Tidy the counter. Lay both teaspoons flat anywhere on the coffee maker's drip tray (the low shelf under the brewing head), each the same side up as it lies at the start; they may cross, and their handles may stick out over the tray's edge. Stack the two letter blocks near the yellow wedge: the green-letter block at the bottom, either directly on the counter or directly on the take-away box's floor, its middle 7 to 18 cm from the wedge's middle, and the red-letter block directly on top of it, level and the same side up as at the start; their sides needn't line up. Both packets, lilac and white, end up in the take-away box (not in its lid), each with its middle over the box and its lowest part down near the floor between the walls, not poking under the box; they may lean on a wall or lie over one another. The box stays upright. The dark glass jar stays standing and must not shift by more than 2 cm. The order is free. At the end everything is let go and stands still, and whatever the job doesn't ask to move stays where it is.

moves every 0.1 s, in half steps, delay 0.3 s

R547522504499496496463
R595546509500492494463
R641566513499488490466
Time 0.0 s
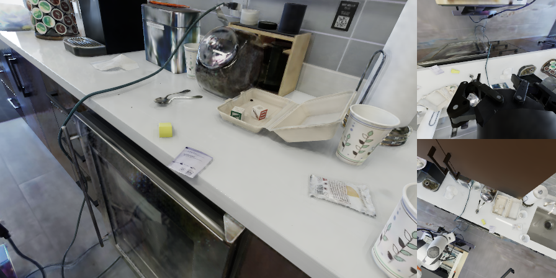C534 R407491374504594534433478570087e304442288

R667580515499486490476
R678582516496484489486
R682578517494484489500
R685572518494484487500
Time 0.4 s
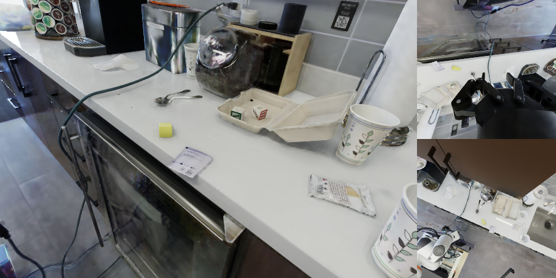C534 R418496375506593536430478568059e310438291

R685568520496484487500
R686568522498484486500
R686568522498484486500
R688570521498484486500
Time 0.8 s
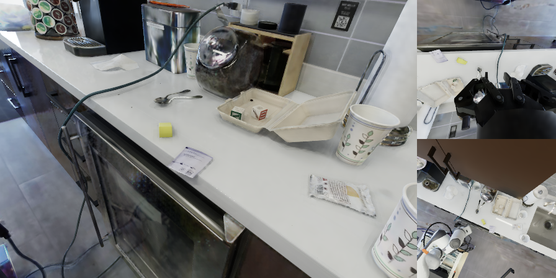C534 R441509376508593535425482564050e328430302

R691570520495486485500
R696572521494486483500
R698574520493484483500
R698576520493484483500
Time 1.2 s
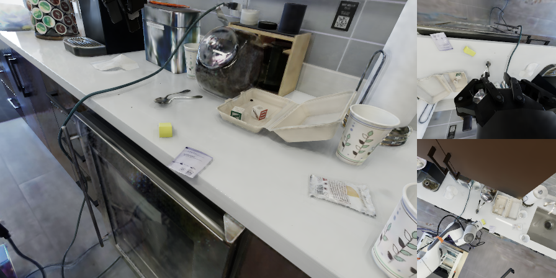C534 R463520379509592537420485558050e347427319

R695580519491482484500
R691582518492482488500
R689582519494480489500
R678582522497482490500
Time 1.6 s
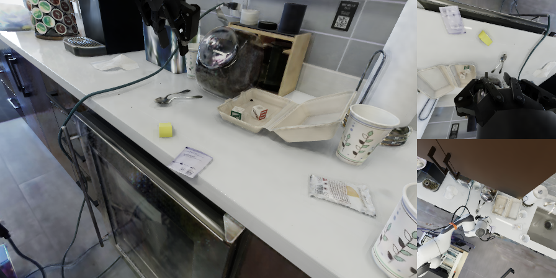C534 R488530381514592537417491554050e365434342

R667580524499482490500
R626580524500486494500
R586580527503488495500
R552552523503490497500
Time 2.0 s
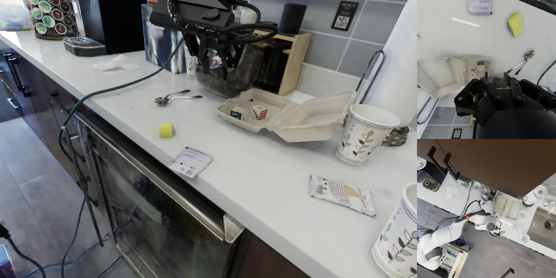C534 R511543382517592535413498549050e384449356

R532522521504492499500
R522496516505494496500
R517482513505496496500
R512482511506496498500
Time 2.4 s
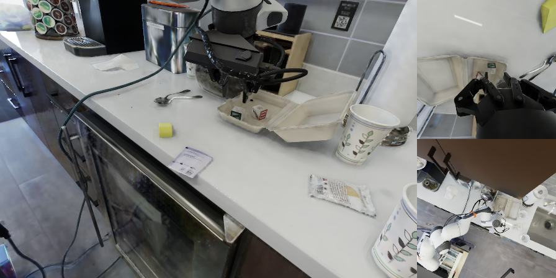C534 R523556384517593534411499546050e395462358

R509486508506496498500
R508488506506498500500
R506490506506498500500
R506490506506498500500
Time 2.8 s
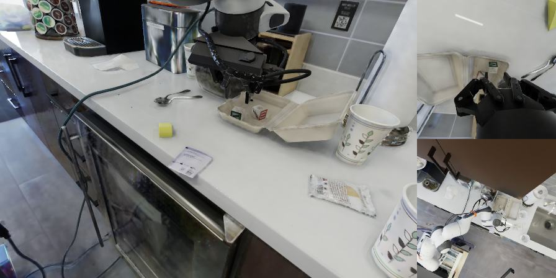C534 R524556385518593534411501545050e397464359

R507490508506496500500
R507490508506496500500
R505490509506496500500
R505490509506496500500
R505490509506496500500
R505490509506496500500
R505490509506496500500
R506492506
R505494503
R503498501
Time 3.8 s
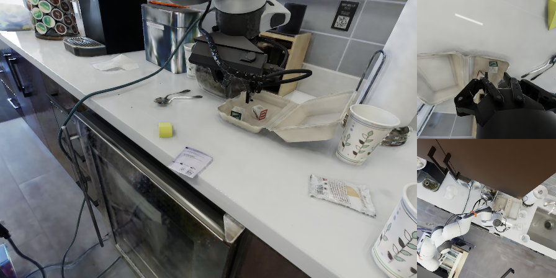C534 R524555385517592535411500545050e397464358

hold
R501502504
R501502504
hold
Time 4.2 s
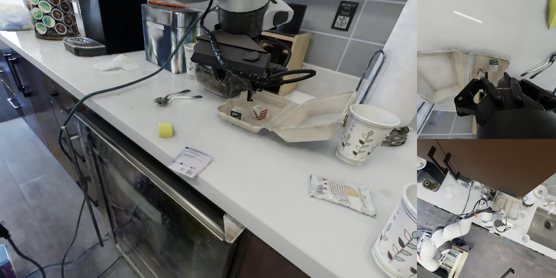C534 R525554385517592536410499544050e397464358

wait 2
R507524508
R511546513
R514564517
R515574514
R518568511
R521558506498504494500
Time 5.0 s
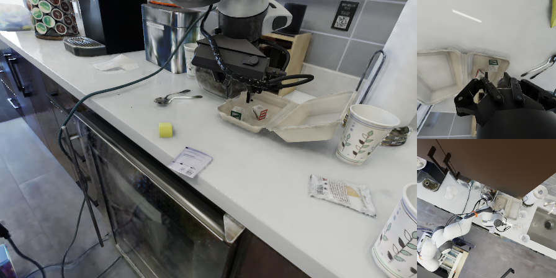C534 R525557387516591537410498544050e398466358

R520534504498504492500
R517514501498504492500
R515500499498502492500
R515494499498502494500
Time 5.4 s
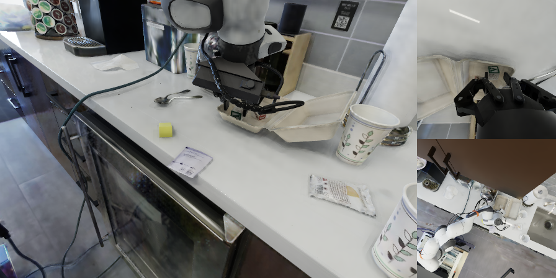C534 R525568389514592537410496543050e401471359

R512496498498502494460
R512498498498502494460
R510500497498502494460
R508500498498502494463
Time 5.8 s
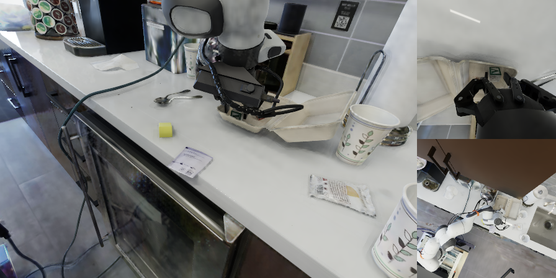C534 R526569389515592537410497543049e402473359

R508502499498502494471
R508502499498502494471
R508502499498502494471
R508502498498502494490
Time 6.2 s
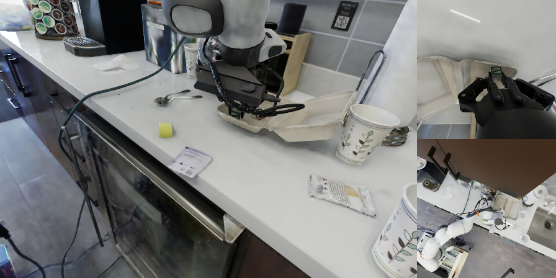C534 R526568389515592537410497543030e402473359

R508502498498502494490
R506502498
R505502496
R503482495
R497464490
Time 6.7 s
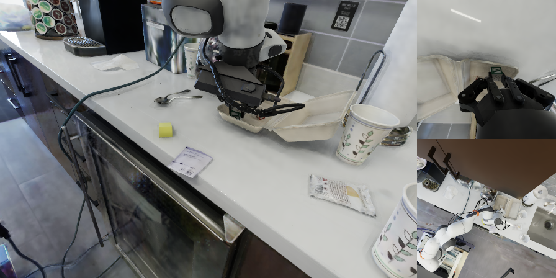C534 R526568389516592537410498543030e402473359

R492446490
R487430487
R484422482
R476422478
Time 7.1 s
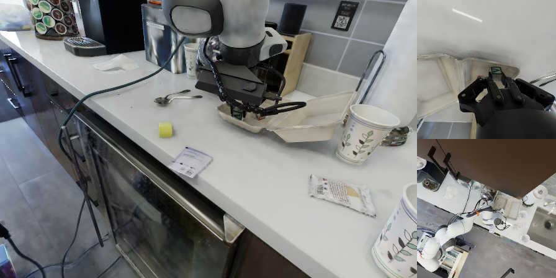C534 R528567389517591537410499544030e402472359

R469444481496502508490
R465466484497502509490
R464484486497502509490
R467494488495502510490
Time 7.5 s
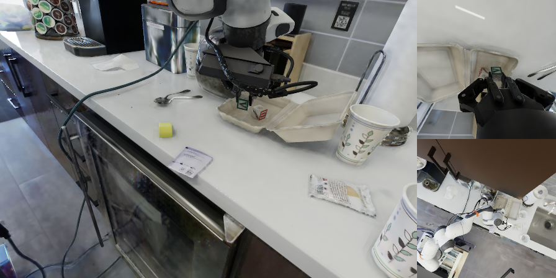C534 R530558389521590538410502544030e400469358

R467496488495502510490
R467494490495502510490
R470492491497502509490
R470492491497502509490
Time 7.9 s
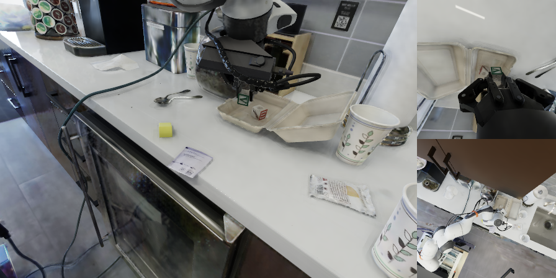C534 R529556388521590538410502544030e399467357

R470492491497502509490
R470492491497502509490
R470492491496502508490
R474490492496502508490
R479490494497502505490
R484494497
R488496495
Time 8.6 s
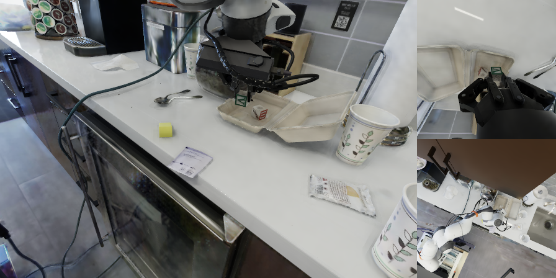C534 R528556387519591537410501544030e399467357

R488498495
R488498495
R491496497
R491496497
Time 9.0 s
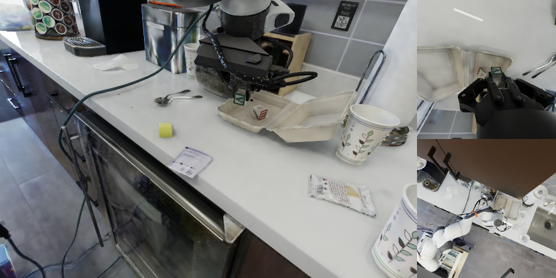C534 R527555387518591537410500544030e398466357

R491496497
R491496497
R491496497
R491496497
R491496497
R491496499
R493496498
R496498499
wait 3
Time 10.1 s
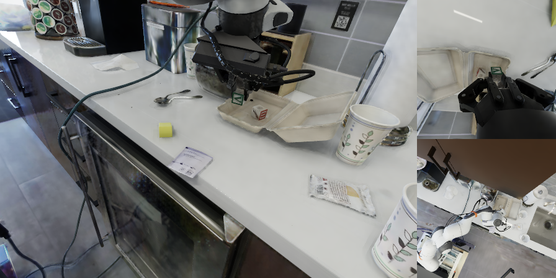C534 R525555387517592536410499544030e398465357

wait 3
R466472492500506500490
R427446484500512500490
R386442480500518500490
R357446481501524497490
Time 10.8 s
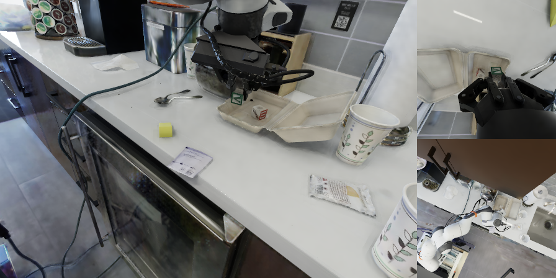C534 R525555387517592536410499545030e396463357

R350496490503526497490
R351546494503528497490
R384586498501524497490
R422602498499520496490
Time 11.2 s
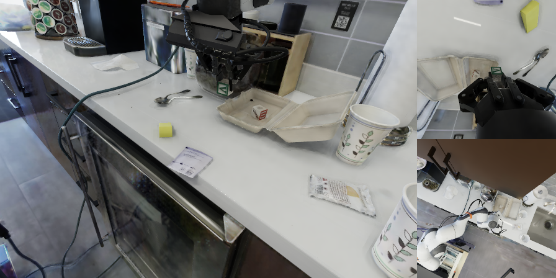C534 R513548384519592534414499552030e387452357

R467590502500516494490
R499574504501510491490
R520550504501506491490
R532538500501502489490
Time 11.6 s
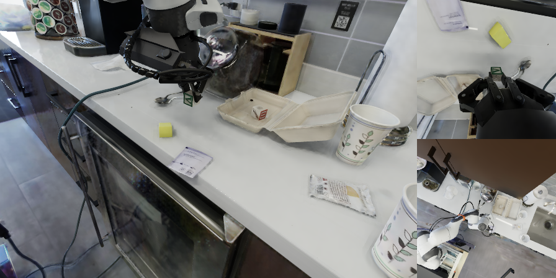C534 R494559384520593532420497560030e377444357

R535524497501502489490
R537512497501502489490
R535504499501500489490
R536502501501500489490
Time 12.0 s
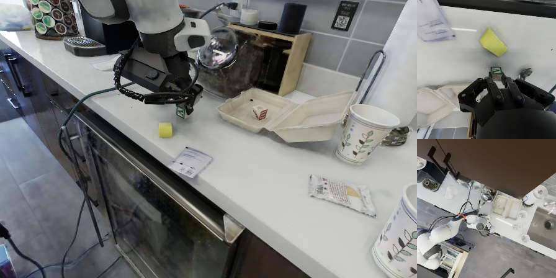C534 R491567385521593531422496563030e378446358

R536502501501500489490
R536500501501500489490
R536500501501500489490
R536500501501500489490
R536500501501500489490
R536500501501500489490
R532502500501500491490
R523504499
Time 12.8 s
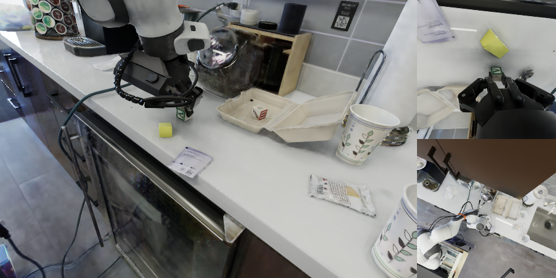C534 R492568385521593531422497563030e379446359

R515506499
R509504501
R507502502
R505500503
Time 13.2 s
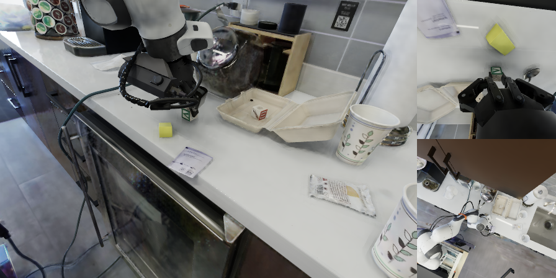C534 R495568385525592532422499563030e380447359

R505500503
R504500501
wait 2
R503500501500502500526
R503500501500502500526
R501502502500500500526
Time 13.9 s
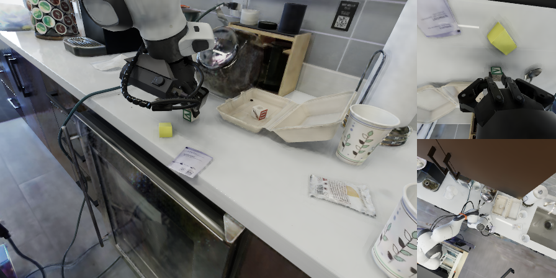C534 R495568385525591532422500563030e380447359

R501502502500500500517
R501502502500500500508
hold
hold
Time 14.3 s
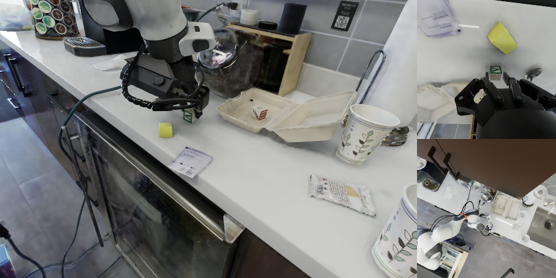C534 R496568385525591532422500563051e380447359

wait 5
R496466495
R492434490
R505402490500504500500
R513380489501506502500
R556396503503514503500
R595426515506520504500
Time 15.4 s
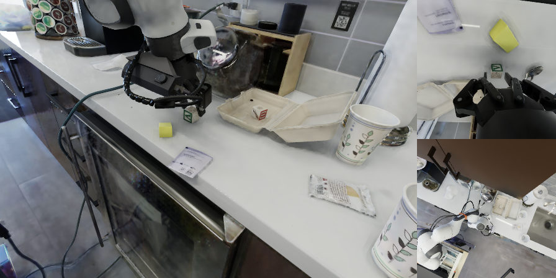C534 R497566385527591532422501562055e380447358

R633456522506524504500
R660482522501526504500
R672504524499526504500
R676516529499526504500
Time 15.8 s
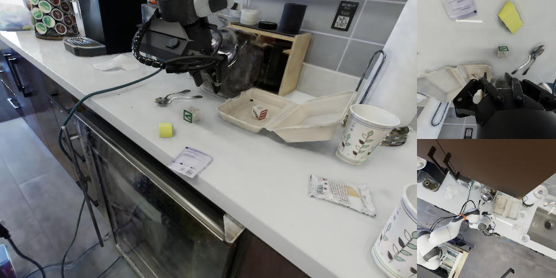C534 R508549386532589533426501567055e380446356

R636544530499518504500
R597568526497512505500
R552560519498506507500
R526538515498504507500
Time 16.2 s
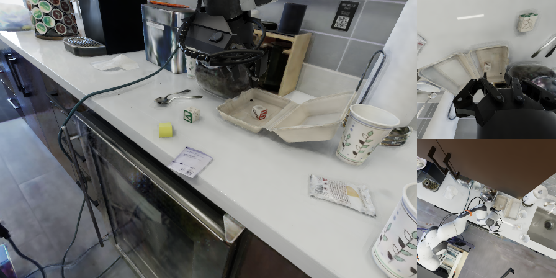C534 R530546388537587531435501576055e391459360

R511510513500502506500
R502492512502502506500
R497486509502502506500
R494490506502502508500
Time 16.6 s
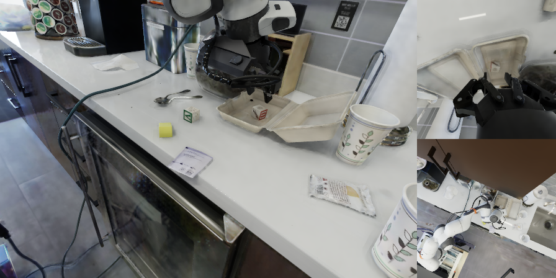C534 R540556390538588529438502578055e400471361

R491494505501502508500
R489496506501502508500
R489498506501502508500
R489498506501502508500
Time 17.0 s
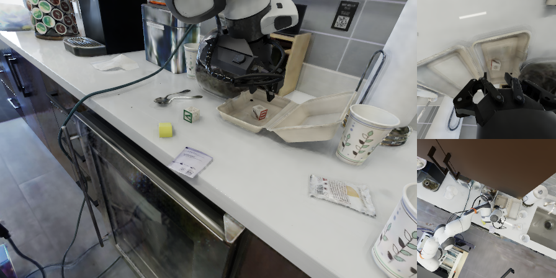C534 R541555391539587529438502578055e400472361

R489498506501502508500
R489498506501502508500
R489498506501502508500
R490498503500502506500
R496498499
R496500495
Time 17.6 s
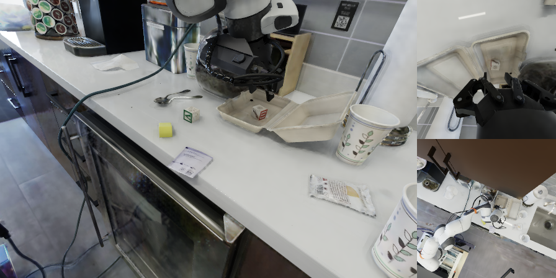C534 R541555391538588529438501578055e400472361

R498500494
R498500492
R498500492
R498500492
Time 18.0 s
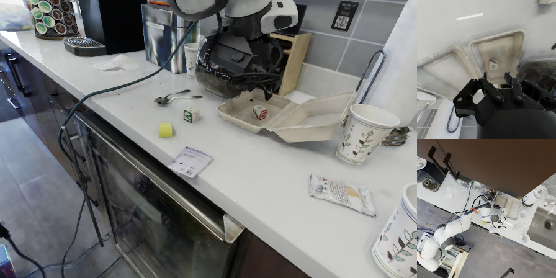C534 R540554392537588530438498579055e400472361

R498500494
R498500494
R498500494
R498500494
R498500494
R498500494
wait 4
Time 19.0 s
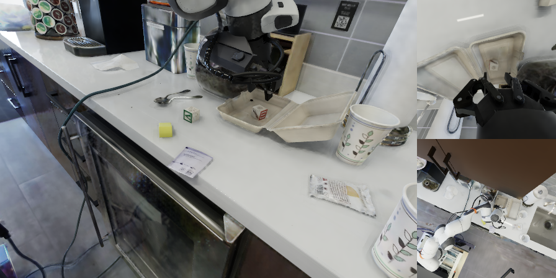C534 R540554391536588529439499579055e400472361

R505522503500496500500
R510544505
R515562508500494500500
R520574508499494498500
R520570510501494497500
R523560512503496495500
R522536510504496492500
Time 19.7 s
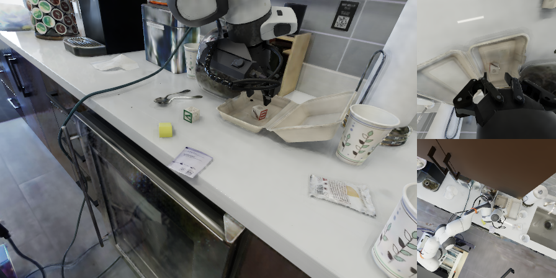C534 R540559391535589528438499579055e402475361

R522516510504496492500
R521502508506498492500
R520496508506498492500
R515496508506498492460
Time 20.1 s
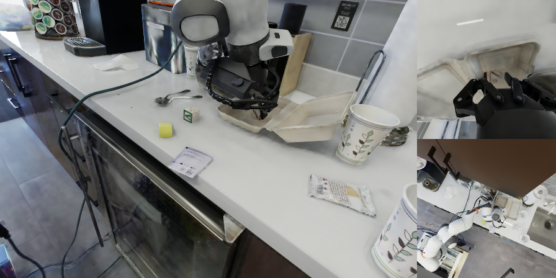C534 R540569392533590528437499578055e404480361

R513498508504498492460
R513500506504498492460
R513500506504498492460
R513502506504498492468
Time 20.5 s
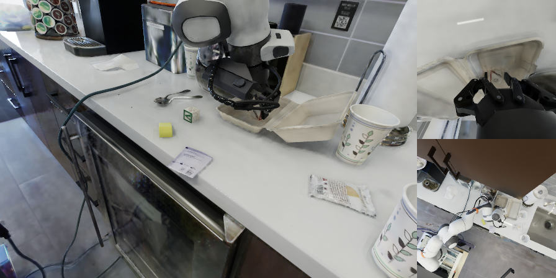C534 R541568392533590528437499578047e404481361

R513502506504498494470
R513502506504498494470
R513502506504498494470
R512502505504498494490
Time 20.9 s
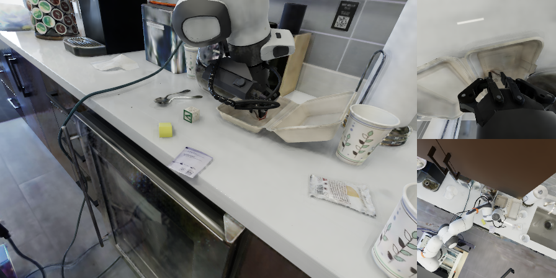C534 R541568392533590528437499578030e405481361

R510502505504498494490
R510502505504498494490
R510502505504498492490
R505484503504498492490
R503466501502498493490
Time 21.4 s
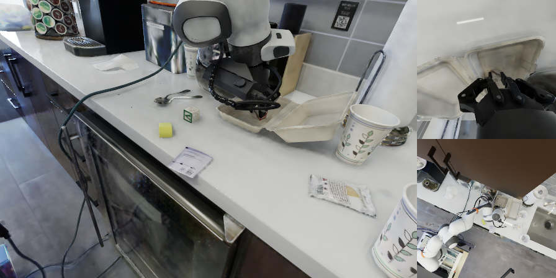C534 R541568392533590528437499578030e405481361

R497448499503498495490
R492432496503498495490
R485424492
R477426488
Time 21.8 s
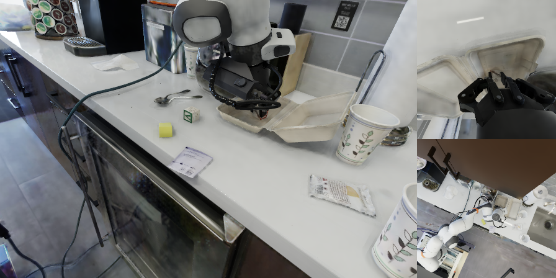C534 R542567392534590528437499578030e405481361

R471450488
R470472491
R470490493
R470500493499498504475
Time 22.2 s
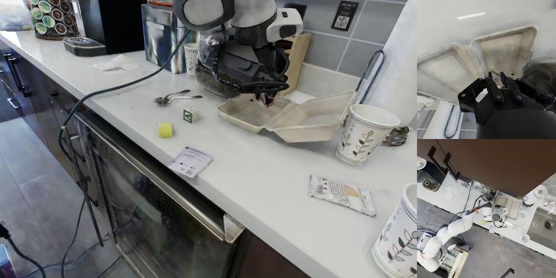C534 R544557392537588530437500578030e403477360

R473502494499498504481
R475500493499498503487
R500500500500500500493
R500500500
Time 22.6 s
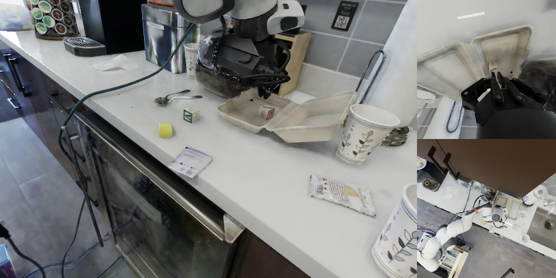C534 R543555392537588530437500578010e403475360

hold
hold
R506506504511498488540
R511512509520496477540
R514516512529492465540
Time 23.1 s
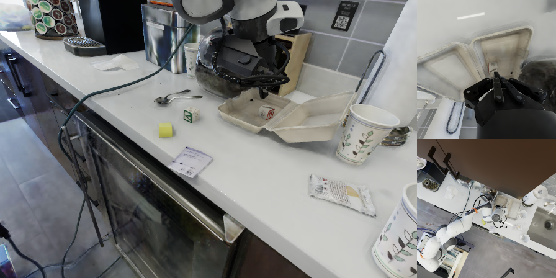C534 R543555392537588530437500578000e403475360

R509522508532492462532
R498514501522494472523
R488502495513496483514
R484488497506498492505
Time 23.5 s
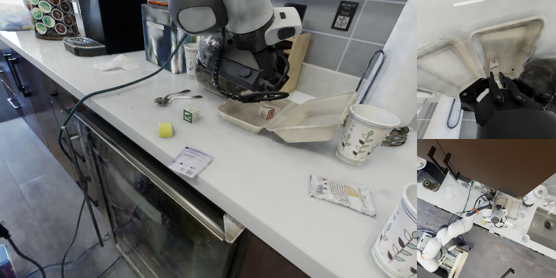C534 R546557394545580539436499576026e404476358

R482482502503500495500
R482484502
R481490500
R480496498
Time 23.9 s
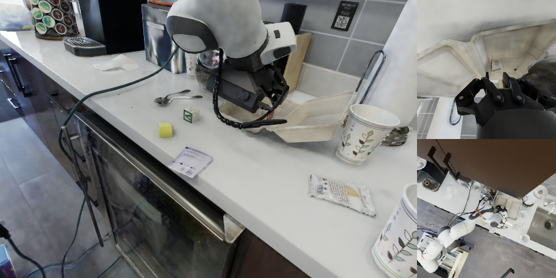C534 R548560394550573546434498575045e405476355

R480498496
R480498496
R480498496
R482502495
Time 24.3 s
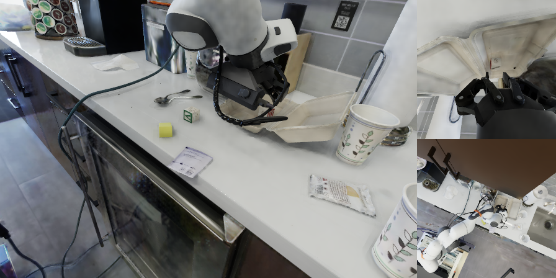C534 R548558394551573546434498575045e405476355

R483504493
R486504494
R488506495
R488506495
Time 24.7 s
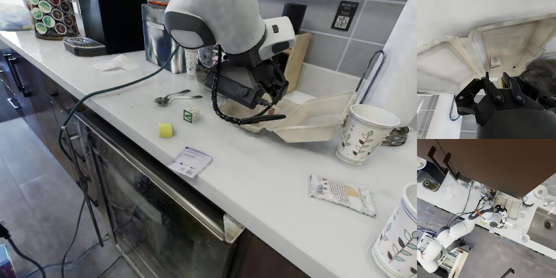C534 R547558395551572546434499575045e404474355

R489506497
R489506497
R491504497
R491504497
R491504497
R491506497
R491506497
R491506497
R492504496
R493502498
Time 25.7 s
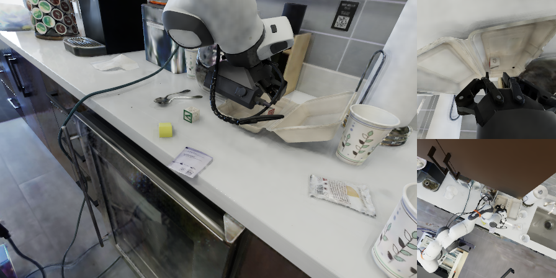C534 R547558394551572546434499575045e404474355

R493502498
R493502498
R493502498
R495504497
R496516499
R497530503
R497538505499500498500
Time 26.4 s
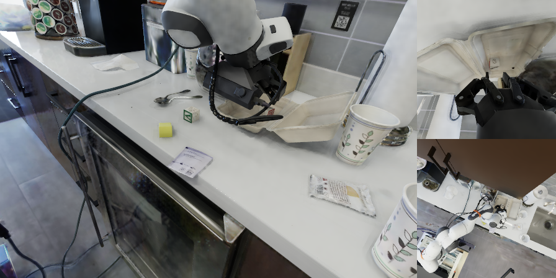C534 R546558394551572546434499575045e404473355

R501544504
R505546503
R511546501
R513542502
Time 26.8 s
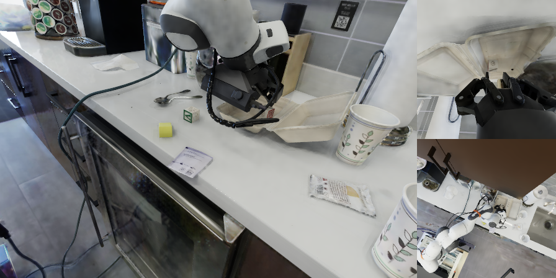C534 R545560395551572546434499575045e404473355

R515540501
R520528502
R521520501
R523512499
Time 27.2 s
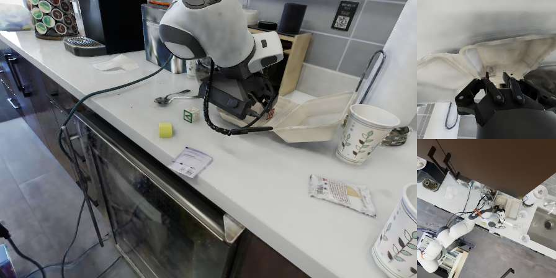C534 R544565396551573546434499575045e404475355

R523508499
R523508499
R521508501
R521510501
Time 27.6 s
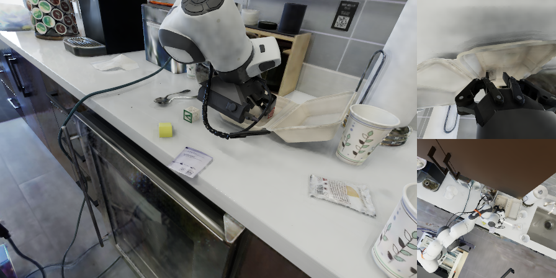C534 R543567396551573546434499575045e405476356

R521510501
R521510500
R521510500
R521510500
R521510500
R521510500
R519508500
R515506501
R511502503
R508498504
R505498503
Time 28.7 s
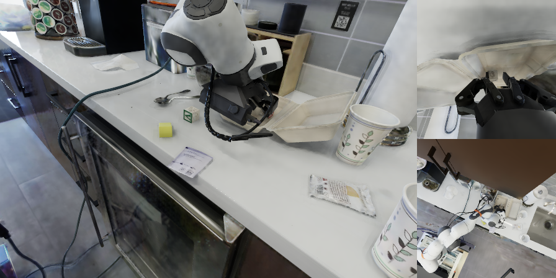C534 R545568395551572546434499575045e406478355

R503498503
hold
hold
R504494501500490500500
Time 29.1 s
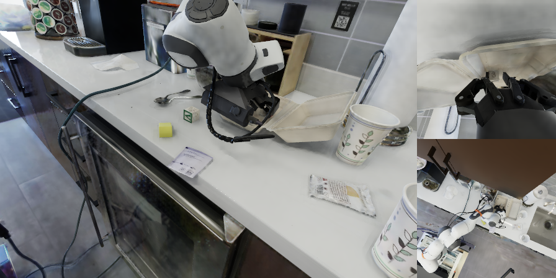C534 R546569396552572546434500575045e406479355

R508490499500480500500
R512490505500476500500
R512492511501476502500
R512498517499480504500
R512502524497482505500
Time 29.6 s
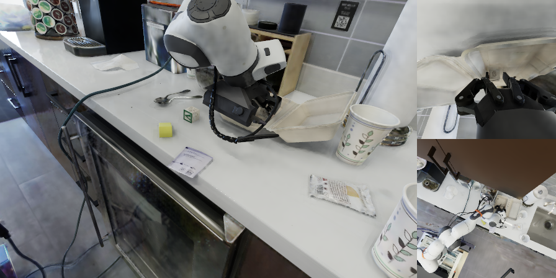C534 R547568396551571548431501573045e407480355

R507506521497486505500
R502508514497492505500
R498508507498494507500
R493506504498496507500
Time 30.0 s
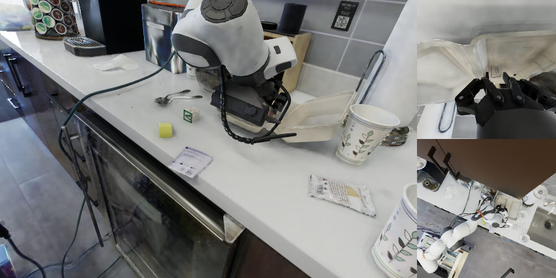C534 R550566397548571552426501567045e409482353

R492504502498496507500
R492504502498496507500
R490504503498496507500
R490504503498496507500
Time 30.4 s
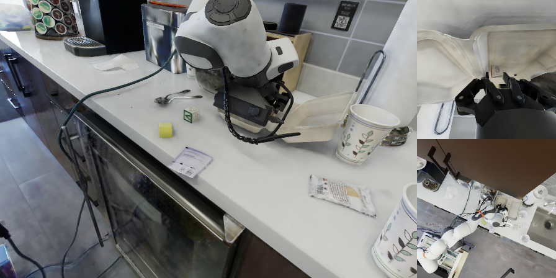C534 R551567398548570553425502566045e409485353

R490504503498496507500
R490504503498496507500
R490504503498496507500
R492504501498498507500
R496502499
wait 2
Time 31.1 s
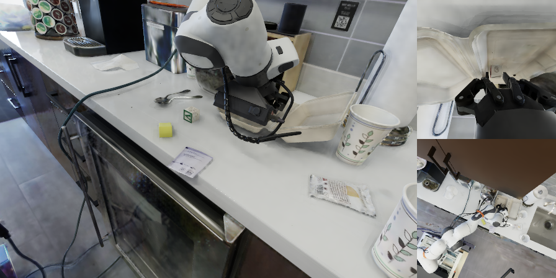C534 R550567399546571553424501565045e409485353

hold
hold
hold
hold
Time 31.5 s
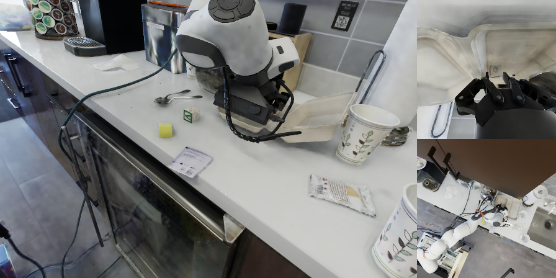C534 R550567399545572553424501565045e409485352

hold
hold
hold
hold
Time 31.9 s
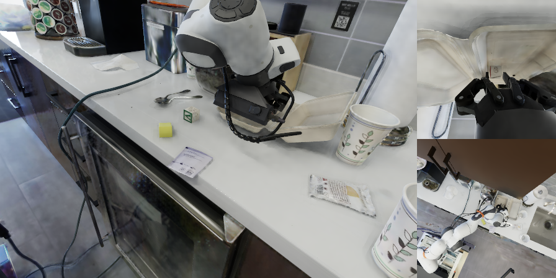C534 R550567398545572553424500565045e409485352

hold
hold
hold
hold
hold
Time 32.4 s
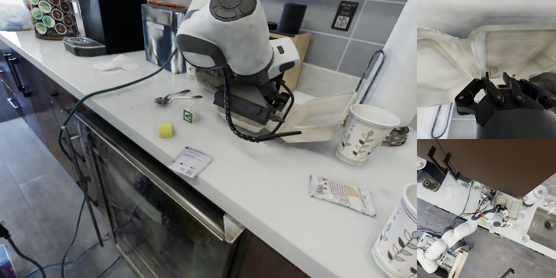C534 R550567398545572552424500565045e409485353

R500506500500500500494
R498510501500500500494
R499508503500500500495
R501506502
R501502502502500499461
R501500502502500499461
R501498502502500499464
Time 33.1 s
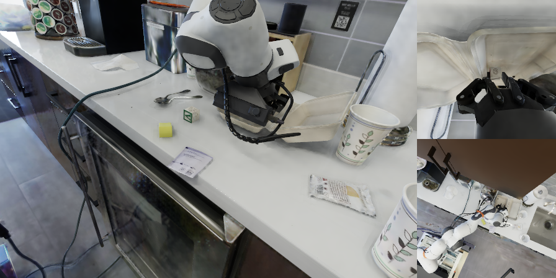C534 R549568398544573552424500565039e409485353

R501498502502500499470
R501498502502500499470
R501498502502500499470
hold
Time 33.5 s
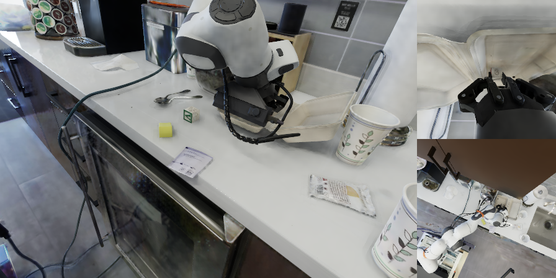C534 R549568398544573552424500565030e410485353

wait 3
R499480498
R496462493
R492446490
R487434487
R481430487
R474432483
R469454483497500505490
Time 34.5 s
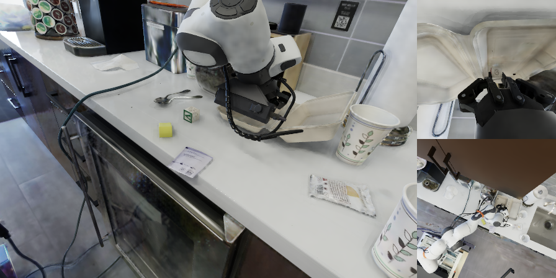C534 R550565398546572553424501565030e409484352

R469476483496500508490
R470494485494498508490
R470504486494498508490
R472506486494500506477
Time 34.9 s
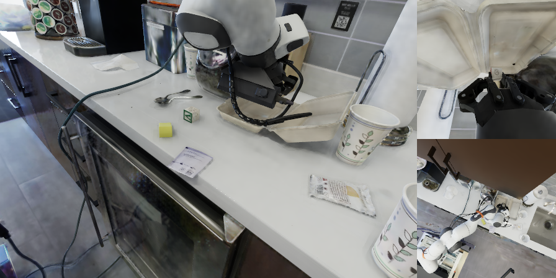C534 R551555398547570554424501565030e408480352

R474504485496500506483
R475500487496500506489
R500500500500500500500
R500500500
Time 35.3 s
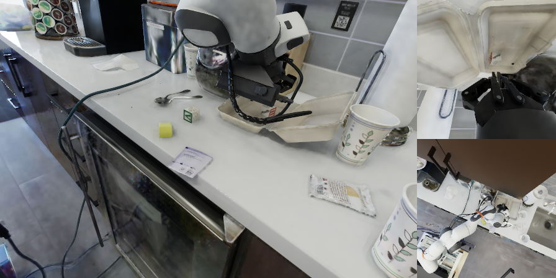C534 R551555398546570554424500565008e408479351

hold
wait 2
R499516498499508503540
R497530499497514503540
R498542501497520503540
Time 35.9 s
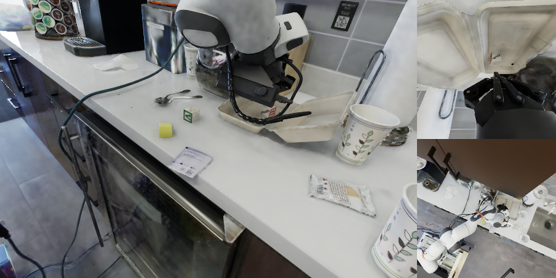C534 R550555398546570554424500565000e408479351

R496552501495524504532
R496540501494520502523
R495526497494514502514
R495512491494508500505
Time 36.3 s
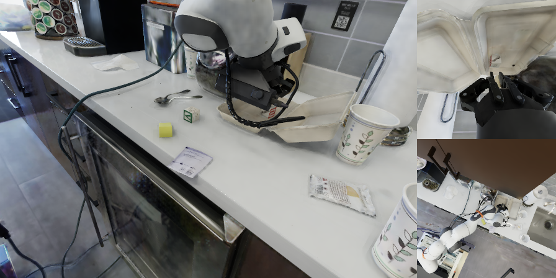C534 R551558398547571552427498568026e408480352

R498502486494506500500
R499500484494506500500
R498500486496506499500
R496500489496504499500
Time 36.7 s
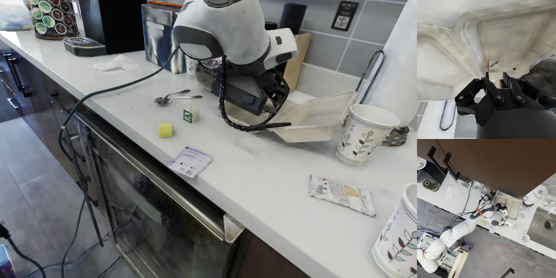C534 R550562400549571550430497572045e408482354

R497500490496504499500
R497500490496504499500
R497500490496504499500
R497500490496504499500
R497500490496504499500
R495502491496504499500
R494502494
R492502496
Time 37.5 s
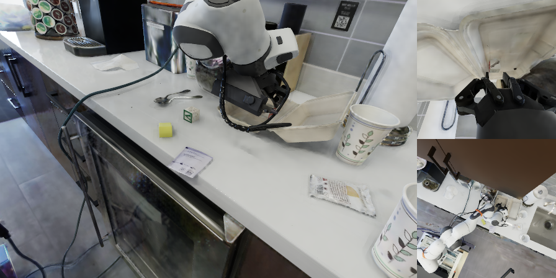C534 R551562399549571549431498572045e408482354

R492500496
R492500496
R492500496
R492500496
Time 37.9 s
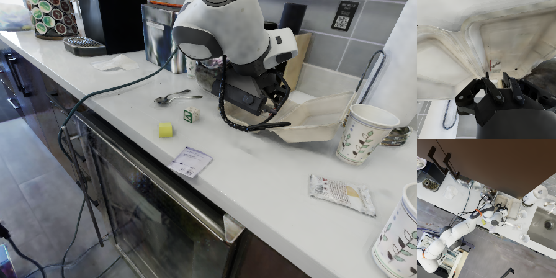C534 R551562399550572548432499573045e408482355

R493500498
R493498498
R493498498
R493498498
R495498497
R495498497
R495498497
R493498498
R492506501
R490514503
R489520506
R488522508
R489522510
R487522513
R488522514
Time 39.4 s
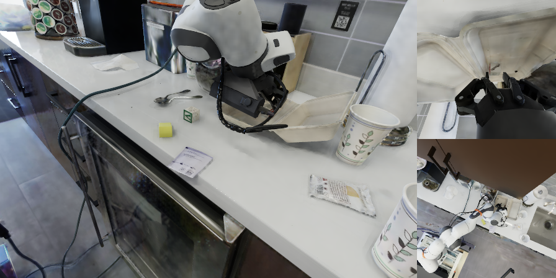C534 R550565398550573547432499574045e407482355

R488522516
R494514513
R497508509
R500504506
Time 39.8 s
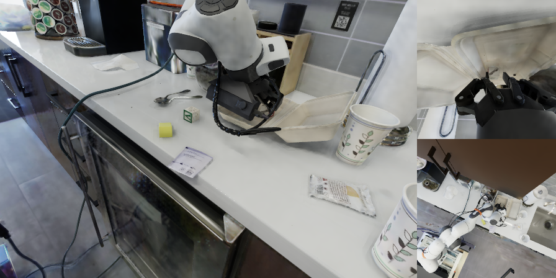C534 R548568399550573546433499574045e407482356

R502502506
R502502506501498496460
R502502506501498496460
R500504506501496496460
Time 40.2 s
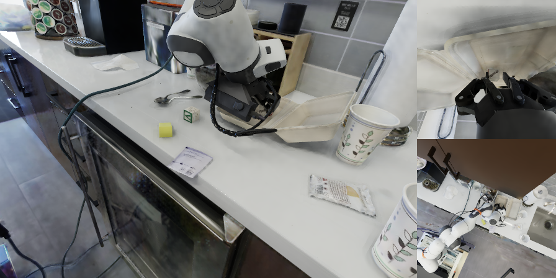C534 R547569400550574546433499574045e407482356

R500504506501496497469
R499504504501496497470
R499504504501496497470
R499504504501496497470
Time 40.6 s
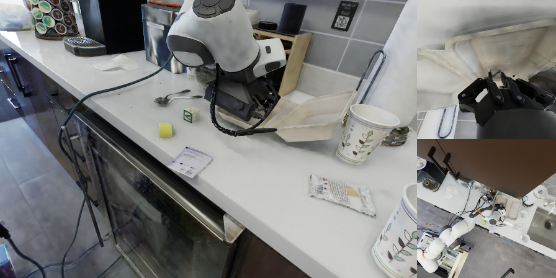C534 R547569400550573546433499574030e407482357

R499504504
R499504504
R499504504
R499504504
R501504504
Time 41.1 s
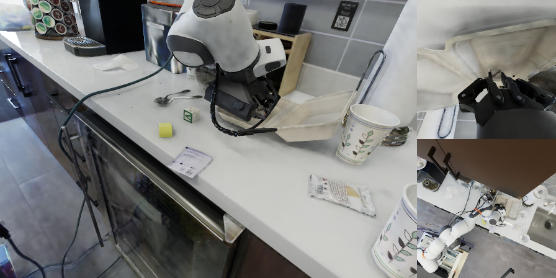C534 R547569400550573546433500574030e407482357

R501504502
R501504502
R501504502
R501504502
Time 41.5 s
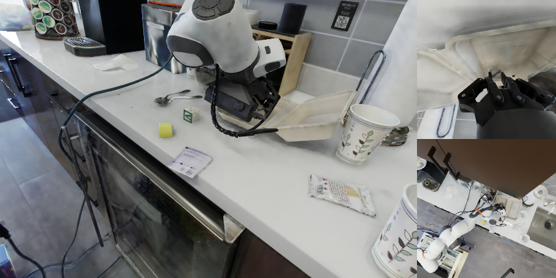C534 R547569400550573547432500573030e407482356

R501504502
R501504502
R501504502
R501504502500500500514
R501504502500500500514
R501504502500500500514
R500502500500500500508
R503496497
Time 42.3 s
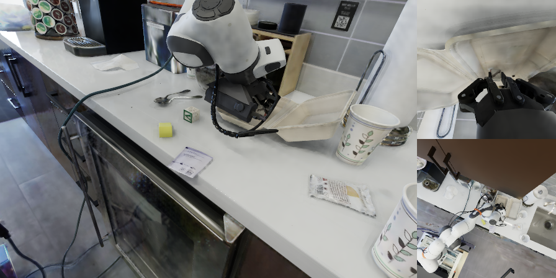C534 R547569401550573547432500573034e407482356

R505492496
R505490496
R505490496
R505490496
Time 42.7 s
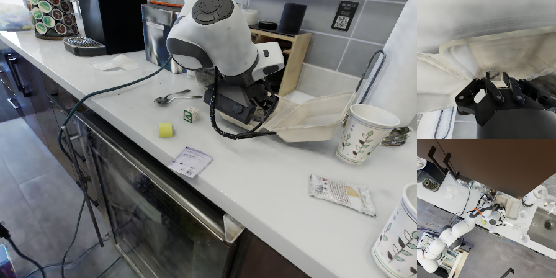C534 R547570401550573547432499573044e407483356

R505490496
R505490496
R508490499
R509492503
R511492507
R513494508
R511498509
R511500507
R508504506
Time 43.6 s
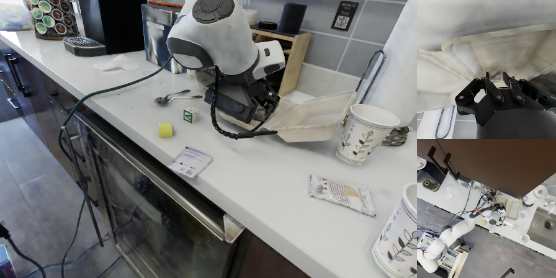C534 R547569401550572547432499573044e407483356

R508504506
R508504504500502500460
R506504504500502500460
R506504504500502500460
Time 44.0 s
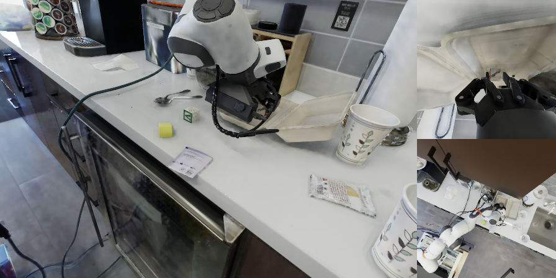C534 R548569401550572547432500573044e407483356

R506504504500502500469
R506504504501502502470
R506504504500502500470
R506504504
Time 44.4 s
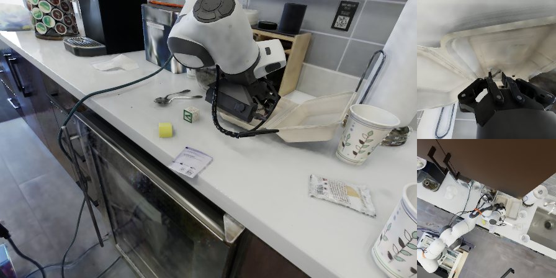C534 R548569401550572547432500573030e407483356

R506502504
R506502504
R506502504
R506502504
R506502504
R505504503
R505504503
R503504501
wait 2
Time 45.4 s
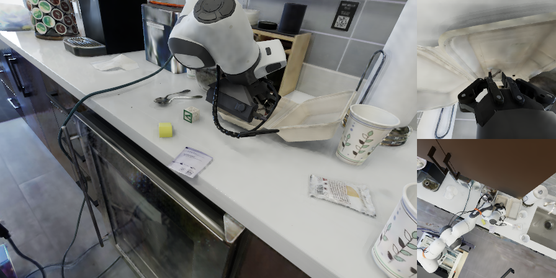C534 R548569402551572548432500573030e408484356

hold
hold
hold
hold
hold
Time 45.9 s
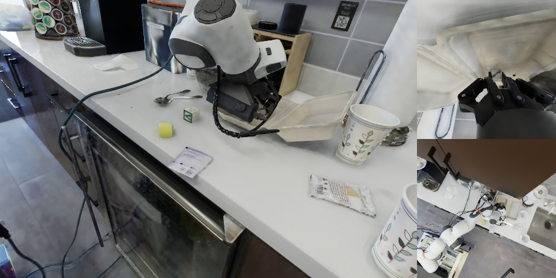C534 R549569402551572548432499573030e408484356

hold
hold
hold
hold
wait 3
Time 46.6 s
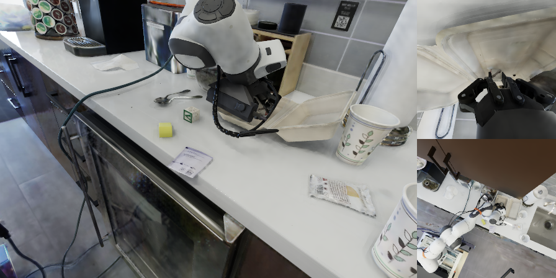C534 R549569402551572547433500574030e408484357

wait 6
R499502498499500503514
R499502498499500503514
R499502498501498502514
R500498500501498502508
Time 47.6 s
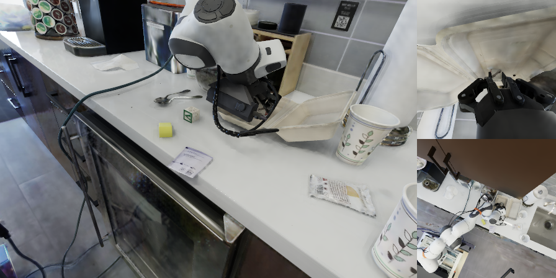C534 R549569402551572547432500574030e408485357

R501486504
R501486504
R501486504
R501486504
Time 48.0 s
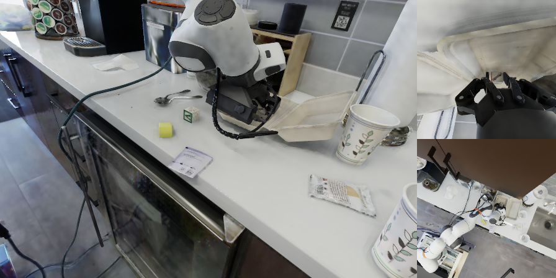C534 R548571401551573546433500574045e408485357

R501486504
R499486504
R500488506
R502488508
R506490511
R506490513
R509492514
R506492513
R506492511
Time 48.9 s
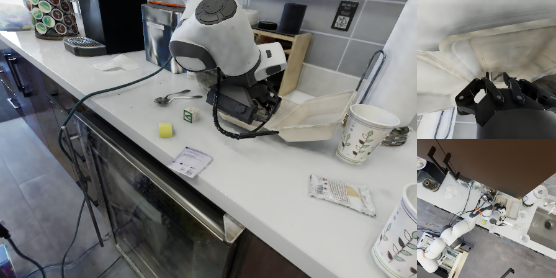C534 R549571401550573546432500574045e408486357

R503492510
R502492508
R502492508
R502492508
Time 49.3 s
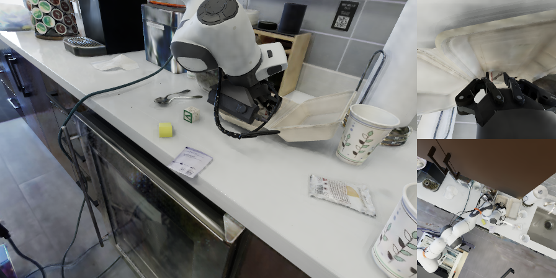C534 R549571402550573546432500574045e408487357

R501492508
R501492508
R500492506
R500492506
R500492506
R500492506
R500492506
R500492506
R502492506
R501492504
R503494501
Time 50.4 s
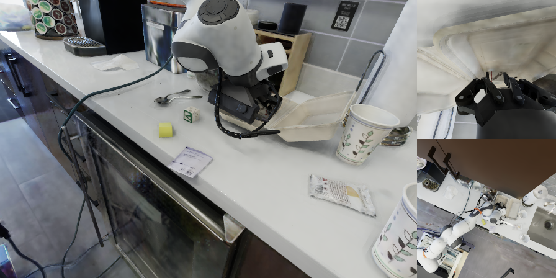C534 R549571402550573546432500573045e408487357

hold
hold
hold
R500498500502500499460
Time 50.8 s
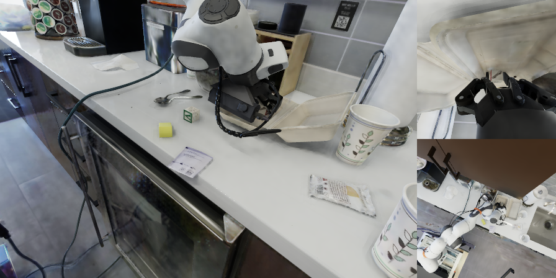C534 R550570403550573547432499573045e408487357

R500498500502500499460
R500498500502500499460
R500498500502500499469
R500498500502500499470
R500498500502500499470
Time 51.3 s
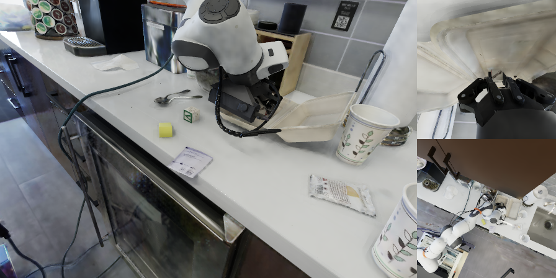C534 R550570403550573547432499573031e408487357

hold
hold
hold
hold
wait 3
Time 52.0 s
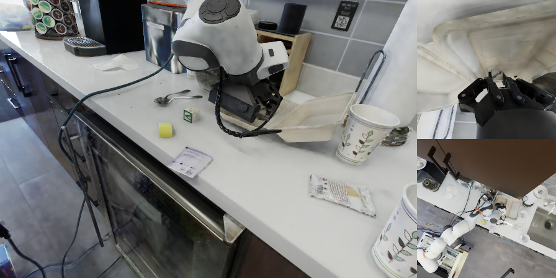C534 R550570403550573547432499573030e408487357

hold
hold
hold
hold
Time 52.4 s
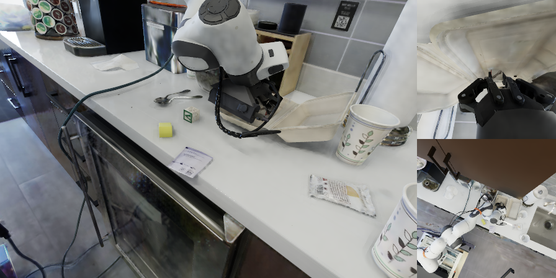C534 R550570403550572547432499574030e408487357

R499482496
R496466495
R493450492
R489440491
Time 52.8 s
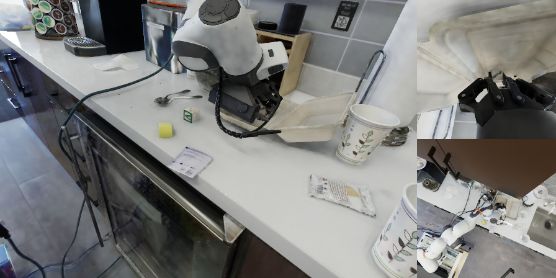C534 R550570403550572548432499573030e408487357

R483440487
R476442485
R474464485496500506490
R474482485494500506490
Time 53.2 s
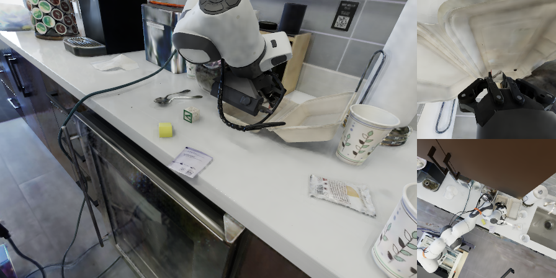C534 R551563403552571548432500573030e408484356

R476498485494500506490
R477508487494500506490
R479508488494500506490
R480506490494500506490
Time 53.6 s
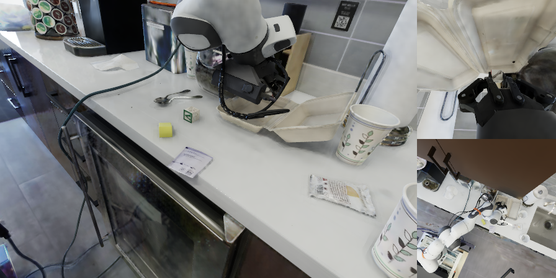C534 R551557403552569549432499573030e407480356

R482502491494500506490
R482502491493500504490
R482502491493500504490
R482502491493500504490
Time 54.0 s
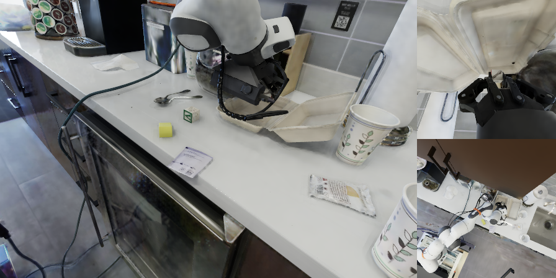C534 R550557403552570549432499574030e406479356

R482502491493500504490
R482502491493500504490
R484500490496500506490
R487500494
R492500496
R497502497
R497502499
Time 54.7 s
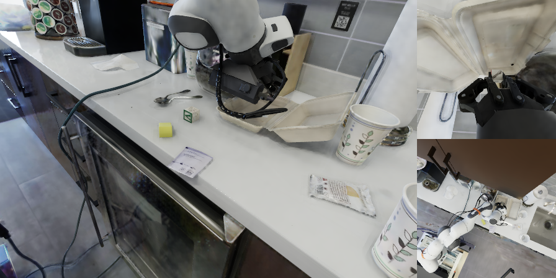C534 R549558402551571548432500573030e406478356

hold
hold
hold
hold
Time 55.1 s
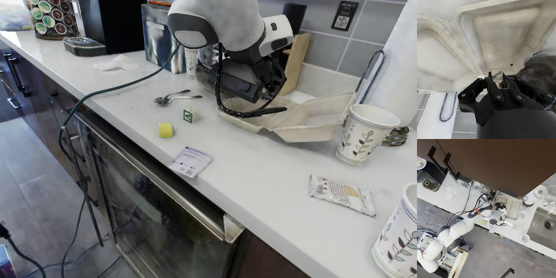C534 R548557402551572548431500573030e405477356

R454486494504516520490
R410472487508532537490
R368460482510542551490
R341448482512548557490
R325454479513550561490
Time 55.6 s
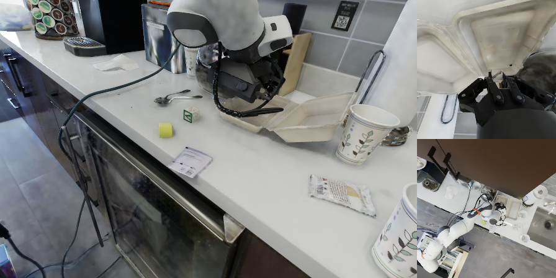C534 R546558401549574546435496576030e404475356

R320464476514550563490
R321480478514550563490
R325490479513552561490
R333496483513552561490
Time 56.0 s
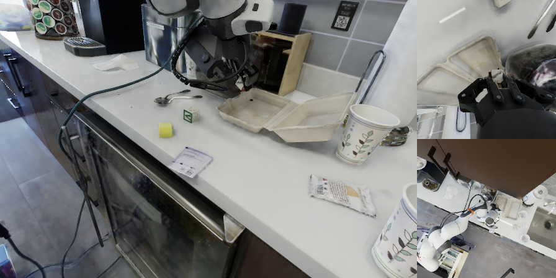C534 R527551399537584540458476588030e393460359

R338500487513552559490
R346502491515550558490
R353502493514550556490
R364502496514550556490
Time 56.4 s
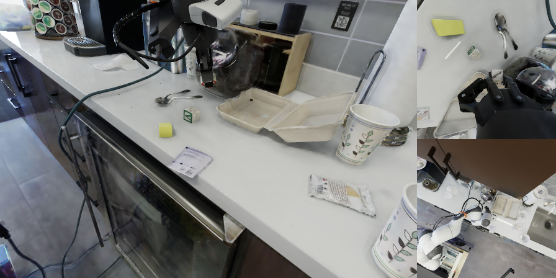C534 R502550396518591538493462592030e381447356

R377502496512550555490
R392502497512550555490
R405502497512552555490
R422502500513552555490
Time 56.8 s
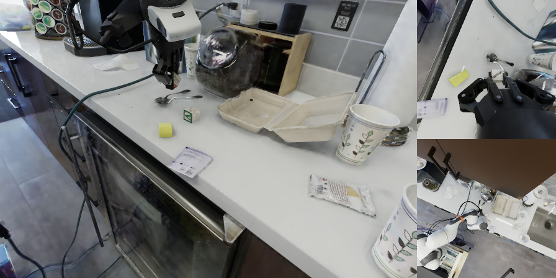C534 R479553394499591542529460587030e374440351

R437502506515554554490
R454504508515554554490
R467506509516556556490
R476516512516556556490
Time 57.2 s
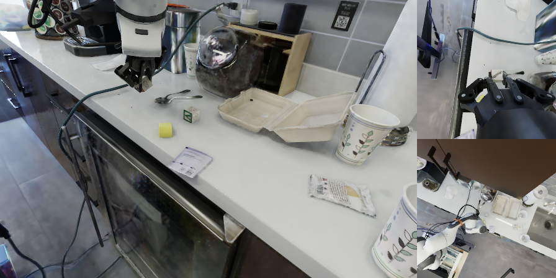C534 R461555392483586548561471574030e371437347

R483530514515556554490
R498554520510542539490
R509572527507528523490
R520568529504516511490
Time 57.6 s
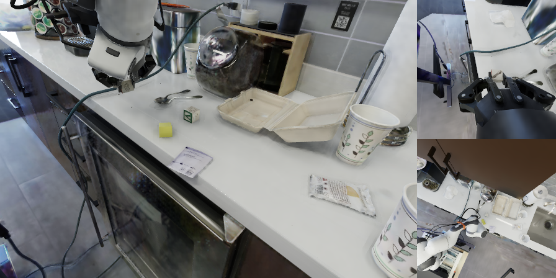C534 R451557392472575559584490553030e372437346

R525556532503510503490
R533534525502506499490
R540518519503504495490
R545506515502504493490
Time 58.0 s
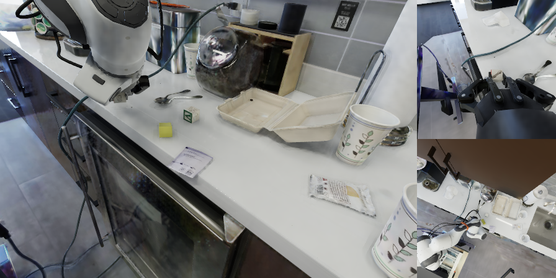C534 R446565393469569565591502541030e376440348

R547502514504504492490
R547502514504504492490
R547502514504504492490
R547502514504504492490
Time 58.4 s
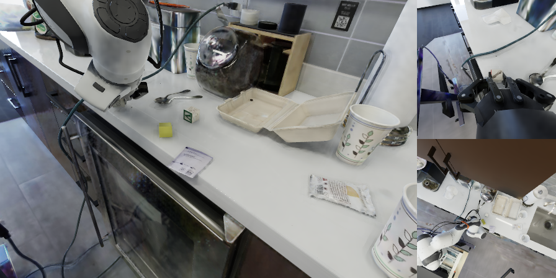C534 R445568394468569565591504541030e377442350

R547502514504504492490
R541506510502502493490
R529510505500500494490
R518512503
R509510501
R507506502
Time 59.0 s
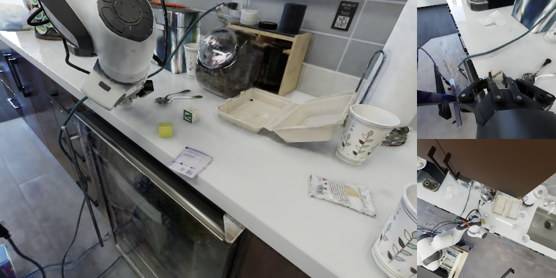C534 R449567395470568567592502539030e378442350

R504504501
R504504501
R504504501
R504504501
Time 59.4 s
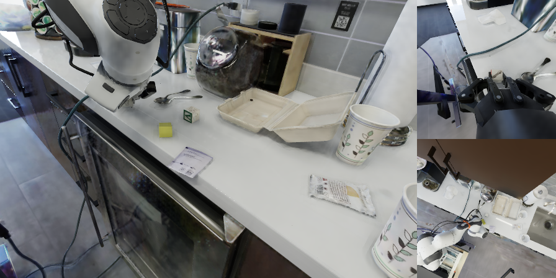C534 R450568396470568567592502539030e379443351

R504504501
R504504501
R504504501
R504504501
R504504499
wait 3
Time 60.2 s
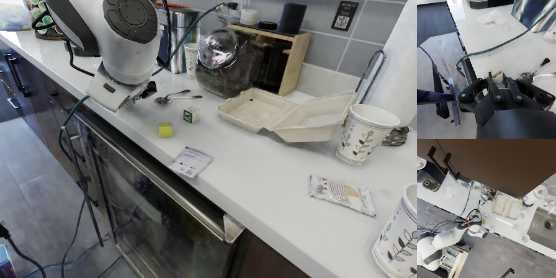C534 R450568396471569567592500540030e379443351

hold
R500504500
R500506500
R500510500
R500512500
R500510500
R500506500
hold
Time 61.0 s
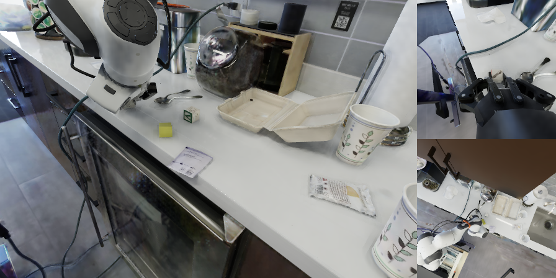C534 R451570396471569567592500539030e380444351

hold
hold
hold
R500500500500500500526
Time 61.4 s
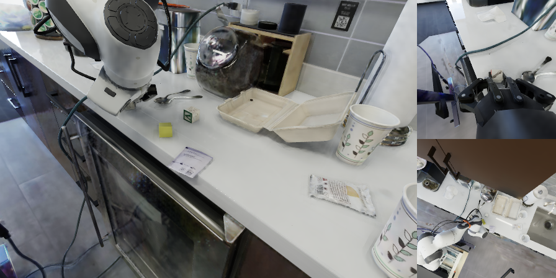C534 R451571396471569567592500539030e380444352

R500500500500500500526
R500500500500500500526
R500500500500500500518
R500500500500500500508
hold
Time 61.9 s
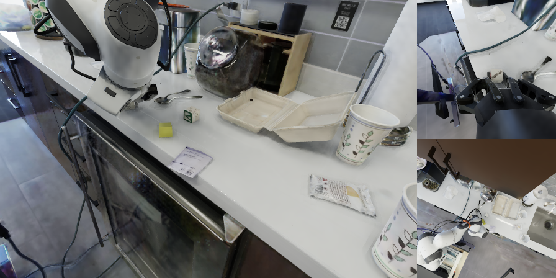C534 R451570396471569567592500539043e380444352

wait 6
R500478500493500498500
R499454498488500495500
R497440497468500487500
R491430497450500482500
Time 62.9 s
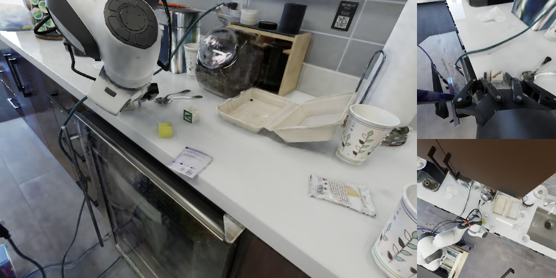C534 R451570396471569567592500539056e380444352

R482434497440502477500
R472444498435504475500
R468460491434504473500
R468472485434504473500
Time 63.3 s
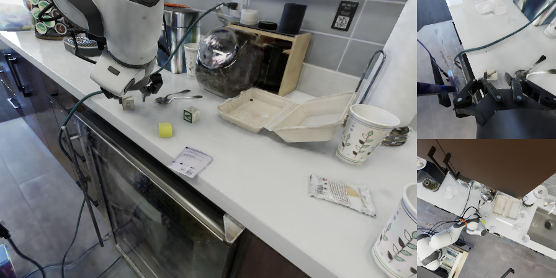C534 R454566395476580555591499540056e375440351

R470482480434504473500
R476486478436504472500
R481490479436504472500
R485492480436504470500
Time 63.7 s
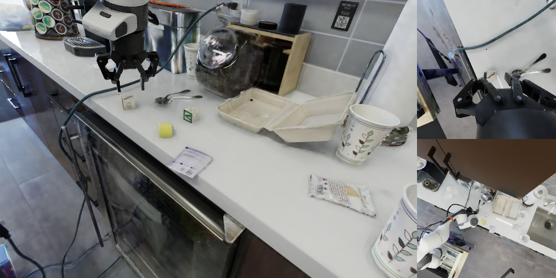C534 R454560396489597523591500541056e364434349

R489496478436504470500
R491498478434506471500
R494502475430506472500
R505500475428506471500
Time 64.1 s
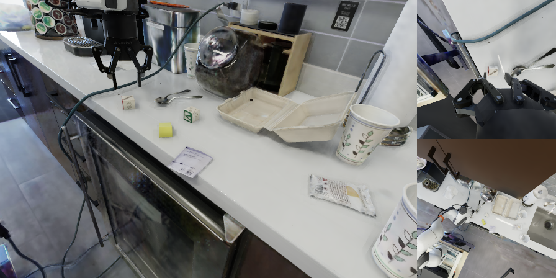C534 R452559396504599491591500541056e359433351

R513498477424506468500
R519496479424504466500
R521492481443504472500
R522488484462504481500
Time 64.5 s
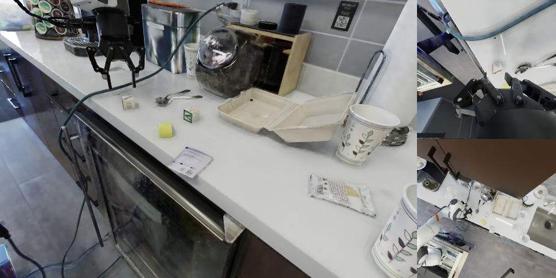C534 R449561395517591461591501541056e357436358

R524480482479504486500
R522472478486504490500
R518468477489504493500
R510470480492504494500
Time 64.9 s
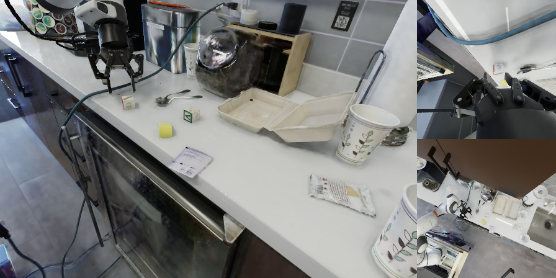C534 R449564395525577441591501541056e356442371

R507474483492502494500
R505476484492502494500
R505476484492502494500
R503476484492502494500
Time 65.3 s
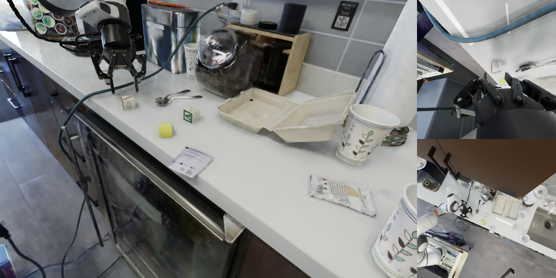C534 R451563394526575440592501540056e356443372

R505476484492502494500
R505476484492502494500
R505476484492502494500
R503476484492502494500
R503476484492502494500
R502480487492502496500
R500482487493502498500
R501482489495502497500
R501484489495502497500
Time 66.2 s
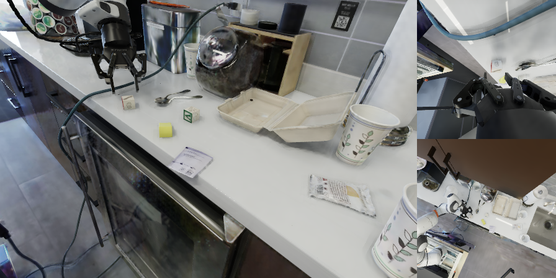C534 R451562394526574439592500540056e356443372

R501484489
R501484489
R501484489
R501484489
R501486491
R501492496
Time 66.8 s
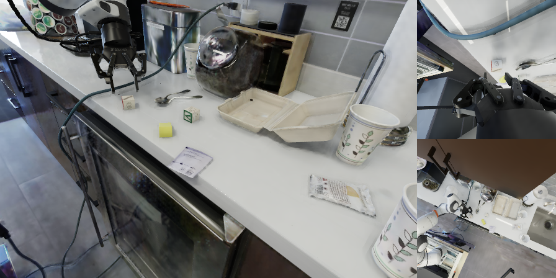C534 R451562393526574438592500539056e356443372

R499496498
hold
hold
hold
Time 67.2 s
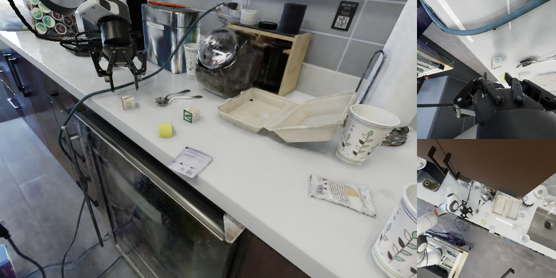C534 R452560392526573436592500539056e356443372

R503516501
R505532503
R505544503
R506554504
R506560506
R506562511
R506550511506500500500
R504540511507500502500
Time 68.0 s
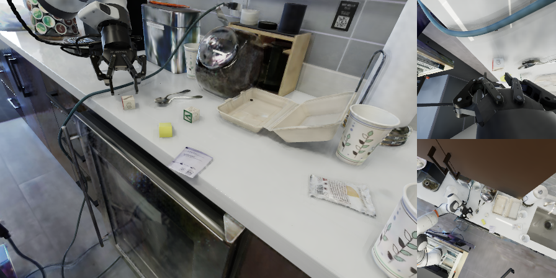C534 R452563391527571435592501538056e356445374

R504530513507500502500
R504524513509500503500
R504524513509500503500
R504524513509500503500
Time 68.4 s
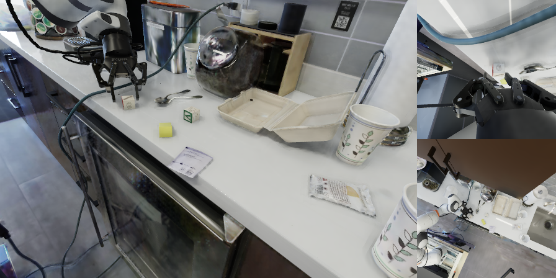C534 R452567391528570434592500539056e356447377

R502524514509500503500
R502524514509500503500
R502524512509500503500
R502522512508500504500
R502522512508500504500
R502522512508500504500
R502522512508500504500
R502522512508500504500
R501520510508500504500
R502516508
R503510503
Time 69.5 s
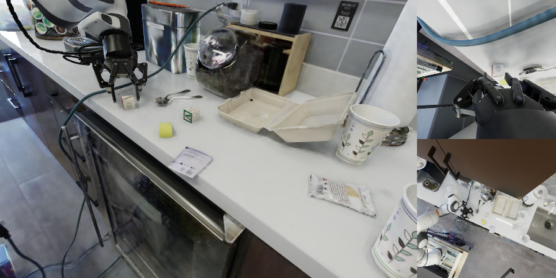C534 R452568391528570435592500539056e357447377

R501506504
R501504504
R501504504
R501504502
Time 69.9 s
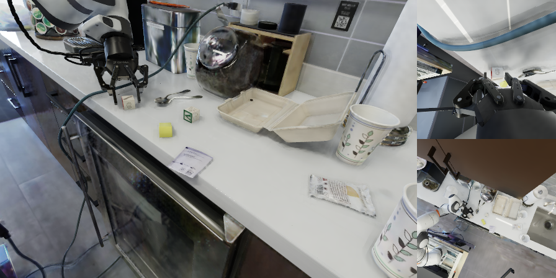C534 R452569392527572436592500539056e357447377

hold
hold
hold
hold
hold
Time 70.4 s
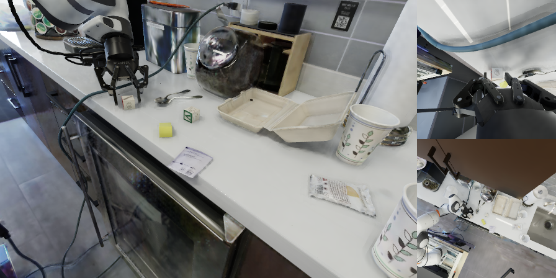C534 R452570392527572436592500539056e358447377

R500504500500500500490
R500508500500500500490
R500508500500500500493
R500506500
hold
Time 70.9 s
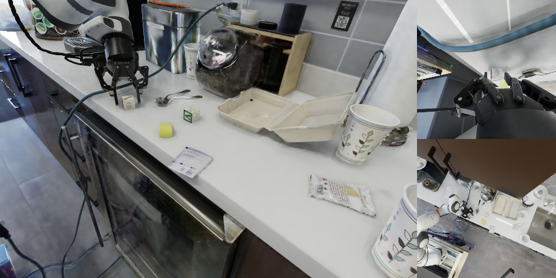C534 R452570392527573437592500539049e358448377

hold
hold
hold
hold
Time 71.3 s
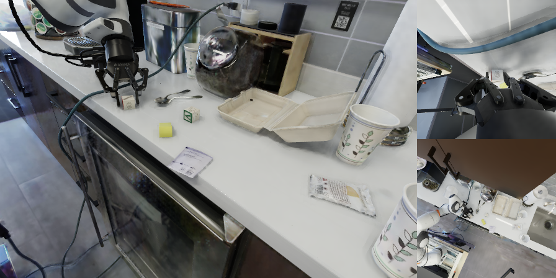C534 R452571392527573437592500539046e358448378

hold
R499500498500500500460
R499500498500500500460
R499500498500500500460
R499500498500500500468
R499500498500500500470
R499500498500500500470
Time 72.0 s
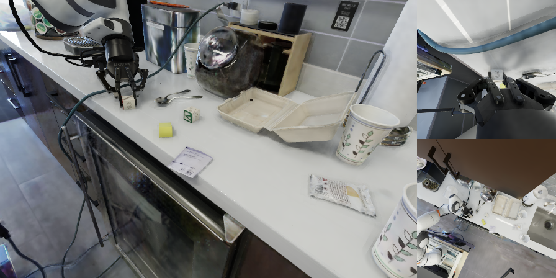C534 R452571392527573437592500539032e358448378

R499500498500500500470
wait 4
R498484501
R498466501
R498450501
R497434499
R496422495
R495416491
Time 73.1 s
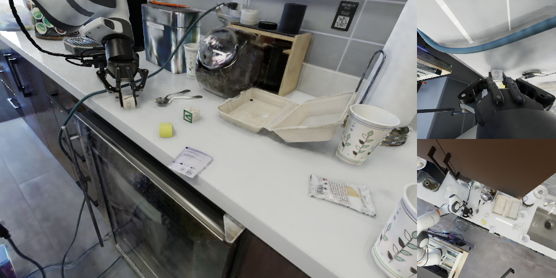C534 R453571393527573437592500539030e358448377

R494432489
R492450490493500498490
R492466488493500498490
R494474487491500499490
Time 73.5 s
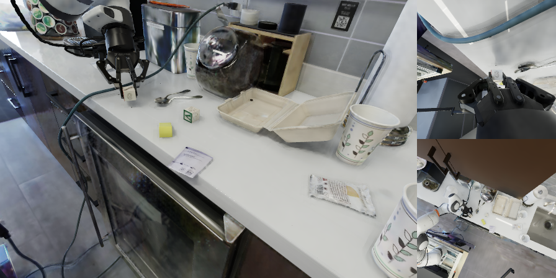C534 R453564394526575439592500539030e357445374

R494476487491500499490
R494476487491498499490
R494476489493498498490
R494476489493498498490
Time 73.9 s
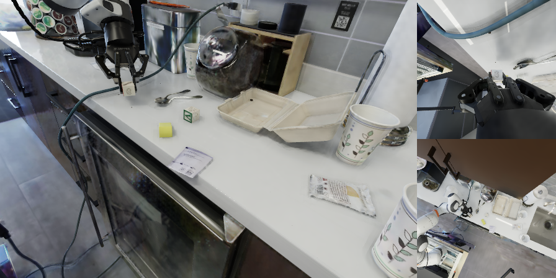C534 R453561394526575439592500538030e357443372

R494476489493500498490
R496476489493500498490
R496476489493500498490
R496476489493500498490
R496476489493500498490
R496476489493500498490
R495478491493498498490
R496484495
R497492497
R497496497
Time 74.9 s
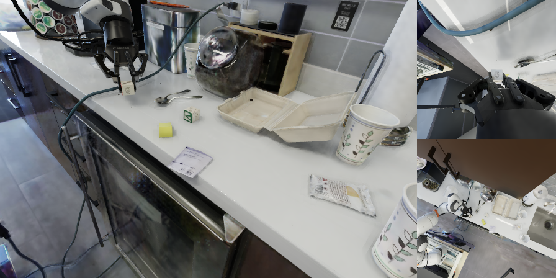C534 R453560393526573437592500539030e357443372

R499498496
R499498496
R497498497
R497498497
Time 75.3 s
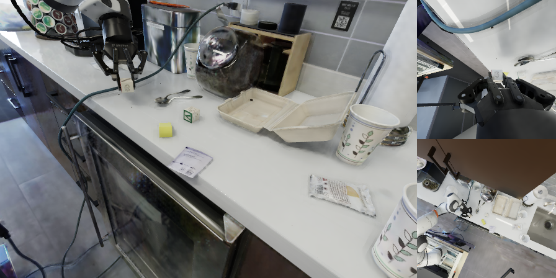C534 R453559393527572437592500539030e356443371

R497498497
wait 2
R521492493521502508490
R542484488543502517490
R563480486565502525490
R574478482579504529490
R574480482583504530490
R570484490585502529490
R569492499583500528490
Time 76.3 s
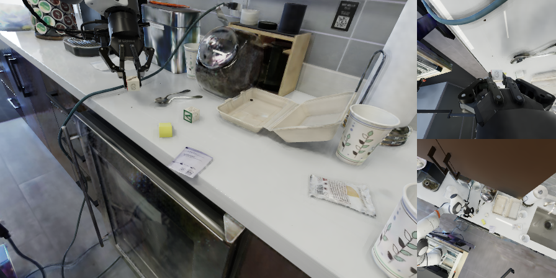C534 R459556391520583449592501538030e359440366

R571496506579500525490
R580498508579502523490
R588500507577502523490
R594508503574502527490
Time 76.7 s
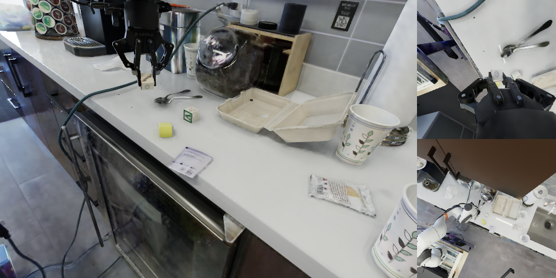C534 R468552386503599486593502537030e365437354

R599516501572502527490
R604524502572502527490
R606532503574502527490
R599550506567502527490
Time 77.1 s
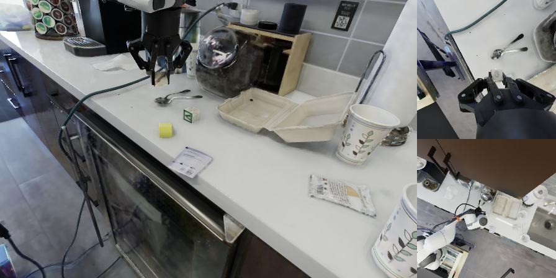C534 R477549385490596526593500536030e374439349

R593566508561502525490
R569576513539502517490
R550580519524502509490
R533560523512502505490
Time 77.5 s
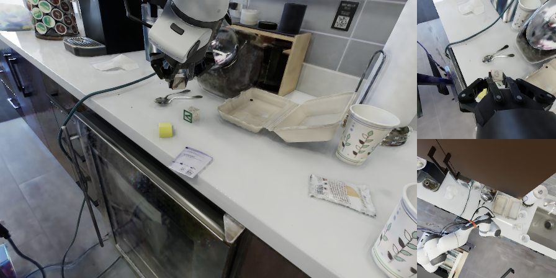C534 R487549384478579558594500535030e390450345

R524536524507502502490
R522518516505502503490
R521512506505504503490
R518514503505506503490
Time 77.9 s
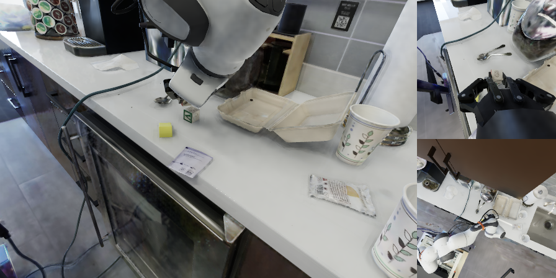C534 R492558384474570566593500536030e400460343

R516518499503506503490
R515520499503506503490
R515520499503506503490
R515520499503506503490
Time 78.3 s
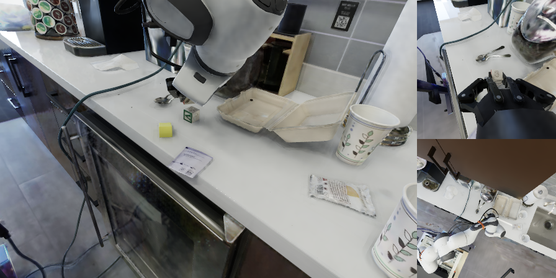C534 R493558386474570566593500537030e401461343

R515520499503506503490
R515520499503506503490
R515518499503506503490
R515514499503506503490
R511508501
R507502502
R503496503
R501494504
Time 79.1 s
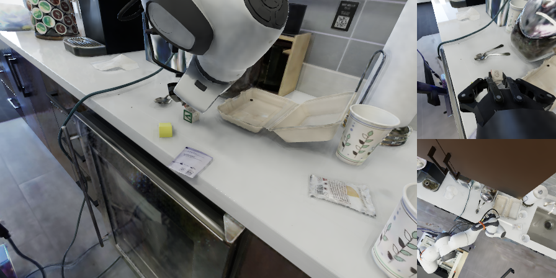C534 R494560386475569568594500535030e402463343

R499494504
R499494503
R499496503
R498496501
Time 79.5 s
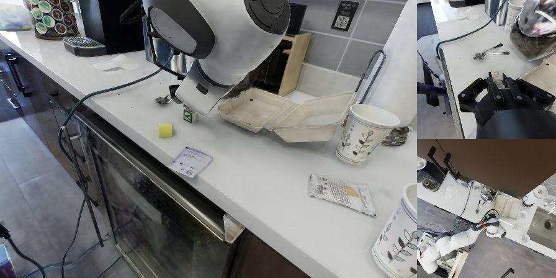C534 R495561386475569568594500534030e403464342

R498496501
R499496503
R499496503
R499496503
R498500501
R498506501
R498510501
R498514501
R500510500
R500506500
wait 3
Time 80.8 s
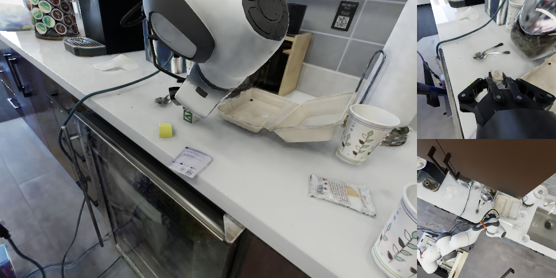C534 R494562386474569568594501534030e403465342

hold
R503500501499500498526
R503500501499500498526
R503500501499500498526
R502502499499500498518
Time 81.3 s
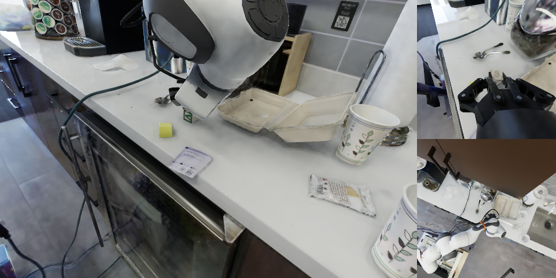C534 R494563386474569568594501534030e403465342

R502502499500500500508
hold
hold
hold
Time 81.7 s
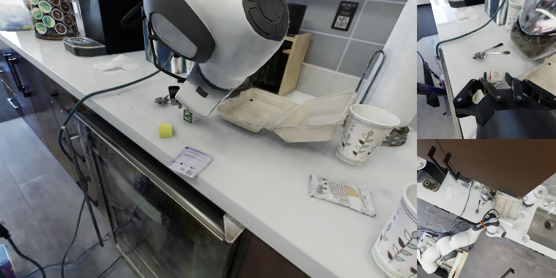C534 R494562386475568568594501534057e403465342

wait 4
R502468493
R505434488
R503406478497494497500
R498384469492488496500
R492404454482468491531
R487430447474450485531
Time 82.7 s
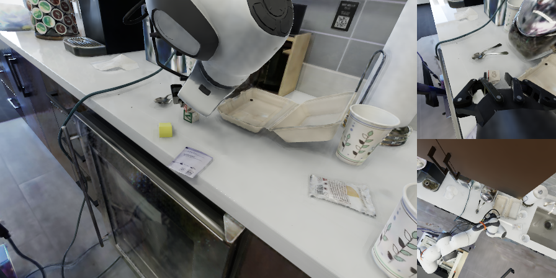C534 R496560386475568569594500534056e403465342

R487466445469438481528
R489494447468430479519
R493512447469428474510
R498522448470426472500
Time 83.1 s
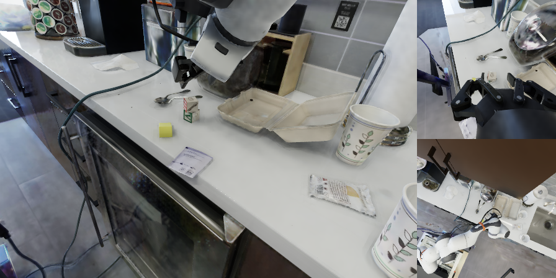C534 R497546381470574561588497547073e402462340

R498522448471424469500
R497514446475424468500
R501510445478424465500
R505506444481424462500
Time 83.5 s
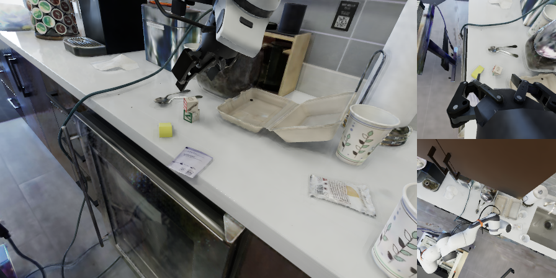C534 R496546374465585539568494574087e403465342

R499502444485426461500
R490498442489426459500
R480496444493426460500
R473496443495424459500
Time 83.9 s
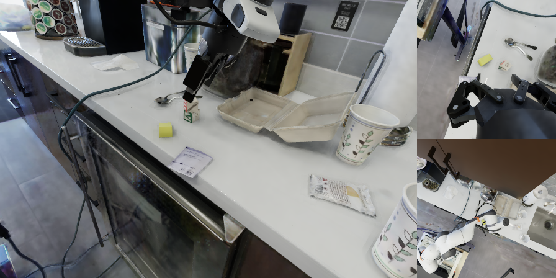C534 R498549368469594518536494593087e401464346

R467496443498424461500
R463498443500424460500
R459498446504424461500
R457498447507424462500
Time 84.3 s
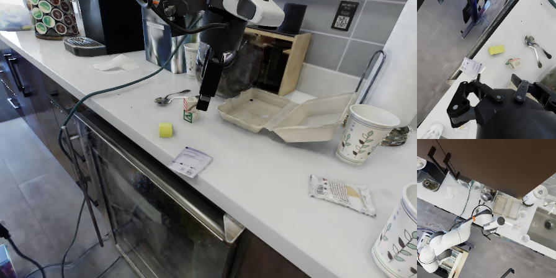C534 R501550362485599506501494600087e395456347

R459498450509422463500
R460498454514422464500
R464498459518424465500
R466498460522424465500
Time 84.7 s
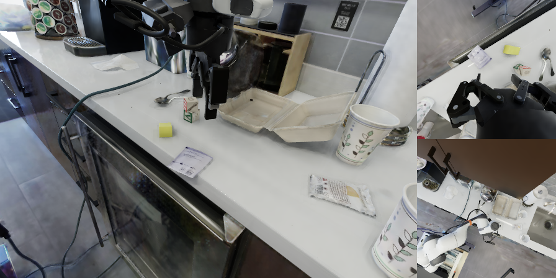C534 R502551354503600506466495594087e387447344

R468504460524424465500
R473508461524424465500
R476530472518440471500
R482548483512456477500
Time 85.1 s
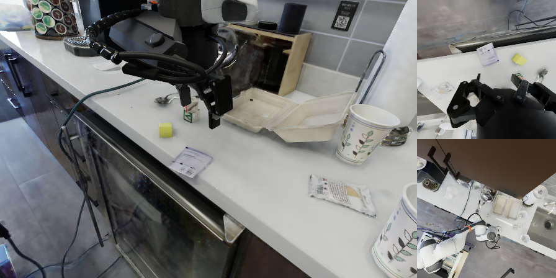C534 R501552348514597519434495575087e382442338

R484542495503472484500
R489530504498482488500
R491516505497488490500
R492504502498492492500
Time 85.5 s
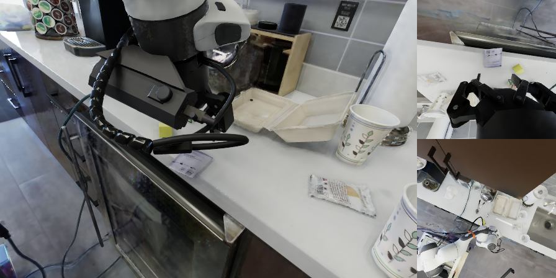C534 R499557343518592534416496555087e382441332

R491500497498494492500
R492500494498496492500
R492500494498496494500
R490500495496496495500
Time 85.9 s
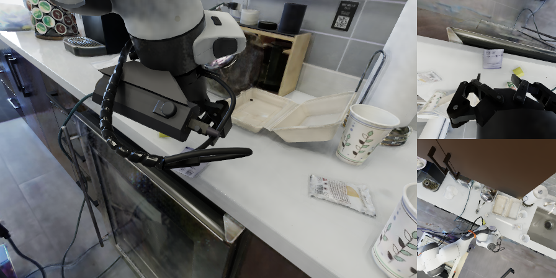C534 R499559344518592535414497551087e384442332

R490500495496496495500
R490500495496494495500
R490500495496494495500
R490500495496494495500
R490500495496496495500
R490500495496494495500
R490500495496496495500
R490500495496496495500
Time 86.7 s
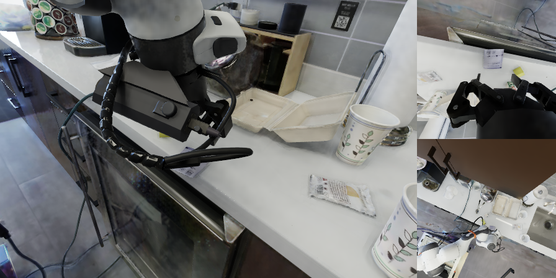C534 R499559344518592535414497551087e384442332

R488500495
R488500495
R488500495
R489500497
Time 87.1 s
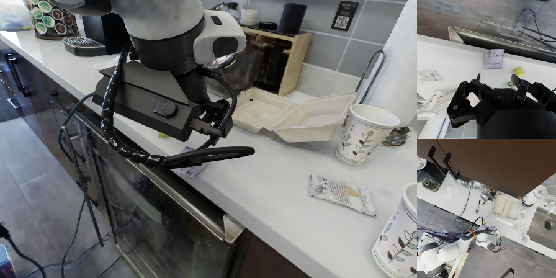C534 R499559344518592535414498550087e384442332

R489500497
R489498497
R489494499
R492492501
R494492502
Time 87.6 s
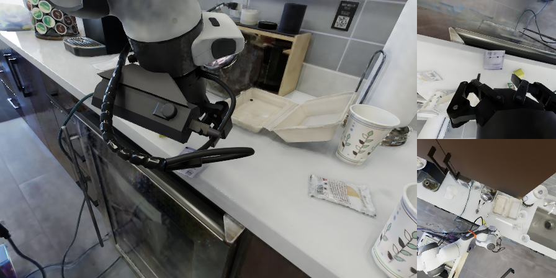C534 R499560343519592534413499550087e384442332

R497494503
R497494503
R497496503
R498496501
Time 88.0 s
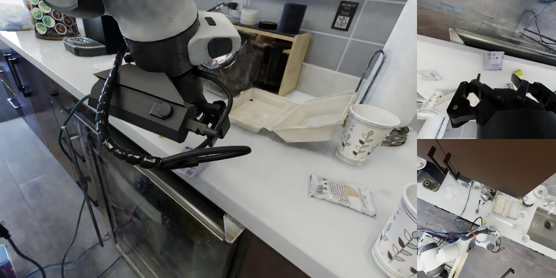C534 R498560343519592534413500549087e383441332

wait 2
R505518509
R512538517
R514558518
R518574517500498500500
R518572511
R518564505
R520550502
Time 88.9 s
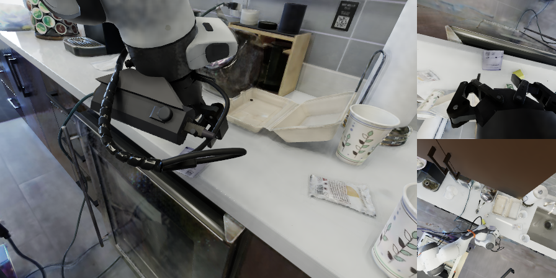C534 R498563345520592535413500549087e384442333

R523542501
R524528503
R526518502
R525512500
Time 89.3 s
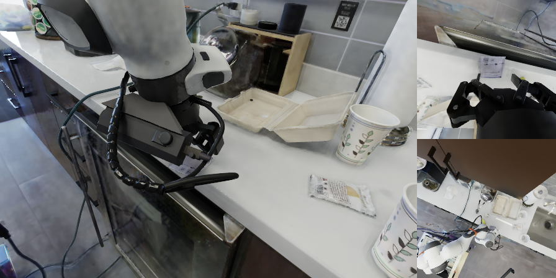C534 R497572346519592534412500548087e388445334

R525508500
R523508501
R523508499
R521510500
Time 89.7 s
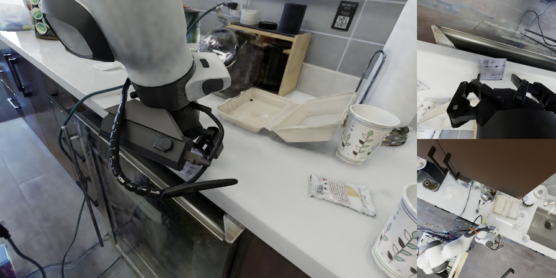C534 R497574346519592534412500548087e389446334

R521510500
R521510500
R521510500
R521510500
R519508500
R515508501
R509504501
R505500503
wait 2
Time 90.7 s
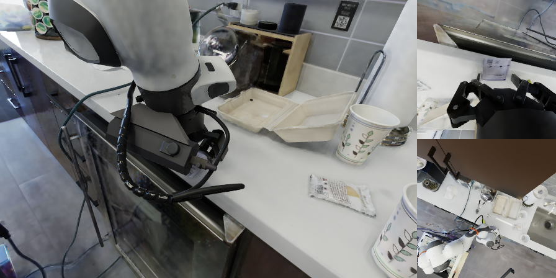C534 R500575346520592534412501548087e390448334

hold
hold
R499500503503500501460
R499500503503500501460
R496502501501500502460
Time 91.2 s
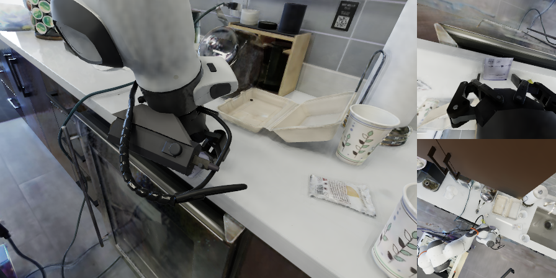C534 R500575346520592534412501548087e391448334

R489508499501498504460
R485510501499498504460
R485510501499498504460
R485510501499498504460
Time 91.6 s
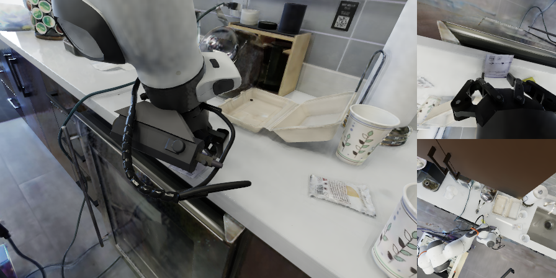C534 R502573346521591535413501549067e391448334

R485510501
R485510501
R485510501
R485510501
R484490497
R482470495
R479450494
R479432492
R475420489
R471414488500500506490
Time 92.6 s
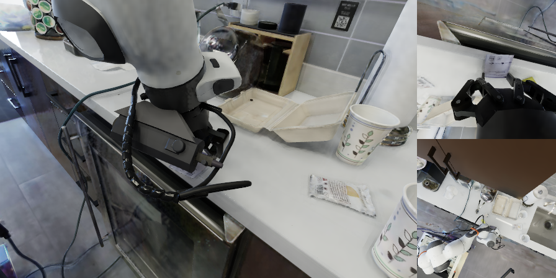C534 R502573346521591535413502549066e390447333

R470436491498502507490
R468460493498502507490
R467482494497502509490
R465494495497502509490
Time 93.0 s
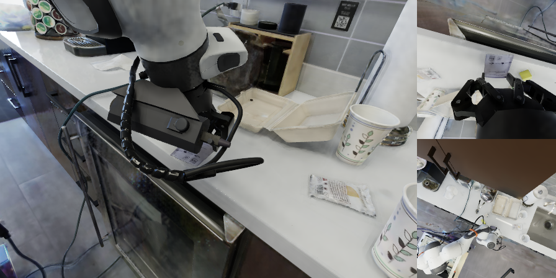C534 R503563346522591536412503548066e387445333

R465498495497502509490
R467496496497502509490
R469494495497502509490
R469494495496502508490
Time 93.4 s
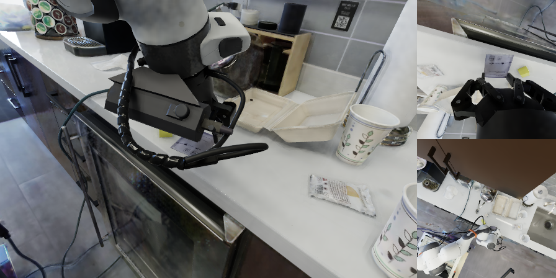C534 R503560346522591536412503548066e385443332

R469494495498502507490
R471494495498502507490
R471494495498502507490
R471492495498502507490
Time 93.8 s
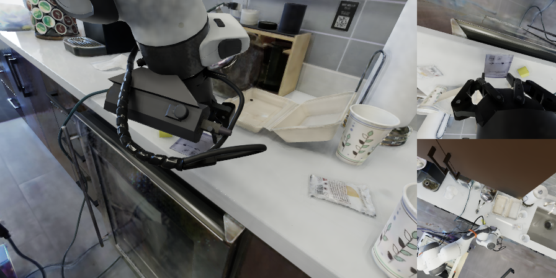C534 R502560345522591536412502548066e385443332

R471492495498502507490
R471492495498502507490
R471492495498502507490
R471492495498502507490
R473492496498500507490
R479492499
R486494502
R492498502
R494500502
R496502501
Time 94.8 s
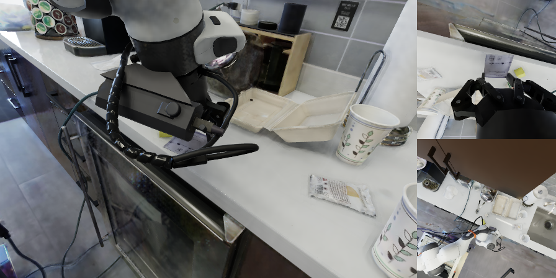C534 R500560345520591536412500548066e384442332

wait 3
R527488538500504500490
R556478576502508499490
R586470611501510497490
R610472631503510497490
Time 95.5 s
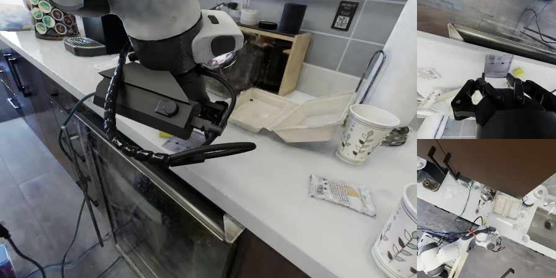C534 R499559345519592535412500548066e383442333

R623484635503510497490
R629496631503510497490
R632510628503510497490
R634518629503510497490
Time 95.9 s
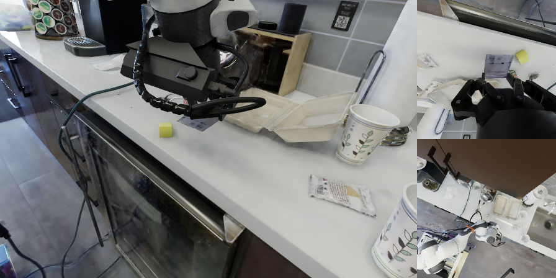C534 R507553360522591536415500552066e385444337

R632536630504510499490
R632552630506510498490
R618574611504510499490
R603590591503508497490
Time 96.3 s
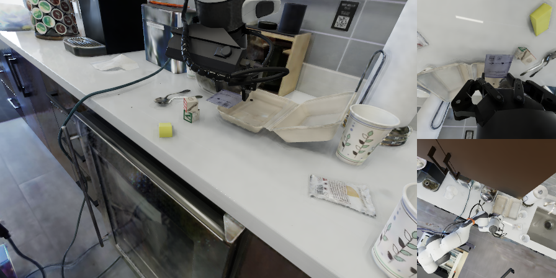C534 R521551379525590536418500557066e393453344

R578596559503504497490
R558594536
R544576519
R538556513
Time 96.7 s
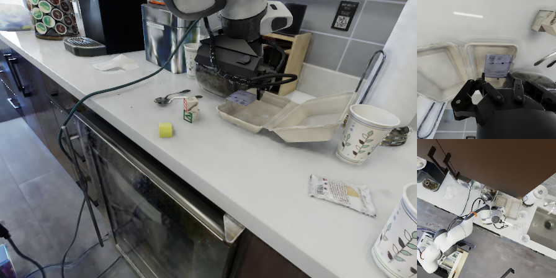C534 R533558395527590535420500561066e402467350

R533534510505502496490
R530520509504502494490
R526512508505502496490
R523512507505502496490
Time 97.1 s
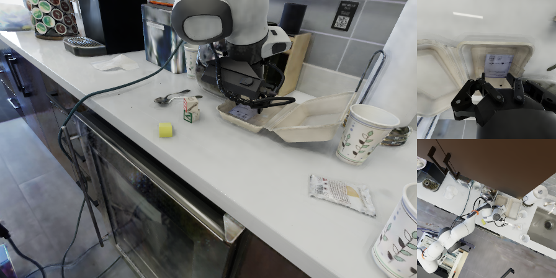C534 R536568397526590535420500560066e406477352

R521514506505502496490
R521516506505502496490
R519516506505502496490
R519516506505502496490
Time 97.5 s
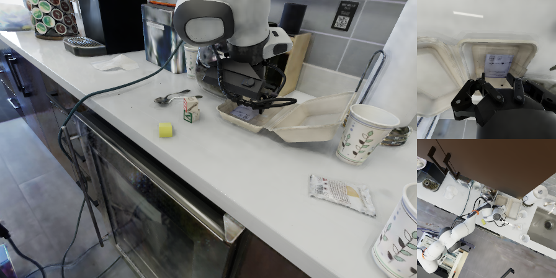C534 R537568398526590535420500560066e407478352

R519516506505502496490
R519516506505502496490
R519516506505502496490
R518514505
R516512503
R511506503
R508500504
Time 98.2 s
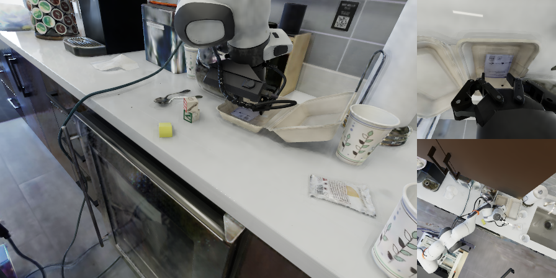C534 R538569398527590535421500561066e408479352

R506496504
R504496505
R503498503
R501498504
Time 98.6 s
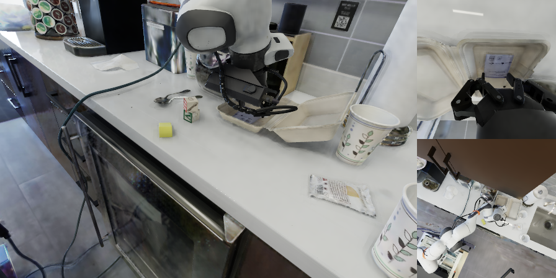C534 R539571398528589536421500561066e408481352

hold
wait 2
R501498502500500500515
R501500502500500500515
R501500502500500500515
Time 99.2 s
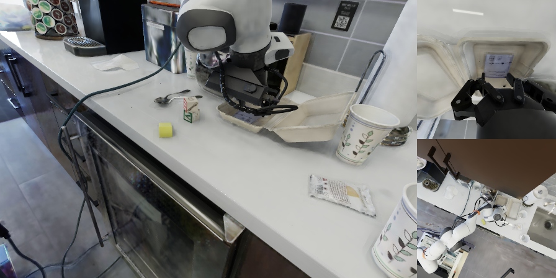C534 R539570398528589536421500561066e408481352

R501500502500500500509
hold
hold
hold
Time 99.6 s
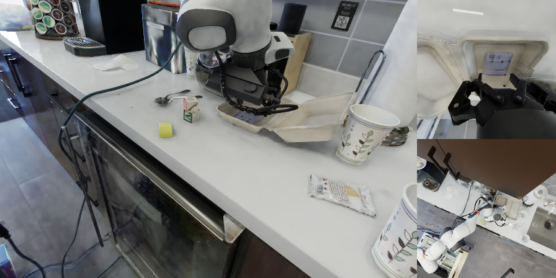C534 R540570398528589536421500561081e408481352

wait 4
R497468497
R494438494
R491406484500502500506
R483386474501504502506
R473394425501514502505
R462412382499526503500
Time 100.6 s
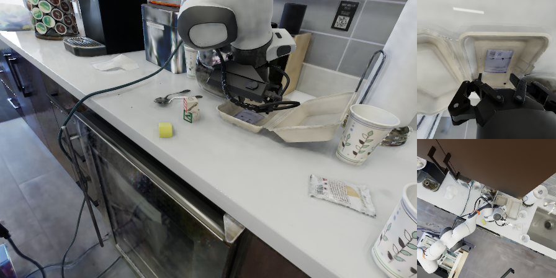C534 R541567399530588537421501562082e408480352

R455438340501536502500
R454454319501544497500
R457474314505552496500
R461488315506556494500
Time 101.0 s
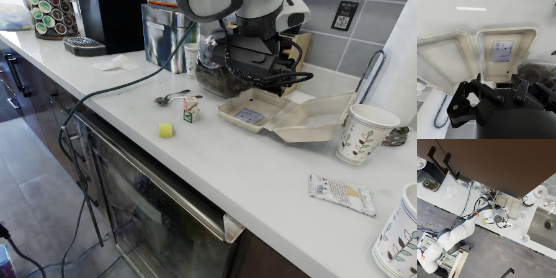C534 R543552391535587535427503568087e405472349

R472506322506562494500
R484520327506564492500
R501532336507568489500
R517542339506570487500
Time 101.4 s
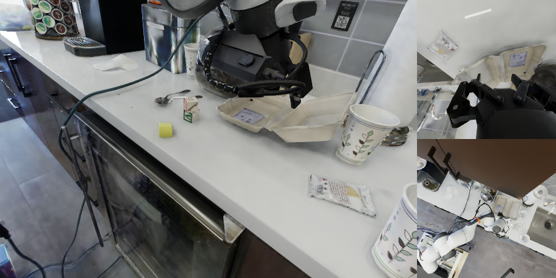C534 R544547364547584526447504585087e401462344

R538552351506570487500
R556562362506568487500
R569562400505554488500
R580558434503542489500
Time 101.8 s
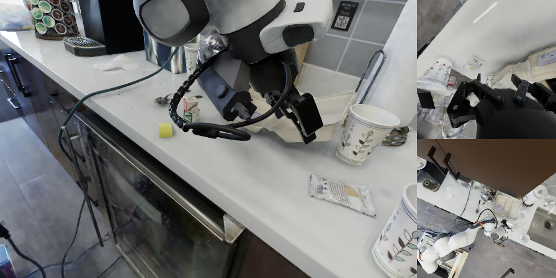C534 R547551339559580510479502598087e401462342

R577548471499524492500
R571540492498514492500
R562534503496506495500
R556530505
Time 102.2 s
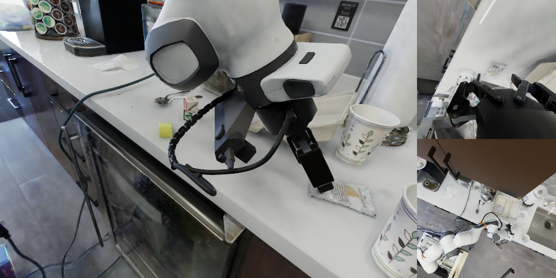C534 R554561323562578496507499600087e408474343

R540520502
R526512496
R514504491
R506498487
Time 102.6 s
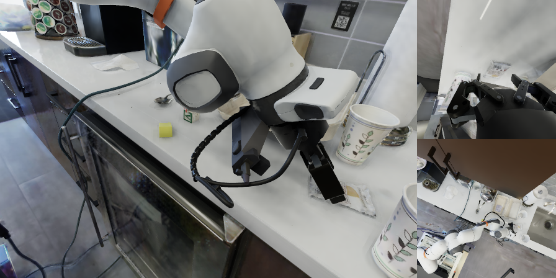C534 R563566324565576493512499599087e412485344

R502496487
R499498485
R498500488
R498502492
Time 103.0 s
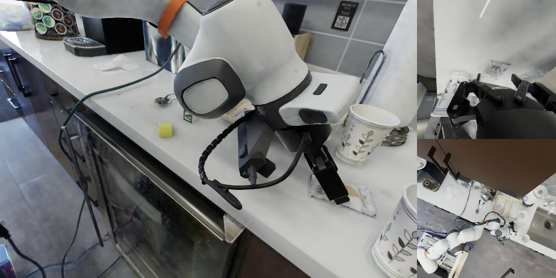C534 R565568325566575493512499599087e413490344

R497504497
R497504499
R497504499
hold
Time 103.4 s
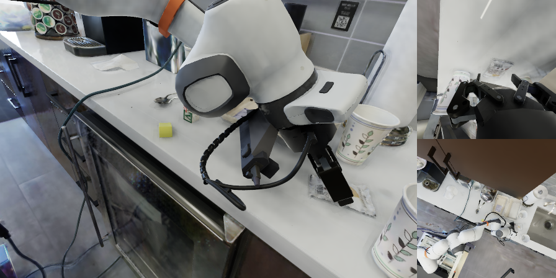C534 R565567324565576493511500599087e413490344

hold
hold
hold
R504504499
R509508501500502500500
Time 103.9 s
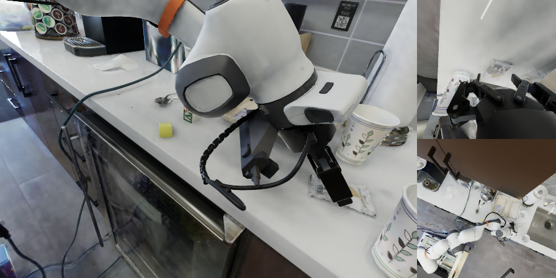C534 R565567324565576492511500599087e413490344

R514510504500504500500
R518512505500506500500
R516516505500506500500
R514518506499506498500
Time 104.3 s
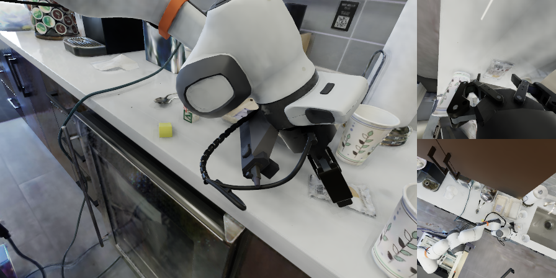C534 R565568324564576492512500599087e414491343

R511520507499506498500
R508522506499508498500
R504522505499508498500
R504520505499508498500
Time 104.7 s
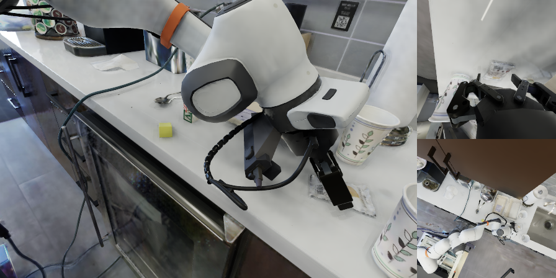C534 R567570324563577490515500599087e414495343

R503512503
R503504503
R501504502
hold
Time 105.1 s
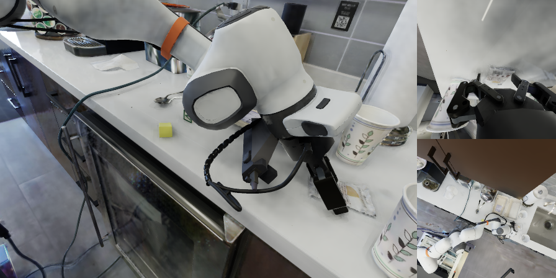C534 R568574324563577488519500598087e415499344

hold
hold
R498504501
R498504501
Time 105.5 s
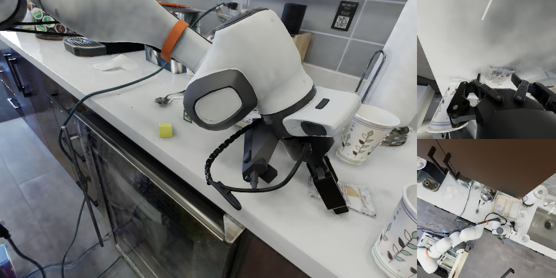C534 R568574324564576487520500598087e415499344

R498502501
R498498501
R498500501500500500460
R498500501500500500460
R498500501501500502460
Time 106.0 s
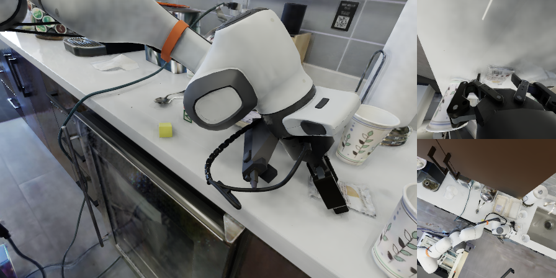C534 R568574324564576487520500598087e415500344

R494506496501500502460
R493510492501500502460
R493510492501500502460
R493510492501500502460
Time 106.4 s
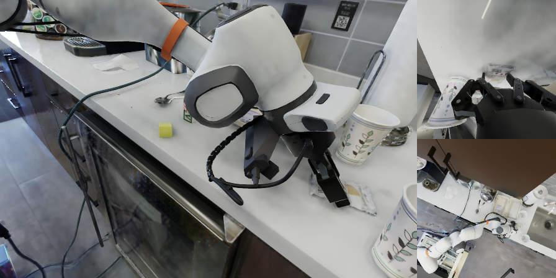C534 R569572325564575487520500598064e415500344

R493510492501500502460
R493510492
R493510492
R493510492
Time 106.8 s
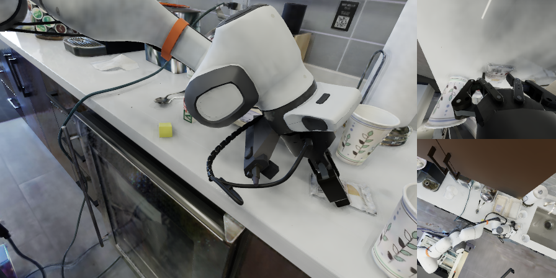C534 R569572325564575487520500598063e415499344

R493510492
R489496491
R484480488
R472468486
R461454483
R448442483
R439436486
R430438491
R423442496
R434458503
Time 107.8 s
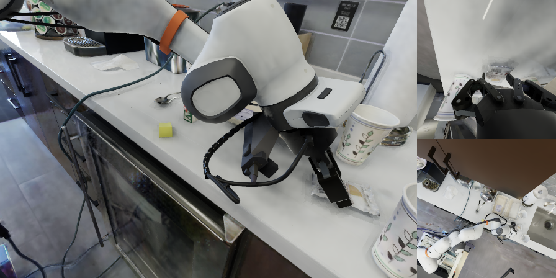C534 R567569322564576486521501598063e414495345

R446472509
R460484513
R470488512
R475492506
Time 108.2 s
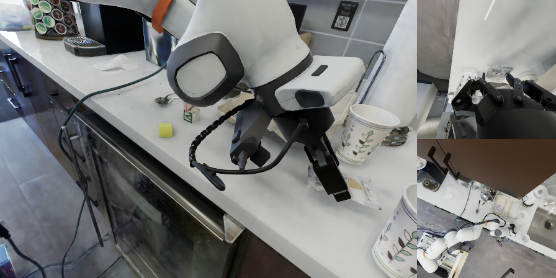C534 R561562320563576485521502598063e411484348

R480494498
R483494493
R485492492
R485492492
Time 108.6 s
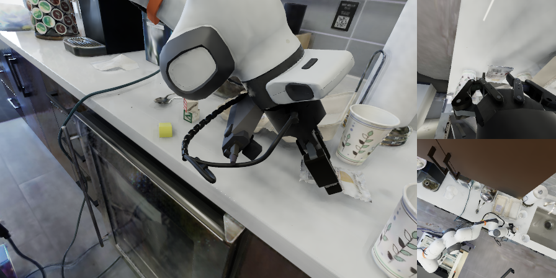C534 R559561322563576486520500598063e409481349

R486490494
R486490494
R487492494
R488492495
R488492495
R487492494
R487492494
R487492494
R487492494
R487492494
R488492495
R491494497
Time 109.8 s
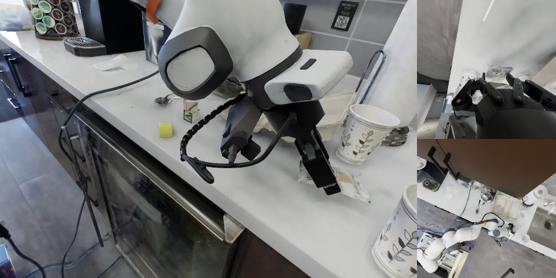C534 R558561322563576486520500598063e409480349

R495496497
hold
hold
hold
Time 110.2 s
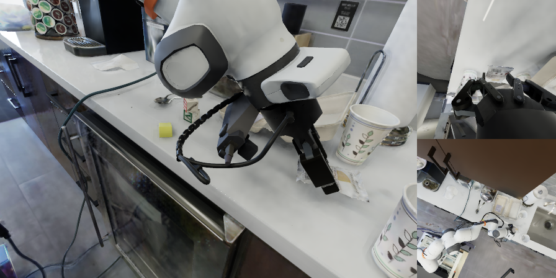C534 R557560322564576487520500598063e408478349

hold
R454476508500484500490
R406452520500468500490
R364434542501452502490
R337418561501440504490
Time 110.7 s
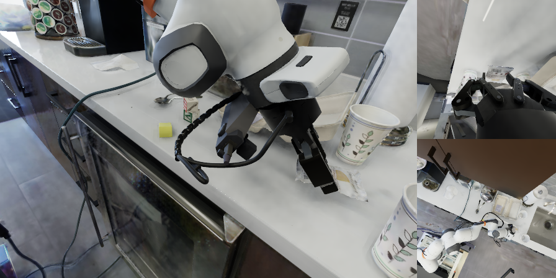C534 R556560322564576488519500598063e407476348

R344420597502430506490
R359432617499424504490
R397460636497424505490
R430490649497424505490
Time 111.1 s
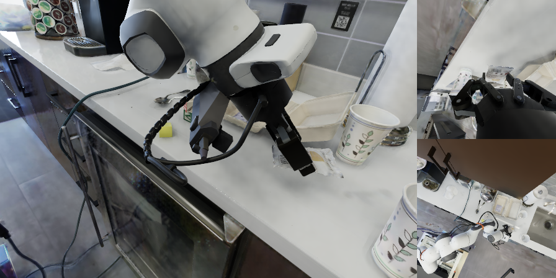C534 R543553328566575503496500600063e400460340

R472520654498428507490
R504536654500432506490
R535548648502440506490
R563556643502444506490
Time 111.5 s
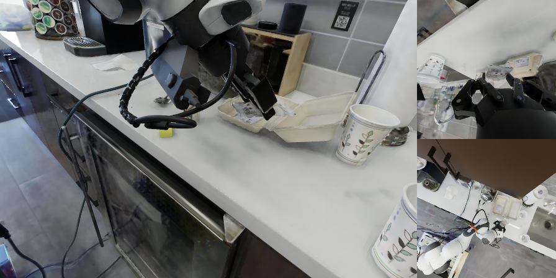C534 R528544352561575527457502590063e389447332

R587566638501450504490
R599576638501452504490
R598590620501460504490
R593600598501468504490
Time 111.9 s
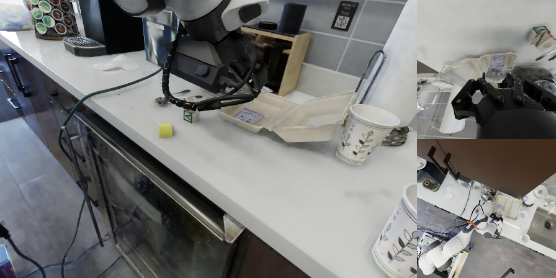C534 R527546378547576545430502571063e393451334

R577610557499482504490
R563614526499492503490
R549600503
R539582491
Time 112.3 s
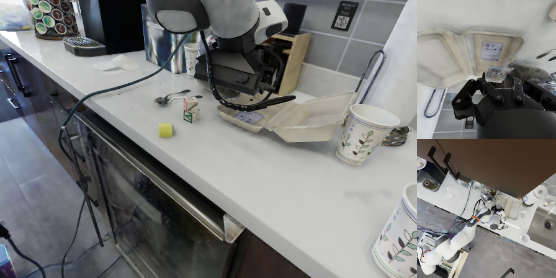C534 R535554398537575555416501555063e404465338

R531556486
R527538485
R522530484
R518528486
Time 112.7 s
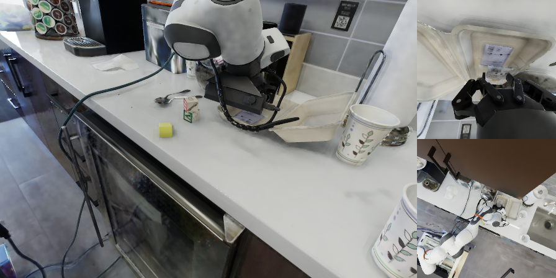C534 R539565402535575556415501552063e409476341

R516530484
R515534482497502505490
R513530483497502505490
R512520486
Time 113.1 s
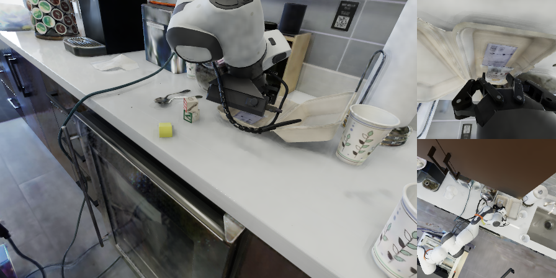C534 R541565402536575556415501552063e410478341

R511508488
R509500489
R509498489
R507500489
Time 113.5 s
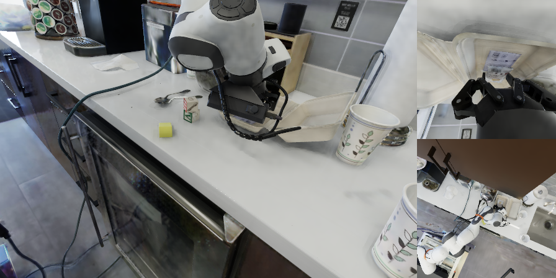C534 R541570402535575556415501552063e411480341

R507500489
R505502490
R505502490
R505502490
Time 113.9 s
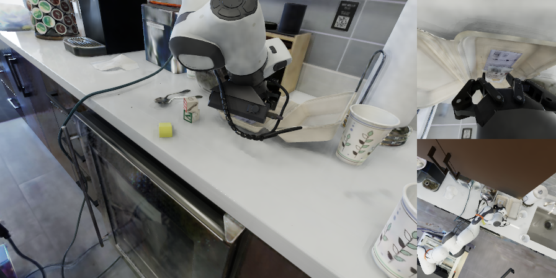C534 R542569402535575556415501552063e411481341

R505502490
R505502490
R505502490
R504502492
R503502497
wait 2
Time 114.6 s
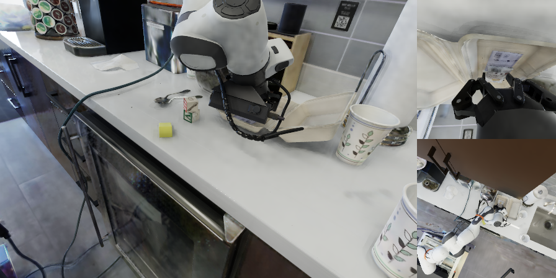C534 R542569400534576555415500552063e411481341

hold
hold
R501500502500500500516
R501500502500500500516
R500500500500500500516
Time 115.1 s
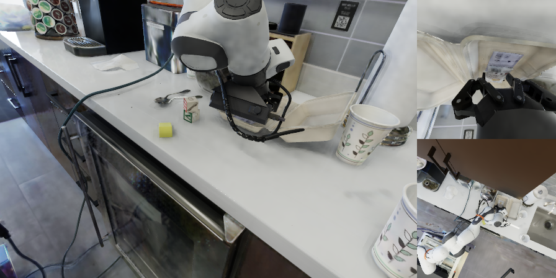C534 R542569400534576555415500553063e411481340

R500500500500500500509
hold
hold
hold
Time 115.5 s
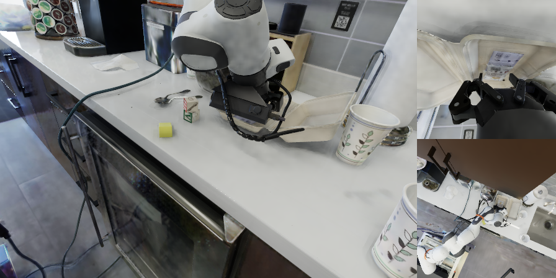C534 R542569400534576555415500553078e411481341

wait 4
R497468497
R495434491
R489402487
R482380483
R434388486497498503460
R386408486496498506460
R332446493494498506460
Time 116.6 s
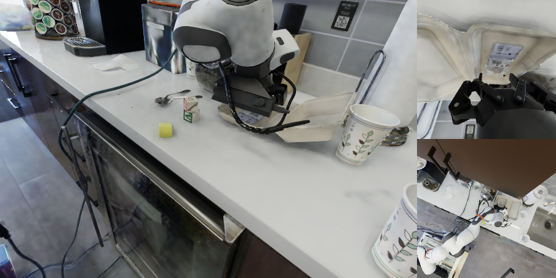C534 R544562400535575556415500553079e410478340

R296470499492498509460
R277494511491498505468
R269510520490498503478
R273524532490498501487
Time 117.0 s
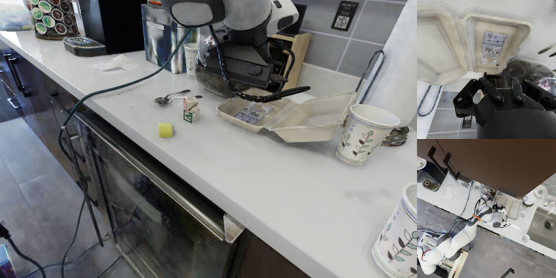C534 R535549401533576556415499552051e403465339

R279532538487498500500
R297538543487498498500
R313540546486496496500
R365552531488498495500
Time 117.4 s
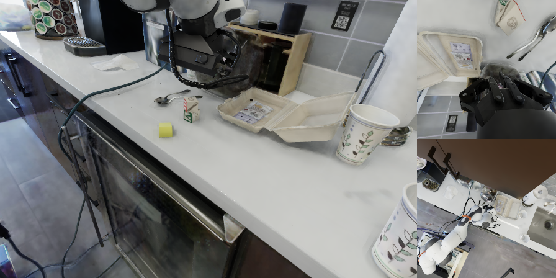C534 R508550409529578555414496551023e391449340

R414562515490498495500
R456548493492500494500
R482530483494500494500
R492514482496500493500
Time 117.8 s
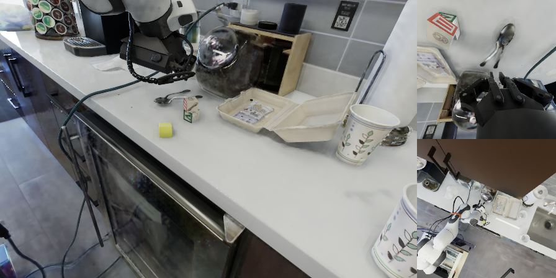C534 R485558420526581553413496550023e383443343

R494504483498500492500
R495500485498500492500
R495500485498500492500
R493500485498500492500
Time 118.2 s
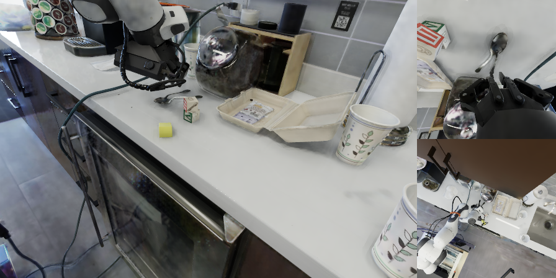C534 R482562420526582551413496550023e383444344

R494500487498500492500
R494500487498500492500
R494500487498500492500
R494500487498500492500
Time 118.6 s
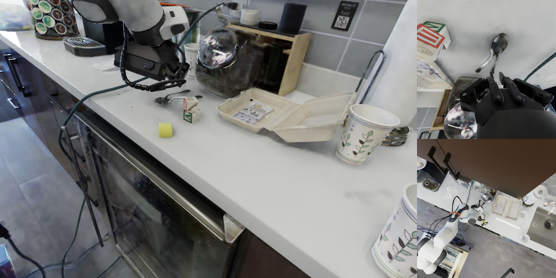C534 R482562420526582551413496550023e383444344

R492500488498500492500
R492500488498500492500
R492500488498500492500
R492500488498500492500
R492502488498500492500
R490502489496500495500
R491502490
R493500492
R493498492
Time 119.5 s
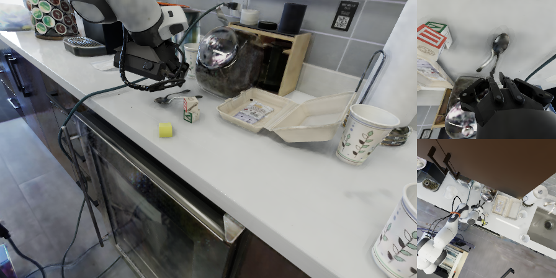C534 R482562419528581551413498550023e383444344

R494498494
R492498494
R492496496
R492496496
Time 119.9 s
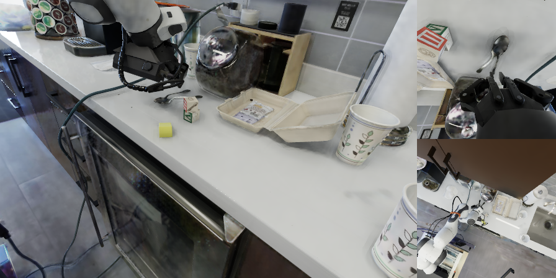C534 R482563419528581551414499550023e383444344

R494496496
R498506501
R500516506
R503528510
R506538513
R509542514
R511538515
R516532516
R516528516
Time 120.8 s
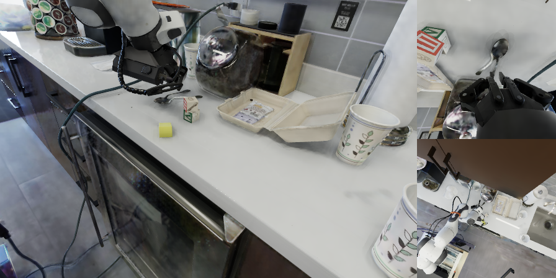C534 R481566419528582550414499550023e384445345

R515520514
R514512512
R514504510
R513502508
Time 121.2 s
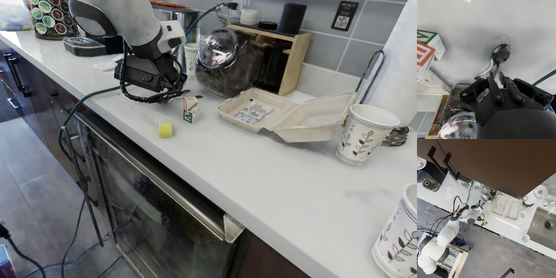C534 R481571420528583549413500550023e387448345

R511502507
R511502507
R510502505
R510502505
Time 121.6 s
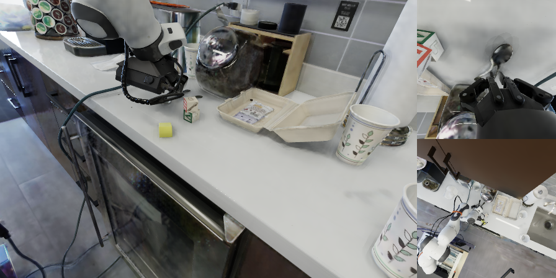C534 R482572420528582549413500550023e388449346

R510502505
R510502505
R510502505
R508502506
R506502504
R503502503
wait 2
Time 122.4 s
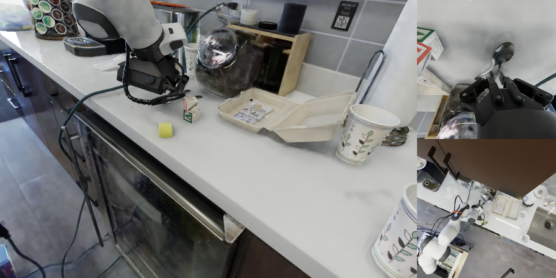C534 R483572421529582550413500550023e389449346

hold
hold
R499502498500500500477
R499502498500500500477
R499502498500500500481
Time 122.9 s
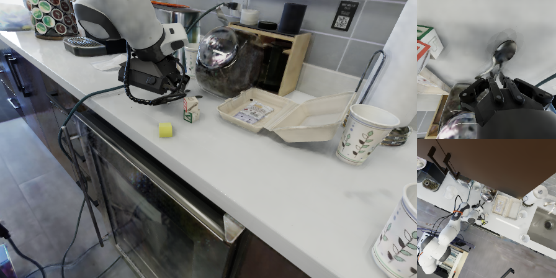C534 R483572421529582550413500550023e389449346

R499502498500500500490
R499502498500500500490
R499502498500500500490
hold
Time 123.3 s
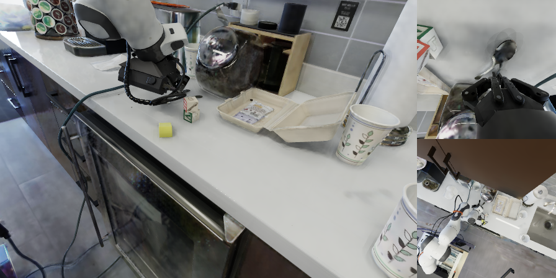C534 R483572421529581550413500550010e389449346

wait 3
R496484493
R492464490
R491444484
R486426482
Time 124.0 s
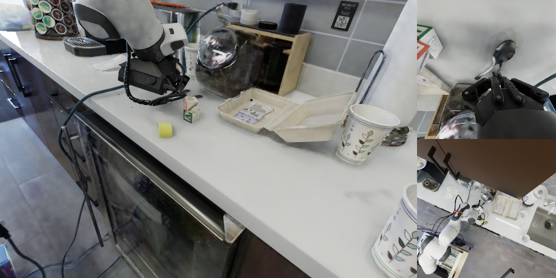C534 R483572421529581550413500550010e389449345

R478414478
R469412476
R465432478498498507490
R465454482498498507490
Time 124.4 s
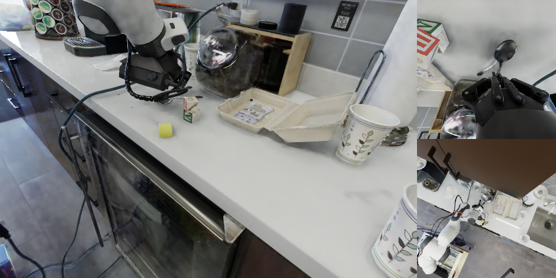C534 R485567421531580551414502550010e388448345

R466474486496498508490
R468486487496498508490
R472490490496498508490
R474488492498500507490
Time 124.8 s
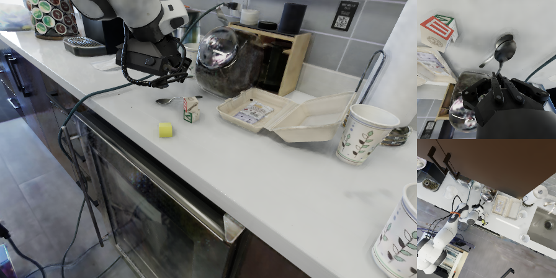C534 R485559419532580551414502550010e383443344

R474486492498500507490
R475484493498500507490
R475484493498500507490
R477484493498500507490
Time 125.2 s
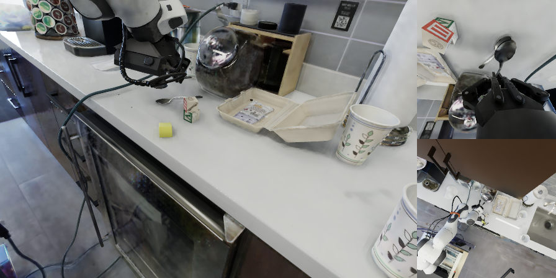C534 R484559418531580551414502550010e382443343

R477484493498498507490
R477484493498498507490
R477484493498498507490
R477484493498498507490
R477484493498498507490
R479484494
R482486495
R489492497
R491498499
R496502499
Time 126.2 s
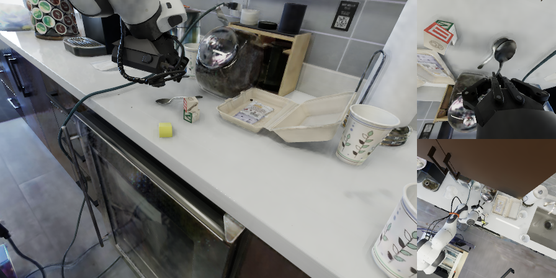C534 R482558418529581551413500549010e380442343

R497504499
hold
hold
hold
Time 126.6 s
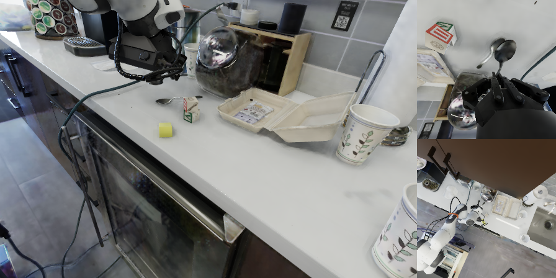C534 R481557418529581550413500549010e379441343

hold
R459492534501492497490
R417482567503482497490
R380472598503472495490
R361464608504468492490
R356462608503468491490
R359464603505468488490
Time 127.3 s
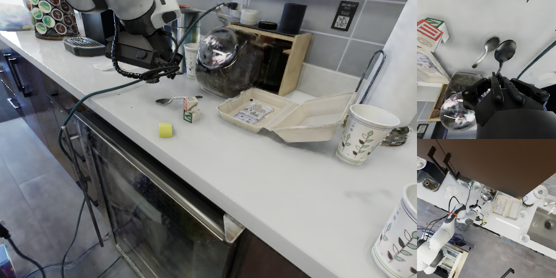C534 R475557423526581552411499546010e377440344

R364472599505468488490
R368478598505468488490
R372486598504468486490
R375490601504470486490
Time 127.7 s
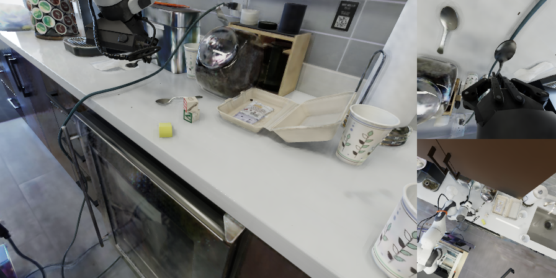C534 R453552441518580558404500530010e369436346

R376494605504470486490
R377496607504470486490
R380498610506470486490
R383502613506470487490
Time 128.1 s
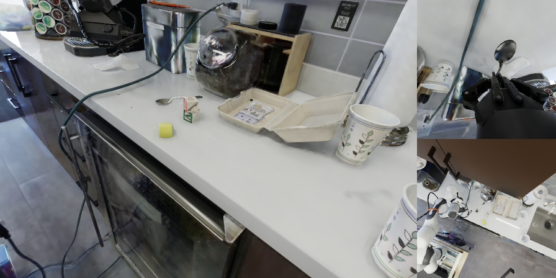C534 R431550457509578562401502512010e364435349

R385506619506472487490
R390506628507472489490
R395506637509470489490
R397504643510472491490
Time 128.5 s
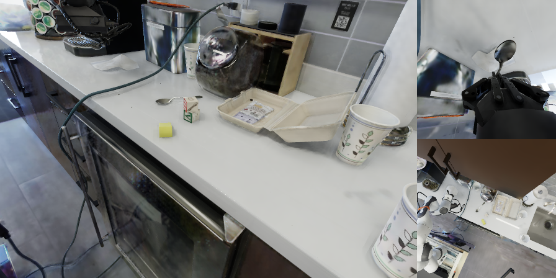C534 R409549471501578563400506495010e361435353

R401504648510474491490
R404504651510474492490
R405504655510474492490
R406504657510476492490
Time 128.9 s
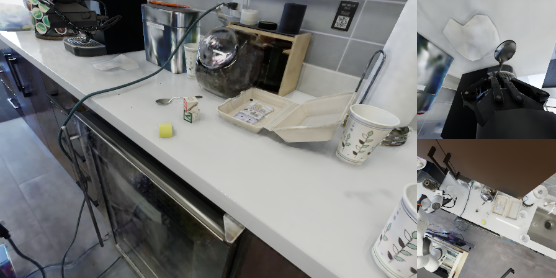C534 R389549487493577564403510477010e361438360

R416516651509478495490
R425528644508480498490
R454548618506488500490
R481566597504494501490
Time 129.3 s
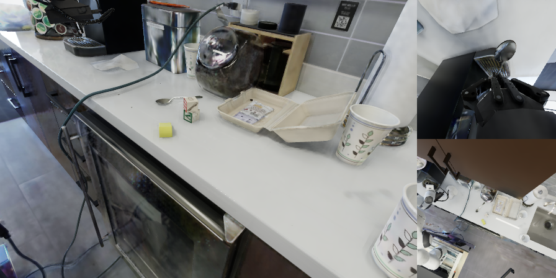C534 R371548506486576564409515462010e360443370

R503564573
R513556559
R515534548504504501490
R512518538506504500490
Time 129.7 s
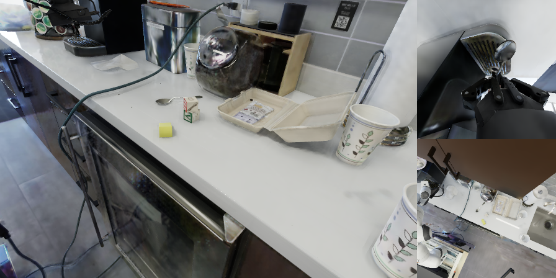C534 R361554519482575563413517455010e359451380

R510508532506504500490
R511504528506504500490
R511504526506504500490
R510506524504504501490
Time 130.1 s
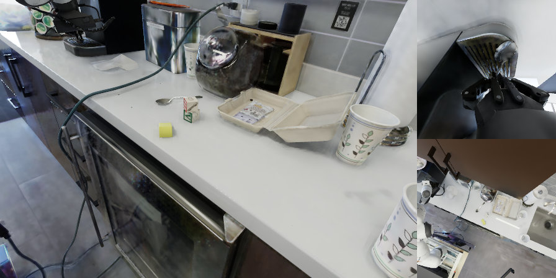C534 R361559522481576563413516454010e360456384

R510506524504504501490
R510508524504504501490
R509508522504504501490
R509508522504504501490
R509508522504504501490
R509508522504504501490
R509508522504504501490
R509508520
R507506517
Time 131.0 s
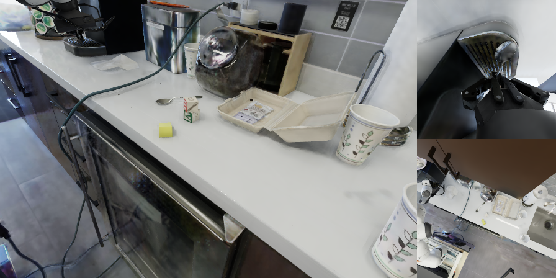C534 R362558523481575563413516454010e360456385

R504504511
R500500506
R499496503
R497494499
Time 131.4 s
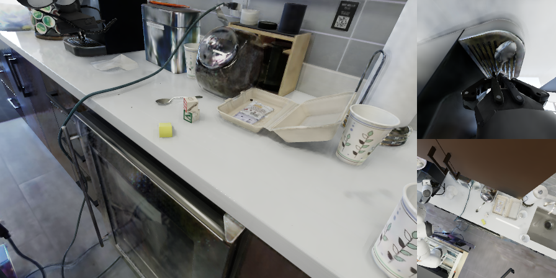C534 R363560525482574564412516456010e360458386

R497494497
R499496496
R499498496
R500498494
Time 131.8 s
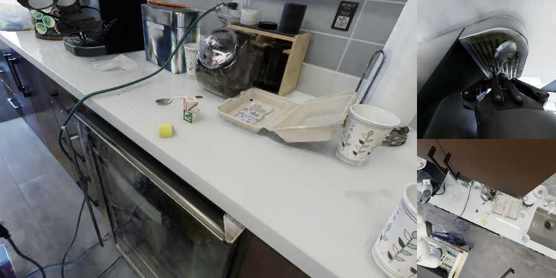C534 R363560526482574565412517456010e360459387

R500498494
R498498494
R498502494
R498506494
R500506494500500500514
R500506494500500500514
R500502494500498500514
R500500494500498500505
R500498494
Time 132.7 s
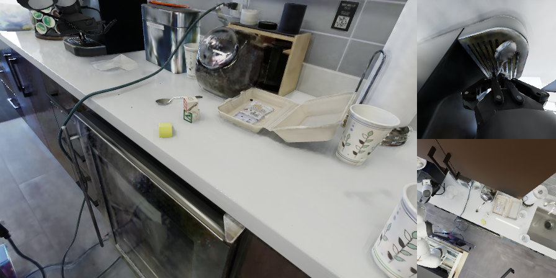C534 R363560526482574565411517457015e361459387

R500498494
R502498493
R502500493
R502500493
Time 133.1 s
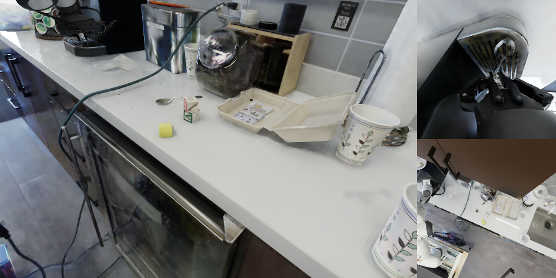C534 R362560526482574565411517457024e361459387

R502500493
R502500493
R506472479
R510444465
R521420443499502498506
R529404419497504499506
R555424385494516502500
R578448359491528505500
R599476340490538508500
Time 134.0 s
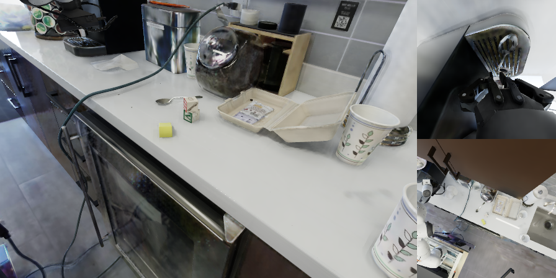C534 R365554526483572567411518458028e362456384

R612490331490544508500
R612498331492546507500
R610498334493546504500
R610498338493546504500
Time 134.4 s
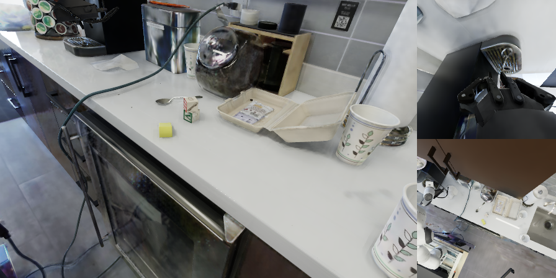C534 R378545512491572569405515472031e362446373

R611498342493546504500
R612498346493546504500
R611498349493546504500
R611500350496546506500
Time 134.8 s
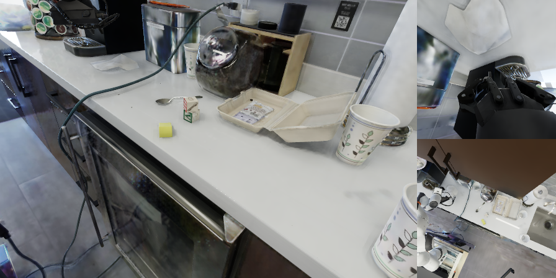C534 R397546492505573568401510495031e363440363

R610500353496546506500
R611500357496548506500
R612502359496548506500
R611504361496550508500
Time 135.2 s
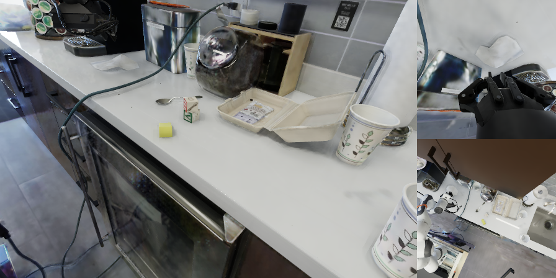C534 R417547473518575564402507520031e363437355

R611504361497550509500
R611506363499552509500
R612506365499552509500
R609508368499552509500
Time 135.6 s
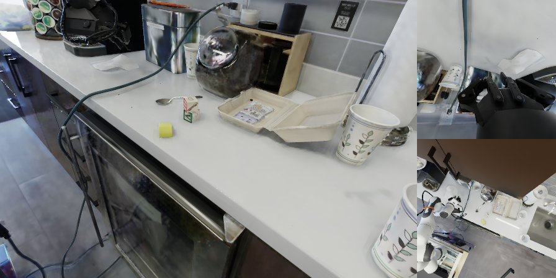C534 R436548454531577557409505542031e364435351

R608512373499550509500
R604514374499550509500
R604518378499550509500
R600528388499548511500
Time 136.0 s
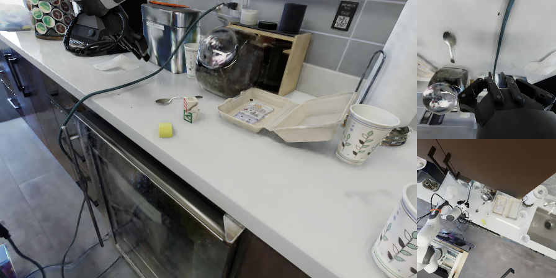C534 R456551435541578546423503563031e365435350

R595538398502546512500
R572556437501532510500
R554568472503520510500
R531554498502510508500
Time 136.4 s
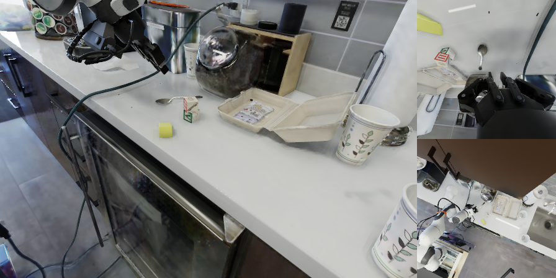C534 R473553416550580534441503580031e367437352

R520534504504508505500
R514512504505506503500
R508498504504506501500
R506492500504506501500
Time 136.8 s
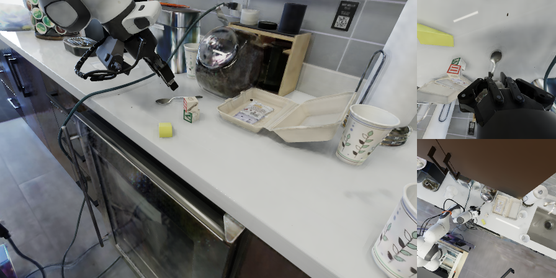C534 R480562410550582528448502586031e372441355

R506494498504506501500
R503494497504506501500
R503496497504506501500
R503496495503506501500
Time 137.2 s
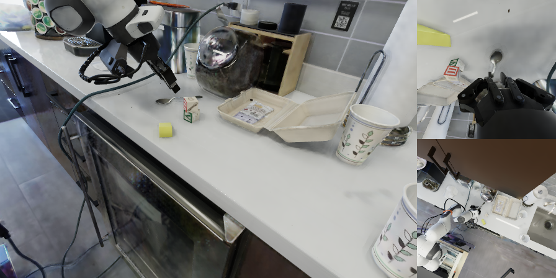C534 R481563410550582528448502586031e374442356

R503496495503506501500
R503496495503506501500
R503496495503506501500
R503496495503506501500
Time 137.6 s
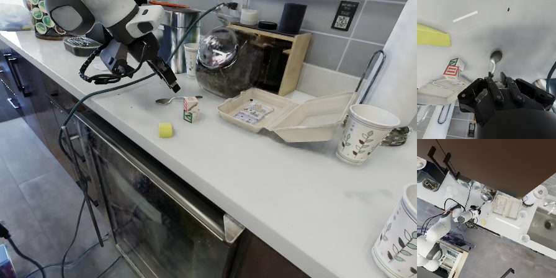C534 R482563411550582529449502586031e374442356

R503496495503504501500
R501496496
R501498496
R501498496
R501496496
R503496495
R503496495
R501496496
R501496496
R503496495
R503496495
R501496496
R508508498
R515518501
R520528502
R526536502
R523536501
R521534500
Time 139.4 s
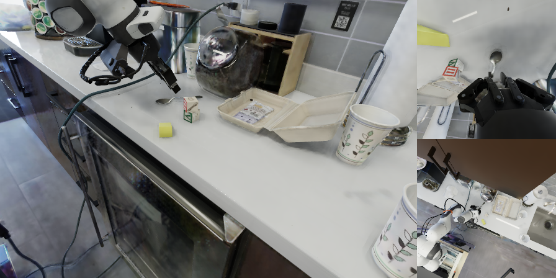C534 R482564411550582529449501586031e375443356

R517528501
R515526501
R513516500
R510508499
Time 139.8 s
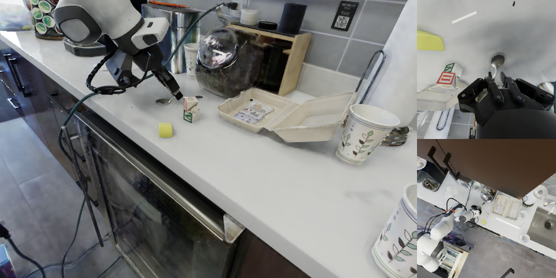C534 R484569412550582528450500587031e380446357

R510502497
R506502494
R504502494
R504502494
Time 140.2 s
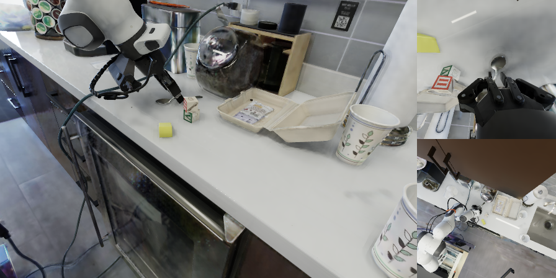C534 R485572412550582529450500587031e383448357

R504502494
R504502494
R504502494
R504502494
R503502495
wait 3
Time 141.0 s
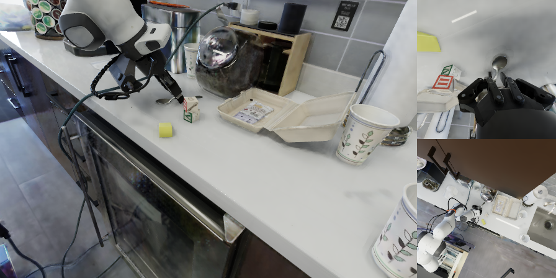C534 R485572412550581529450500587031e383448356

hold
R498502501500500500470
R498502501500500500470
R498502501500500500473
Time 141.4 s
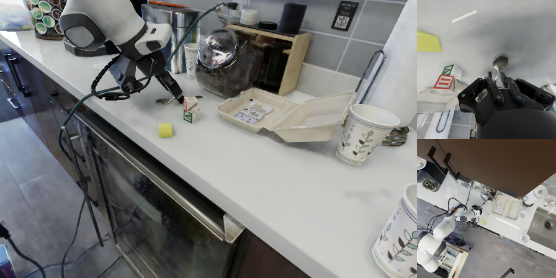C534 R486572411550581529450500587031e383449356

R499504498500502500483
R499504496501502502493
R499504496501502502495
R499504496501502502495
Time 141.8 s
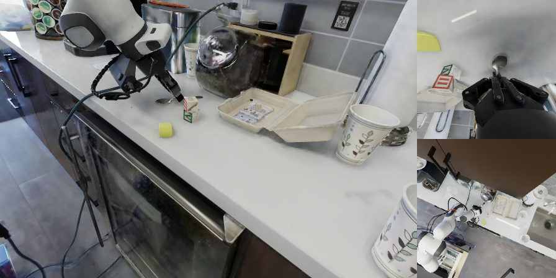C534 R485572412551581529450500587007e383449356

R499504496501502502495
R499504496
R499504496
R499504498
R499504498
R492484496
R487464494
R480446492
R471426495
R461412498
R454406496
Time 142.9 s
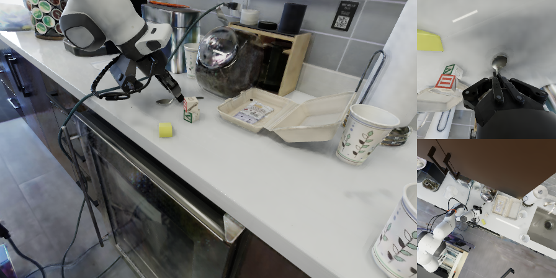C534 R486571411551581528450502587006e382448357

R454426496504500505495
R458450495504500505495
R465472495504498505495
R471484495502498506495
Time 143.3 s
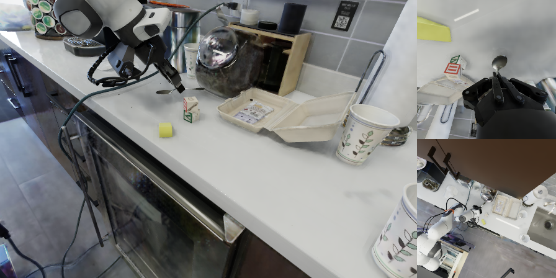C534 R486562410552581527451502587006e376444358

R475486495
R479482499
R479482500
R479480500
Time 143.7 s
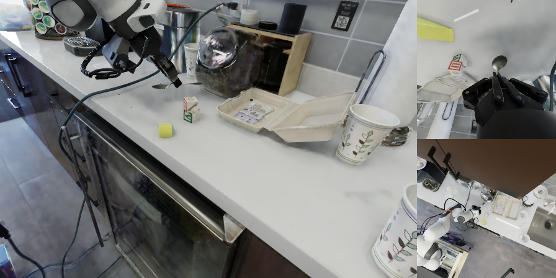C534 R484560410552581527451502587006e372442357

R479480500
R479480500
R479480500
R479480500
R479480500
R479482500
R484486501
R487492500
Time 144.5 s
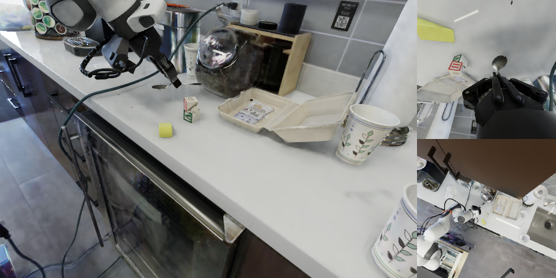C534 R483559410551581528451502587006e372441357

R494498500
hold
hold
hold
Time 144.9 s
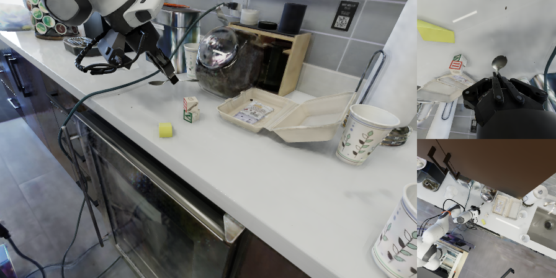C534 R481557410550581529450500587006e370440355

hold
R457490535502486499495
R413480568501472497495
R373468596503458497495
R354458602502452493495
R352454596503452491495
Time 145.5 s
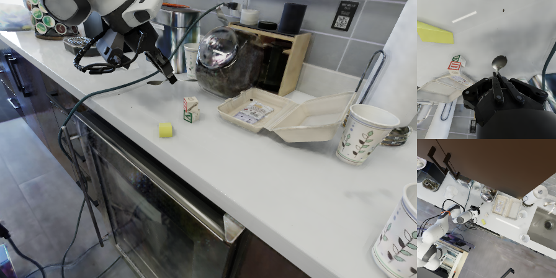C534 R479557412549582530448500585006e369439355

R358458588501452489495
R362466587501454489495
R365474588501456489495
R364480592501458491495
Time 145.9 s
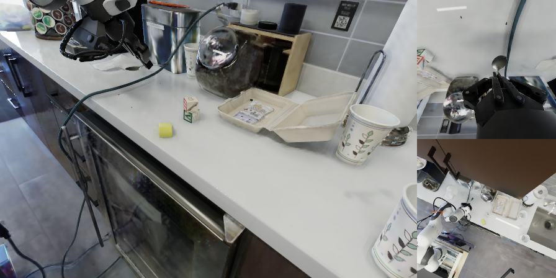C534 R456553430539581544429497570006e364435350

R363484597501460491495
R364486601502460493495
R365488603502462493495
R366490604503464495495
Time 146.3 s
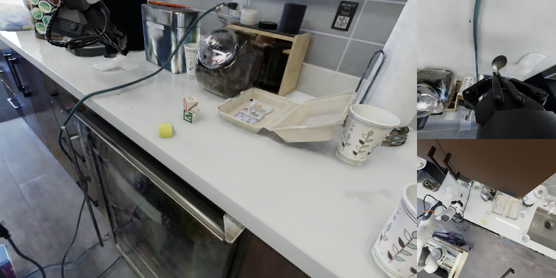C534 R434549445531579553414499552006e358432349

R365492609504464494495
R367494615504462494495
R371494622504462494495
R376498630504460494495
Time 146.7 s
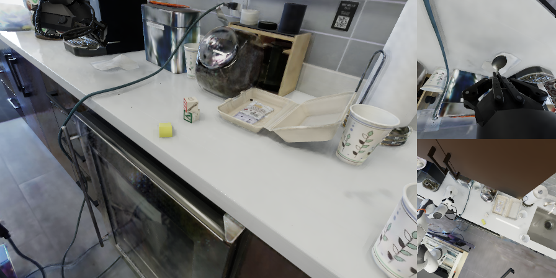C534 R411548461520579558406500533006e354432351

R378502636505460496495
R382506641506458498495
R386508648506456500495
R396512658508448499495
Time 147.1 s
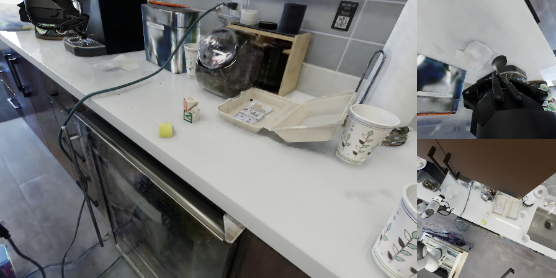C534 R388547476509578562401503511006e352433355

R405516667508440499495
R424528668508440499495
R442538666508442499495
R468556641508460499495
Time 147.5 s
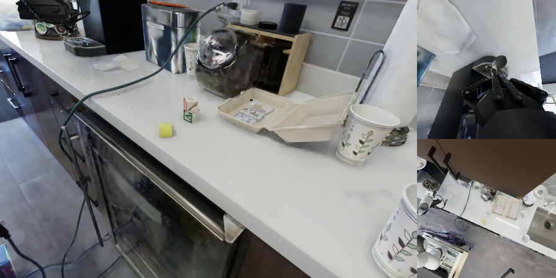C534 R367547494494577563401505484006e353437363

R485572616509476501495
R497568587507490502495
R503556568507496502495
R508532552506498500495
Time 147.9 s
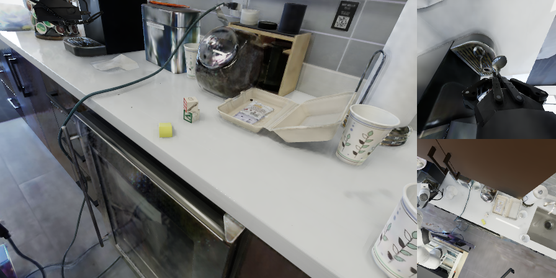C534 R356551511478577560409506458006e359446374

R514512542506500500495
R516502535508502499495
R516498530506502500495
R515500527506502498495
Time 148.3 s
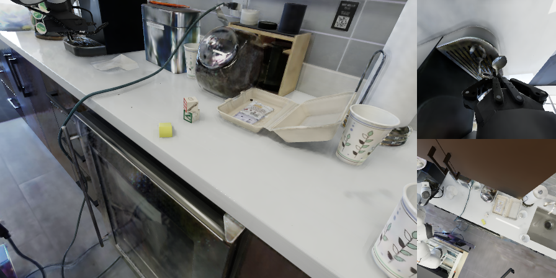C534 R354560517474577559411505455006e361454382

R514502525506502498495
R514504525
R514504523
R514502523
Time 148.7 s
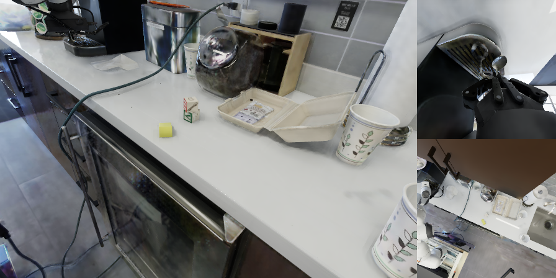C534 R354559518475576560411506455006e361454382

R514502525
R514502525
R516502524
R516504522
R516504522
R516504522
R516504522
R516504522
R513504521
R510504518
R506502513
R502500508
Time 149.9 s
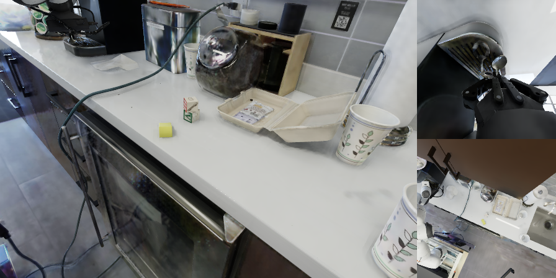C534 R355559519475576560411506455006e362455383

R499498504
R499496503
R498496501
hold
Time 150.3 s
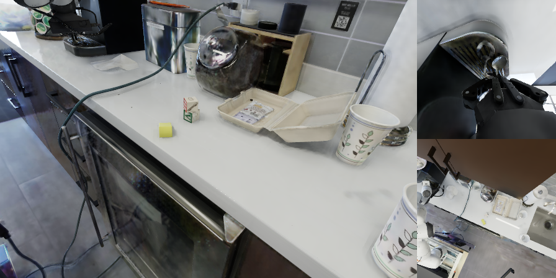C534 R356560521475575561411507455006e362456384

hold
hold
hold
R499500496501500502519
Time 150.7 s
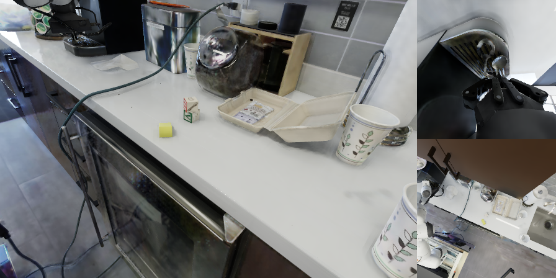C534 R356560522476575561411507456006e362457384

R499498496501500502519
R499498496500500500517
R499498496500500500508
hold
R497498497
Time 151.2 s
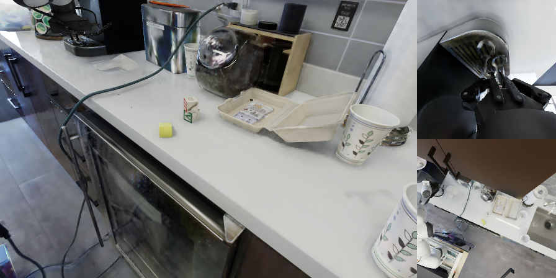C534 R356560522476575562411507456021e362456384

R497498497
R497498497
R497498497
R497498497
R497500497
R503472482
R509446470
R511422448498498501540
R510410427498498501540
R493420393494496502540
R478438366492496502540
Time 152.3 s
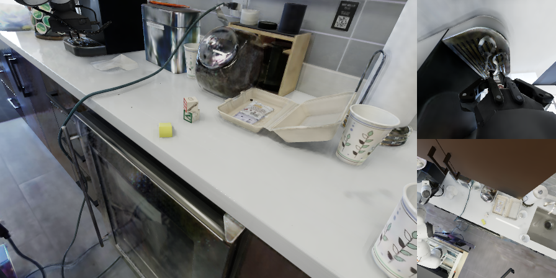C534 R357557522476574563410508457026e362455383

R465456345492496501540
R458468337491496499531
R458472333491496497522
R461474334492496496513
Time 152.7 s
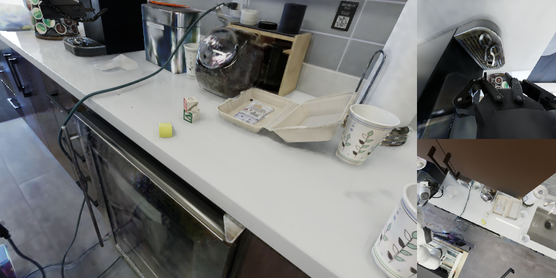C534 R357544513476572565410508458060e360446373

R475482371492496496500
R488490411494496496500
R497496446494496496500
R498500467496496499500
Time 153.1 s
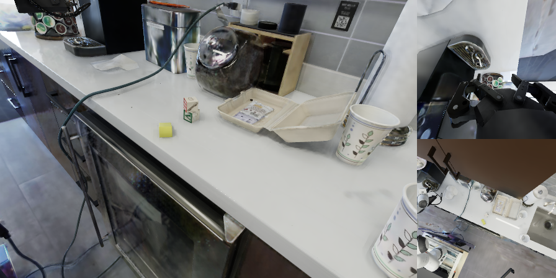C534 R351540495475573564410506457087e354436360

R497500478496496501500
R496500482497496503500
R495498485
R494496487
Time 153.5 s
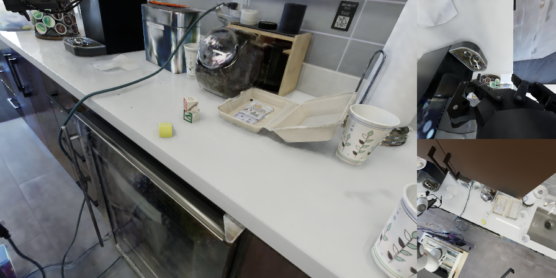C534 R350539488477574563410509457087e348432354

R494496487
R494496487
R494496487
R494496487
R494496487
R496496487
R499496490
R499498492
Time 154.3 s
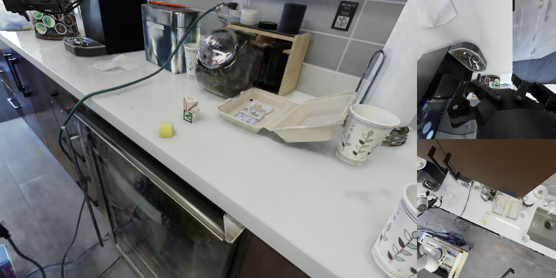C534 R350539487476574563410508457087e347432354

R499500496
hold
hold
hold
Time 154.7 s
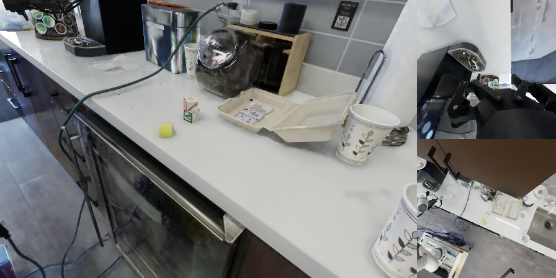C534 R350539486475575562411507456087e346431353

hold
hold
hold
hold
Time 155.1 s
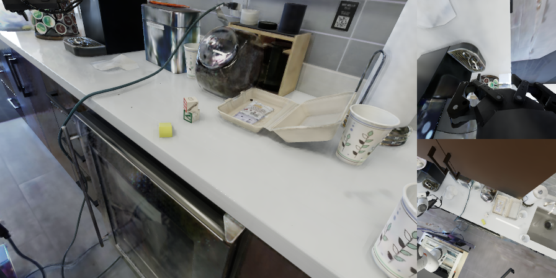C534 R350539486475575562411507456087e346431353

hold
hold
hold
hold
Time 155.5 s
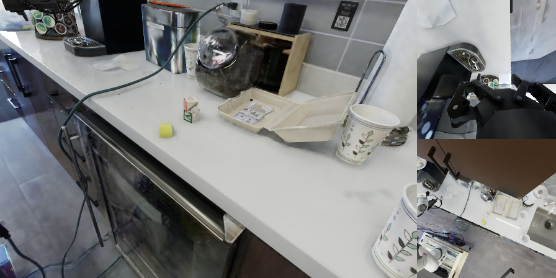C534 R350539486475575562411507456087e346431353

hold
hold
hold
hold
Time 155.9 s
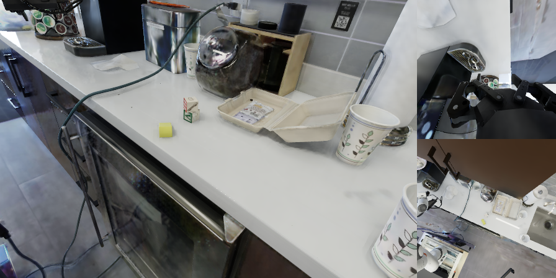C534 R350539486475575562411507456087e346431353

done
